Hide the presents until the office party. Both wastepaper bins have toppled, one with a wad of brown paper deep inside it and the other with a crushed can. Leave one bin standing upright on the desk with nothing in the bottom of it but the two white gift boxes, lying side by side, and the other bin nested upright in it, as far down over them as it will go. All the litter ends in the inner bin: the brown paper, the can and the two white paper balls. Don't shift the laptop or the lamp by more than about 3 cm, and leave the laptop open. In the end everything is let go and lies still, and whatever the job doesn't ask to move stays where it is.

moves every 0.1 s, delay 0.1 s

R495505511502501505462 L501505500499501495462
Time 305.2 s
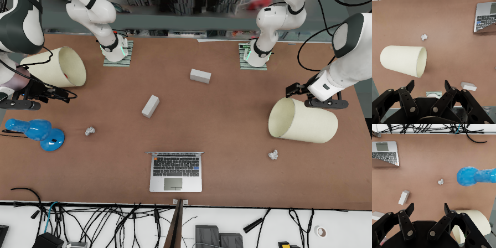C572 R367665332502600506400502501088e372594447 L622664339503599514400502510088e631594447

R490510521503502511462 L502510500498501490462
R485515533505504517463 L503515500497502483462
R484516543506505520478 L502518499496502479478
R488511540505504517493 L501515500496502482494
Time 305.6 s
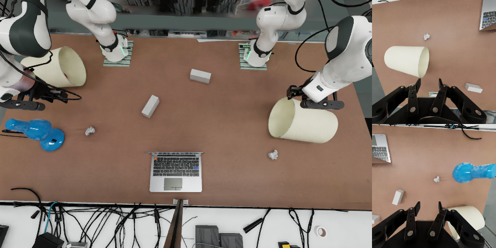C572 R363669336492599510400492503054e372593448 L623667339512598513401511512053e630594447

R487510543505504518500 L502515500495502481500
R484510546505505519500 L506515499495501480500
R485508541504504517500 L506512499495501482500
R485510542504504518500 L505513499495501482500
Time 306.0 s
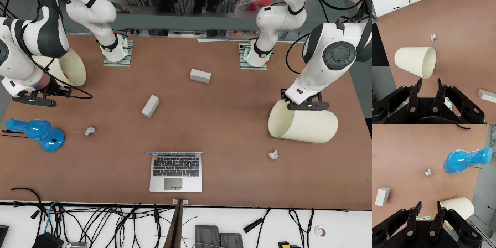C572 R359674346476595517403475505050e373592453 L623672339530595510405529514050e628594447

R483510544504504520500 L505515499494502481500
R485508540504504518500 L505513498495501483500
R485509542504504518500 L504515498495502482500
R483510543504504519500 L505515498494502481500
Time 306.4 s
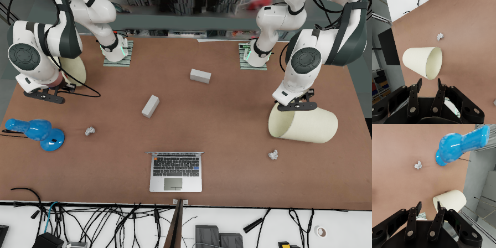C572 R355679357461589524409458507050e374591457 L624676340546589507412545515050e627594447

R484508539503504518500 L505513497494502482500
R484509541503504519500 L504515498494502482500
R482508543503504520500 L504515498493502481500
R484506539503503518500 L504513499494502483500
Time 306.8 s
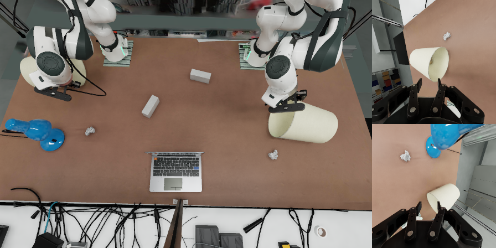C572 R351683367448579531418443508050e375591459 L626681340561579502421560514050e625595445

R483507541503502519500 L504514500494503482500
R482507543503502520500 L506513501493503481500
R483506540502502519500 L506511501494502483500
R482507541502502520500 L506511502494503482500
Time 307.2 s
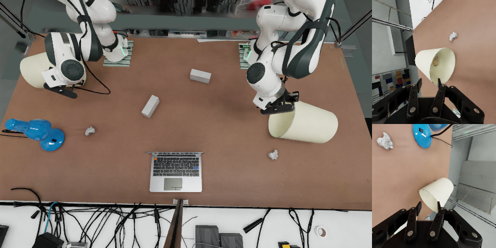C572 R346688378436567537430429507050e376591460 L627686340573568497433573513050e623596442

R481506542502502520500 L506511502493503481500
R482505540502502519500 L506510502493503482500
R481506540503501520500 L505511502493504482500
R481507541503501520500 L506511502493504481500
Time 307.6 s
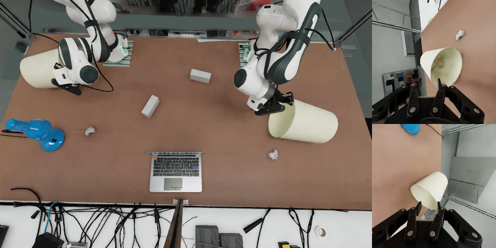C572 R341692390427554542443418505050e376591460 L628691341583555492446583512050e621597439

R482507538503501519500 L506510502494504482500
R483508537503500519500 L505511502494504483500
R483508533503500519500 L504510501494504484500
R485507529503500517500 L504507501494504485500
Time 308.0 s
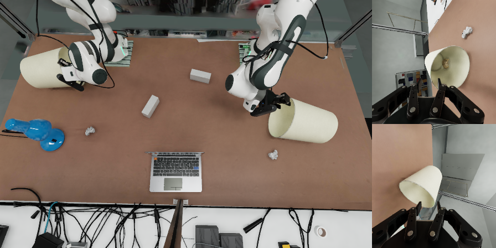C572 R336696402420539546458409503050e377591459 L630695343590541487460591510050e619599434

R487506524503500515500 L503505500494504487500
R491502515502499511500 L501502499495503490500
R493500512502499510500 L501500499496503492500
R494499510501499509500 L501498498496503493500
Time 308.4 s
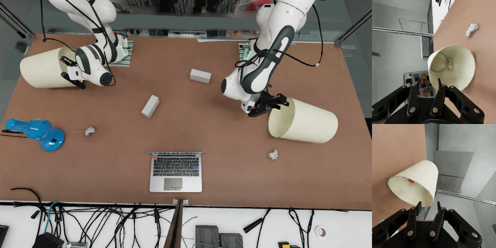C572 R333699410417528548468405500050e377592455 L631699344594530484471595508050e616601430

R494499509501499509500 L501498498496503493500
R494499509501499509500 L501498499496503493500
R494499508501499508500 L501499499496503493500
R494499508501498508500 L500499499496502493500
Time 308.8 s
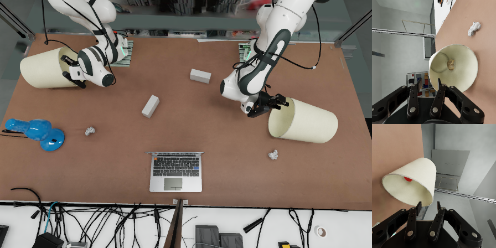C572 R332700413416523550474404499050e377592453 L632699344595526483475597508050e615603429

R494499507501498507500 L500500499496502494500
R495499506501498507500 L500499498496502494500
R496498504500498506500 L500498497496502495500
R497497502500498505500 L500496497497502496500
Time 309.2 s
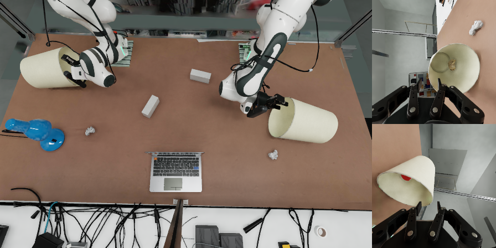C572 R331701415416519550477403498050e377593451 L632700344596522482479598507050e614604427

R497496500500498504500 L500495497497502497500
R498496499500498504500 L499495496497502498500
R498496499500498504500 L499494496497502498500
R498496499500498504500 L499494496497502498500
R498496499499498504500 L499494496497502498500
R498496499499498504500 L499494496497502498500
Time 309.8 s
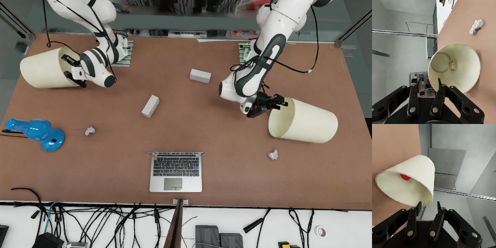C572 R331701416415518550478402498050e377593450 L632701344596521482480598507050e614604426

R498497499500498503500 L499494496497502498500
R499497500 L499495498497502498500
R499497500 L500497499
R499497500
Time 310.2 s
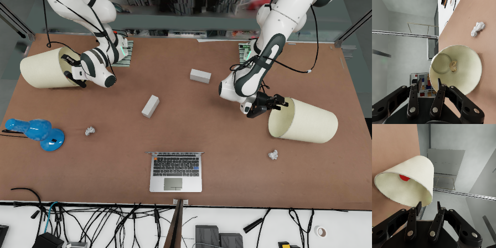C572 R330700415415517550479402498050e377593450 L632700343596520480481598505050e614604426

R499498500
R499498500
L501500502
hold
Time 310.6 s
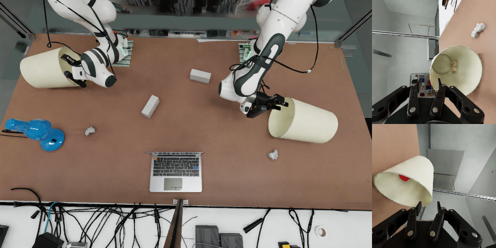C572 R330700415415516549480402498050e378593450 L632699343596519480481598504050e614604427

hold
hold
hold
hold
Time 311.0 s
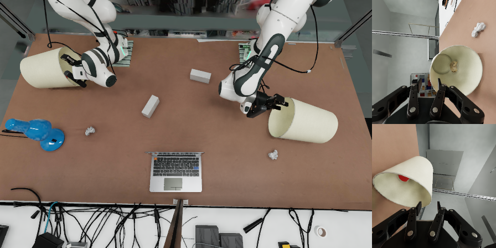C572 R330700415414515549481402498050e378593450 L632700343596519480482598504050e614604427

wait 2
R486501506 L514501498
R472503512 L529503495
R462506520 L541506494
R459508524499501498500 L546509493
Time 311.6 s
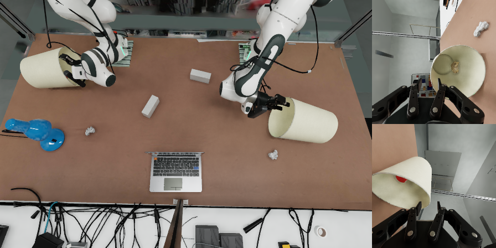C572 R327700416413513548484401496050e377593450 L635700343596517479484599504050e615604426

R463508524498501497500 L543509494501499503500
R474505519497501496500 L531506496501499503500
R480503515496501496500 L523504497500500503500
R483502512496500496500 L518503496
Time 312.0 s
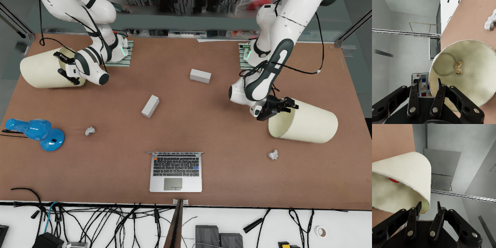C572 R316702422413511549484401495050e375593451 L647702341597516481484599504050e618604425

R484502511496500496500 L517503496500501503500
R485503510496500496500 L516503497500500503500
R487503510497501496500 L516503497500500503500
R490503508497501496500 L512502498500500503500
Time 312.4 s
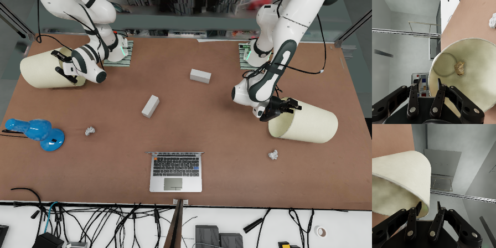C572 R312702424413512548484401495050e374592453 L651703340597516481484599504050e619604425

R491503507497501496500 L511502498500500503500
R490503507497500496500 L511502498500501503500
R489502507497500497500 L512502497500501503500
R490502508497501497500 L512502498500501503500
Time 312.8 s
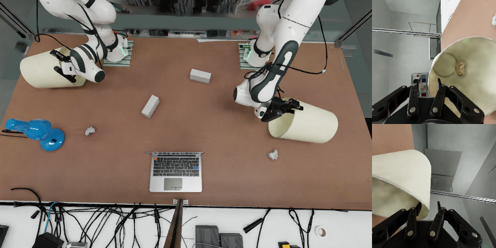C572 R310703425413512548484401495050e373592453 L653703340597516481484599504050e619604425

R493502507497501496500 L510502498500500503500
R495502505496501496500 L508501499500500503500
R496502504496501496500 L506501499500500503500
R497501503497501497500 L505501499500500503500
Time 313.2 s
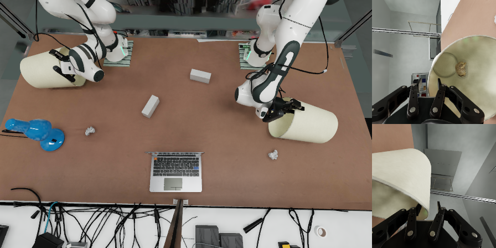C572 R309703426413512548484401495050e373592454 L654703339597516481484599504050e620603425

R497501504497501497500 L505501499500500503500
R497501504497501497500 L505501499500500503500
R497501504497501497500 L505501499500500503500
R497501504497501497500 L505501499500500503500
R497501504497501497500 L504500499
R497501503497500497500 L503500500
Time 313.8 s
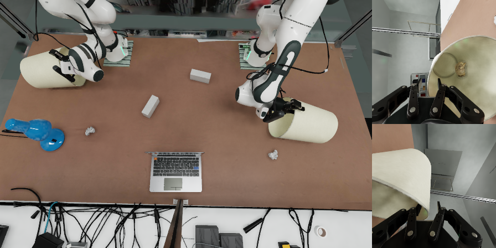C572 R309703427413513548483401496050e373592454 L655704339597518481483598504050e620603425

R498500502498500498500
hold
hold
hold
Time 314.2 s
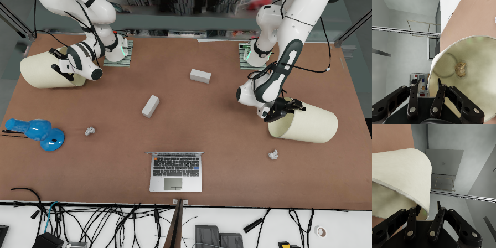C572 R308703427414515548482402499050e373591457 L656704339596519481482598504050e621603426

hold
hold
hold
R500500500501500499460 L500499500500501500460
R500500500501500499460 L500499500500501500460
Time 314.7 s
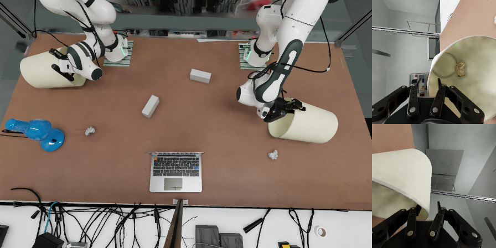C572 R308703427414515548482402499050e373591457 L656704339596519481482598504050e621603426

R500500500501500499460 L500499500500500500460
R500500500501500499466 L500499499500500500466
R500499500500500499482 L500499499500500500482
R499499500500500500491 L500499499500500500491
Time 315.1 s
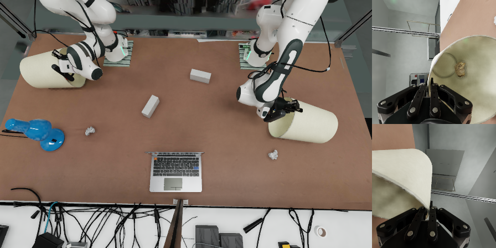C572 R308704427414516548481402498009e373591457 L656704339596519480481598504010e621603426

R499498500500500500494 L500501500501500500495
R500498500500500500494 L500501500501500500495
R500498500500500500494 L500501500501500500495
R500498500
R500498500
R500498500
R500498500
R500484499 L499485500501500501495
R500469499 L498469500501500502495
R504466490500504501494 L488460500502500507495
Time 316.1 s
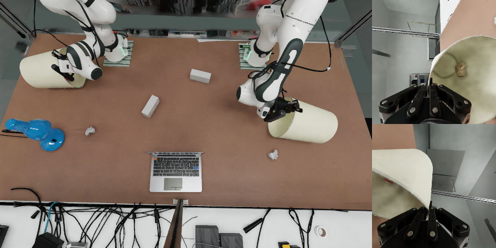C572 R308703427414517548480402498007e373591459 L655703339596519480482598505005e621602428

R507465483500508502494 L478454502502499512495
R511471478500511503494 L472455505501498515495
R516481470501513503494 L463459505501497515495
R519489464502514503494 L458465504501497515495
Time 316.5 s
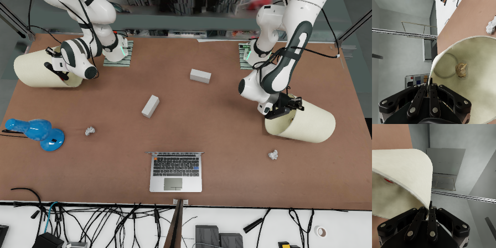C572 R308694423416518551479402501007e374590463 L650693338593530479471595508005e623598437

R522496459503515503494 L454471502502497515495
R520500466504512503494 L464481501502498511495
R521502464505512503494 L462484500502498511495
R523502463505512503494 L459485501503497512495
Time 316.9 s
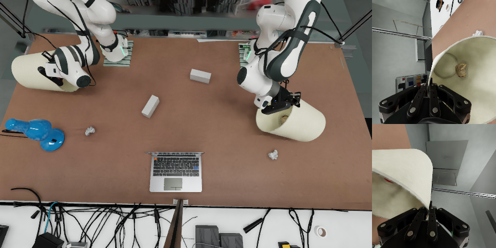C572 R311691414421520559479402505007e373592455 L639685338588543480458590509005e623595444

R526501460504513503494 L453484501503497514495
R523501467504511503494 L461484500502497511495
R524503466504511503494 L459484501502497512495
R524504466504512502494 L456485503503497512495
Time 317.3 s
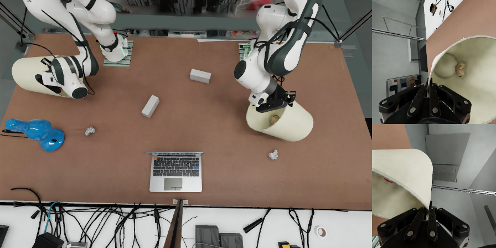C572 R314691404426519565480402506007e372595443 L628682338582553481448585511005e622595445

R526504463504513502494 L451486503504497514495
R524504469504511502494 L460487503503497511495
R522509472504511502494 L458488503503497511495
R522515475505511502494 L455490504504497512495
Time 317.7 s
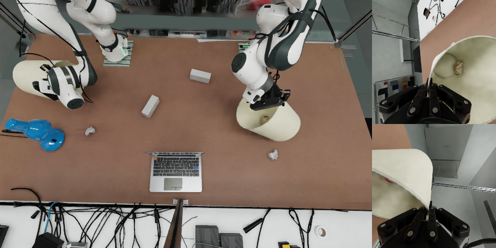C572 R317691396432520571480402508007e371599434 L616680337575563481438577513005e622595446

R522518476505512502494 L449491504505497513495
R520516481505510503494 L458492503504497510495
R517519487504508503494 L456494502505497511495
R514521493504507504494 L453498502505497512495
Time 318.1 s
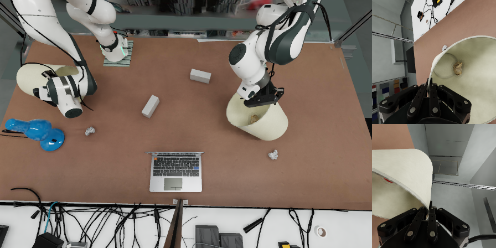C572 R320694390436519575479402508007e370604426 L605677338567572482430570514005e621595446

R514523497503506504494 L447500502506497514495
R513519499503505504494 L456500501506497511495
R513518499502505504494 L453501500506498511495
R513517499501504503494 L450503500506498512495
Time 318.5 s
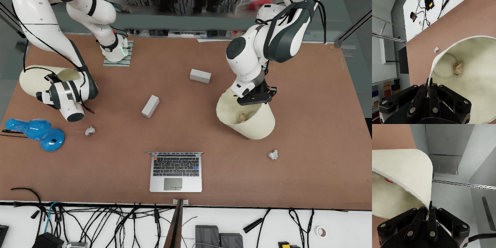C572 R320698389437518576480402506007e370607422 L594677338559579483422561516005e620595445

R513517499501504503494 L444504500507498514495
R512516498501504503494 L453503500506498512495
R512514499501504503494 L452504499506498512495
R512512499501504503494 L449506499506498514495
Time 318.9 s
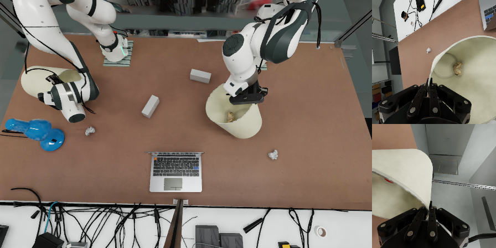C572 R320700389437518576480402506007e370608421 L582677338550585485416552518005e618597442

R512511499501504503494 L442508500506498516495
R512510499501504503494 L452507499506498513495
R512510499501504503494 L451508500506499513495
R510508498501504503494 L448509500507498514495
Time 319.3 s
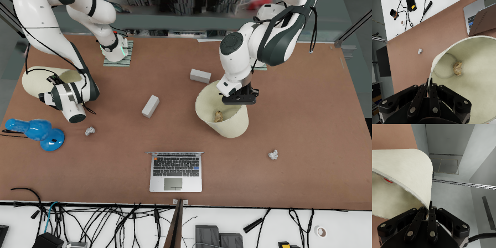C572 R321701389438518577480402507007e370609420 L571679338540591488411541519005e617598438

R508505499502503503494 L442511500507499516495
R504501500502502502494 L451509500506499513495
R503498501 L450511500506499513495
R502497502 L448513501507498514495
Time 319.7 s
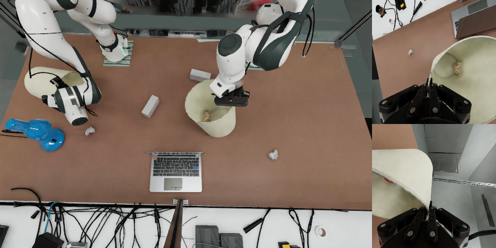C572 R323704388439516578482402507007e370611417 L559682338529595490407530521005e615600435

R502497502 L442515501508498516495
R502497502 L452512501507498513495
R502497502 L451515500507498514495
R502497502 L449517501507498515495
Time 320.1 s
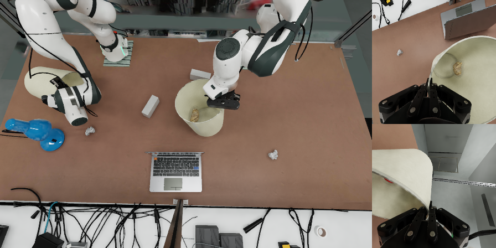C572 R323704388440516578482402507007e370611417 L548686338518598493404519522005e614602431

R502497502 L444520501508499517495
R501497502 L454516502507499514495
R501498502 L459520502508499514495
L464522502508498515495
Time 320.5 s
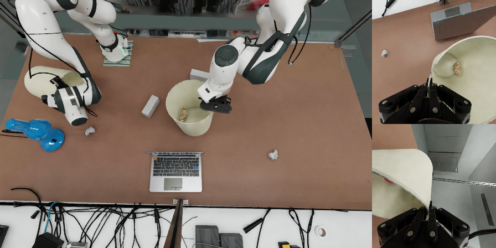C572 R323703388440516578482402506007e370611417 L537691338506600496403507523005e612604428

L467523502507498515495
L474519503507498512495
L481518505506499508495
L485515506505499506495
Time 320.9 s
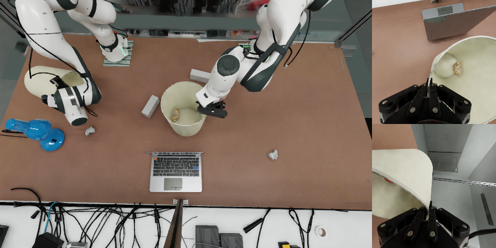C572 R323703388440516579482402506007e370611417 L531698337496600499403496523005e612605425

L486514506505498505495
L487513506505498505495
L488511506505498505495
L488510506505498505495
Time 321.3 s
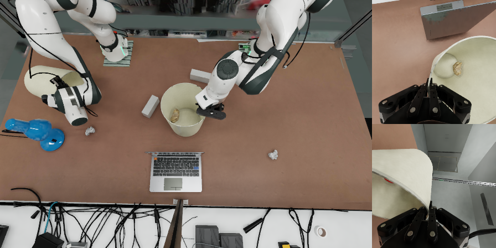C572 R323703388440515579483402506007e370611417 L530702337495600499403495523005e612606424

L488510506505498504495
L488510506505498504495
L487509505505498504495
L487506505504498504495
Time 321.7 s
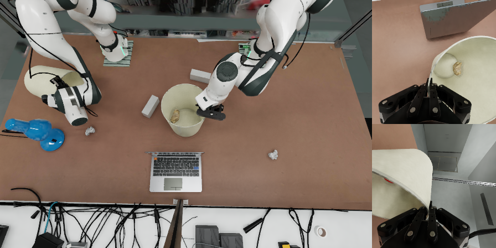C572 R323703388440515579483402506007e370611417 L531704337495600499403495523005e612606423

L488506505504498504495
L488506505504498504495
L488505506505498504495
L488505506505498504495
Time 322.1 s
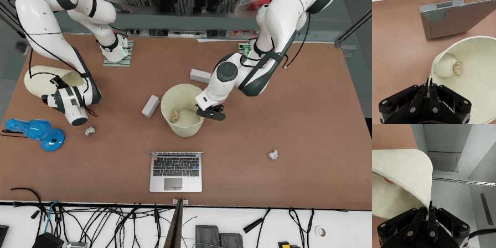C572 R323703388440515579483402506007e370611417 L530705337494600499403495523005e612607423

L488505506505498504495
L489505506505498504495
L488505506505498504495
L488505506505498504495
L488505506505498504495
L488505506505498504495
L488505506505498504495
L490504504504499503495
L493501502502499502495
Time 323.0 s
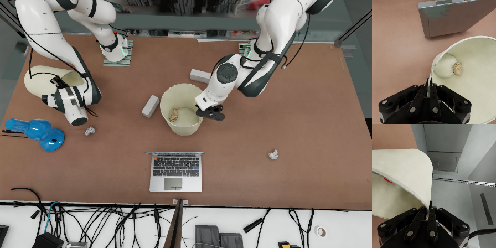C572 R323703388440515579483402506007e370611417 L529706338493600501403493522005e611607423

L495499500
L496499500
L496499500
L496499500
L496499500
L497499500
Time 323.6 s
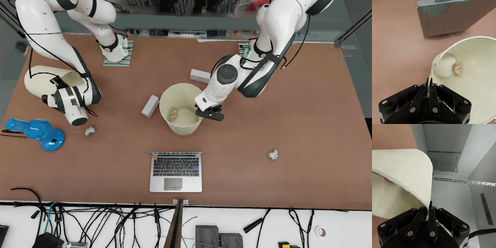C572 R323703388440515579483402506007e370611417 L528706338492600502403491522005e611607422

L497499499
L499499499
hold
hold
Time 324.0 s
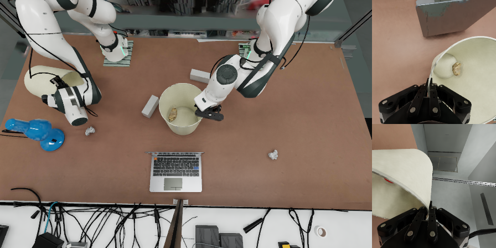C572 R323703388440515579483402506007e370611417 L527706338491600502403491522005e611607422

hold
R500500500500500500540 L500499499501500500539
R500500500500500500540 L500499499501500500539
R500500500500500500540 L500499499501500500539
R500502499500499500531 L502501500501500499527
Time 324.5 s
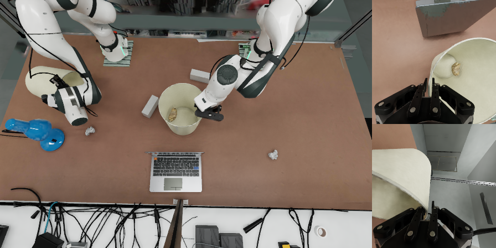C572 R323703389440515579483402506019e370611417 L527706338490599503403490521017e611608422

R499504498499499499519 L503503502501500499514
R499504498499499499507 L504504503
R499504498 L504504503
R499504498 L504504502
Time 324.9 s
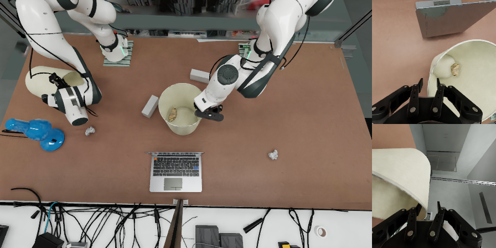C572 R323702389440514579484401505050e370611417 L526705337489599502403489521044e611608422

R499504498 L504504502
R499504498 L504504502
R499504498 L504504502
R498504498 L504504502
R499503499 L504503502
R508500488 L505488502
R517497476 L506473501
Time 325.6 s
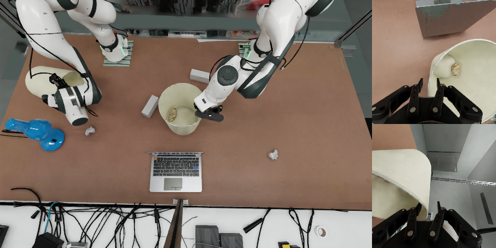C572 R323703388440515579484402506050e371611417 L527706338490599503403489521044e611608422

R519496474 L506470501
R524496469498501501500 L509461500499499498500
R527497467496503502500 L513456500499498498500
R524498471496503503500 L514460501
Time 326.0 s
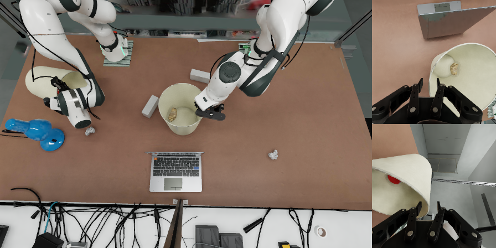C572 R328702382438517577484402509050e373613415 L527698337490599503403490520044e612607422

R521502479492504506500 L525471496500495498500
R517506487489505508500 L536482491500492498500
R513508493488505508500 L540491489501491498500
R511510496487504508500 L545498486501491498500
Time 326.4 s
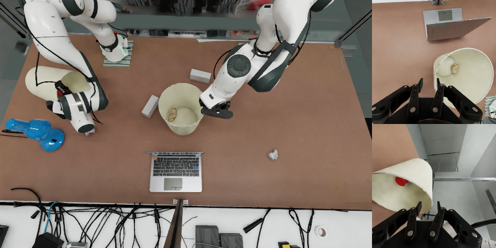C572 R334702376438520576490402518050e375615413 L533690334491600503402491516044e614605424

R509512496485503508500 L547502487500491497500
R509513498484503508500 L548505488500491497500
R507509500489502505500 L536503495500493498500
R506509503489502505500 L536504496500494498500
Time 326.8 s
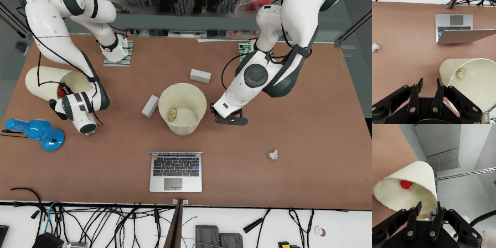C572 R336706374438525574500405532050e376615413 L545691327492600503401492507044e617605423

R505509505487502506500 L538505494499494498500
R506511506485502507500 L544507491499493498500
R505506507489501504500 L535505494498494498500
R505506507488501504500 L536507493498494498500
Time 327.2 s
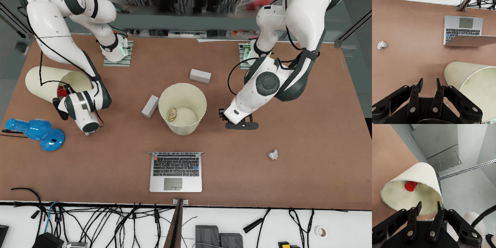C572 R337710374436529572507410543050e376614414 L555694323493600504400493501044e619605423

R505508507486501505500 L537508492498494498500
R505511507484501506500 L542510490498494498500
R504507507489501504500 L533507493498495499500
R504507507488500504500 L535509492498495499500
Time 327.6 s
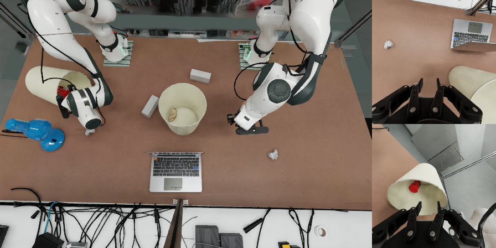C572 R339713374435534568513417554050e377612416 L565697319494600504400494494044e621605422

R503509506487500505500 L536511491498495499500
R503511505484500506500 L540514488499494499500
R502506505488500504500 L531511491499496499500
R501506505488499504500 L532513490499496499500
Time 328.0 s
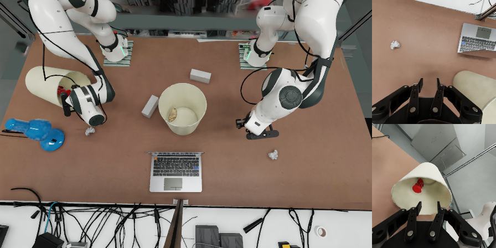C572 R340717374433538564517424563050e378611418 L574700316495600503401495489044e623605421

R500507503487499505500 L532515488498495499500
R499510503484499506500 L537519485498494499500
R498505503488498505500 L529515489498496499500
R496505502488498506500 L531516488499496499500
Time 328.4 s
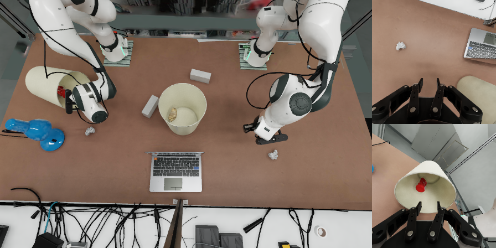C572 R342722375432543559522435573050e378609420 L585705312495600503402496483044e625606419

R496505501487498507500 L532517487499496498500
R496508501484498508500 L537520485499495498500
R496505501488497506500 L529515488498496498500
R496504502488497506500 L531516486498496498500
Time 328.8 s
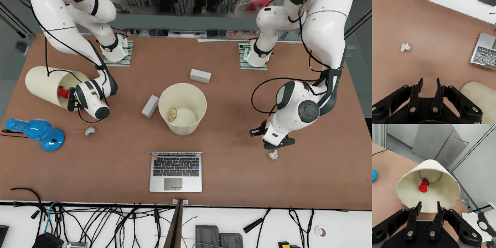C572 R342725375429546554526446580050e379608421 L594710308496600503403497477044e627608417

R496505502487497506500 L533517485498496498500
R496507501484498507500 L538520483498495498500
R496503502488498506500 L530515486498497498500
R495503502488498506500 L531517485498497498500
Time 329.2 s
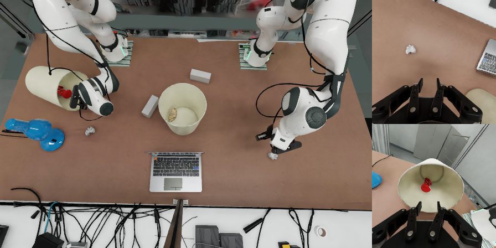C572 R342729376427548548529458586050e379607423 L603715305496600503404497472044e629610414

R495504502487498507500 L532518483498496497500
R495506502484498508500 L537520481498495497500
R496503502488498506500 L529515484498496497500
R496503503488498506500 L531517484498496497500
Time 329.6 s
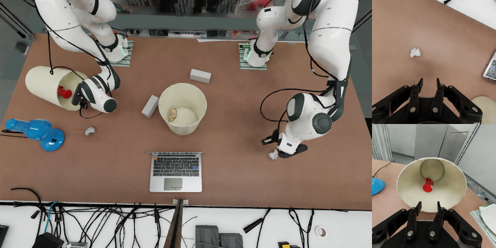C572 R342732377423548542532472590050e380607423 L612721301496600502406497467044e631612411

R496503502487498506500 L533518483498496497500
R496505503485498508500 L538521481498495497500
R496503503489498506500 L531516484499497497500
R496502503490498505500 L532518484499497497500
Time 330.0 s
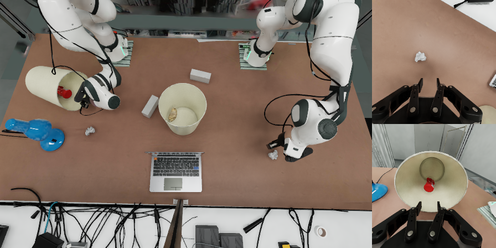C572 R342735378420548537534485593050e381606424 L621727298497600502408498462044e633616407

R496502501490498505500 L530517483498497497500
R496502500490498504500 L530517483498497497500
R496501501492498504500 L529516485498497497500
R496499500494498503500 L522511488499498497500
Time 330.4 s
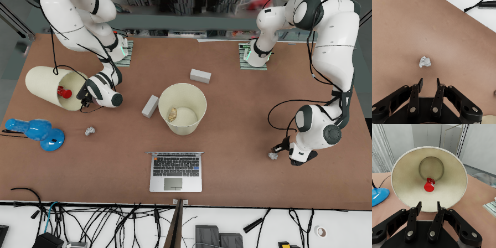C572 R341737379418547533535495593050e382606424 L629732294497600502410498457044e636620404

R496498499496497502500e507497506 L518508489499499497500
R497497498498497501500e507497506 L516506490498499497500
R497496498498497501500 L515505491498499497500
R499496499 L515505492499499497500
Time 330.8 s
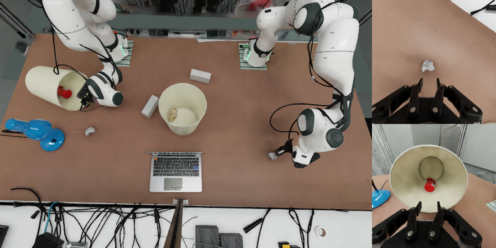C572 R341738379417547531535499594050e383606424 L634736292497600502411498455044e637623401

R499497499 L514505492499500497500
R498497500 L513504492499500497500
R498497500 L513504493499500497500
R498497500 L513504493499500497500
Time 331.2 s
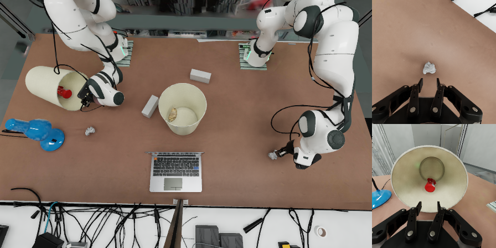C572 R341738379417547531534499594050e384606424 L636738291498600501411499454044e638624400

R498497500e504497506 L511503494499500497500
R498497500e504497506 L509501495
R499497500 L507500496499501497500
R500497501 L506499497499501497500
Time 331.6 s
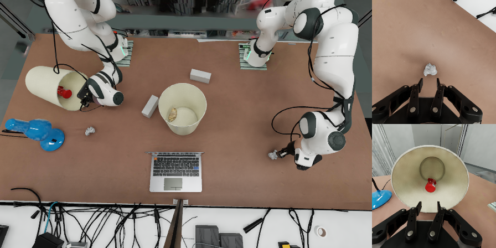C572 R340738378417547530534500594050e385606425 L638739290498600502412499453044e638625399

R500497501 L506498497499501497500
R500497501 L506498497499501497500
R500497501 L506498497499501497500
R500497501 L506498497499501497500
R500497501 L506499497499501497500
R500498501 L506499498
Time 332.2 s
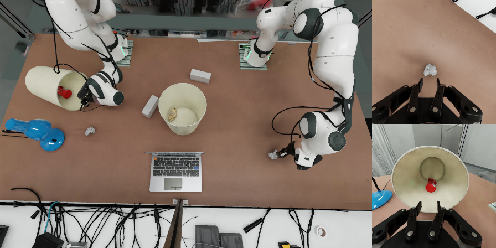C572 R341737378417547529534500594050e386606425 L638739290498600501412499453044e638625399

L504499498
L503500499
L503500499
L502500499
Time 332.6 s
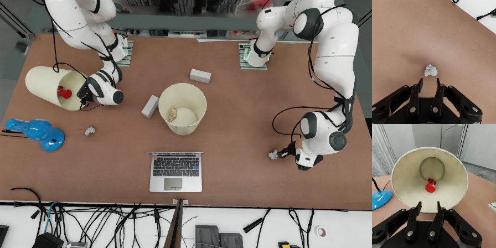C572 R341737379417547529533501594050e385605426 L639739290498600501412499453044e638625399

L502500499
L502500499
L502500499
L502500499
L503500499
L503500499
L502500500
L502500500
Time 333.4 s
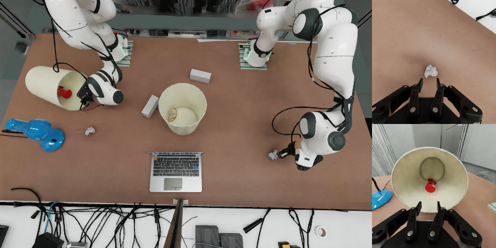C572 R341737379417547529533500594050e385605426 L639739289499600501412500453044e638625399

L502500500
R493499495504500497539 L502507500500495499538
R486497491508500494539 L502515500500491499538
R480504492509501493538 L500526499500484499538
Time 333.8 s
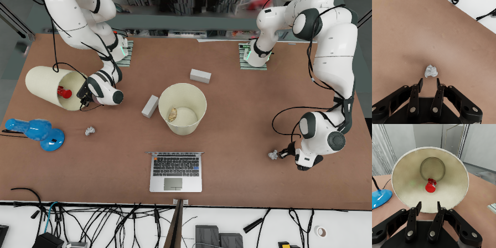C572 R340737379417547529533499594050e385605426 L639739289500600501412500453044e638625399

R477511495508502493525 L498534499500478500525
R480521505500502499513 L497541500500479500512
R484528513492501506500 L496545500500481501500
R478530517492500507500 L496539501500487502500
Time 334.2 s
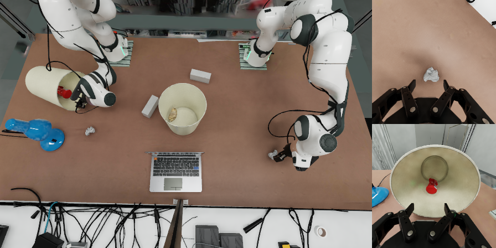C572 R333739378419550532532491594088e383606425 L640749289502600500420502440082e637630396

R471529519494500506500 L496532501500491502500
R465524517496501504500e504512486 L496524500500493502500
R459520514497502502500e502510487 L496515499500494502500
R457517513497502502500 L495510498500494502500
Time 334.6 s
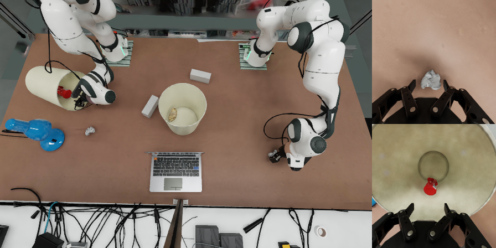C572 R325746384417548529531497595088e382608421 L640760290502600501423502436082e636635393

R457516513497501503500 L495508498500495503500
R457515514498501503500 L495506498499495503500
R460514515498501502500 L495504498499495503500
R463513513 L495502499500495503500
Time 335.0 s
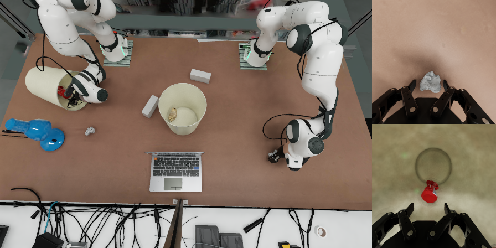C572 R312750388417547529531498595088e381610419 L640762289502600500423502436082e636636393

R472510510e501510489 L495500500500495503500
R477508508498501501500e504509490 L495500500500495503500
R480506506 L495500500500495503500
R483505504499500503500 L495500500500495503500
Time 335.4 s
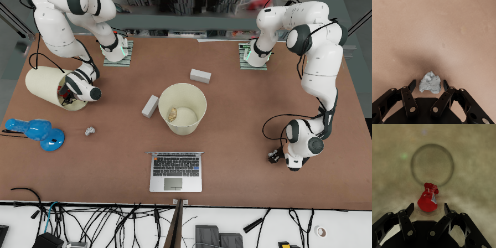C572 R303752391418549529532498595088e379611417 L640762289502600500423502436082e636636393

R485505504499500503500 L495500500500495503500
R486505503498500503500 L497500500500496502500
R490505502498501502500e510510492 L498500500500497501500
R490505502498501502500e512510492
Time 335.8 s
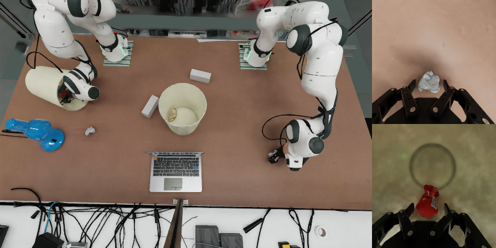C572 R300752392417548529532498595088e380612416 L639762289500600500425500433082e636636393

R489504502498501503500
R490504503499501503500
R491504504
R492504503
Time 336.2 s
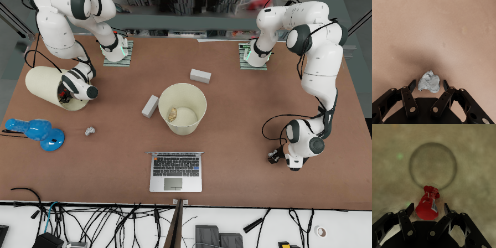C572 R298753393417548528531498595088e382613416 L639762289500600500426500433082e636636393

R494503501e509508493
R495503500e509508494
R496502500
R497502501
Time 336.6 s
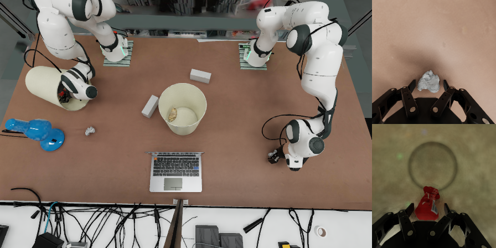C572 R297753393417548528531498595088e382614415 L639762289500600500426500432082e636636392

R497503502
R497503502
R497503502
R497503502
R497503502
R498503502
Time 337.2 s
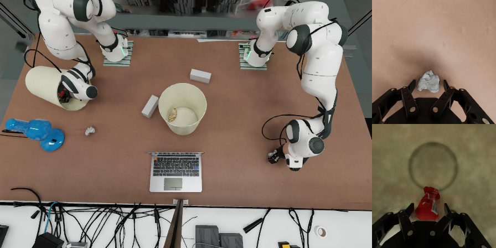C572 R296753393417548528531498595088e383614415 L639762289500600500426500432082e636636392

R499502501
hold
R500500498
R499500498
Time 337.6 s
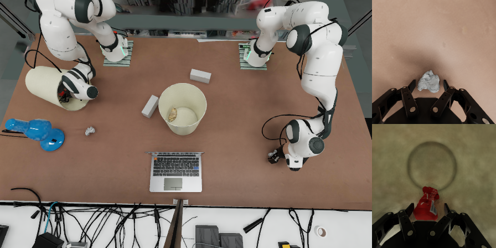C572 R296753394416547528532499595088e384615414 L639762289500600500426500432082e636636392

R499500498
R499500498
R500500498
R500500498
R500500498
R500500498
R500500498499501500460 L500500500500500500460
R500500497500501500460 L500500500500500500460
R500500498500500500460 L500500500500500500460
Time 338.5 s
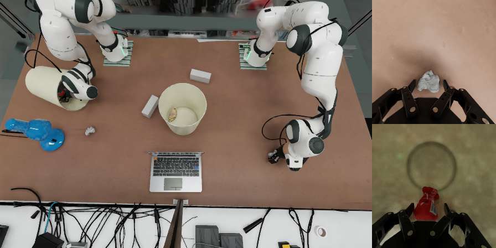C572 R296753394417547529532500595080e384615414 L639762289500600500426500432074e636636392

R499500498500500500460 L500500500500500500460
R499500498500500500460 L500500500500500500460
R499500498500500500460 L500500500500500500460
R499500498500500500460 L500500500500500500460
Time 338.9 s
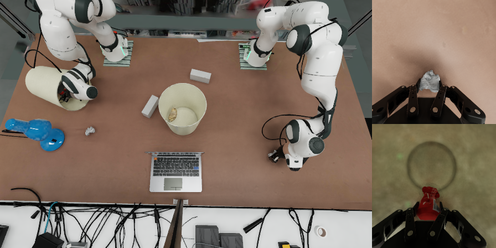C572 R296753394417547529533500595063e384615414 L639762289500600500426500432053e636636393

R499500499
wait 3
R511493495 L500485500
R522486491 L500470500
R522485492 L500470501
R532485490e515489515 L493462506
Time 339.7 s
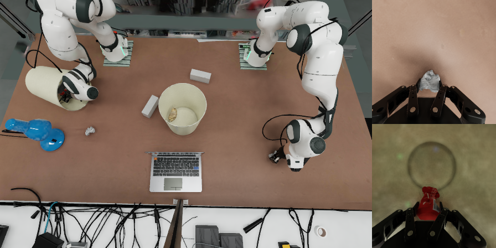C572 R298753392417547529533501594063e385615415 L639760288500600499426499432053e636636393

R539487490e517490515 L487459511502500499490
R545488488 L481456514503499499490
R534489491503499500490 L484465515503499499490
R535488491503499500490 L482468518503500499490
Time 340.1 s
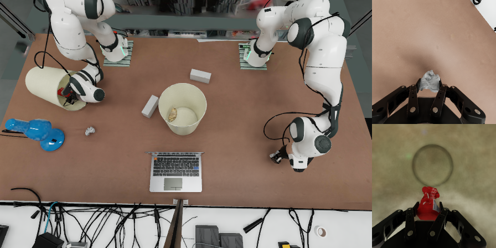C572 R309752388416547528533502594063e391614417 L635749287500600499427499432053e635631395

R537487491503500499490 L480470520503500498490
R542485489503500499490e513491516 L476469522503499498490
R536485491503500499490e513491515 L480473521503499498490
R537481491 L479472521503500498490
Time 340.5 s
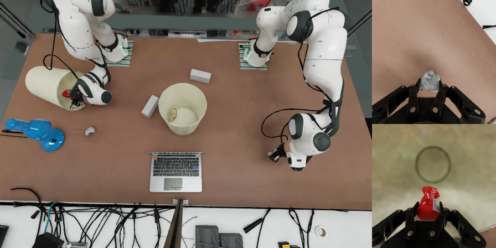C572 R320751384416547528533502594063e396614419 L627741288501600500427500432053e632627398

R537478491 L478472522503500497490
R540476490503500499490 L475470523503500497490
R533478493503500498490 L481475521502500497490
R535476493503500498490e504487518 L480475522502500497490
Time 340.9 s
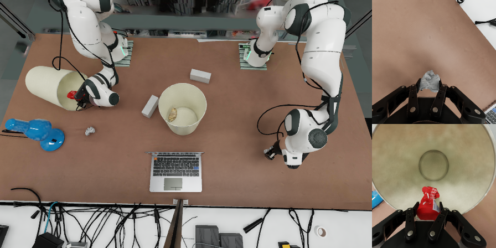C572 R331747380416546527532503595062e401614422 L618734291501600501427501431053e628623401

R536474493503500498490e504487519 L479474522502500497490
R540471492503500499490 L476472523503500496490
R532474494 L481476521503500496490
R539468491503500499490 L473471523502500496490
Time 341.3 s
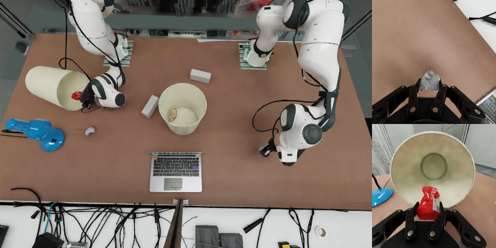C572 R341742376416546527532503595062e404612426 L609727294501600502428502431053e625619405

R547462489503501498490 L466466525502500496490
R550459488503501497490 L464465526502500496490
R550460488502500495490 L465466525502501496490
R546463490502500494490 L470469523501501495490
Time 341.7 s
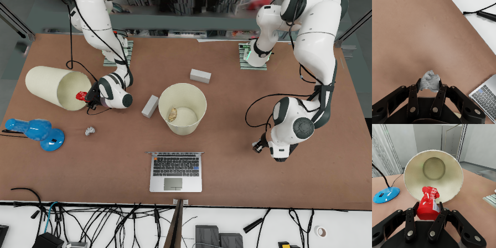C572 R354734372416547527532503595062e406610430 L597719298502600503428503430053e621616408

R532471496503500495490e495488515 L482477518501501495490
R531472497503500494490e494488514 L484478516501500495490
R532472496503500493490 L483478516501500495490
R537469495502500492490 L478475517500501495490
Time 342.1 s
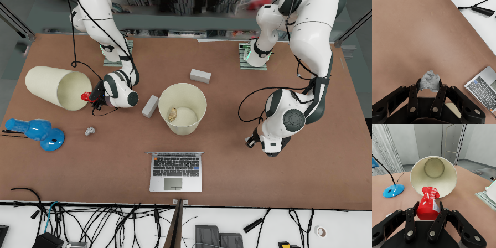C572 R366727368418551527532502595062e406608434 L586712303502600504429504430053e619614412

R529472496502500493490 L483478514500501495490
R531471497502500492490 L482477515500501495490
R533470498502500491490 L481477516500501495490
R537468497502500490490 L478475516500501495490
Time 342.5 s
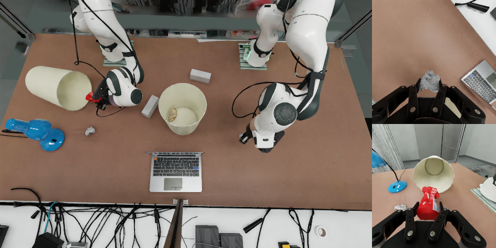C572 R376722365422557526532501595062e405606437 L577707306502600504429504430053e616612414

R531472499502500492490 L484479514500501495490
R532471499502500492490 L482479514499500494490
R534470499502500491490 L481479515499500494490
R538468498502500490490 L477477516499500494490
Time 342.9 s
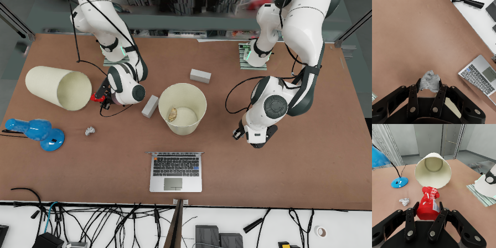C572 R386716362427563525532500595062e404604439 L568702310503600504429505430053e614612415

R531471499502499492490 L483480514499501495490
R532469499501499492490 L482480514499501495490
R533469500501499491490 L481481515499501495490
R537466499501499490490 L477480516498500495490
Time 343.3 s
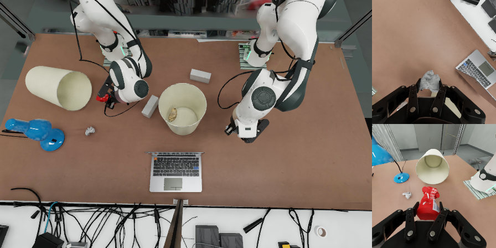C572 R397710360432569524532499595062e403603440 L558697314503600504429505430053e611611417

R529470501502499492490 L483482513498500495490
R530468500502499492490 L486484512498500495490
R532468500502499492490 L490486511498500495490
R536466499501499491490 L490486511498500495490
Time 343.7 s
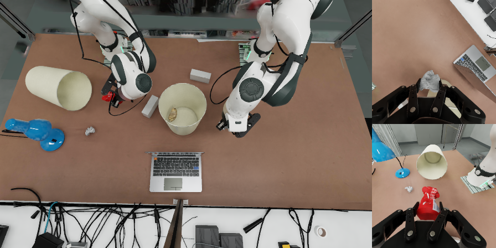C572 R407704358438575522532498595062e403602441 L549694318503600503429504430053e609611418

R529470500501499492490 L494488509498501495490
R530469501501499492490 L500490506499501495490
R532468501501499491490 L507493503499501495490
R536465500501499491490 L511494501499500495490
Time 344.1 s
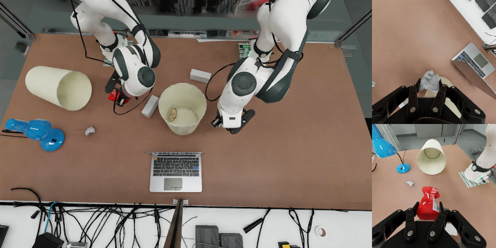C572 R418698356444580521531498595062e403602442 L544692321503600502429504430053e607611419

R528469501502498493490 L511495500499500495490
R529468500501498492490 L511495500499500495490
R531469500501498492490 L511495500499500495490
R536468499501498491490 L511496500499500495490
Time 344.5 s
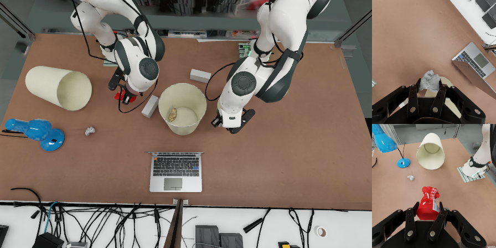C572 R428691355451585519531497595062e404602442 L544691321504600503429504430053e607611419

R528472500501498493490 L510496500499500495490
R530472498501498493490 L510496500499500495490
R532473497501498493490 L510496499499501496490
R537472496501498492490 L510496499498501496490
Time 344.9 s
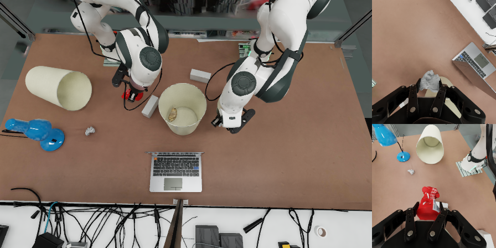C572 R438684354459590516530496595062e404602442 L544691321504600503429505430053e607611419

R529476496501498494490 L510496499498501496490
R531477495501498493490 L510496499498501496490
R534478495501498493490 L510496499498501496490
R538476494501498491490 L510496499498501496490
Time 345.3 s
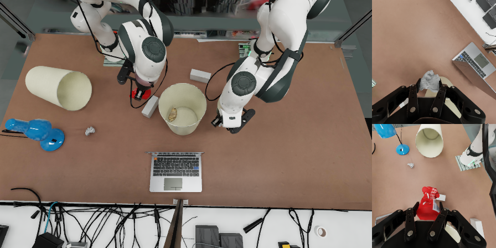C572 R449679353467593514529495596062e406604441 L544691321504600503429505430053e607611419

R530479495501498493490 L508496501499500497490
R531480494501498493490 L506496502
R533481493501498492490 L505498503
R539481492501498490490 L504499503
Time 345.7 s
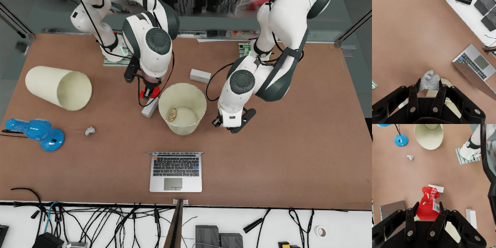C572 R460675352474596513527495596062e409606440 L546691320507600501429505430053e607611419

R530483493501498493490 L504499503
R532485492501498492490 L504500503
R535486492501498491490 L504500503
R540486491500498489490 L504500503
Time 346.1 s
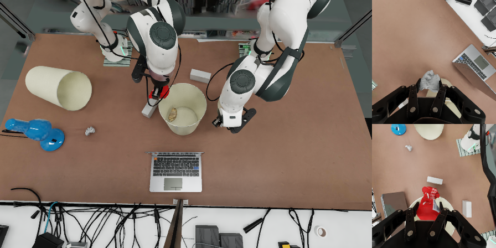C572 R473672350484598511526493596062e412609437 L546690320507600501429505430053e607611419

R531487492500499492490 L504500503
R534488490499499491490 L504500503
R536490490499499490490 L503499502
R537491490499500490490 L502499502
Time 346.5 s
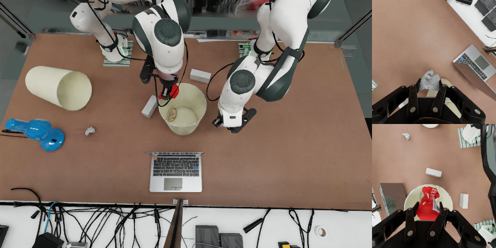C572 R484670349493599510523492597062e415613435 L546690320507600501429506430053e607611419

R533491490499500491490 L501500502
R523492491499501493490 L501500501
R519492492500501494490
R516491493500501494490
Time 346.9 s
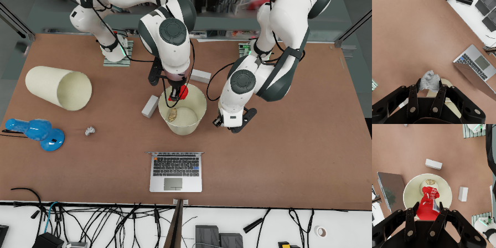C572 R494670347500600509522491597062e418616432 L546690321507600501429506430053e608611419

R515491493500501495490
R513491494500501495490
R512492494500501496490
R511492494500501496490
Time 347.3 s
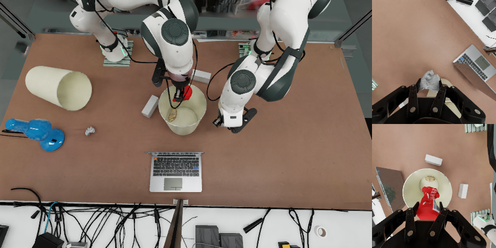C572 R498670347504600508521491597062e419618431 L547690321507600501429506430053e608611419

R510492494500501496490
R510491494500501496490
R508491495500501496490
R505491496500501497490
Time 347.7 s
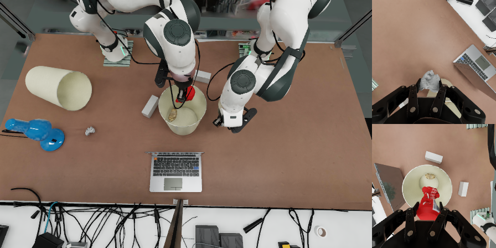C572 R501670346506600508520491598062e420620430 L547690321507600502429506430053e608611419

R502491496501502497490
R500491497501502497490
R500491497501502498490
R499492497
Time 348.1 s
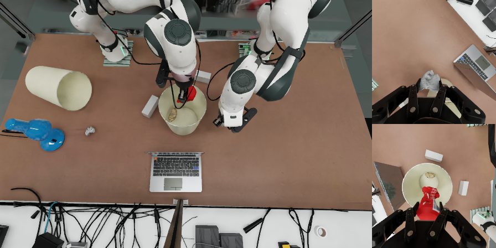C572 R502670346507600507521491597062e420621429 L547690321507600502429506430053e608611419

R500492497
R499492498
R499491498
R499491498
R499491498
R499491498
R499492498
R498492498
R498507498
R498521498500501499490
R498523498
R496530502501500502490
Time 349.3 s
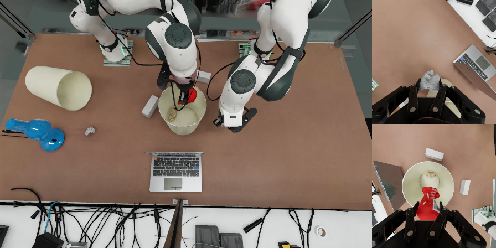C572 R503674344507600506522492597062e421621429 L547690321507600502429506430053e608611419

R495533506501499504490
R495536506501499505490
R494528504500499504490
R493530503500499505490
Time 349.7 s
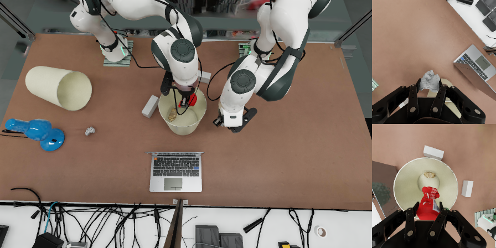C572 R504684345505600508522491597062e422622430 L547690321507600502429506430053e608611419

R492532502500499505490
R492536503500499505490
R493528502499499504490
R493530502500499504490
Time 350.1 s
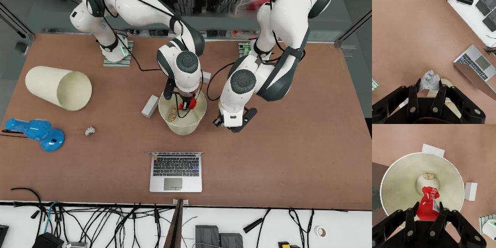C572 R504698347501600510523490597062e424624430 L547690321507600502429506430053e608611419

R493532503500499504490
R494536504501499504490
R494528502500499503490
R494530502500499503490
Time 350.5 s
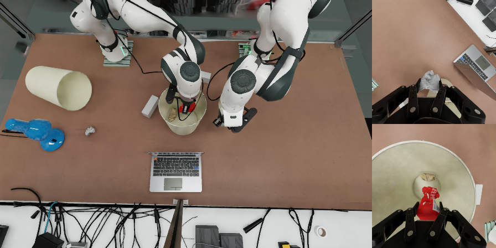C572 R504710348498599511523490597062e426626430 L547690321507600501429506430053e608611419

R495531503
R495536504501499502490
R495528504
R495529502
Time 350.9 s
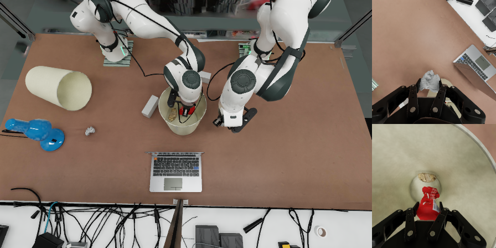C572 R504722349496599512523489597062e428630430 L547690321507600501429506430053e608611419

R496527501
R497526501
R497519502
R498515501
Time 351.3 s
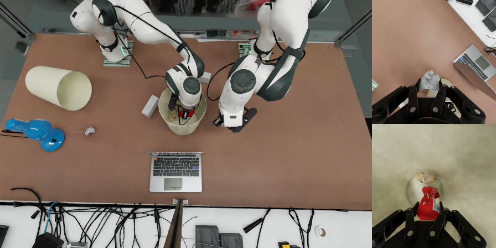C572 R503731349495599512524490597062e430632429 L547690321507600501429506430053e608611419

R498511501
R498509501
R499507501
R499505501
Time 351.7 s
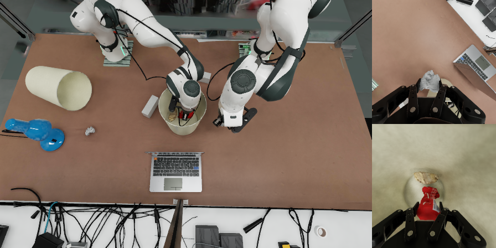C572 R503738349494599511524490597062e431635428 L547690321507600501429506430053e608611419

R499504501
R499504501
R499504501
R499503501
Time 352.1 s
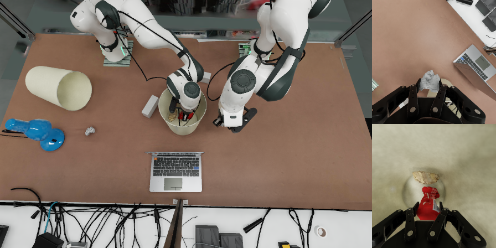C572 R503741349494599511524491597062e431636428 L547690321507600501429506430053e608611419

hold
R500497501
R500495501
R500494501
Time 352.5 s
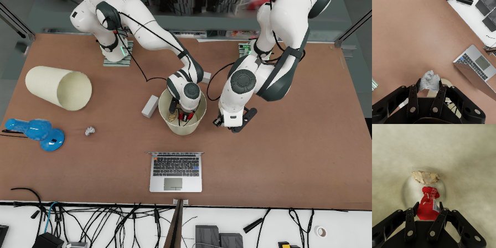C572 R503743349494599511524491597062e431636428 L547690321507600501429506430053e608611419

R500494501
R500494501
R499494501
R499493501
R499494501
R499495502
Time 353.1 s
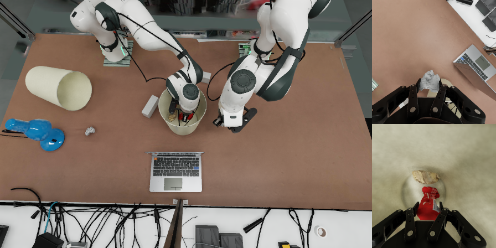C572 R503743349495599512523490597062e431636427 L547690321507600501429506430053e608611419

R499496502
R499496502
R499496502
R499496502
R499496502
R498496502
R498497501
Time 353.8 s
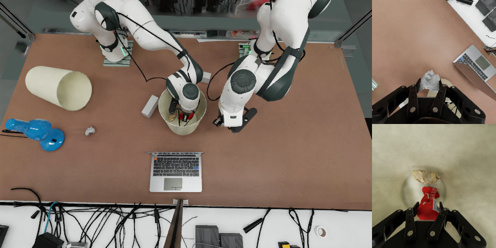C572 R503742349496599512523489597062e431636427 L547690321507600501429506430053e608611419

R497499501
R497500502
R497500502
R497500502
R497500502500500501516
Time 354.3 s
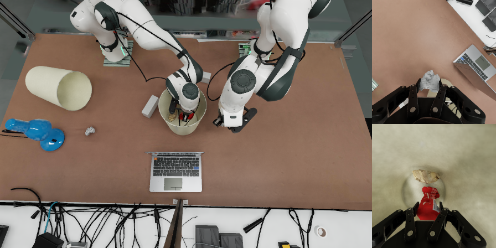C572 R503741349496599512522489597062e430636427 L547690321507600501429506430053e608611419

R497500502500500501516
R497500502500500501516
R497500502500500501512
R496500502
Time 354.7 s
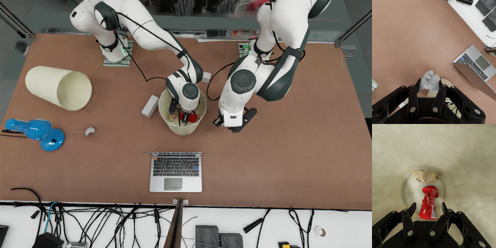C572 R503741349496599512522489597078e430636427 L547690321507600501429506430053e608611419

R497500502
R497500501
R498500501
R498500501
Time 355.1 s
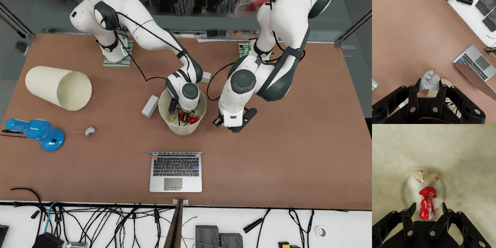C572 R503741349496599512523489597078e430635427 L547690321507600501429506430053e608611419

R498500501
hold
R498485500
R499470500
R498469500
R496461500
R495458499
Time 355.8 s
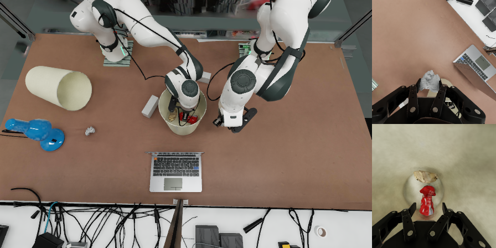C572 R504736350497599512522489597078e429633428 L547690321507600501429506430053e608611419

R495455498
R495466497
R495464494499501503500
R494463492499502503500
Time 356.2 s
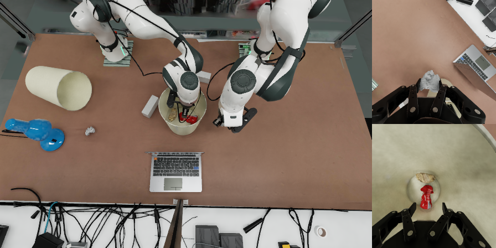C572 R503722351498599513521488597078e426627430 L547690321507600501429506430053e608611419

R494458491499502503500
R495466491499502503500
R496464491499502503500
R496462491498502503500
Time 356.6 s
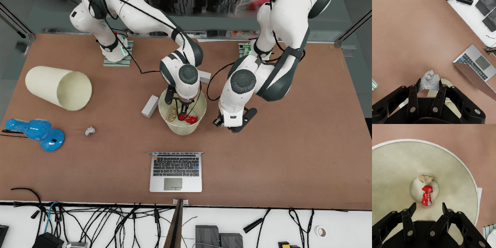C572 R502711350498599513520487597078e424624430 L547690321507600501429506430053e608611419

R496457490498502503500
R497466491498503503500
R493464492500501504500
R490463493503498505500
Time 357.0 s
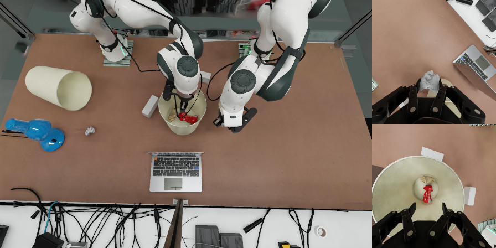C572 R501699349498599514520487597078e423623430 L547690321507600501429506430053e608611419

R491472493502498505500
R483479493504494506500
R474488496506491506500
R470492497508489507500
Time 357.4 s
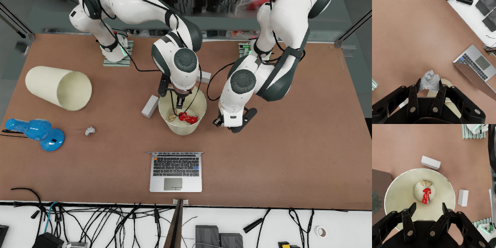C572 R496689350495598518519484597078e422624428 L547690321507600501429506430053e608611419

R464495499508489507500e499515484
R462495500508488507500
R459497502509488507500
R470497502506491505500
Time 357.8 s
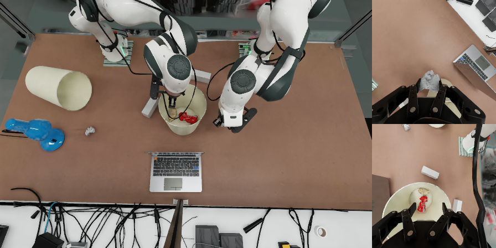C572 R483685352486595527508474596078e419624425 L547690321507600501429506430053e608611419

R469497504506491505500
R464496507507491506500
R457496510509490506500
R466497508507492505500
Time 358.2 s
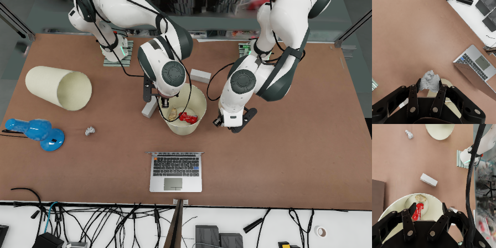C572 R473685353478592533500466594078e418624424 L547690321507600501429506430053e608611419

R463498509507492505500
R459498510507491506500
R454498513509490506500
R464499511507493505500
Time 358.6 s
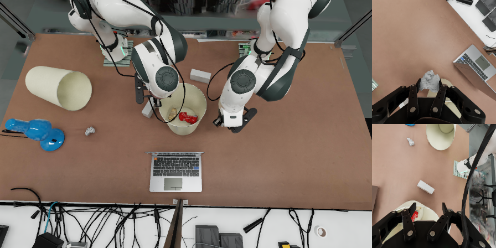C572 R462684355471588537493459591078e415621424 L547690321507600501429506430053e608611419

R462499510507493505500 L493498503500497499490
R458499510508492505500 L486496506499494499490
R452500511509491506500 L480495509499491499490
R462500509507493505500 L483495507499493499490
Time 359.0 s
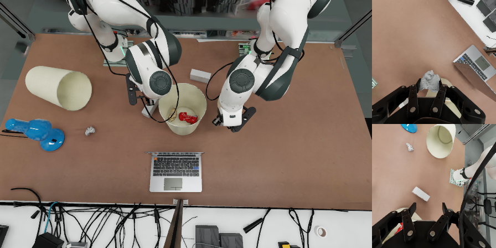C572 R452684357465584541488453587078e413618426 L546690321507600502431506428053e608611419

R461500509507493505500 L479493508498491499490
R458500510508492506500 L475492509498489498490
R452500510509491507500 L469491511498486498490
R462500508507493505500 L475493509499489498490
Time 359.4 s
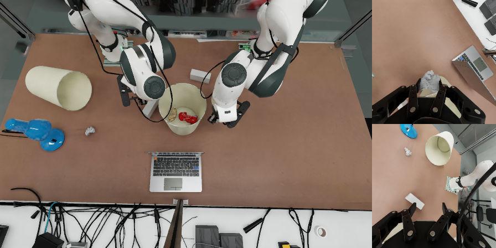C572 R439684360457578545483444581078e410615427 L538689325507600500439504421053e605611420

R461501508507493505500 L476494509499489497490
R458500508508492505500 L477495509499487496490
R452500509509491506500 L474494510499485496490
R462500507507494505500 L479495507499489496490
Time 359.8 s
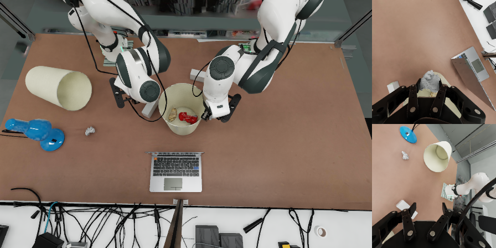C572 R427685362450572548479436574078e408612429 L530687329507600500449504414053e602612421

R460501508507493505500 L478495507499489496490
R457501508508492506500 L477496508498487495490
R452502508509491506500 L474496509498485495490
R463501506506493505500 L480496507498489495490
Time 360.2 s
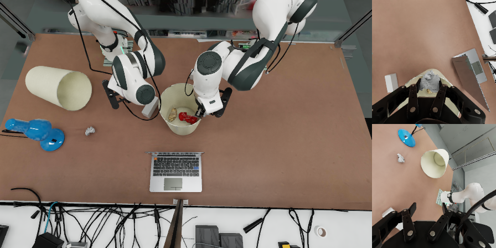C572 R416686365442565549476429566078e405610430 L522686332508600500460503408053e598615420

R461502506506493505500 L478497508498489496490
R459503505507492505500 L476497509497487496490
R453505505508491505500 L473497511497485496490
R463505503506493504500 L479497509497489496490
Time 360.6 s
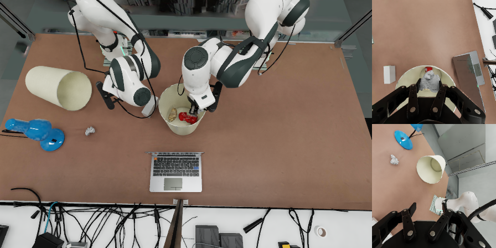C572 R406687368436558550475422558078e403608431 L516686335510600500470503405053e594618420

R461506503506493504500 L477497510497489496490
R458505503507492504500 L475498511497488496490
R453506503508490505500 L470498514496486497490
R463505502505493503500 L476498511497489497490
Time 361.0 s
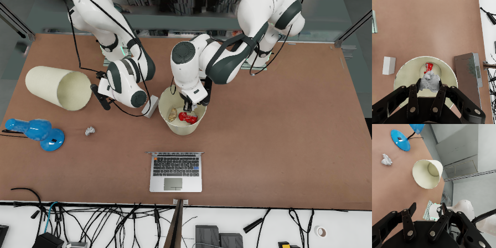C572 R393689370428549550475415547078e401606433 L507686339511599499484501401053e589622420

R462506503506492503500 L479499510497490497490
R459506503506491504500 L482498509497491497490
R453506503508490505500 L482498509497491497490
R462506503506493503500 L486497507497493497490
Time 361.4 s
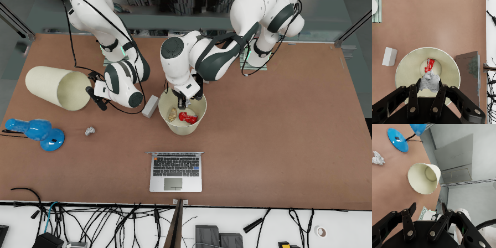C572 R381691372422541547475411537078e399605434 L500687343511599498495499400053e584625420

R461506503506493503500 L491497504498496497490
R459506502506492504500 L497497502498498497490
R453507503508490504500 L500497500499499497490
R463506502506492503500 L501497500499499497490
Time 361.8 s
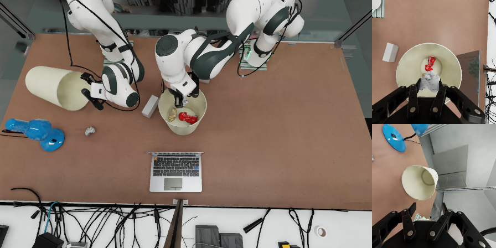C572 R370693374417534544477407527078e397603435 L497687344512599498499498400053e582628420

R462507503506492503500 L501496501499499497490
R462505502506492503500 L500497502499499497490
R461505501506492503500 L500497503499499497490
R463505501505493503500 L500497503
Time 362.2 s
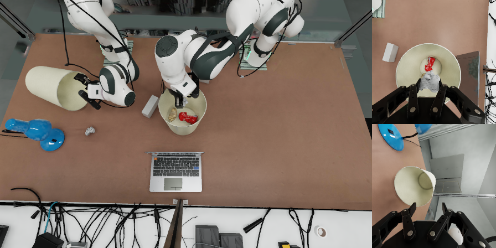C572 R359696376412526540479404517078e395602435 L497687343512599498500498400053e581629420

R473503500503495501500 L500497503
R478502499502496501500 L500497503e496500504
R481500497502496501500 L500497503e496500504
R481500496501496501500 L500497504e496500504
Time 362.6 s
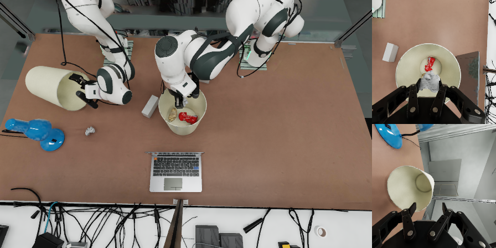C572 R352698378410522537481403511078e394602436 L497687343512599498500498400053e581630420

R482500496501497501500 L500497504e497500504
R483500497501497500500 L500497504
R484499496 L500497504
R485499496500497500500 L500497504e497499504
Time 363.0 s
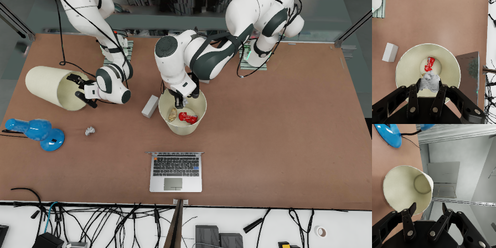C572 R349699378408520535482402507078e393601436 L497687343512599498500498400053e581630420

R485499496500497500500 L500497504e497499504
R487499496 L500497504e497499504
R490498495 L500497504e497499504
R492497494 L500497504e497499504
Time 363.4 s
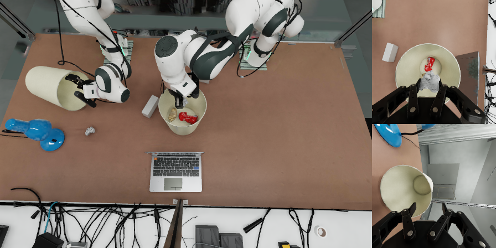C572 R346700379407518533482402505078e392601436 L497687343513599498500498400053e581630420

R494497493 L499498504e497499504
R494497493 L499499503e499498503
R494497494
R494497494
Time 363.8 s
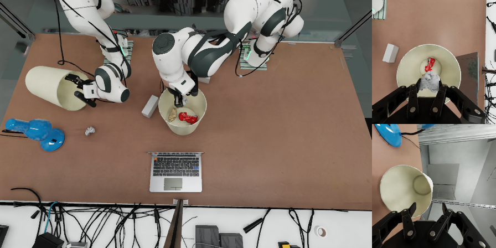C572 R345700379407518533482402505078e392601436 L497686344515599497500497400053e580630421

R494497494
R494497494
R494497493
R495497495
R497497496
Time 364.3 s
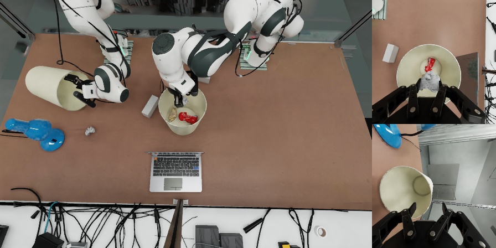C572 R345699378407519532482402506078e392601437 L497686344515599497500497400053e580630421

R498498497
R499499497
R499499497
R499499498
R499499498
R499499498
R499499498
R499499498
R499499498
R499499498
hold
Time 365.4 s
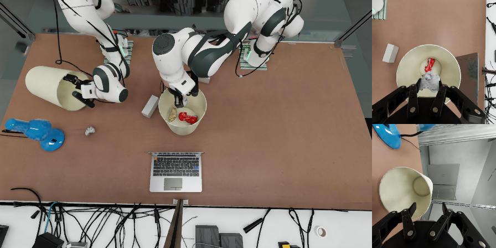C572 R344699378407519532482402506078e392600437 L497686344515599497500497400053e580630421

hold
hold
hold
R487503504500500501472 L499514501
R474506509500500501472 L499528500
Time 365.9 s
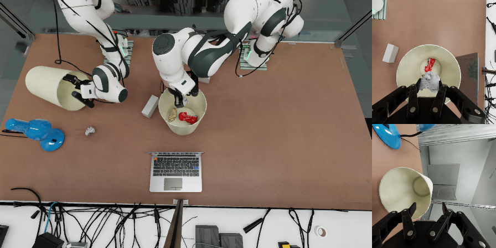C572 R344699378407520532482402506078e391600437 L497686344515599497500497400053e580630421

R463508513500501500473 L496542499499501500490
R458510517500501500488 L495549498
R460509518 L495549499
R466508517 L495547498499501500490
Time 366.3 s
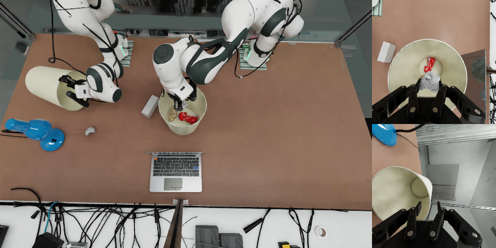C572 R333701380407518532483402505051e389600437 L496698344515599497499497400053e580631420

R472506515 L495546497
R477505513 L494545496498501500490
R482504510 L494546496
R485504509 L495547496
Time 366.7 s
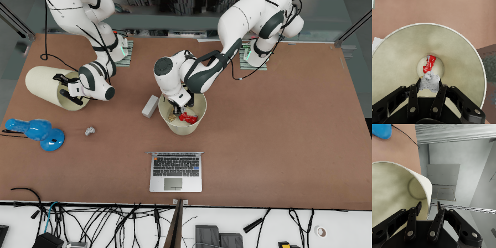C572 R325703383407518532482402504051e386599438 L495710344515599498499498400053e579633420

R488503507497501500500 L495545495
R492502506497501501500 L496546495
R495501504497501501500 L496546495497501500490
R497501503497501501500 L497544495497501500490
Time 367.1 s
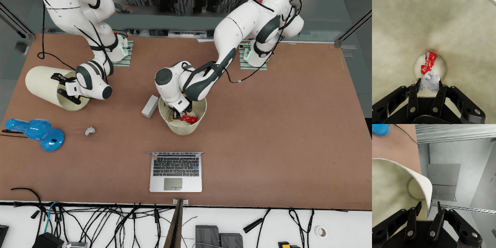C572 R322703385407519533481402503051e384598438 L493725344515599498499499400053e577637418

R498501503497501501500 L498541495497501500490
R498501503497501501500 L499535495497500499490
R498501503497501501500 L500529495497500499490
R498501503497501501500 L500519494496500499490
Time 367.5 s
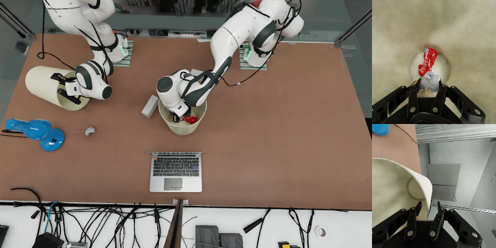C572 R321703385407519533481402503051e384598438 L492739344515599499498499400053e575642416

R498501503 L500515494496501500490
R499500502 L500512494496501500490
L500512495496501500490e495502505
L501512495497501499490e495503505
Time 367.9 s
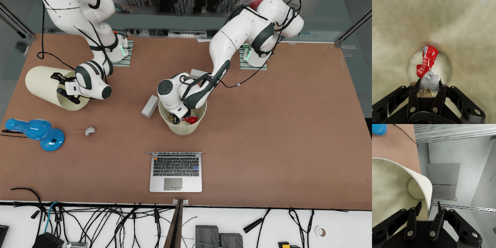C572 R321704386408519533482402505051e384598438 L492744343515599498498499400053e574645416

L501510496497500499490
L499509497
L498509497
L498510497
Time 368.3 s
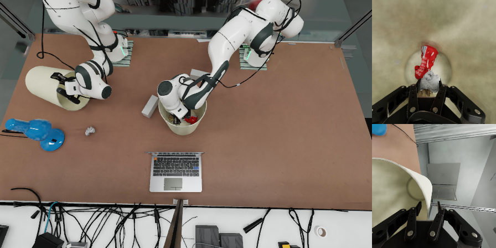C572 R321704386408519533482402506051e384598439 L493747343516599497498497400053e574646416

L498508497
L498505498
L497503498
L497501498
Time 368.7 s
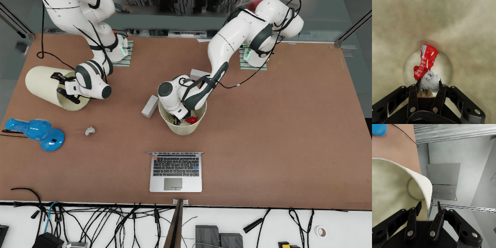C572 R321704386407519533482402506051e384598439 L493749343516599497498497400053e573646416

L497501498
L497501498
L497501498
L498501498
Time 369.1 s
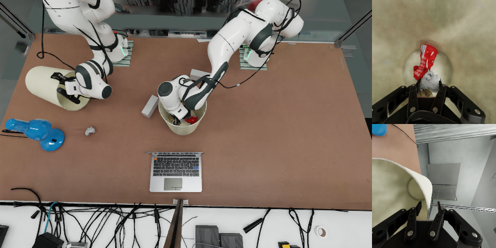C572 R321704386407519533482402506051e384598439 L493749343516599497498497400053e573646416

hold
hold
hold
hold
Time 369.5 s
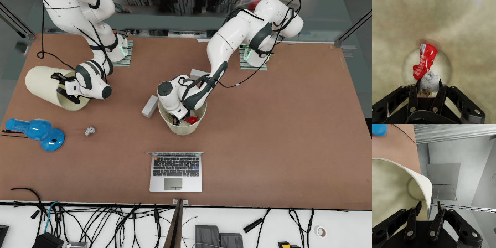C572 R321704386407519533482402506051e384598439 L492749342516599496498496400053e573647417

hold
hold
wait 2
R500500500500500500460 L500500501500501500516
R500500500500500500460 L500500501500501500516
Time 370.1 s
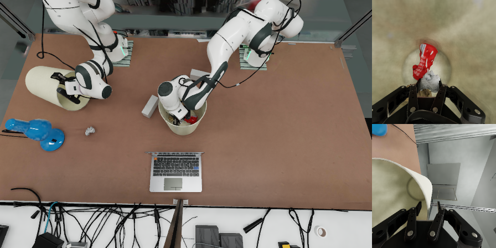C572 R321704386407519533482402506050e384598439 L492749342515599496499496400053e573647417

R500500500500500500460 L501500501500501500516
R500500500500500500466 L501499501500501500512
R500500500500500500482
R500500500500500500491 L501498500
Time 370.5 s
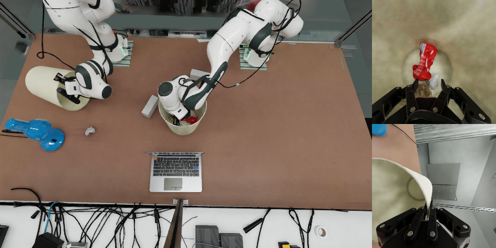C572 R321704386407519533482402506007e384598439 L492750342515599495499496400069e573647417

L501498500
R500500500500500500495 L501498500
R500500500500500500495 L501498500
L501498500
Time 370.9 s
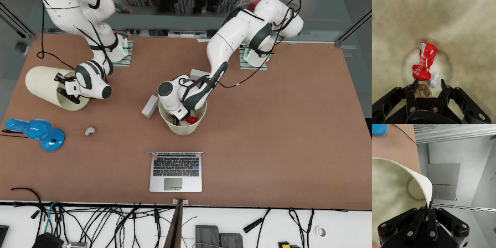C572 R321704386407519533482402506005e384598439 L492750342515599495498496400069e573647417

L501498500
L501498500
L501498500
L501483500
L501468500
L502465501
L504457503
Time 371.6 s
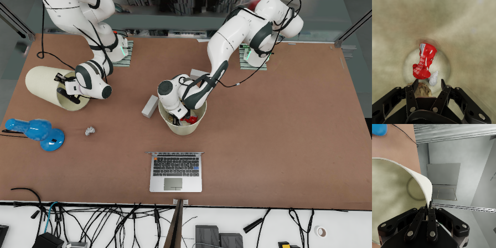C572 R321704386407519533482402506005e384598439 L491746342514599495499495400069e573645417

L506454504
L506452505
L506462505
R500485500500499499495 L507452505
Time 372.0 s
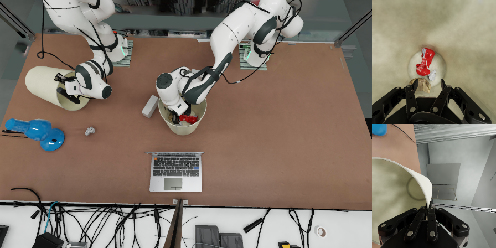C572 R321704386407519533482402506005e383598439 L492733341514599494499494400069e575639419

R501469500500499498495 L508442506
R515458503500496491495 L509430506
R530451506502493485495 L509421506
R541455510502491482495 L508427506
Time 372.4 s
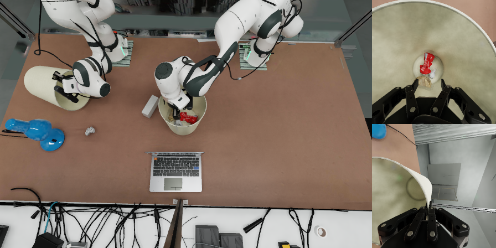C572 R322698385408522531479402507005e380595445 L494716342515599494498494400069e578633421

R546463514502490481495 L507438506
R547472518503491481495 L505448505
R535483517504494486495 L503468504
R535487516505495487495 L503478510501501500500
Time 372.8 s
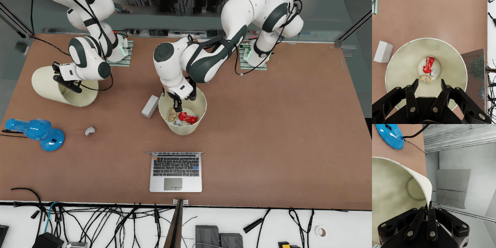C572 R335687386410538521462408506005e369591463 L496695344515599494498494400069e580627423

R539488514506495486495 L504485518500502500500
R546487514507494485495 L507485525
R536488511506495488495 L508487522
R538487511505494487495 L510488526499502501500
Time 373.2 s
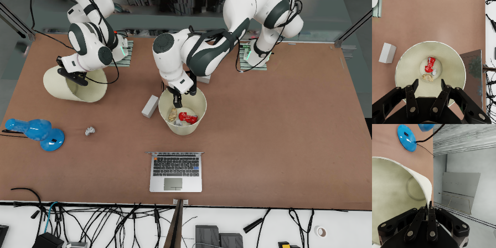C572 R343684389414548518451413502005e363590471 L496691347514599494497494400069e581625425

R541487512506494486495 L512491529
R546487513506493484495 L513493533498501501500
R550487514506492483495 L515495541498502501500
R553486514506492482495e487504517 L516496546497502502500
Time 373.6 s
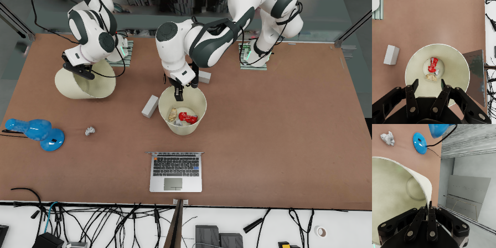C572 R355682391421560513440420497005e358591477 L498687355513599493494493400069e586616431

R551486513506492482495e489504515 L516497547497502502500
R551488512506492482495 L518500549497502502500
R550491510506492482495 L519502550497503501500
R552493509506492481495 L519505550497503502500
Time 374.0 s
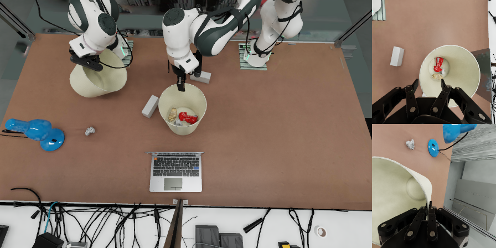C572 R367679395429570509430429492005e354593482 L500687366510599491490492401069e593607438

R541495506506493485495 L515503537497502501500
R542496506505493485495 L515506536497502501500
R545497507505492484495 L514508537498503502500
R551498509505492483495 L514511542498504502500
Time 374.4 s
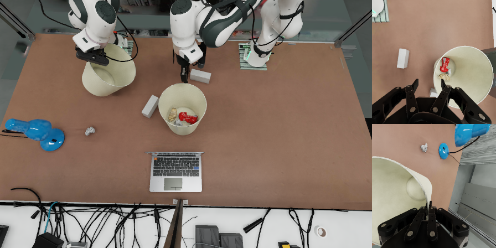C572 R378679398440579507421441486005e350594484 L504689380508599491486492401069e602600446

R544496507505493485495 L512508536498503502500
R545497508505492485495 L513510537499503502500
R548499509505492484495 L513512538500503502500
R554500510505491482495 L513516541501503503500
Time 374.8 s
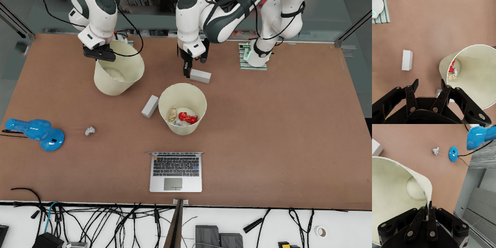C572 R389680400449586505415451481005e348595485 L507693390506599490481492402069e607597451

R546499509504493485495 L510513535501502503500
R547501510504492484495 L511516534501502503500
R549503511504492483495 L511518535502502502500
R554506513505491482495e498501499 L512522538502503502500
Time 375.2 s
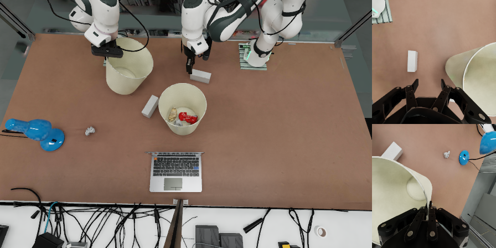C572 R400681402460592503411462475005e346595485 L510700400504600492478493403069e612595455

R545505512504492485495e499500499 L509517531502503502500
R545507512504492485495 L510519531502502502500
R548508513504492484495 L511520530502502502500
R553510514504492482495 L512524533502503502500
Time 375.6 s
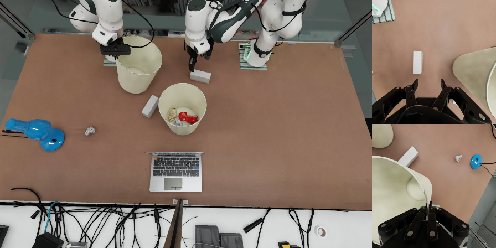C572 R411683404472596502408474470005e346595484 L514708409503600495476496403069e614594457

R545507513504493485495 L509519528502502502500
R545509513504493484495 L510521528502502502500
R547511513504492483495 L510522527502502502500
R552514514504491482495 L512526529502503502500
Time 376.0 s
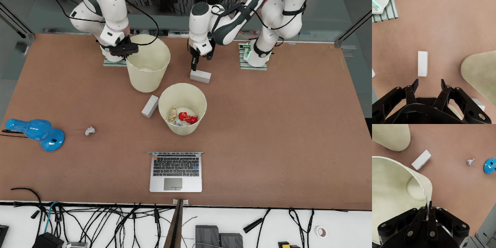C572 R421687407482598502408483465005e346595484 L517715416503600498475498403069e615594458

R543511512504493484495 L509520525501503502500
R539515511504493484495 L509519524501503502500
R536517509505493484495 L507517522501503502500
R534518508505493484495 L506516521500503502500
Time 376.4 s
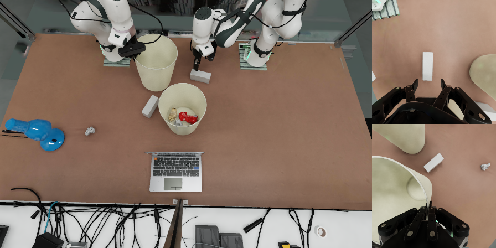C572 R432693409495600501409496458005e345595482 L521725424502600500474500403069e615594459

R528513507505494487495 L504511517500503502500
R522512505504496490495 L500505512
R518510503504498493495e507497494 L497499507
R516510502504499494495e509496494 L495496505
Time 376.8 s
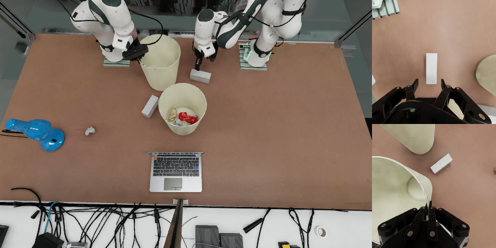C572 R437699411503600502411504454005e344595480 L524730428501600500473500404069e615594459

R514509501503499495495 L495495504
R513508499503499496495 L495495504
R513508497503499496495 L495495504
R513508496503499496495 L495495504
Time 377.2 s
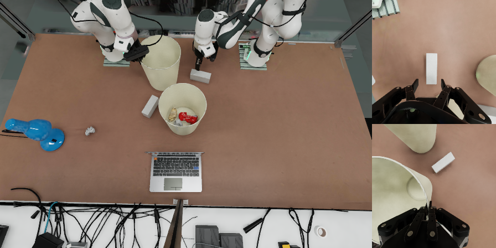C572 R437702412505600502411505454005e344595480 L524730428501600500473500404069e615594459

R513508496503499496495 L495495504
R512507496503499496495 L496495504
R511506497503499497495 L497495502
R511505497503500497495 L498496500
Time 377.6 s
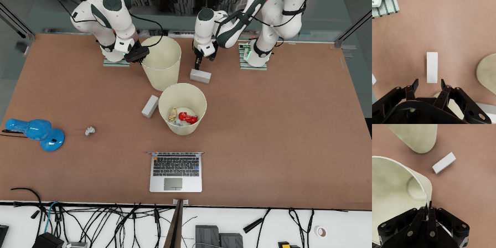C572 R438703412506600502412506454005e345595480 L523730429500600500472500404069e615594460

R511505497504500497495 L499497499
R511505497504500497495 L500498499
R510505497503500497495
R510504497503499497495
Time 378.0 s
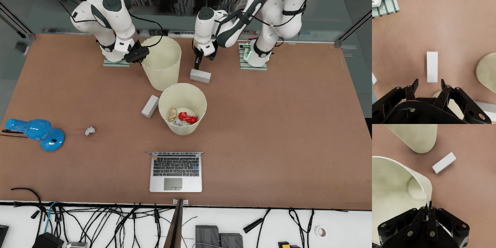C572 R438704412506600502412506454005e345595480 L523729429500600500471500404069e615594460

R510504497503499497495
R510504497503499498495
R510504498503499498495
R510504498503499498495
R510504498503499498495
R510504498503499498495
R510504498503499498495
R509503497503500498495
R507501497
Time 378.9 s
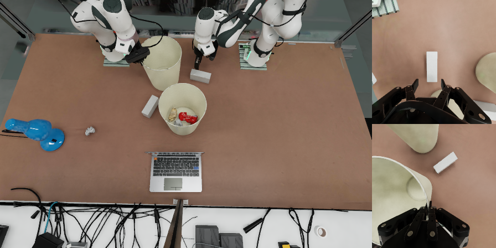C572 R439704412507600503412508453005e346595479 L523729429500600500471500404069e616594460

R505499497
R504499498
R503499498
R503499498
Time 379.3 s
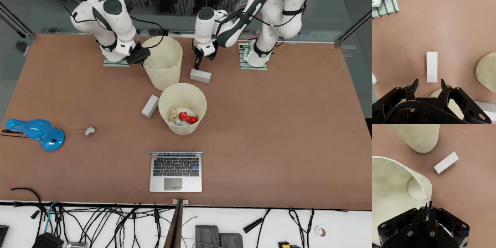C572 R439705412508600504412509454005e347594479 L523729429500600500471500404069e616594460

R503499498
R503499498
R503499498
R503499498
R503499499
R502499500
R502499501
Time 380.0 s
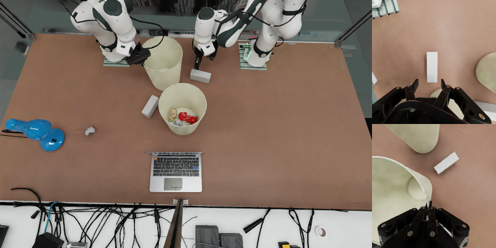C572 R440705411508600505412509454005e348594478 L523729429500600500471500404069e616594460

hold
hold
R500499502
R500499502
R500499502
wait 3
R500499502500500500539 L500501500500500500507
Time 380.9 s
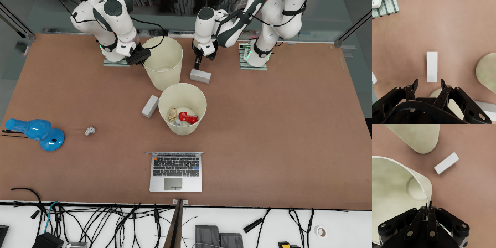C572 R440705411508600505412509454005e348594478 L523729429500600500471500404069e616594460

R500499501500500500539 L500501500500500500507
R500499501500500500539 L500501500500500500507
R499499500500500500527
R499499500500500500514
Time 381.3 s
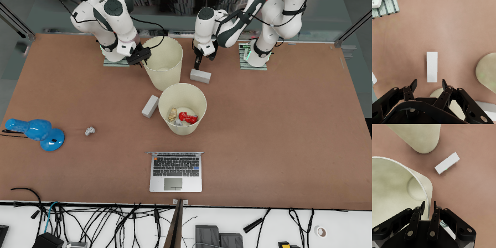C572 R441705411508600505412510453036e348594478 L523729429500600500471500404076e616594460

hold
hold
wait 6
R497485499 L499514499
R496470499 L499528499
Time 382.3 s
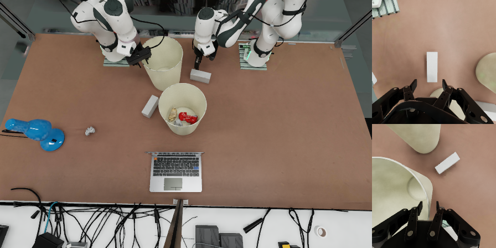C572 R441705411508600505412510453044e348594478 L523729429500600500471500404076e615594460

R495470499 L499529499
R493462498 L498536498500499500500
R490458497499501500500 L497539497
R488454496499502501500 L497541496
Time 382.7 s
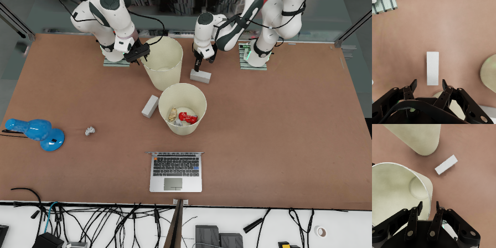C572 R440696410508599506412510454044e346595479 L523736429501600501471501404076e611595457

R482455489498504502500 L498538496
R477457483497505503500 L498534496
R473461477497506504500 L499530495
R478474482497505504500 L499521494
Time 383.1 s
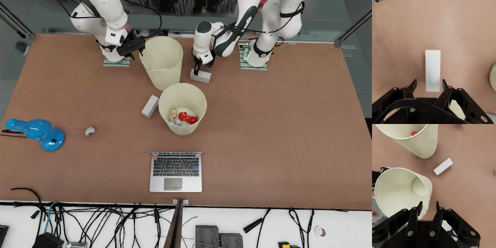C572 R437683407509599506411511456044e342596482 L523746430501600502472503404076e604598454

R476475480496505505500 L499516494
R474474478496505505500 L498514493497500500500
R470469474496505505500 L498513493497500500500
R475475479497504504500e505499508 L498511494497500500500
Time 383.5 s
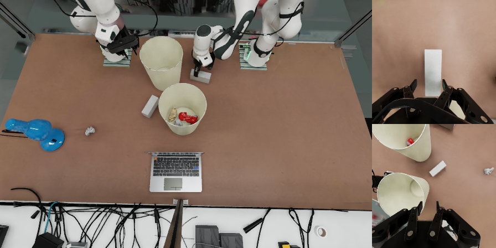C572 R432675402507600505409508460044e342596483 L523750430501600503472503404076e601600452

R474474478497505505500e506499507 L498509494497499500500
R474476479497504505500 L497507494497499500500
R475476479497504506500 L497505494497499500500
R477478479497504506500 L497504494497499501500
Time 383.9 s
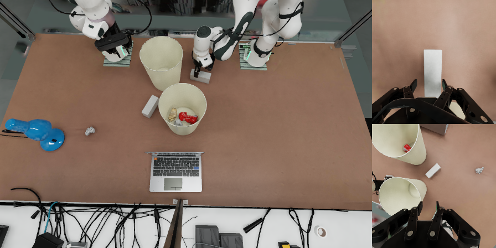C572 R426667397506600504407507464044e343596485 L523751430501600503472503404076e600600451

R482485483497503505500 L497504494497499501500
R484489484497502505500 L497505495497499500500
R485492485498502505500 L498505495
R485493485498502505500 L498505495
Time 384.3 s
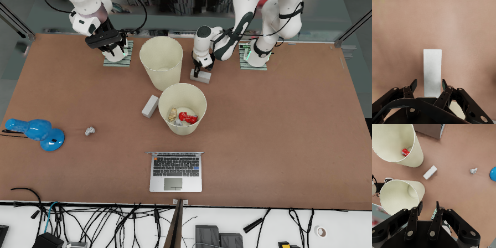C572 R422661393505600502406506466044e343596485 L523751430500600503472503404076e600600451

R486493485498502505500 L498505495
R486494486498502506500 L498505495e493502503
R487495486498501506500 L498504496e494502504
R487495487498501506500 L497503498
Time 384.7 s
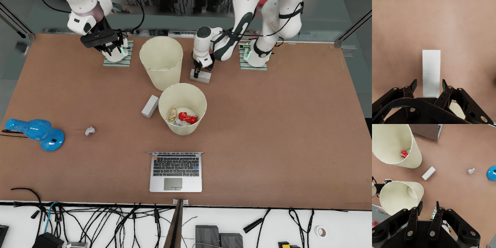C572 R420659392505600502405505468044e343596485 L523752428501600501473502404076e599600451

R488495487498501505500 L497502501
R489497488499501505500 L497501502
R490499490499501505500 L497501502
R491500491499501505500 L497501501
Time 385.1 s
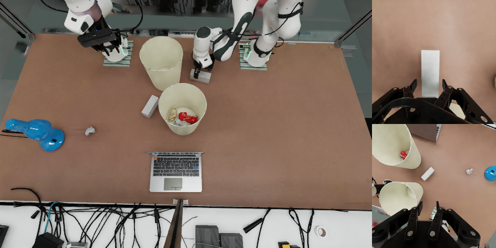C572 R419657390504600501405505468044e344596485 L523752428501600501472501404076e598600452

R492501492498501505500 L497501501
R492501492498501505500 L497501501
R492501492498501505500 L498501501
R492501492498501504500 L498501501
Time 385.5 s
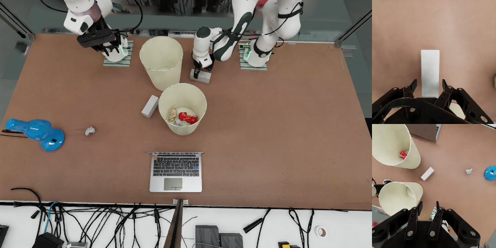C572 R419657390504600502405504468044e344596485 L523752428501600500472501404076e598601452

R493501492498501504500 L498501501
R493501492498501504500 L498501501
R493501493498501504500 L498501501
R493501493498501504500 L498501501
R493501493498501504500
R493501493498501504500
R493501493498501504500
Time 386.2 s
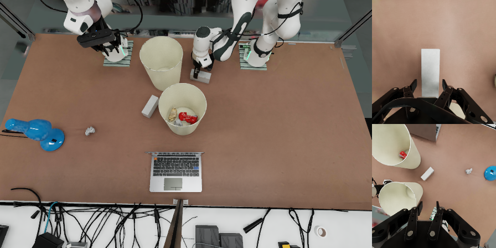C572 R418657390504600501405504468044e344596485 L522753428501600500473500404076e598601452

R494501494499501504500
R497500495499500503500
R499500497
hold
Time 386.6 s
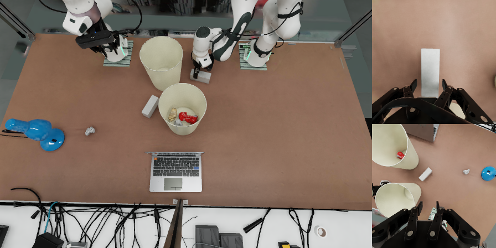C572 R417657388502600500405502469044e345596484 L522753428501600500473500404076e598601452

hold
hold
hold
L501499501500500500460
L501499501500500500460
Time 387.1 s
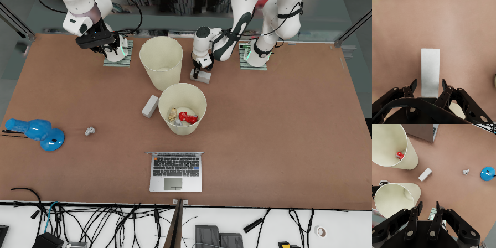C572 R417657388501600500405501469044e345595484 L522753428501600500473500404076e598601452

L501499501500500500460
L501499501500500500460
L501499501500500500460
L501500501500500500460
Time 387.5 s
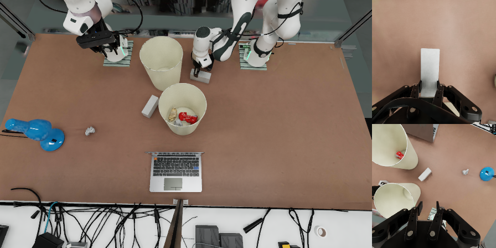C572 R417657388500600500405500469044e345595484 L522753428500600500473500404042e598601452

L501500501500500500460
L501500501500500500460
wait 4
L501483500
L501466500
L501443500
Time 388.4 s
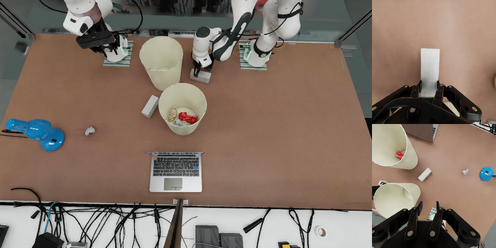C572 R417657388500600500405500469044e346595484 L522752428500600500473500404042e599600453

L502424501
L502412502501501500490
L503409503
L502410504
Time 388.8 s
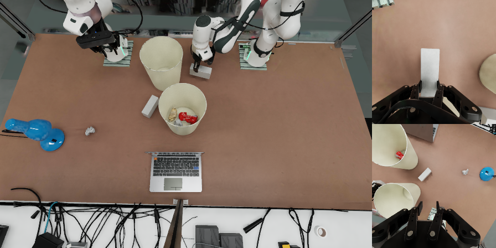C572 R417657388500600500405500469044e346595484 L521734427501600499473500404042e610596457

L501414505
L498417506
L496419506503502500490
L492419506503502500490
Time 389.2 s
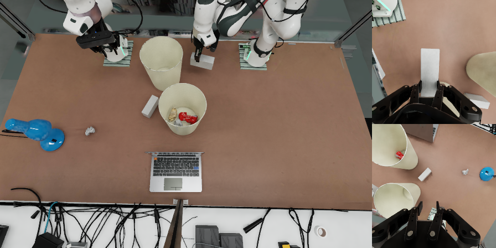C572 R417657388500600500405500469044e346595484 L521708427500600499473499404042e625592463

L490420505503502500490
L485420505503503500490
L481421505504503499490
L473424505504503499490
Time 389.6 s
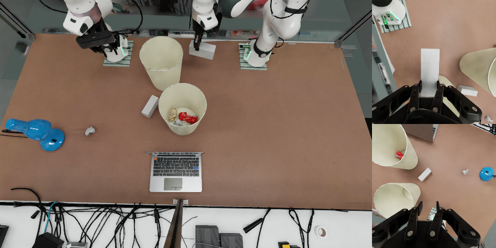C572 R417657388500600500405500469044e346595484 L518685428500600499472499404042e630592466

L466427505504503499490
L457444504505504498490
L451461503505504498490
L449476502506503497490
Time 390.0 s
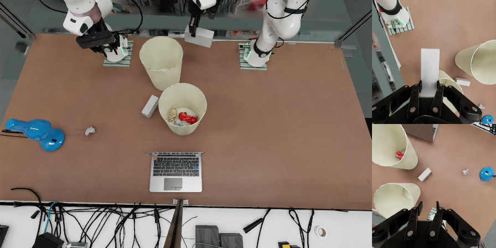C572 R417657388500600500405500469044e346595484 L511664428500600499470499405042e627592464

L446491502506503497490
L445500502506503497490
L444504503506503497490
L457503503505502498490
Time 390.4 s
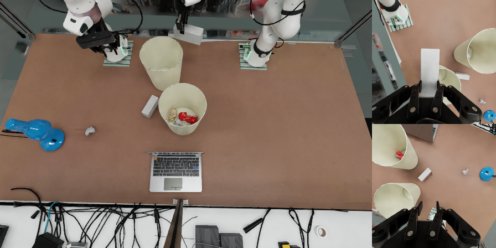C572 R417657388500600500405500469044e346595484 L497661428501600502468502405042e613594460

L459506503505502498490
L459509503505502498490
L457512503505503498490
L464510503505502499490
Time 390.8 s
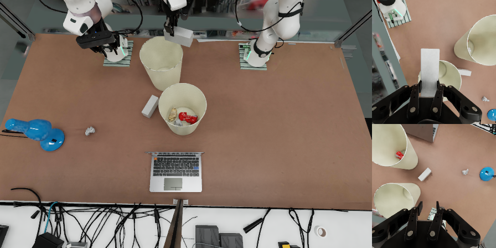C572 R417657388500600500405500469044e346595484 L485664428502600504466504406042e601599456

L463514502505502499490e460525481
L464514501505502499490
L466513500504502499490
L470512495503502498490
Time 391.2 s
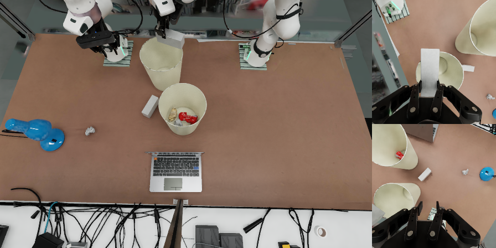C572 R417657388500600500405500469044e346595484 L476669430503600506464507407042e592604453

L477508493
L481506493
L484504493
L486503494
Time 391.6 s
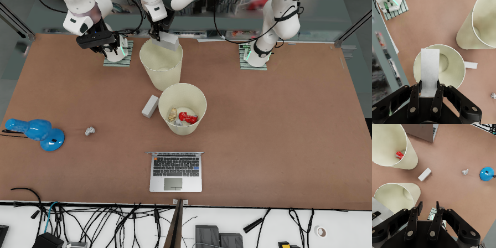C572 R417657388500600500405500469044e346595484 L468674430503600509463510408042e583610450

L488502494
L490502495
L491502495500501499490
L491503495
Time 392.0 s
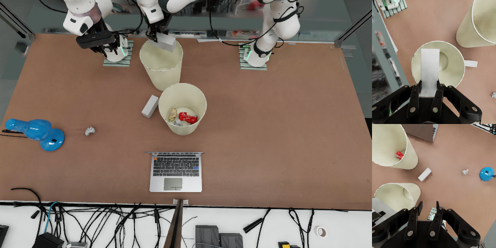C572 R417657388500600500405500469044e346595484 L464676430503599510463510408042e580614449

L492502495
L494501495
L497500495
L499499495
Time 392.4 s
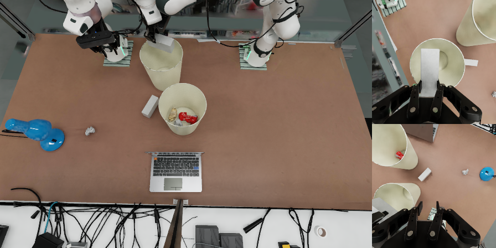C572 R417657388500600500405500469044e346595484 L462677430503599510463511408042e578615448

L500498495
L500497495
L500497495
L500498495
L500499495
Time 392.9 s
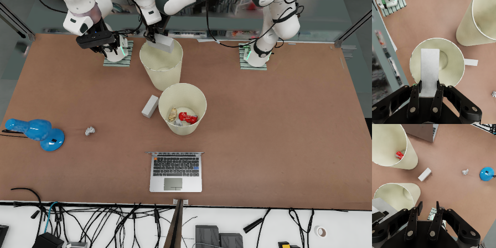C572 R417657388500600500405500469044e346595484 L462677430503599510463511408042e577616448

L500499496
L500499496
L500499496
L500499495
L501499495
L500499496
L500499496
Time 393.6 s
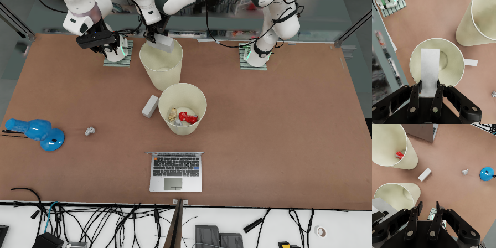C572 R417657388500600500405500469044e346595484 L462677430503599510463510408042e577616448

L500499496
L500514496
L500529496
L500530497
L500538497
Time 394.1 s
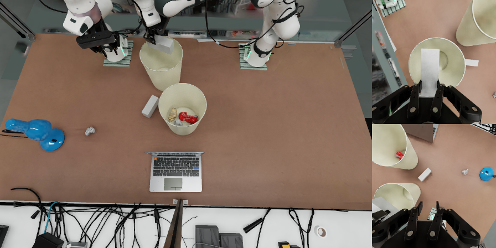C572 R417657388500600500405500469044e346595484 L462680430504599510463511408042e577617448

L501541498
L502545498
L504535497
L505536498
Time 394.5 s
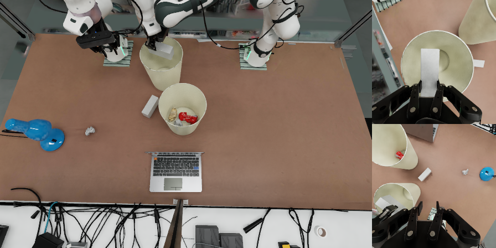C572 R417657388500600500405500469044e346595484 L461693430504599510463511408042e576617448

L505538498
L505543499
L505535498
L505537498
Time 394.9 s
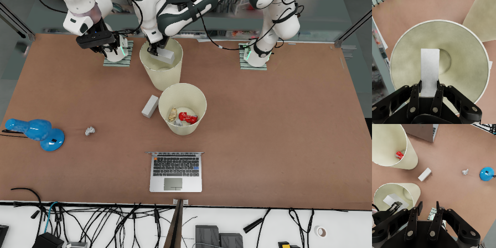C572 R417657388500600500405500469044e346595484 L461703431504599510463511408042e576618447

L505538498
L505543499e496503502
L504535498e497502503
L504537499
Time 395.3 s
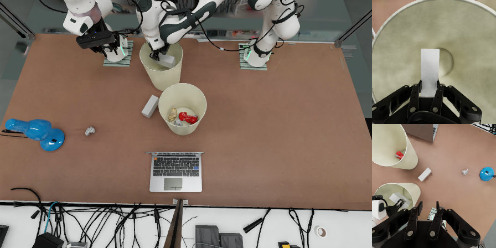C572 R417657388500600500405500469044e346595484 L462716432505599510464511407042e574619447

L503538500
L503542501
L503534500
L503535499
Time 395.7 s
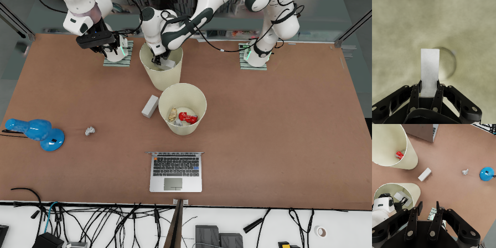C572 R417657388500600500405500469044e346595484 L462728433505599509464510407042e572622448

L503533498
L502532497
L502526497
L502522497
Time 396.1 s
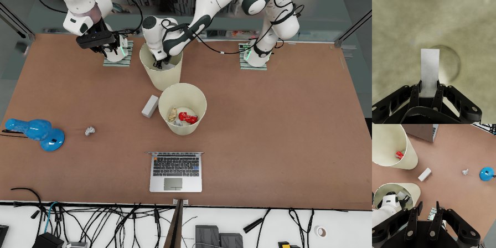C572 R417657388500600500405500469044e346595484 L463738434505599509464510407042e570625447

L502518496
L502516496
L502514495
L502512495
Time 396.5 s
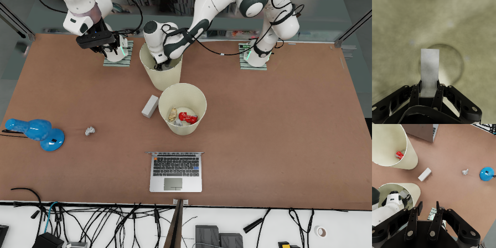C572 R417657388500600500405500469044e346595484 L463744434505599509464511407042e568627447

L502510495e497502505
L502510496e497502505
L501510497
L501509499
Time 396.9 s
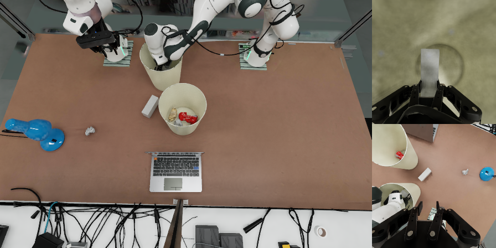C572 R417657388500600500405500469044e346595484 L463747433505600508464509407042e567628447

L501506499502502502490
L501504498502502502490
L501502498502502502490
L502501498503502501490
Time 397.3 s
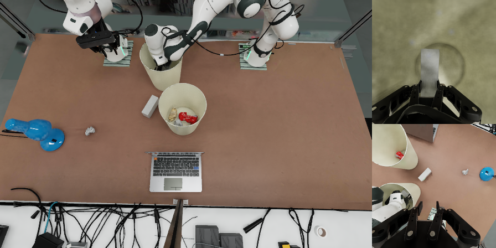C572 R417657388500600500405500469044e346595484 L463749433505600507464509407042e566629448

L502501498503502501490
L502501498503502501490
L502501498502501501490
L502501498502501501490
L502501499503501501490
L502501499503501501490
L502501499503502501490
L502501498502502501490
L502501498502502501490
R500500501500501500532 L502501498502502501516
R500500501500501500532 L502501498502502501516
R500500501500501500532 L502501498502502501516
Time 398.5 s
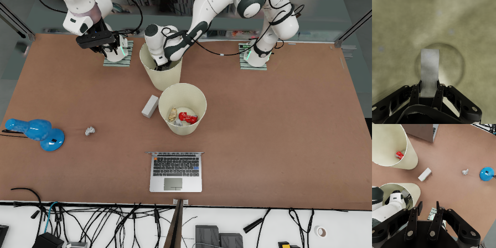C572 R417657388500600500405500469051e346595484 L463749433505600508464509407044e566629448

R500500501500501500519 L502501499502501501512
R500500501500501500507
hold
hold
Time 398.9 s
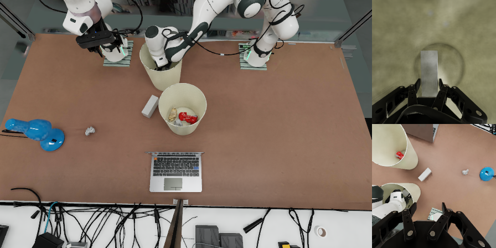C572 R417657388500600500405500469076e345595484 L463749433504599509463510408058e566629448

hold
hold
hold
L501498500
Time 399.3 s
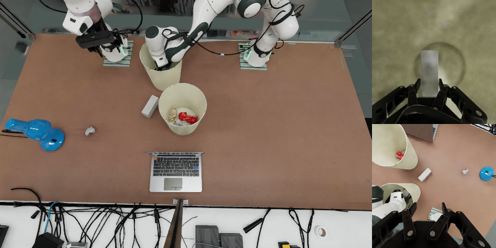C572 R417657388500600500405500469076e345595484 L463749433504599509463510408058e566629448

L501498500
R503506497500494500500 L501483500
R506512494501489500500 L501468500
R506513493500488500500 L501465500
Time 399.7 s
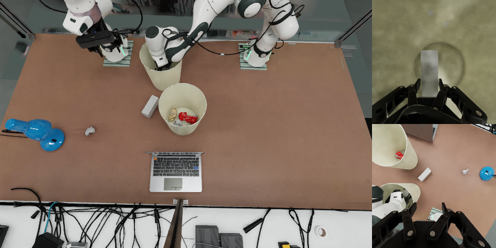C572 R417657388500600500405500468076e345595484 L463748433503599509463510408058e567628448

R508517489500486500500 L504456500
R510519485500484500500 L506453500
R511521482500481500500 L507450499
R509519482500484501500 L506460499
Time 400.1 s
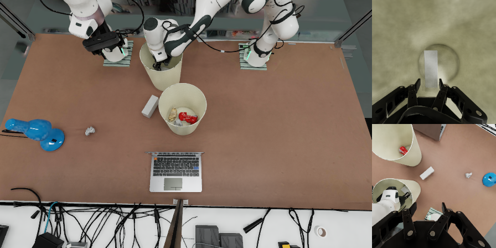C572 R419661389501600501410501457076e345595483 L462736433502600509462509408058e570624449

R509519480500484501500 L506460498
R509520480499483502500 L505459497
R509521479499482501500 L505454496
R507518481499485502500 L504461496
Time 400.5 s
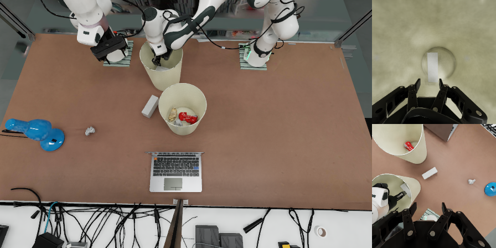C572 R421665386501600503417503444076e347594479 L463724432503600509462509408058e574619450

R506519480499485502500 L504459495
R507520480499483502500 L504457495
R508521479499481502500 L504453494
R506518480498484502500 L503461494
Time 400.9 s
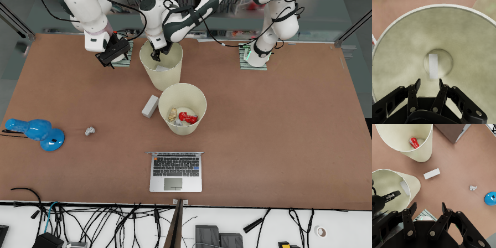C572 R423670384501600504426504433076e349593476 L464712432503600509462509408058e577616450

R506519480498484502500 L503459493
R506520479498483502500 L504458493
R506522479498481502500 L504453492
R504519480498485502500 L503462493
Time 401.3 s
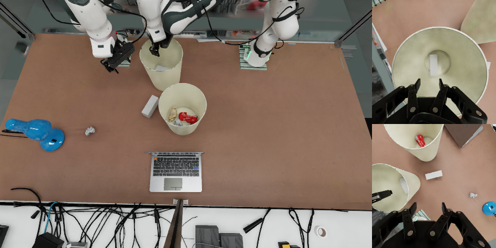C572 R426674382501600505436505423076e351593473 L464700431503600509462509408058e579613451

R505521480498483503500 L511468484499501499500
R506523479498480503500 L519474475498502500500
R506523479498480503500 L523479472498503500500
R506523479498481503500 L531483466497503500500
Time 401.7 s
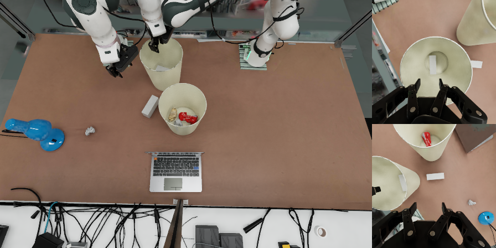C572 R428679380500600506449505414076e354592470 L466691427502600508460508409058e582611451

R505523479498481503500 L537486464497503500500
R505523479498480502500 L540489463496503500500
R503519480498484502500 L533492470496502500500
R503519481498484502500 L532494470496502500500
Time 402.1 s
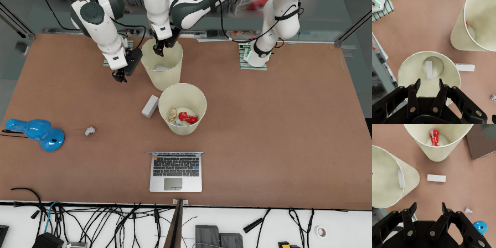C572 R430685378499600506464505407076e358591466 L474687417501600507457506410058e588607450

R504519481498483502500 L533495468496503500500
R505520481498481502500 L535495463495503500500
R504518482498484502500 L530495468495502500500
R504519482498484502500 L531494468495502500500
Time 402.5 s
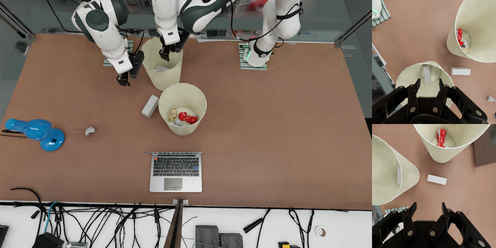C572 R431689376498600506478505403076e361591464 L482685408500600505454505411058e594603449

R505520482498483502500 L533493467494503500500
R505522481498481501500 L536493463494503500500
R504519483498485501500 L531494468494503500500
R504520483498485501500 L532493466494503500500
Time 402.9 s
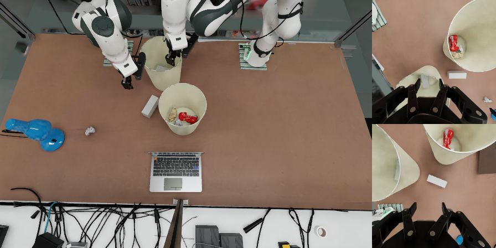C572 R433693374497600505492505400076e364591462 L490684400498600504452502412058e599601449

R505520484498483501500 L533493465493503500500
R505522484499481501500 L536493462493503500500
R504519486499485501500 L531494468493502499500
R505520486499485500500 L533494467493503499500
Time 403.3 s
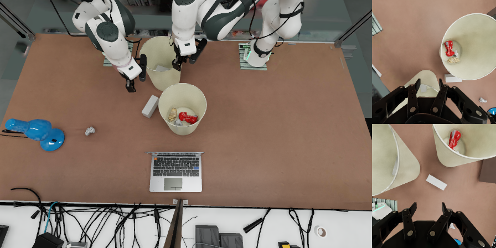C572 R434697372497600504505504400076e367591460 L496683392496600502450500413058e604599449

R506521486499484500500 L534494466493503499500
R506522486499482499500 L537494462492504499500
R505519487499485500500 L532495468493503499500
R506523486499482500500 L533495467493503499500
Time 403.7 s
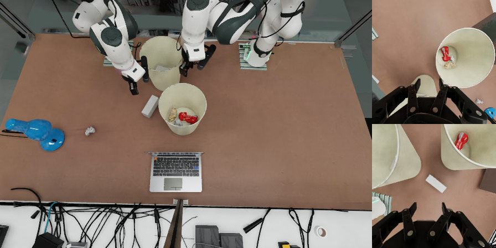C572 R435701370496600503521504402076e371591458 L506682382495600499448496415058e609597449

R507526485499478499500 L534495466493503499500
R506523486499481499500 L528495472494502499500
R505527485499479500500 L521495480494501498500
R505529485499477500500 L513496489495501498500
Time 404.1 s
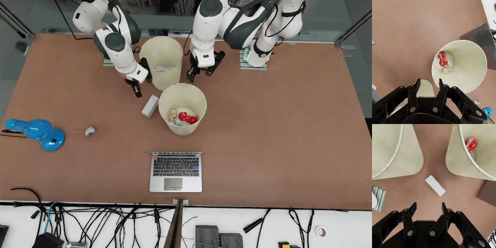C572 R437706369497600502538503407076e375591457 L513682374493600496446493416058e612596450

R507532484499473499500 L507496494495501497500
R506534484499472499500 L506496495496501497500
R506534483499471499500 L505496494496501497500
R505533483498472500500 L505496494496501497500
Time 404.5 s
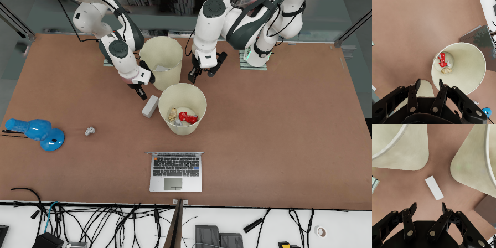C572 R439714367499600502560502420076e381592454 L514682373493600496446493416058e613596450

R503526485498479500500 L505496494496501497500
R502523486498481500500 L505496494496501497500
R501521487499482500500 L505496494496501497500
R501519487499483500500 L504496496496500498500
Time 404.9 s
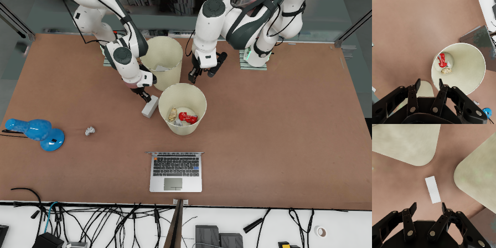C572 R440720365499600502575502434076e387594452 L515682372493600495445492417058e613596450

R501518487498485500500 L503496497
R500514487498489501500 L502497498
R500514487498490501500 L502499499
R500514488499490500500 L502500499
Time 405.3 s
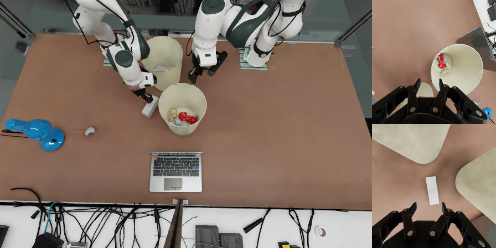C572 R441723365500600501582501443076e390594451 L515681372494600493444491418058e613595450

R501515487499489500500 L502501499
R501515487498488500500 L502501499
R500513487498491501500 L502500499
R500511488498494501500 L502500499
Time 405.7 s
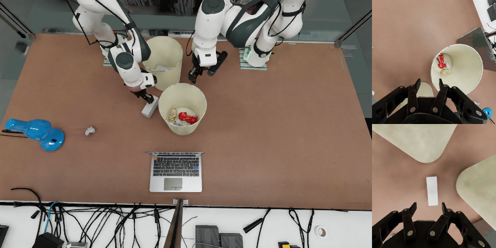C572 R441726364500600502587501450076e392595450 L515681372494600493444491418058e613595450

R500508488498496501500 L502500499
R500507488498496500500 L502500499
R499506488499496500500 L502500499
R499506489499497500500
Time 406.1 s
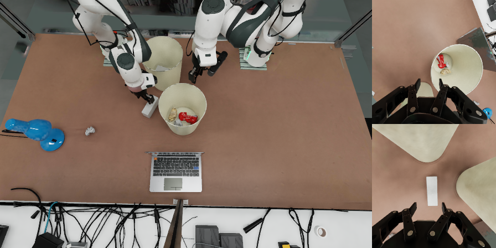C572 R442727364500600501588501452076e392595450 L515681372494600492444491418058e613595450

R499506489499497501500
R499506489499497501500
R499506489499497501500
R499506489499497501500
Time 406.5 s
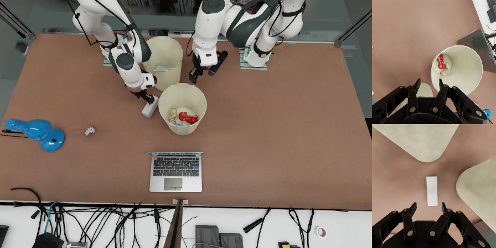C572 R442727364500600501588501452076e392595450 L516681372495600492445490417058e614595450

R499506489499497501500
R499506489499497501500
R499506490499497501500
R500505491
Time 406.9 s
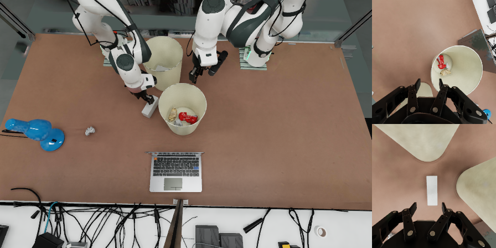C572 R441727363500600501589501454076e393596450 L516681372495600492446490417058e614595451

R501503495
R502501497e498500497
R501499498
R500498498
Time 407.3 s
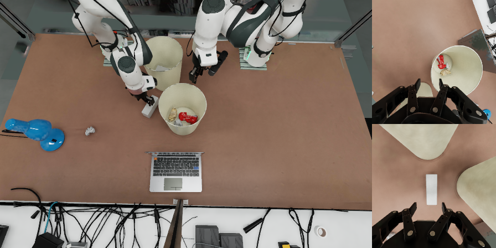C572 R442729362499600501589501455076e395597448 L516681372495600492446490417058e614595451

R498497497
R498497498
R499497499
R499497499
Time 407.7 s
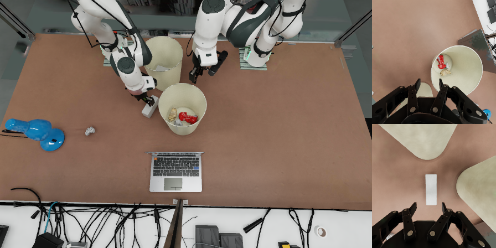C572 R442729361500600501589501454076e395597447 L516681372495600492446490417058e614595451

R499497499
R498497499
R498497499
R498498500
R498498500
R498512500
R498526500
R497539500
R497545501
R497543502499499500500
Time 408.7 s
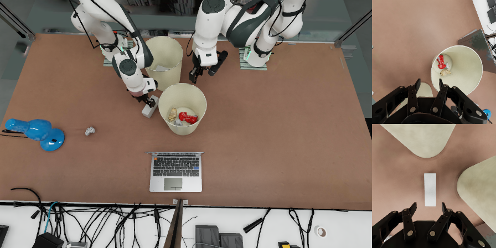C572 R442734361499600500589501455076e398598446 L516681372495600492446490417058e614595451

R498531502
R499524502
R499517503
R499514503
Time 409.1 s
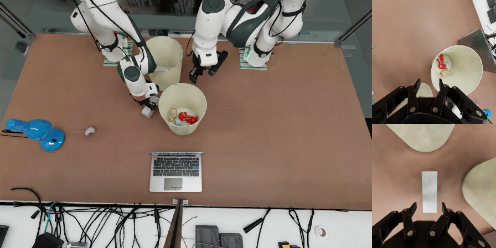C572 R441745361498600499590501456076e404602442 L516681372495600492446490417058e614595451

R499512502
R499512502
R499511502
R499511502
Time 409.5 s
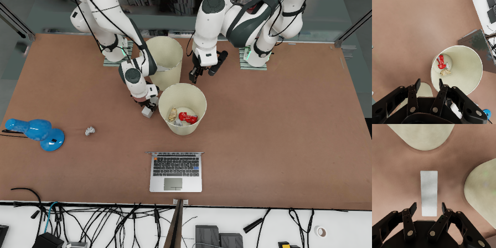C572 R441749361499600500590501456076e406604441 L516681372495600492446490417058e614595451

R499511502
R499509502
R499506501
R500503501
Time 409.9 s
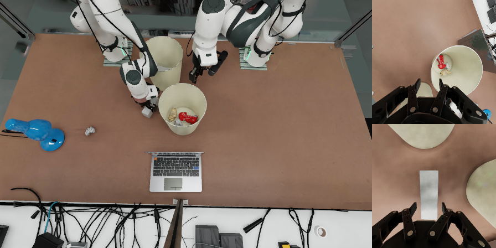C572 R441751361499600500590501456076e407605440 L516681372495600492446490417058e614595451

hold
hold
hold
R500500501500500499460
R499500501500500499460
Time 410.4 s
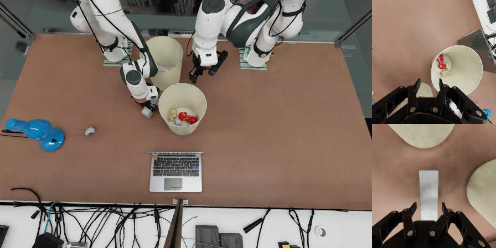C572 R441752361499600500590501456076e408606439 L516681372495600492446490417058e614595451

R499500501500500500460
R499500501500500500460
R499500501500500500460
R499500501500500500460
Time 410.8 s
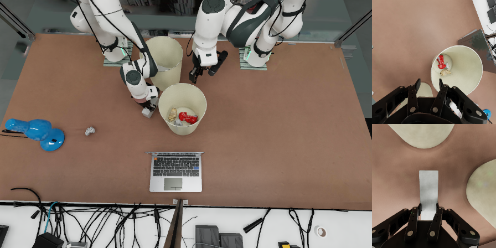C572 R441752361499600500590501456042e408606439 L516681372495600492446490417058e614595451

R499500501500500500460
R499500501500500500460
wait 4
R499484501
R499469502500502500490
R498446504500507500490
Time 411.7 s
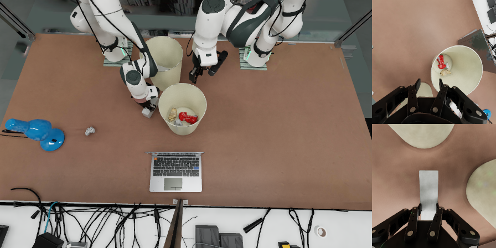C572 R442751361499600499590500456042e407605440 L516681372495600492446490417058e614595451

R496428508500511501490
R494416513500516500490
R492413517500519500490
R488416520500522499490
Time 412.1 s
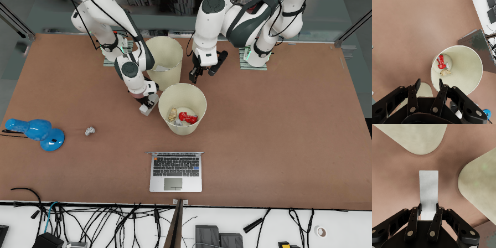C572 R442734360499600498585500447042e398599446 L516681372495600492446490417058e614595451

R485420522500523499490
R483424523499525499490
R482426523498526499490
R483429523497526498490
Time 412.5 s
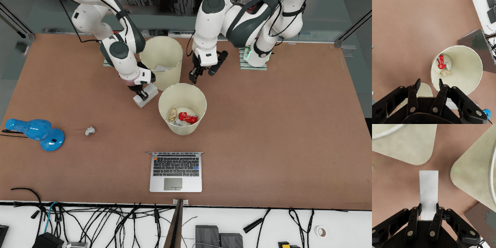C572 R440711364500600498570498429042e380592455 L516681372495600492446490417058e614595451

R485432523497526497490
R487438524497526497490e451499536
R486442523496527497490e458501536
R487450524496527498490
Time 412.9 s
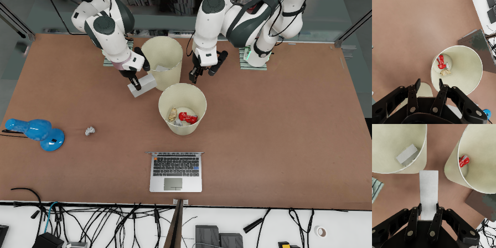C572 R438691369505600496550494413042e365591463 L516681372495600492446490417058e614595451

R489455525496528499490
R494463531496528499490
R498468535497528500490
R502477540497526501490
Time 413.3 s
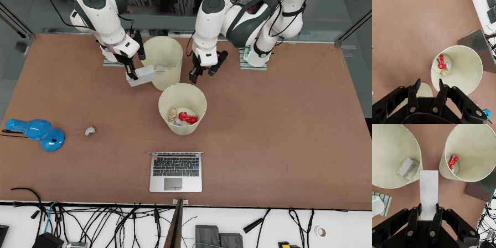C572 R439679377508599493525491403042e357591471 L516681372495600492446490417058e614595451

R504483542498525502490
R502489535498520503490
R503493535498518503490
R505495536499518503490
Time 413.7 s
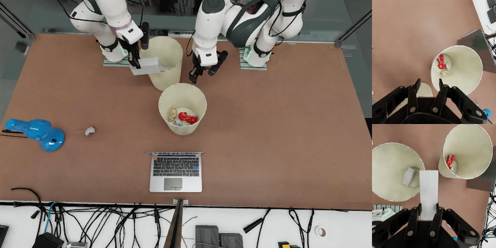C572 R444674389506599491504491401042e354592477 L516681372495600492446490417058e614595451

R505496537499517503490
R508497540500517503490
R510497542500517503490
R511497544500517503490
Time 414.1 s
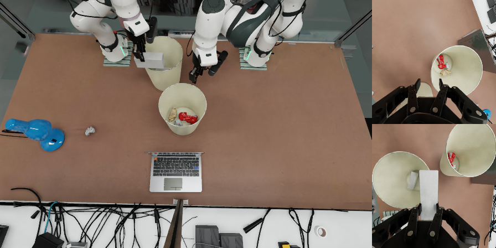C572 R449675400502600490490491401042e354592480 L516681372495600492446490417058e614595451

R512498545500517503490
R511498542500516503490
R509498538499514503490
R507498531499512503490
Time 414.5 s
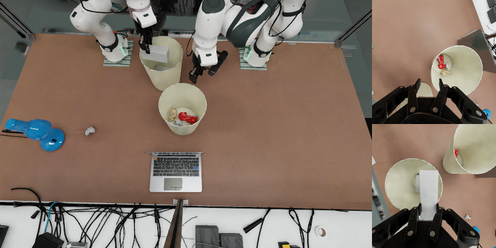C572 R455675412499600491477491403042e355592482 L516681372495600492446490417058e614595451

R502497521499510502490
R501497517500509502490
R500497514500508501490
R501497514499508501490
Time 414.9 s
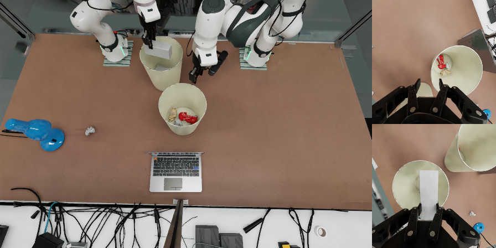C572 R458676419497600491471491405042e356592483 L516681372495600492446490417058e614595451

R501497513499507501490
R500497513499507502490
R500498512499507502490
R500498511499507502490
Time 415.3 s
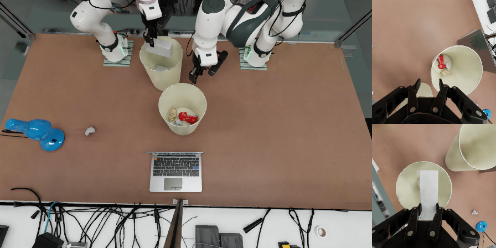C572 R460676422497600491468491406042e356592483 L516681372495600492446490417058e614595451

R500498511500506501490
R499498508500505501490
R497497505500505502490
R497497503499505502490
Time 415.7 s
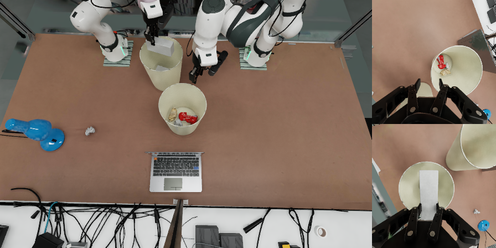C572 R461676425497600491466491406042e356592483 L516681372495600492446490417058e614595451

R497497503499504502490
R497497503499504502490
R497497502499504502490
R496497502499504502490
R496497502499504502490
R496497502499504502490
R496497502499504502490
R496497502499504501490
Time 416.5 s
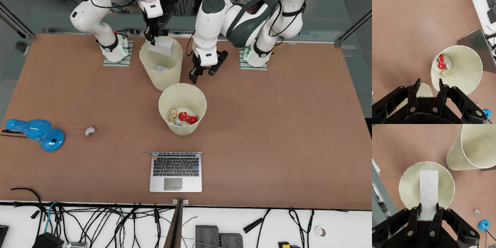C572 R461676425496600491465491407042e356592483 L516681372495600492446490417058e614595451

R497496501499503501490
R498496500
R498496499
R498496499
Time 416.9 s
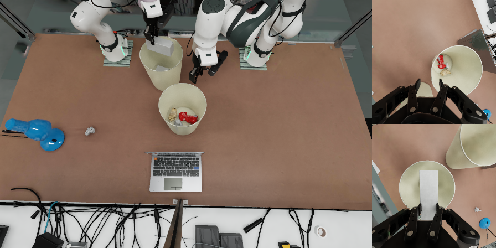C572 R460676426496600492463490407042e356592483 L516681372495600492446490417058e614595450

R498511499 L499514499501500500492
R498526499 L498528497501500500492
R498528498 L498529497500500500492
R500538497 L498535498
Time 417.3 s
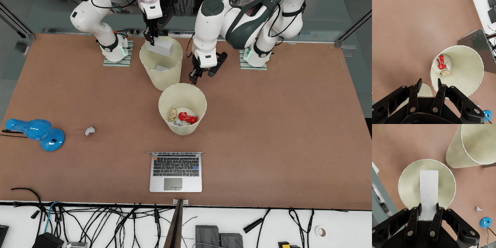C572 R460679426495600492462491408042e356592483 L516684371495600492446491417050e613596450

R501543496 L498537500
R502549496 L499539500
R501539496 L500530501
R501540494 L501526501
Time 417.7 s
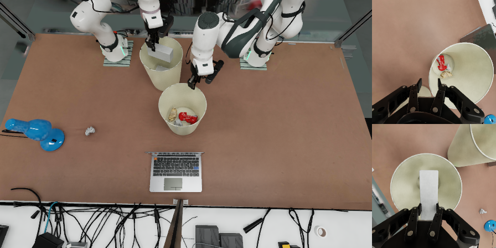C572 R459690427495600492462491408042e358592482 L514694370496600492446491417050e610597448

R501541492 L501522501
R500547491 L501522501
R499538491 L501518502
R498540490 L501516502
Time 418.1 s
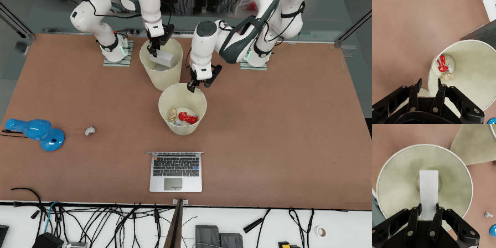C572 R459702427495600493462491408042e362591480 L514701369496600491445490417050e607598446

R498542488 L501513502
R498547486 L501513502
R498538488 L502510502
R498540488 L502508503
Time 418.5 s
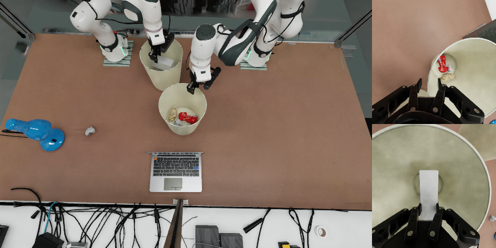C572 R459714426495600492462491408042e367590476 L514704369496600491445490417050e606599446

R498542489 L502505503
R498548488 L502503503
R498539490 L502503503
R498540491 L502503503
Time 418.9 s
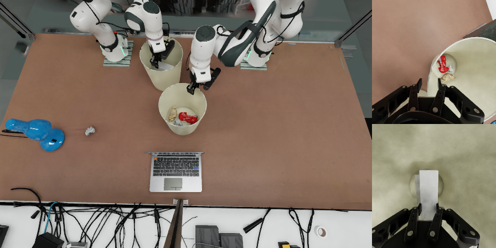C572 R459725424495600492462491408042e375590472 L514705369496600491445490417050e606599445

R499537492 L502502503
R499536493 L502502503
R498530494 L501501503
R498526494 L501501503
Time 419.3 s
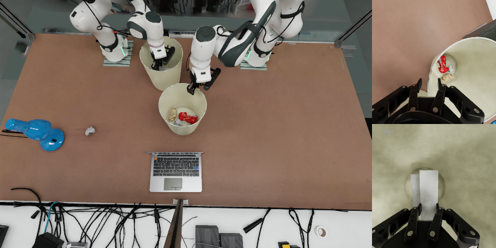C572 R458735423494599492462490408042e382591467 L514705369496600491445490417050e606599445

R499524496 L501501503
R499525498 L501501503
R499522497 L501501503
R498517496 L501501503
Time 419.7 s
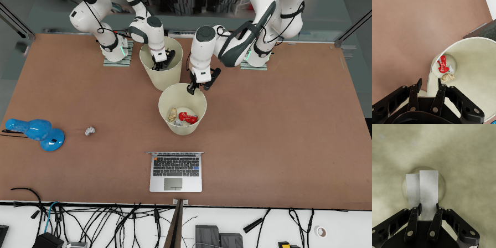C572 R458740423494599492462490408042e387592464 L514705369496600491445490417050e606599445

R499514496 L501500503
R499513495 L501499503
R499513495 L501499503
R499512495 L501498502
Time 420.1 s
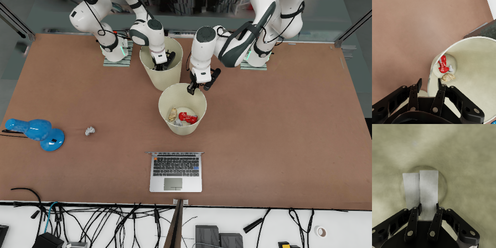C572 R458744423494599492462490408042e390592462 L514706369495600491445490417050e606599445

R499510495 L501498502
R499508496 L501498501
R499506496 L501498501
R499505496 L501498501
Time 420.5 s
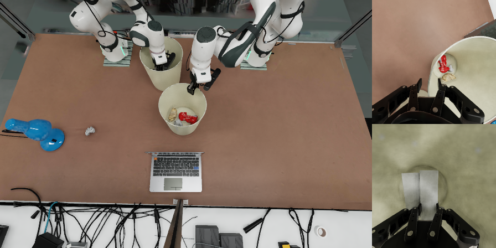C572 R458745423494599492462490408042e391593461 L514706369495600492445490417050e606599445

R499505496 L501498501
R499505496 L501498501
R499505496 L502498501
R499505497 L502498501
R499504498 L502499501
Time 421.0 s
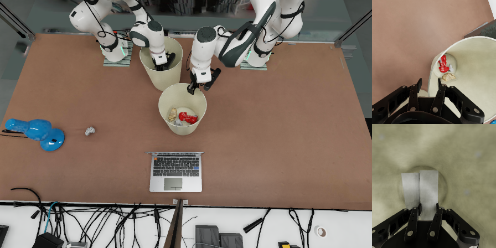C572 R458746422495599491462489408042e391593460 L514706369495600492446490417050e606599445

R499503499
R499502500
R499502501
R499502501
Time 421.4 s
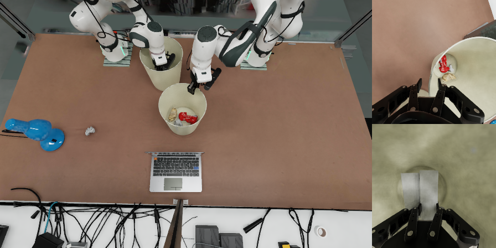C572 R458746422495599490462489408042e392593460 L514706370495600492446490417050e607599446

R499501501
R499501501
R499501501
R499501501
R499501501
R499501501
R499501501
R499501501501500499516 L499500500501501500460
R499501501501500500516 L499500500501501500460
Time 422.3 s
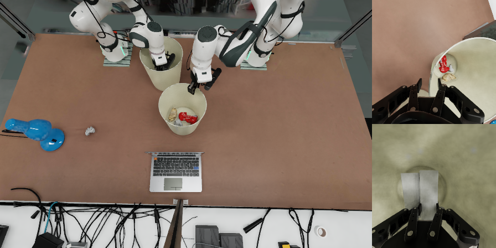C572 R458746422495599490462489408042e392593460 L515706370495600492446490417050e607599446

R499501501501500500516 L499500500500500500460
R499500502501500500512 L500500500500500499466
R500500502 L499500500500500499482
R500499502 L499500500500500499491
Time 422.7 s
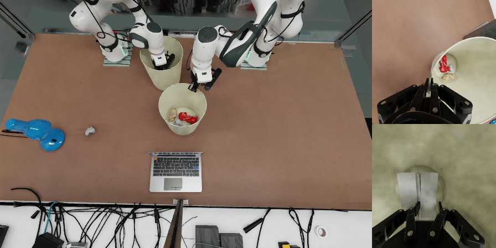C572 R458747421495599491462490408058e392593459 L515706370494600492445491417007e607599446

R500499503 L499500500500500499495
R500499503 L499500500500500499495
R500499503 L499500500500500499495
R500499503
R500499503
R500499503
R500499503
R500484503
R500469503
R500465502
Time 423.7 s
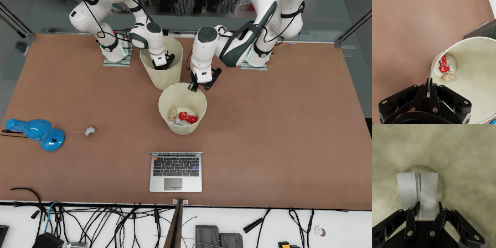C572 R458746422496600492461491408058e391593460 L515706370495600493445491417005e607599446

R501453501
R502444501
R502438501
R502447500 L500501498
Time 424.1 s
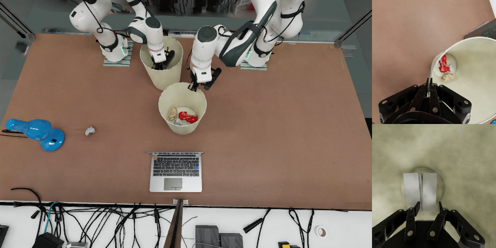C572 R458738422495600492461491408058e385591465 L514705370495600493445491417005e607599446

R503446500 L500501498
R504446500 L500501498
R505442501 L500501498
R505450500 L500501498
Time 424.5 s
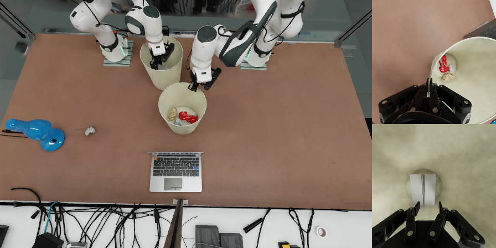C572 R459725422495600492461490408058e375590471 L514705370495600493445491417005e607599446

R505449501
R504447501
R505442501
R504449501
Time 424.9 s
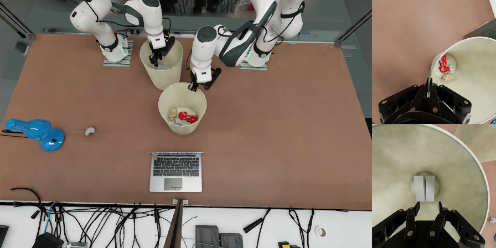C572 R460713423495600491461490408058e369590475 L514705370495600493445491417005e607599446

R504447501
R502446501
R502442500
R493447490502500499500 L501489499
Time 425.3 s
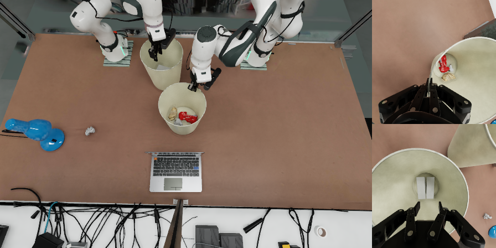C572 R461701423495599491462490408058e365590478 L514705370495600493445491417005e606599446

R483454479503501499500 L501477499
R477463474503502499500e485503510 L500470500
R471472468504502499500e488503509 L498458501
R468478466504502499500 L498449503499501503495
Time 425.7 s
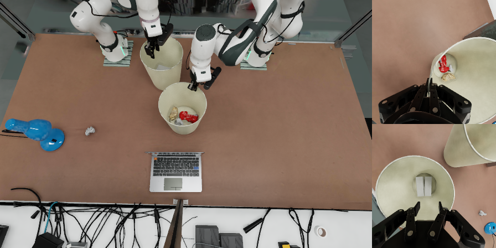C572 R459692419496600493461492408058e361591479 L515704370497600493445492417005e606599445

R466481464504502499500 L499443506499501504495
R473482473504501499500 L500451507499501504495
R473484473503501499500 L500450511499502504495
R472486472503501499500 L499450513499502504495
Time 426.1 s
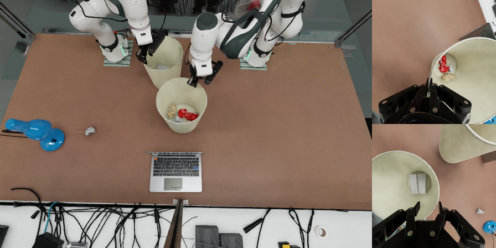C572 R450690407496600497459496409058e360591480 L514691369496600492445491417005e609597447

R468488468503501499500 L498447515500502504495
R472488473 L498455514500502504495
R470490471502501500500 L497454515500502504495
R469493470502501501500 L496452517499502505495
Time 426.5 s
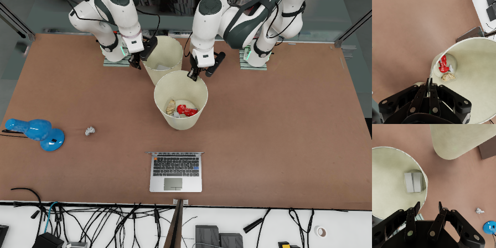C572 R442691400498600500457500410058e359591479 L513680371494600492444490417005e612596449

R466495466502501501500 L494448520499502505495
R471495470 L495455518500502505495
R470498468501500502500 L495454520500502505495
R469501465501500503500 L495454521500502506495
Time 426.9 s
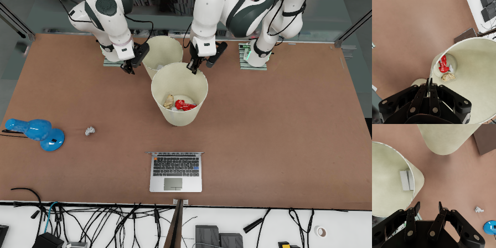C572 R434692393500600503456503410058e359591478 L512669374492599491444488418005e614595451

R465503460501500503500 L493450524500502506495
R471501464 L494457522500502506495
R471503462 L493456525500503506495
R470505462499500503500 L493455526500503506495
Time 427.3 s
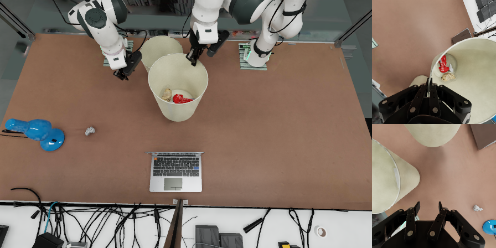C572 R426695386500600506455506411058e360591476 L511659377490599490444486419005e616594453

R466507459 L492451528501503506495
R470504465499500503500 L493458525501503506495
R469505464 L492457527501503506495
R467506464499500503500 L491457529501503506495
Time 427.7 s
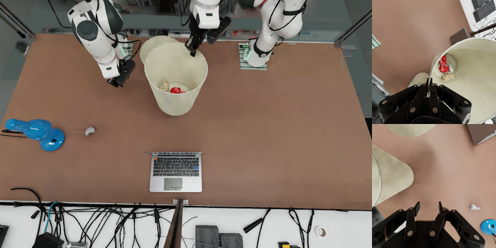C572 R418699378500600507454506412058e363590472 L509648382487599489443484420005e618594455

R464509461498501503500 L489454533501503506495
R469506466498500503500 L490460530501503505495
R467507466498500503500 L490460532501504505495
R466508466498500503500 L490460534501504504495
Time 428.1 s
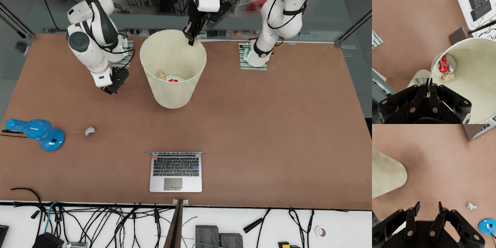C572 R410704371500600507452506413058e365590467 L507639388485598489442483420005e618594456

R462511463498500503500 L489458537500504504495
R468507468 L490464532500504504495
R467509468 L489467534500504503495
R467510467 L489469537500505502495
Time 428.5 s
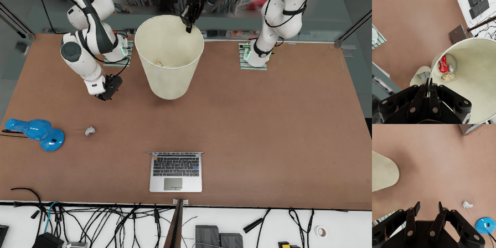C572 R401709364500600506451505413058e368591463 L504631396484598489441482421005e618593457

R464512465498500502500 L488469541500505501495
R470508470 L488473534499505502495
R469509470 L486479535499505500495
R469510469499501500500 L484486537500505499495
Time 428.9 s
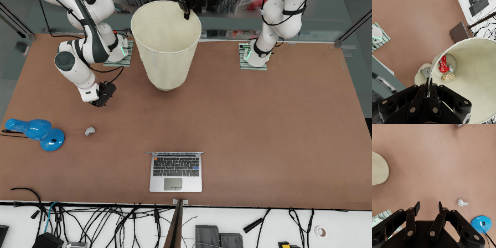C572 R392715357498600505451503413058e371591457 L502624406485598490439483423005e617594458

R466513466 L482489542500506498495
R471509470 L483490535500505499495
R470511470499501500500 L483494536500505499495
R469511469 L484497538500506498495
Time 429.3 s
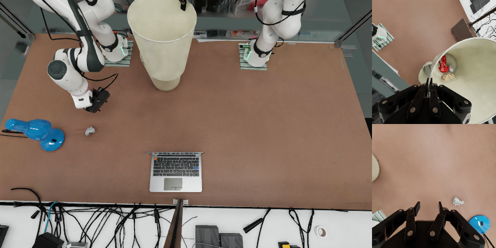C572 R383720351499600504450503414058e374593451 L499624416488599491436485424005e614594459

R465513467498500500500 L483500543501506497495
R470509471 L486499536501506498495
R468510470498500501500 L485501536501506499495
R468511469 L485502537501506499495
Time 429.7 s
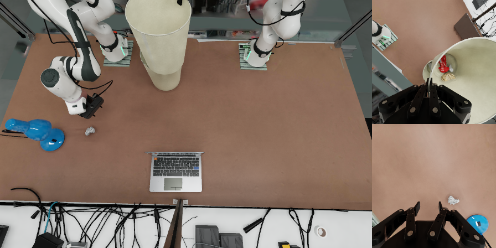C572 R374725345499600503449502414058e377595444 L495626427492599492433489426005e610595459

R464512467498501500500 L485504541501506499495
R469509471 L487502536500505500495
R467510471 L488501532500505501495
R468509470 L490499528500505501495
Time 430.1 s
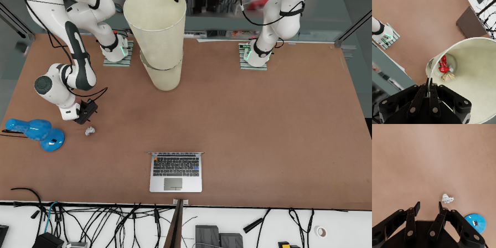C572 R365731340500600502447501415058e379598437 L491630436495600493431492428005e607596460

R469509470498500500500 L491499526500504502495
R471508471e497515474 L491498524500504502495
R480504476 L492497519500504502495
R485502479 L494495513500503503495
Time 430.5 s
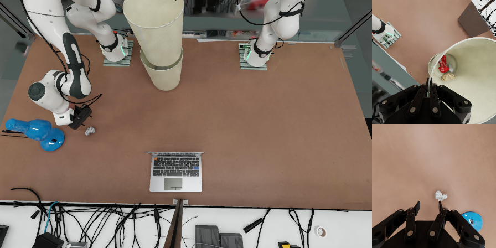C572 R356735335499600501447500416058e380602430 L490632442496600494430493429005e606596461

R489500480 L495493509500503503495
R490499480 L496492507500503503495
R490498481 L496492507500503503495
R491498482 L496492507500503503495
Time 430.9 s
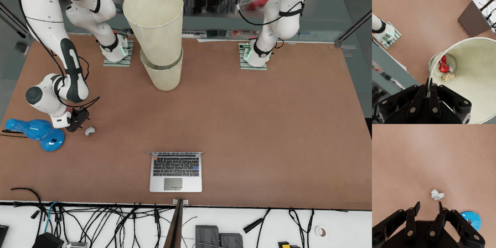C572 R352737332499600501446500416058e379604426 L489633443496600494429493429005e606596461

R491498484 L496492507500503503495
R492498484 L496492507500503503495
R492497484 L496492507500503503495
R494496485 L497494506500503502495
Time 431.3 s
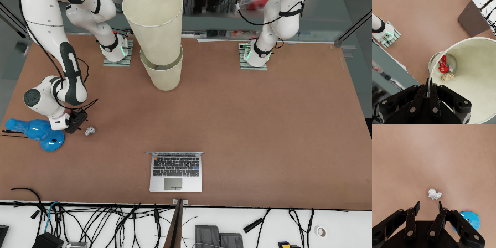C572 R350739330499600501446500416058e379606424 L489632444495600494429492430005e606596461

R496495486 L499496503
R498494488 L501498501
R499493489 L502500499
R500493490 L502500498
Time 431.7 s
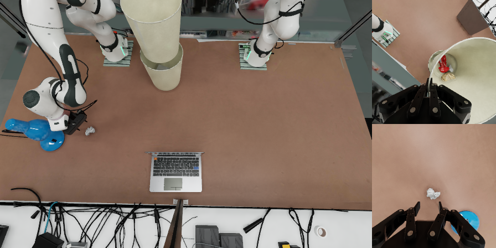C572 R348740329499600501446500416058e379607423 L488631445494600494428491431005e606596461

R500493490 L502500498
R500493490 L502500498
R500493490 L502500498
R499493490 L502500498
R499494492 L502500498
R499496495 L502500499
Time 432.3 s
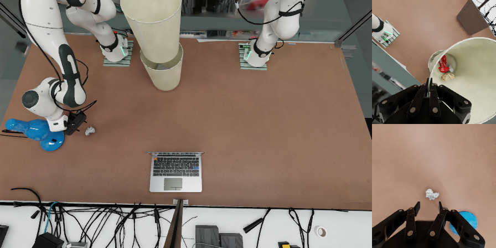C572 R348739328499600499447499415058e379607423 L488631445494600494428491431005e606596461

R501497498
R501498499
R501498499
R501498499 L501500501
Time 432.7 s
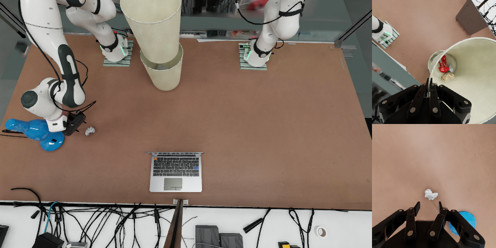C572 R348738327499600499447499415058e379607422 L488631445494600494428491432005e606596461

R501497499 L501500501
R501497499
R501497499 L501501501
R501497500 L501501501
R501497500 L501501501
R501498500 L501501501
L501501501
L501501502
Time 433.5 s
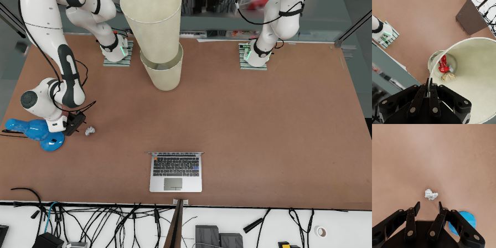C572 R348738327499600499447499415058e379607422 L488631444494600494428491432005e606596461

L501501502
R501513499501500499524 L501516501
R502527498501500499524 L502530501
R500538498501500500523 L502544501
R498543496500500501511 L504551501501500501495
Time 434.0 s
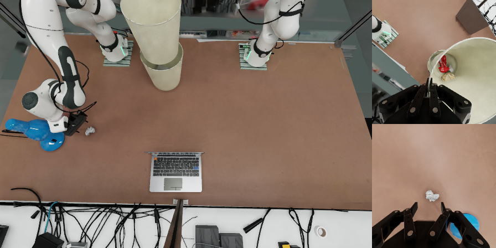C572 R349742327501600501447501415077e379609420 L487635444494600493427491432005e607596461

R496543495 L505552502
R496536495 L507551502
R496529494 L508549503
R497523494 L507548503
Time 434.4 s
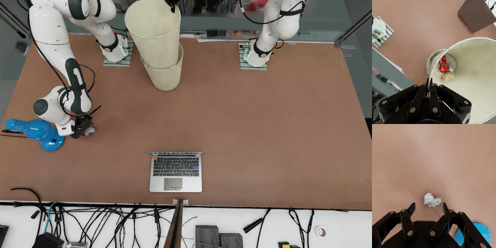C572 R349753328501600502447502415082e380614414 L487649444493600493427490432005e610595462

R498517494 L506547504
R498513495 L505547504
R498510495 L505544504
R498506495 L504541504
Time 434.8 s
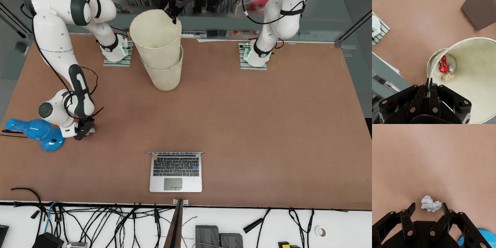C572 R349761327501600502447502415082e380618411 L488666444493600493427490432005e612594463

R498502496 L504536503
R498500496 L503526503
R498499496 L502521503
R498499496 L501517503
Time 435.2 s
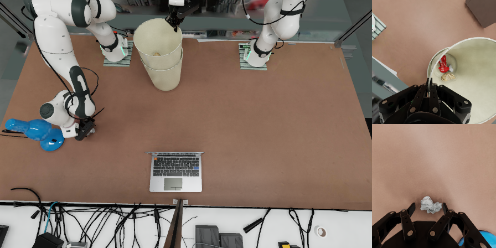C572 R349762327501600502447502415082e380619410 L489677444493600493427490432005e612594463

R498499496 L500513503
R498499496 L499512503
R498499498 L499511503
L499511503
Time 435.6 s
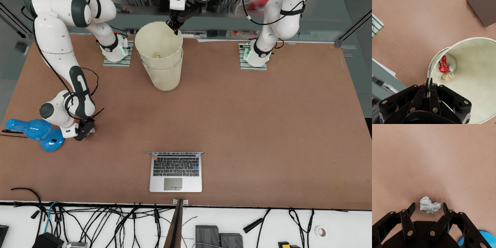C572 R349762326500600501447501415082e380619410 L489682444493599493427490433005e612594463

L499510502
L499510502
L499511502
L499511502
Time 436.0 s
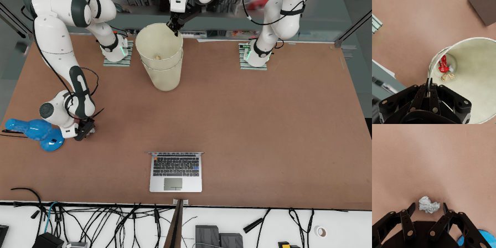C572 R348762326500600500447500415082e380619410 L489684444492599493427490433005e612594463

L498510502
L498507502
L497505502
L497504502
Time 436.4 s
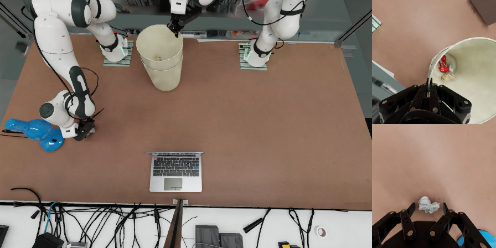C572 R348762326500600500447500415082e380619410 L489686444492599493427490433005e612594463

L497503502
L497503502
L497503502
L497503502
L497503502
L497503502
L497503502
L497502501
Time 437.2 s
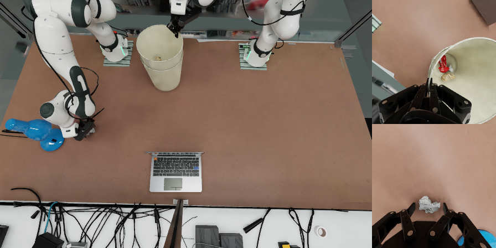C572 R348762326500600500447500415082e380619410 L489687445493600493427490433005e612594462

L497500501
L498499501
L498499501
L498499501
L498499501
L498499501
L498499501
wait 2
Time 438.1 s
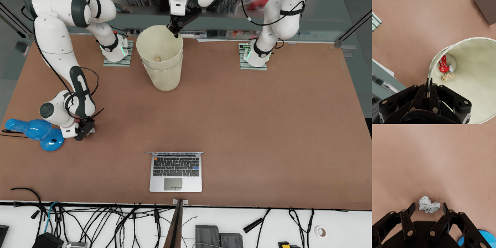C572 R348762326500600500447500415082e380619410 L489687445492600494428491432005e611595462

hold
hold
hold
hold
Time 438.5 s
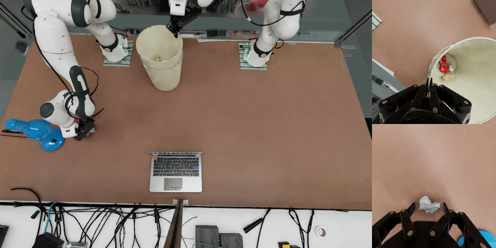C572 R348762326500600500447500415082e380619410 L488687445492600494428491431005e611595462

R501500500500500500460 L501499500500500499535
R501500500500500500460 L501499500500500499535
R500500500500500500460 L501499500500500499535
R500500500500500500460 L504502500500500499522
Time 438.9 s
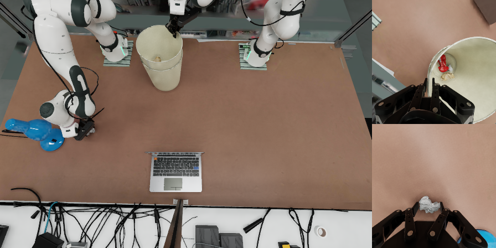C572 R348762326500600500447500415060e380619410 L487686445492600494428490432024e611595462

R500500500500500500460 L505505500500500498510
R500500500500500500460 L506507500
R500500500500500500460 L506507500
R500500500500500500460 L506507500
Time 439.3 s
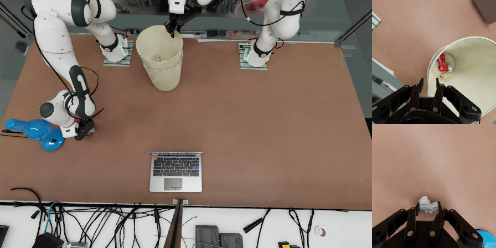C572 R349762326500600500447500415053e380619410 L487685445491599494428490432040e611595462

L506507499
L506507499
L505506499
L505505499
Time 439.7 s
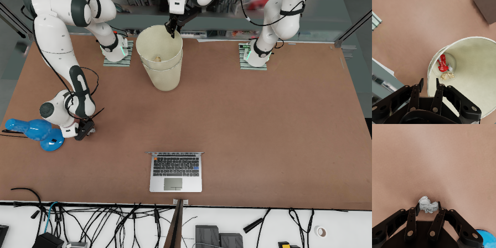C572 R349762326500600500447500415053e380619410 L487686445492600495428490432040e611595462

R500484500 L506490500
R500468501500498500490 L506474501
R508449508501491500490 L510458502
R514435517502483501490 L515448503
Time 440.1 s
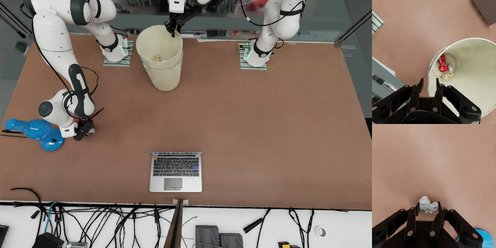C572 R349758325501600499448499415053e379616412 L488683445493600495428492431040e611595462

R519436524502482501490 L527459503501500500500
R521443528502483501490 L537474502502499500500
R519452530502484502490 L544488501
R510469525503488502490 L538498499
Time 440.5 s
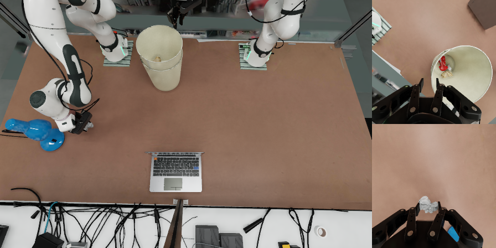C572 R357740329502600498463499407053e379606424 L492670446494600495429492430040e616593464

R510472524503489502490 L543503499501501499500
R510472523503488503490 L548506498501501498500
R512467523502487503490 L554506498502501498500
R509472519502490503490 L546505498
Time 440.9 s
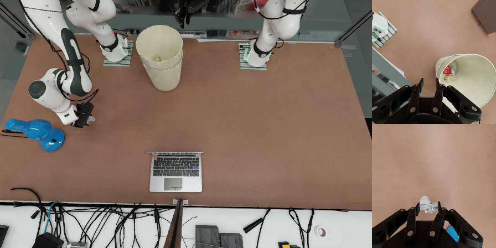C572 R363731335502600499475500403053e378600434 L502670446496600496430494429040e624592466

R511470520502490503490 L548503498
R511468522502489503490 L551504499502502500500
R514465524502488503490 L556504499502502499500
R509472519501491503490 L546504499
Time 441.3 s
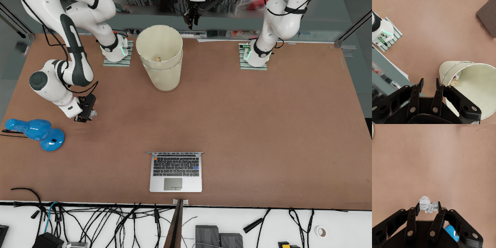C572 R369722340502600500487500401053e375596442 L513671445498600497430497428040e633592468

R511471520501490502490 L547504499502501500500
R512470521501489503490 L549506499
R516467524501487503490 L554507499502501500500e547509521
R512473518501490503490 L545506500e540508519
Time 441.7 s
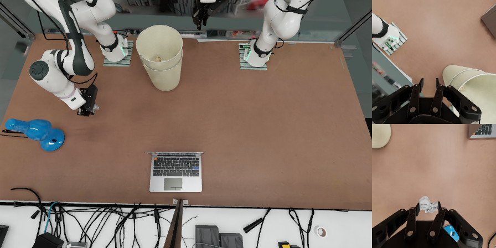C572 R375714345502600500498500400053e372593451 L524672445500600498431499428040e642592471

R513472519501490503490 L541506500
R513471520501489504490 L537506501501502501500
R516468522501487504490 L537507501
R511474518500490504490 L530507501
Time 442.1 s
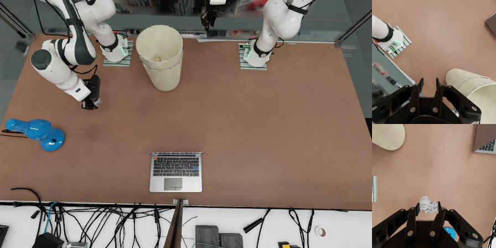C572 R383706351503600501509501400053e369591459 L534672444501600499432500427040e650594475

R511473519500490504490 L522505501502502502500
R512473520500489504490 L516504501502502502500
R516470522500487504490 L512503500502502502500
R510475517500490504490 L510503500501503501500
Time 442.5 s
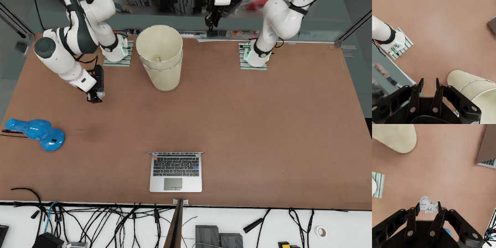C572 R390699357503600501521500402053e366590466 L538673445501600499432500427040e653595476

R511474518500489504490 L510503500501503501500
R512474519500488504490 L509503500501503501500
R516472521500487504490 L509503500501502502500
R510477516499490505490 L509503500501502502500
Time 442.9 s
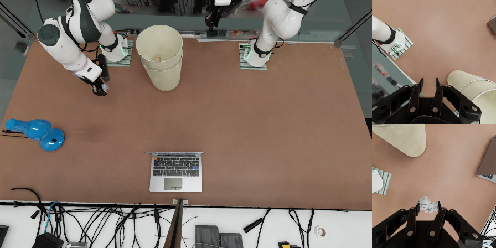C572 R398692363503600502534501406053e364590472 L538673445501600499432500427040e654595476

R512476517499489505490e497501517 L509503500501502502500
R513476518499488505490e497501517 L509503500501502502500
R517474521499486504490 L509503500501502502500
R510479515499490504490 L508502500
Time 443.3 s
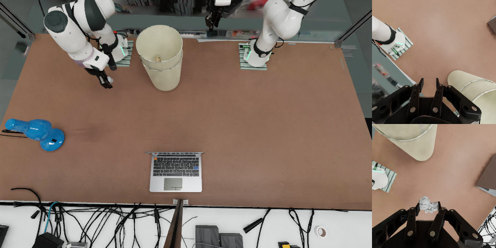C572 R405686369502600501546500411053e362591477 L539673445502600499431501427040e654595476

R513478517499490503490 L505501500
R516478519500488503490 L502500500
R522476522500486503490
R516480517500490503490 L497501500
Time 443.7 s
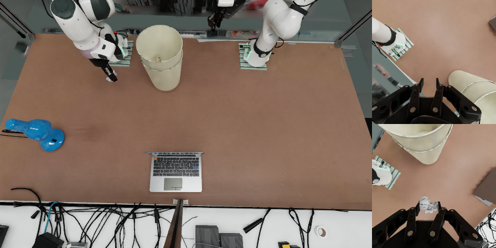C572 R412680375501600501558500419053e360591481 L541674445500600500431500428040e657596477

R518480517500490502490 L496501500
R521479518500488502490 L495501499
R525478520501486502490 L495501499
R530477523501485502490 L495501499
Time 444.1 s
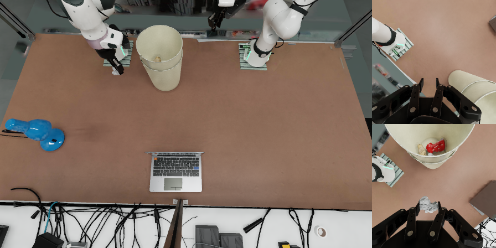C572 R419677381500600500567500426053e358592484 L542674445500600500431500428040e657596478

R532477524500484502490 L495501500
R530478522500485502490 L496501500
R530480522500484502490 L496501500
R531481523501484502490 L496501500
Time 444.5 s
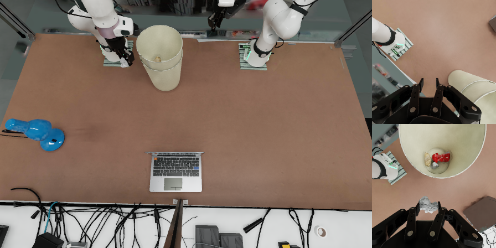C572 R430672391500600500581500441053e357592485 L541674444500600500431500428040e657596478

R529483521501485502490 L496501500
R530485521501484502490 L496501500
R532486522501484502490 L496501500
R530488519501485502490 L497501500
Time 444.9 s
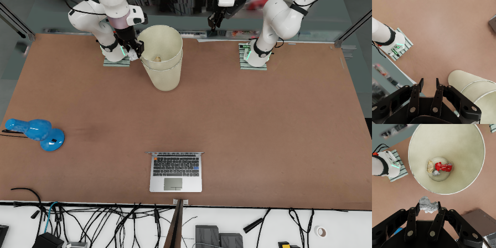C572 R440669399500600500591500458053e356592485 L541674444500600500431500428040e657596478

R532490520501485502490 L497501500
R534492520501484502490 L498501500
R532493517501485503490 L498501500
R533495515501485503490 L498501500
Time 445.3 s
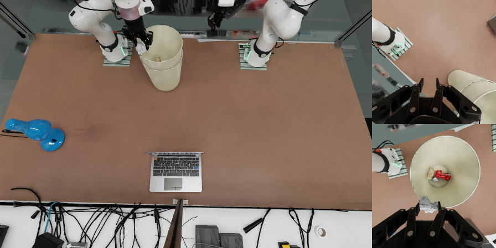C572 R449668408500600499597499475053e356592484 L541674444499600500431499428040e657596478

R532496513501486503490 L498501500
R531497510501488503490 L498501500
R528497507501490503490 L498501500
R522497501501494502490 L498501500
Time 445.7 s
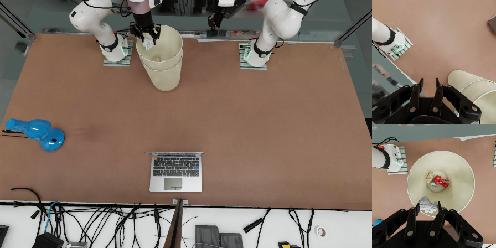C572 R457668415500600499600500491053e357592482 L541674444499600500431499428040e657596478

R519496499501496502490 L498501500
R518496498501496502490 L498501500
R518496498501496501490 L498500500
R517496499501497501490 L498499501
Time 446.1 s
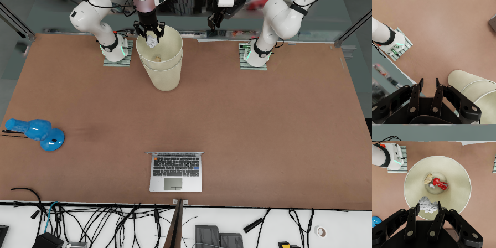C572 R461668418499600500600501498053e359591481 L541674444500600500431500428040e657596477

R517497498500497501490 L499498501
R517497497500498502490 L499498501
R517497497500498502490 L499498501
R516497496 L499498501
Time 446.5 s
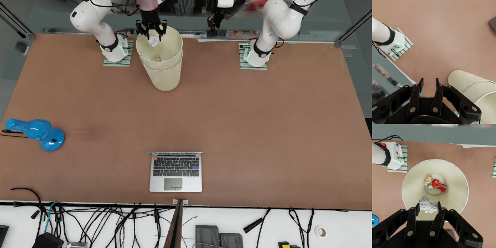C572 R463668420499600500600501503053e360591480 L541674444500600500431500428040e657596477

R514497494 L499498501
R511496492 L499498501
R510496491 L499498501
R509496491 L499498501
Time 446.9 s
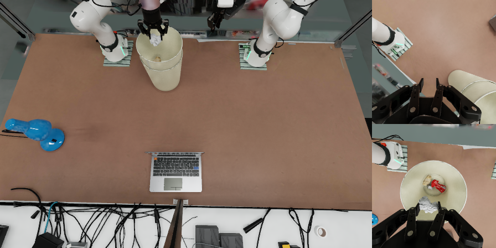C572 R464668421499600500600501504053e361591480 L541674444500600500431500428040e657596477

R509496491 L499498501
R509496491
R509496491
R509496491
R509496491
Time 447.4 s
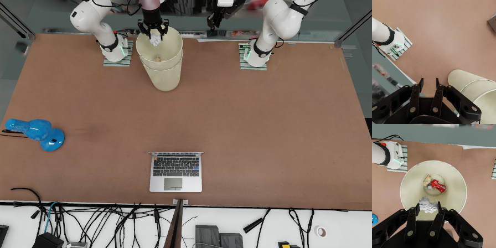C572 R465668421499600500600501504053e361591479 L540674444499600500430499428040e657596477

R508497492
R505498493
R501499496
R497499497
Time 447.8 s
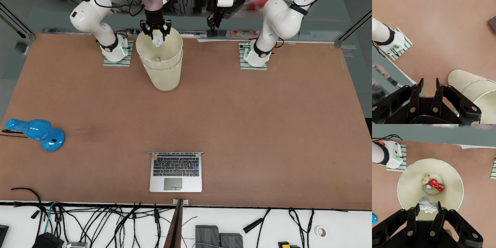C572 R467668420499600500600501505053e364590478 L540674444499600500430500428040e657596477

R495498499
R494497499
R494497499
R494498499
R494498499
R494498500
R494498500
R494498500
R494513499499500501490
R494528498499499502490
R494530498
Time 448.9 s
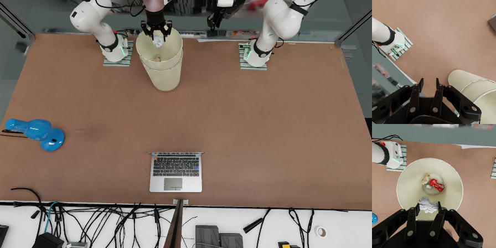C572 R468669419497600501600503504053e365590477 L540674445500600500430500428040e657596477

R496539494497497502490
R496543490496495503490
R495548488494494504490
R495537490495494504490
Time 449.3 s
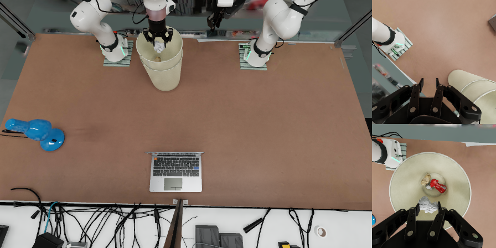C572 R468679418494600501600506506053e368590475 L540674445500600500430500428040e657596477

R496538491495495503490
R496540491495495502490
R496545490495494502490
R495536492496495502490
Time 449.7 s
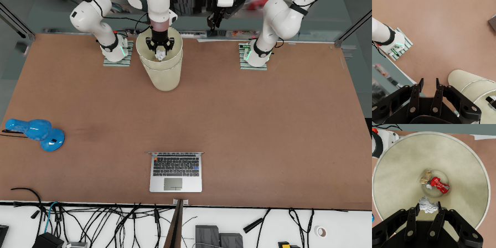C572 R468691416491600499599509509053e373590472 L540674445500600500430500428040e657596477

R495538493496496501490
R495540492497497500490
R495546492497497500490
R494536494497497500490
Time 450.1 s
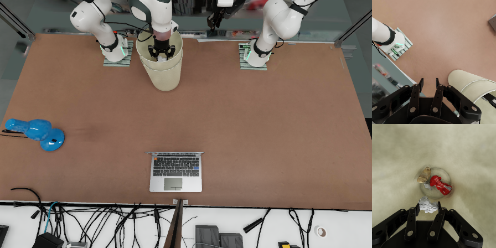C572 R468702415489599498599511511053e377590469 L540674445500600500430500428040e657596477

R494538494497498500490
R495539494497498500490
R494545494497498499490
R494536495497498499490
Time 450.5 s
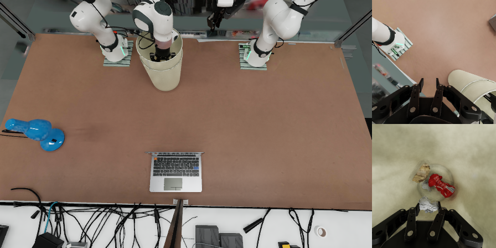C572 R468714413489599498599511512053e382591466 L540674445500600500430500428040e657596477

R494536496497499500490
R495533497497499500490
R495531498496499499490
R495526498496500499490
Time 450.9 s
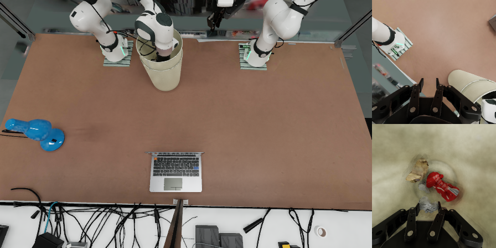C572 R468724412489599498599511513053e388592462 L540674445500600500431500428040e657596477

R495522499497500499490
R495518499497500499490
R495516499497500499490
R494514499497500499490
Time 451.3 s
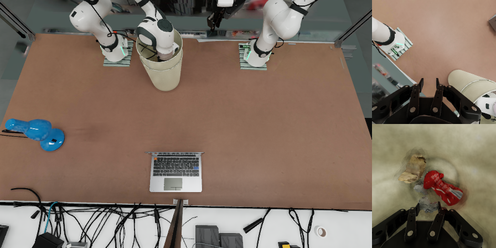C572 R468730412489599498599512513053e392593459 L540674445500600500431500428040e657596477

R494512500497500499490
R494511500497500499490
R494510500497500499490
R494511500497500499490
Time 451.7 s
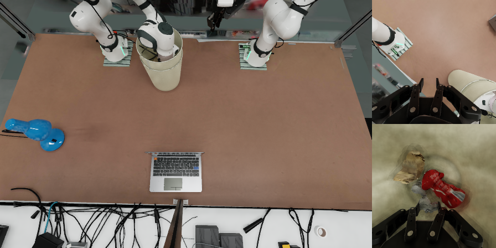C572 R468734412488599498599512512053e394594458 L540674445500600500431500428040e657596477

R494509500497499499490
R494507500497499499490
R494504500497500499490
R494502499497500499490
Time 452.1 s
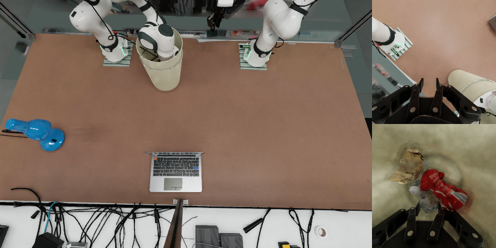C572 R468737412488599498598512513053e395595457 L540674445500600500431500428040e657596477

R494501499496500499490
R494501499496500499490
R495501500497500499490
R495501501497499498490
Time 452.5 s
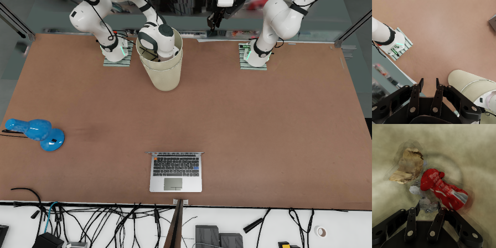C572 R468737412488599498598512512053e395595457 L540674445500600500431500428040e657596477

R495501501497499498490
R495501501497499499490
R494501501
R494501501
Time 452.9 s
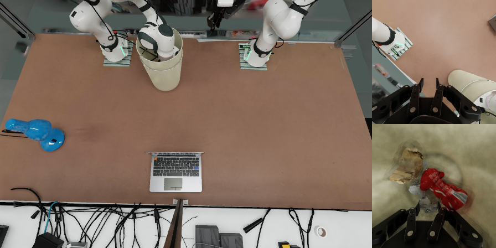C572 R468737412488599497599512512053e395595457 L540674445500600500431500428040e657596477

R494501501
R494501501
R495500502
R496499502
R497497501
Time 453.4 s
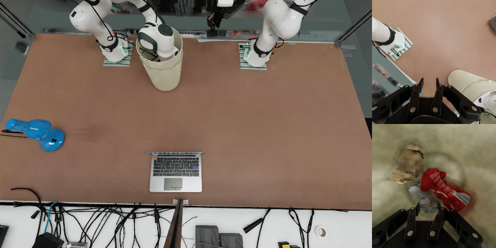C572 R467738412488599496598512513053e395595457 L540674445500600500431500428040e657596477

R497496501
R498496501
R498496501499500499516
R498496501499500499516
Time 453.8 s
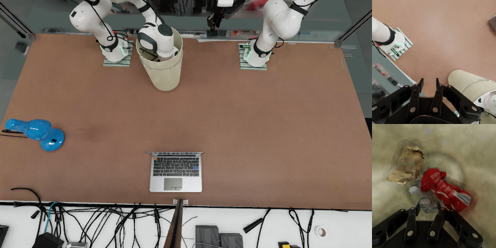C572 R467738412488599496598512513053e395595457 L540674445500600500431500428040e657596477

R497496501499501499516
R497496501500501499512
R497495501
R498495501
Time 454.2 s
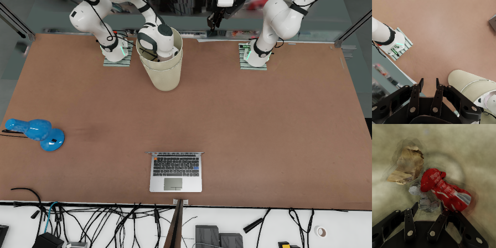C572 R467738412489599496598512513069e395595457 L540674445500600500431500428040e657596477

R498495501
R498495501
R498495501
R498495501
R498495501
R498480501
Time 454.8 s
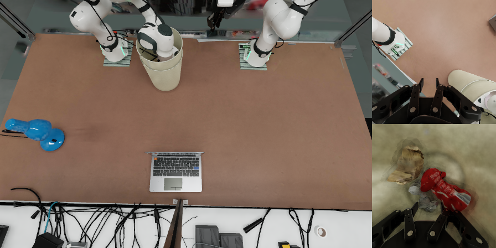C572 R467738412489599495599512513069e395594457 L540674445500600500431500428040e657596477

R498466501
R498447503
R497432505
R499424508
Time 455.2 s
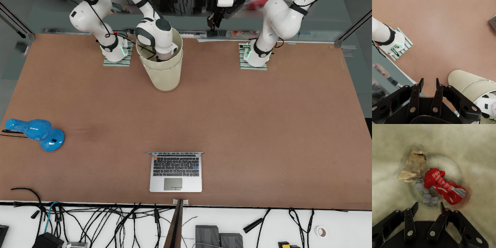C572 R466729411490599494599511511069e389593461 L540674445500600500431500428040e657596477

R502420511
R504422514502497500500
R505424515502497501500
R505426515503497501500
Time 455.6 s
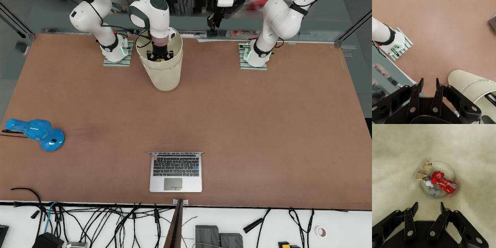C572 R465706412490599493599511510069e376590470 L540674445500600500431500428040e657596477

R506426515503497501500
R507426514504497500500
R507426513504498500500
R496438505504500499500
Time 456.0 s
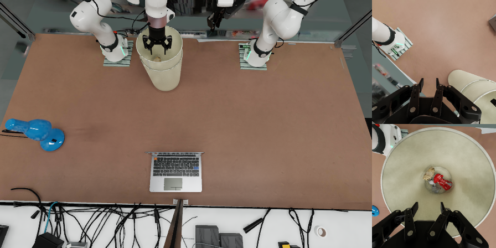C572 R465683414490599492599511510069e368590476 L540674445500600500431500428040e657596477

R485450496504502499500
R474467488505503498500
R467478482505504498500
R464483479506504498500
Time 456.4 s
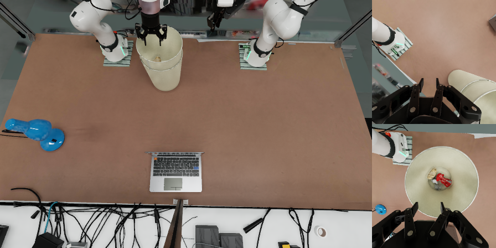C572 R459669412491599493599509505069e363591479 L540674445500600500431500428040e657596477

R475490488505502498500
R474492489505502498500
R472492489504502498500
R466491486504503498500
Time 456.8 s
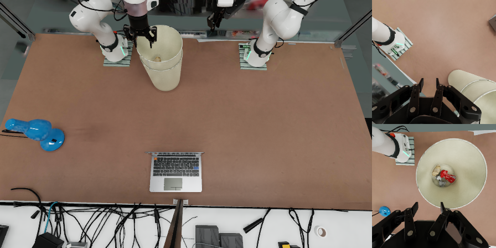C572 R449665405493600495600507499069e358592481 L540674445500600500431500428040e657596477

R474492490504501498500
R472491489503501498500
R469491487503502498500
R464490484503503498500
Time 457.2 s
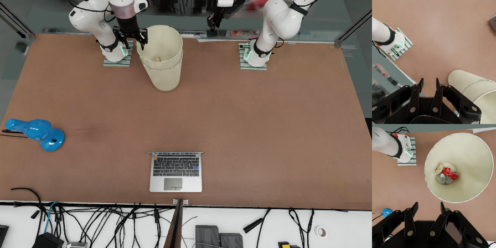C572 R440663401495600497600505494069e355593483 L540674445500600500431500428040e657596477

R472492488503501499500
R471492486502501499500
R471492486502501499500
R470493485501501500500
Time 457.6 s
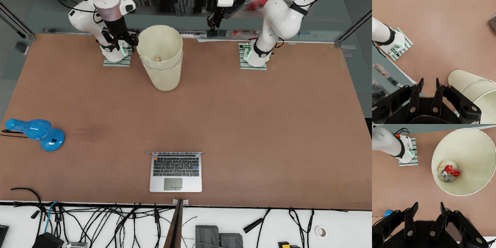C572 R432661396498600498599502490069e352593485 L540674445500600500431500428040e657596477

R470493486501501500500
R478494490
R482495492
R485496493501499501500
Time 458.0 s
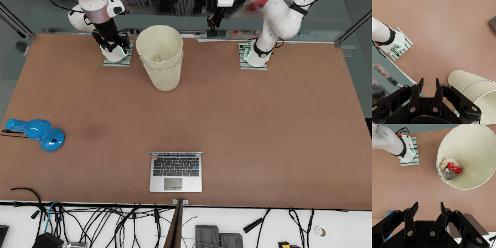C572 R424659392500600499599500485069e350594487 L540674445500600500431500428040e657596477

R485497493
R486497494
R486497494
R487496495501498501500
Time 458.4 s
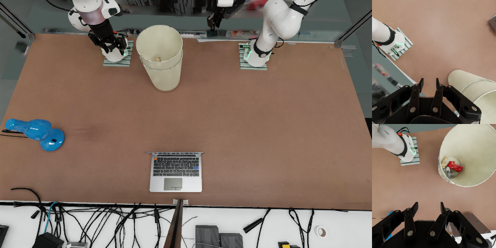C572 R421658390501600499599499484069e350595487 L540674445500600500431500428040e657596477

R487496495
R488496495
R490496496e504499501
R493496497500498502500
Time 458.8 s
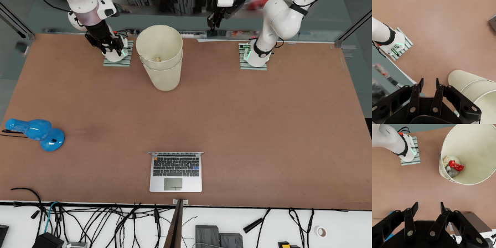C572 R418658389501600500599499483069e349595488 L540674445500600500431500428040e657596477

R495497498500498502500
R497497499500497502500
R499497500501497502500
R499497500501497502500
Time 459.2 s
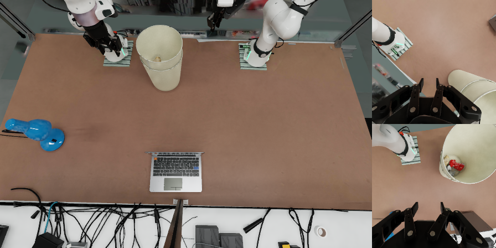C572 R417658388501600499598499482069e349595488 L540674445500600500431500428040e657596477

R499497500501497502500
R499497500501497502500
R499497500501497502500
R499497500500498502500
R500496499
R500497498
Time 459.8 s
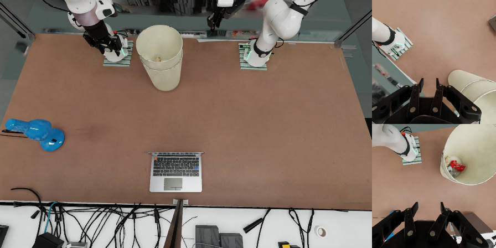C572 R417658389500600500599500484069e349595488 L540674445500600500431500428040e657596477

R500497498
R500497497
R500497497
R500497497
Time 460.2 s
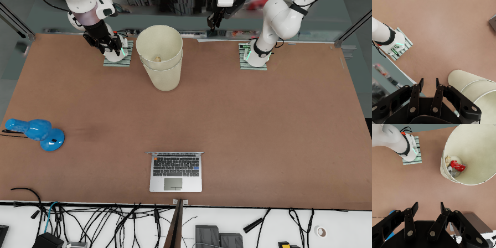C572 R417658389500600500599500484069e350595488 L540674445500600500431500428040e657596477

R500498498
R500498498
R500498498
R500499498
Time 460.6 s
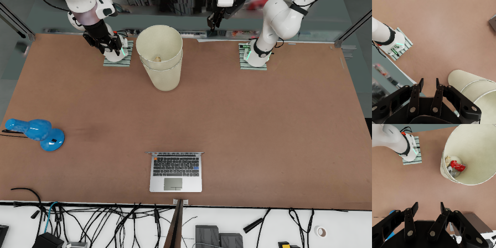C572 R417658389500600500599500485069e350595488 L540674445500600500431500428040e657596477

R500499497
R500499497
R500499497
R500500498
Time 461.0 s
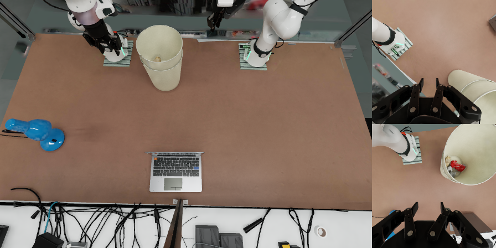C572 R417657389500600500599500485069e350595488 L540674445500600500431500428040e657596477

R500500498
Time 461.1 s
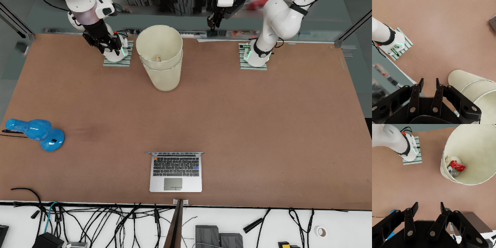C572 R417657389500600500599500485069e350595488 L540674445500600500431500428040e657596477

done
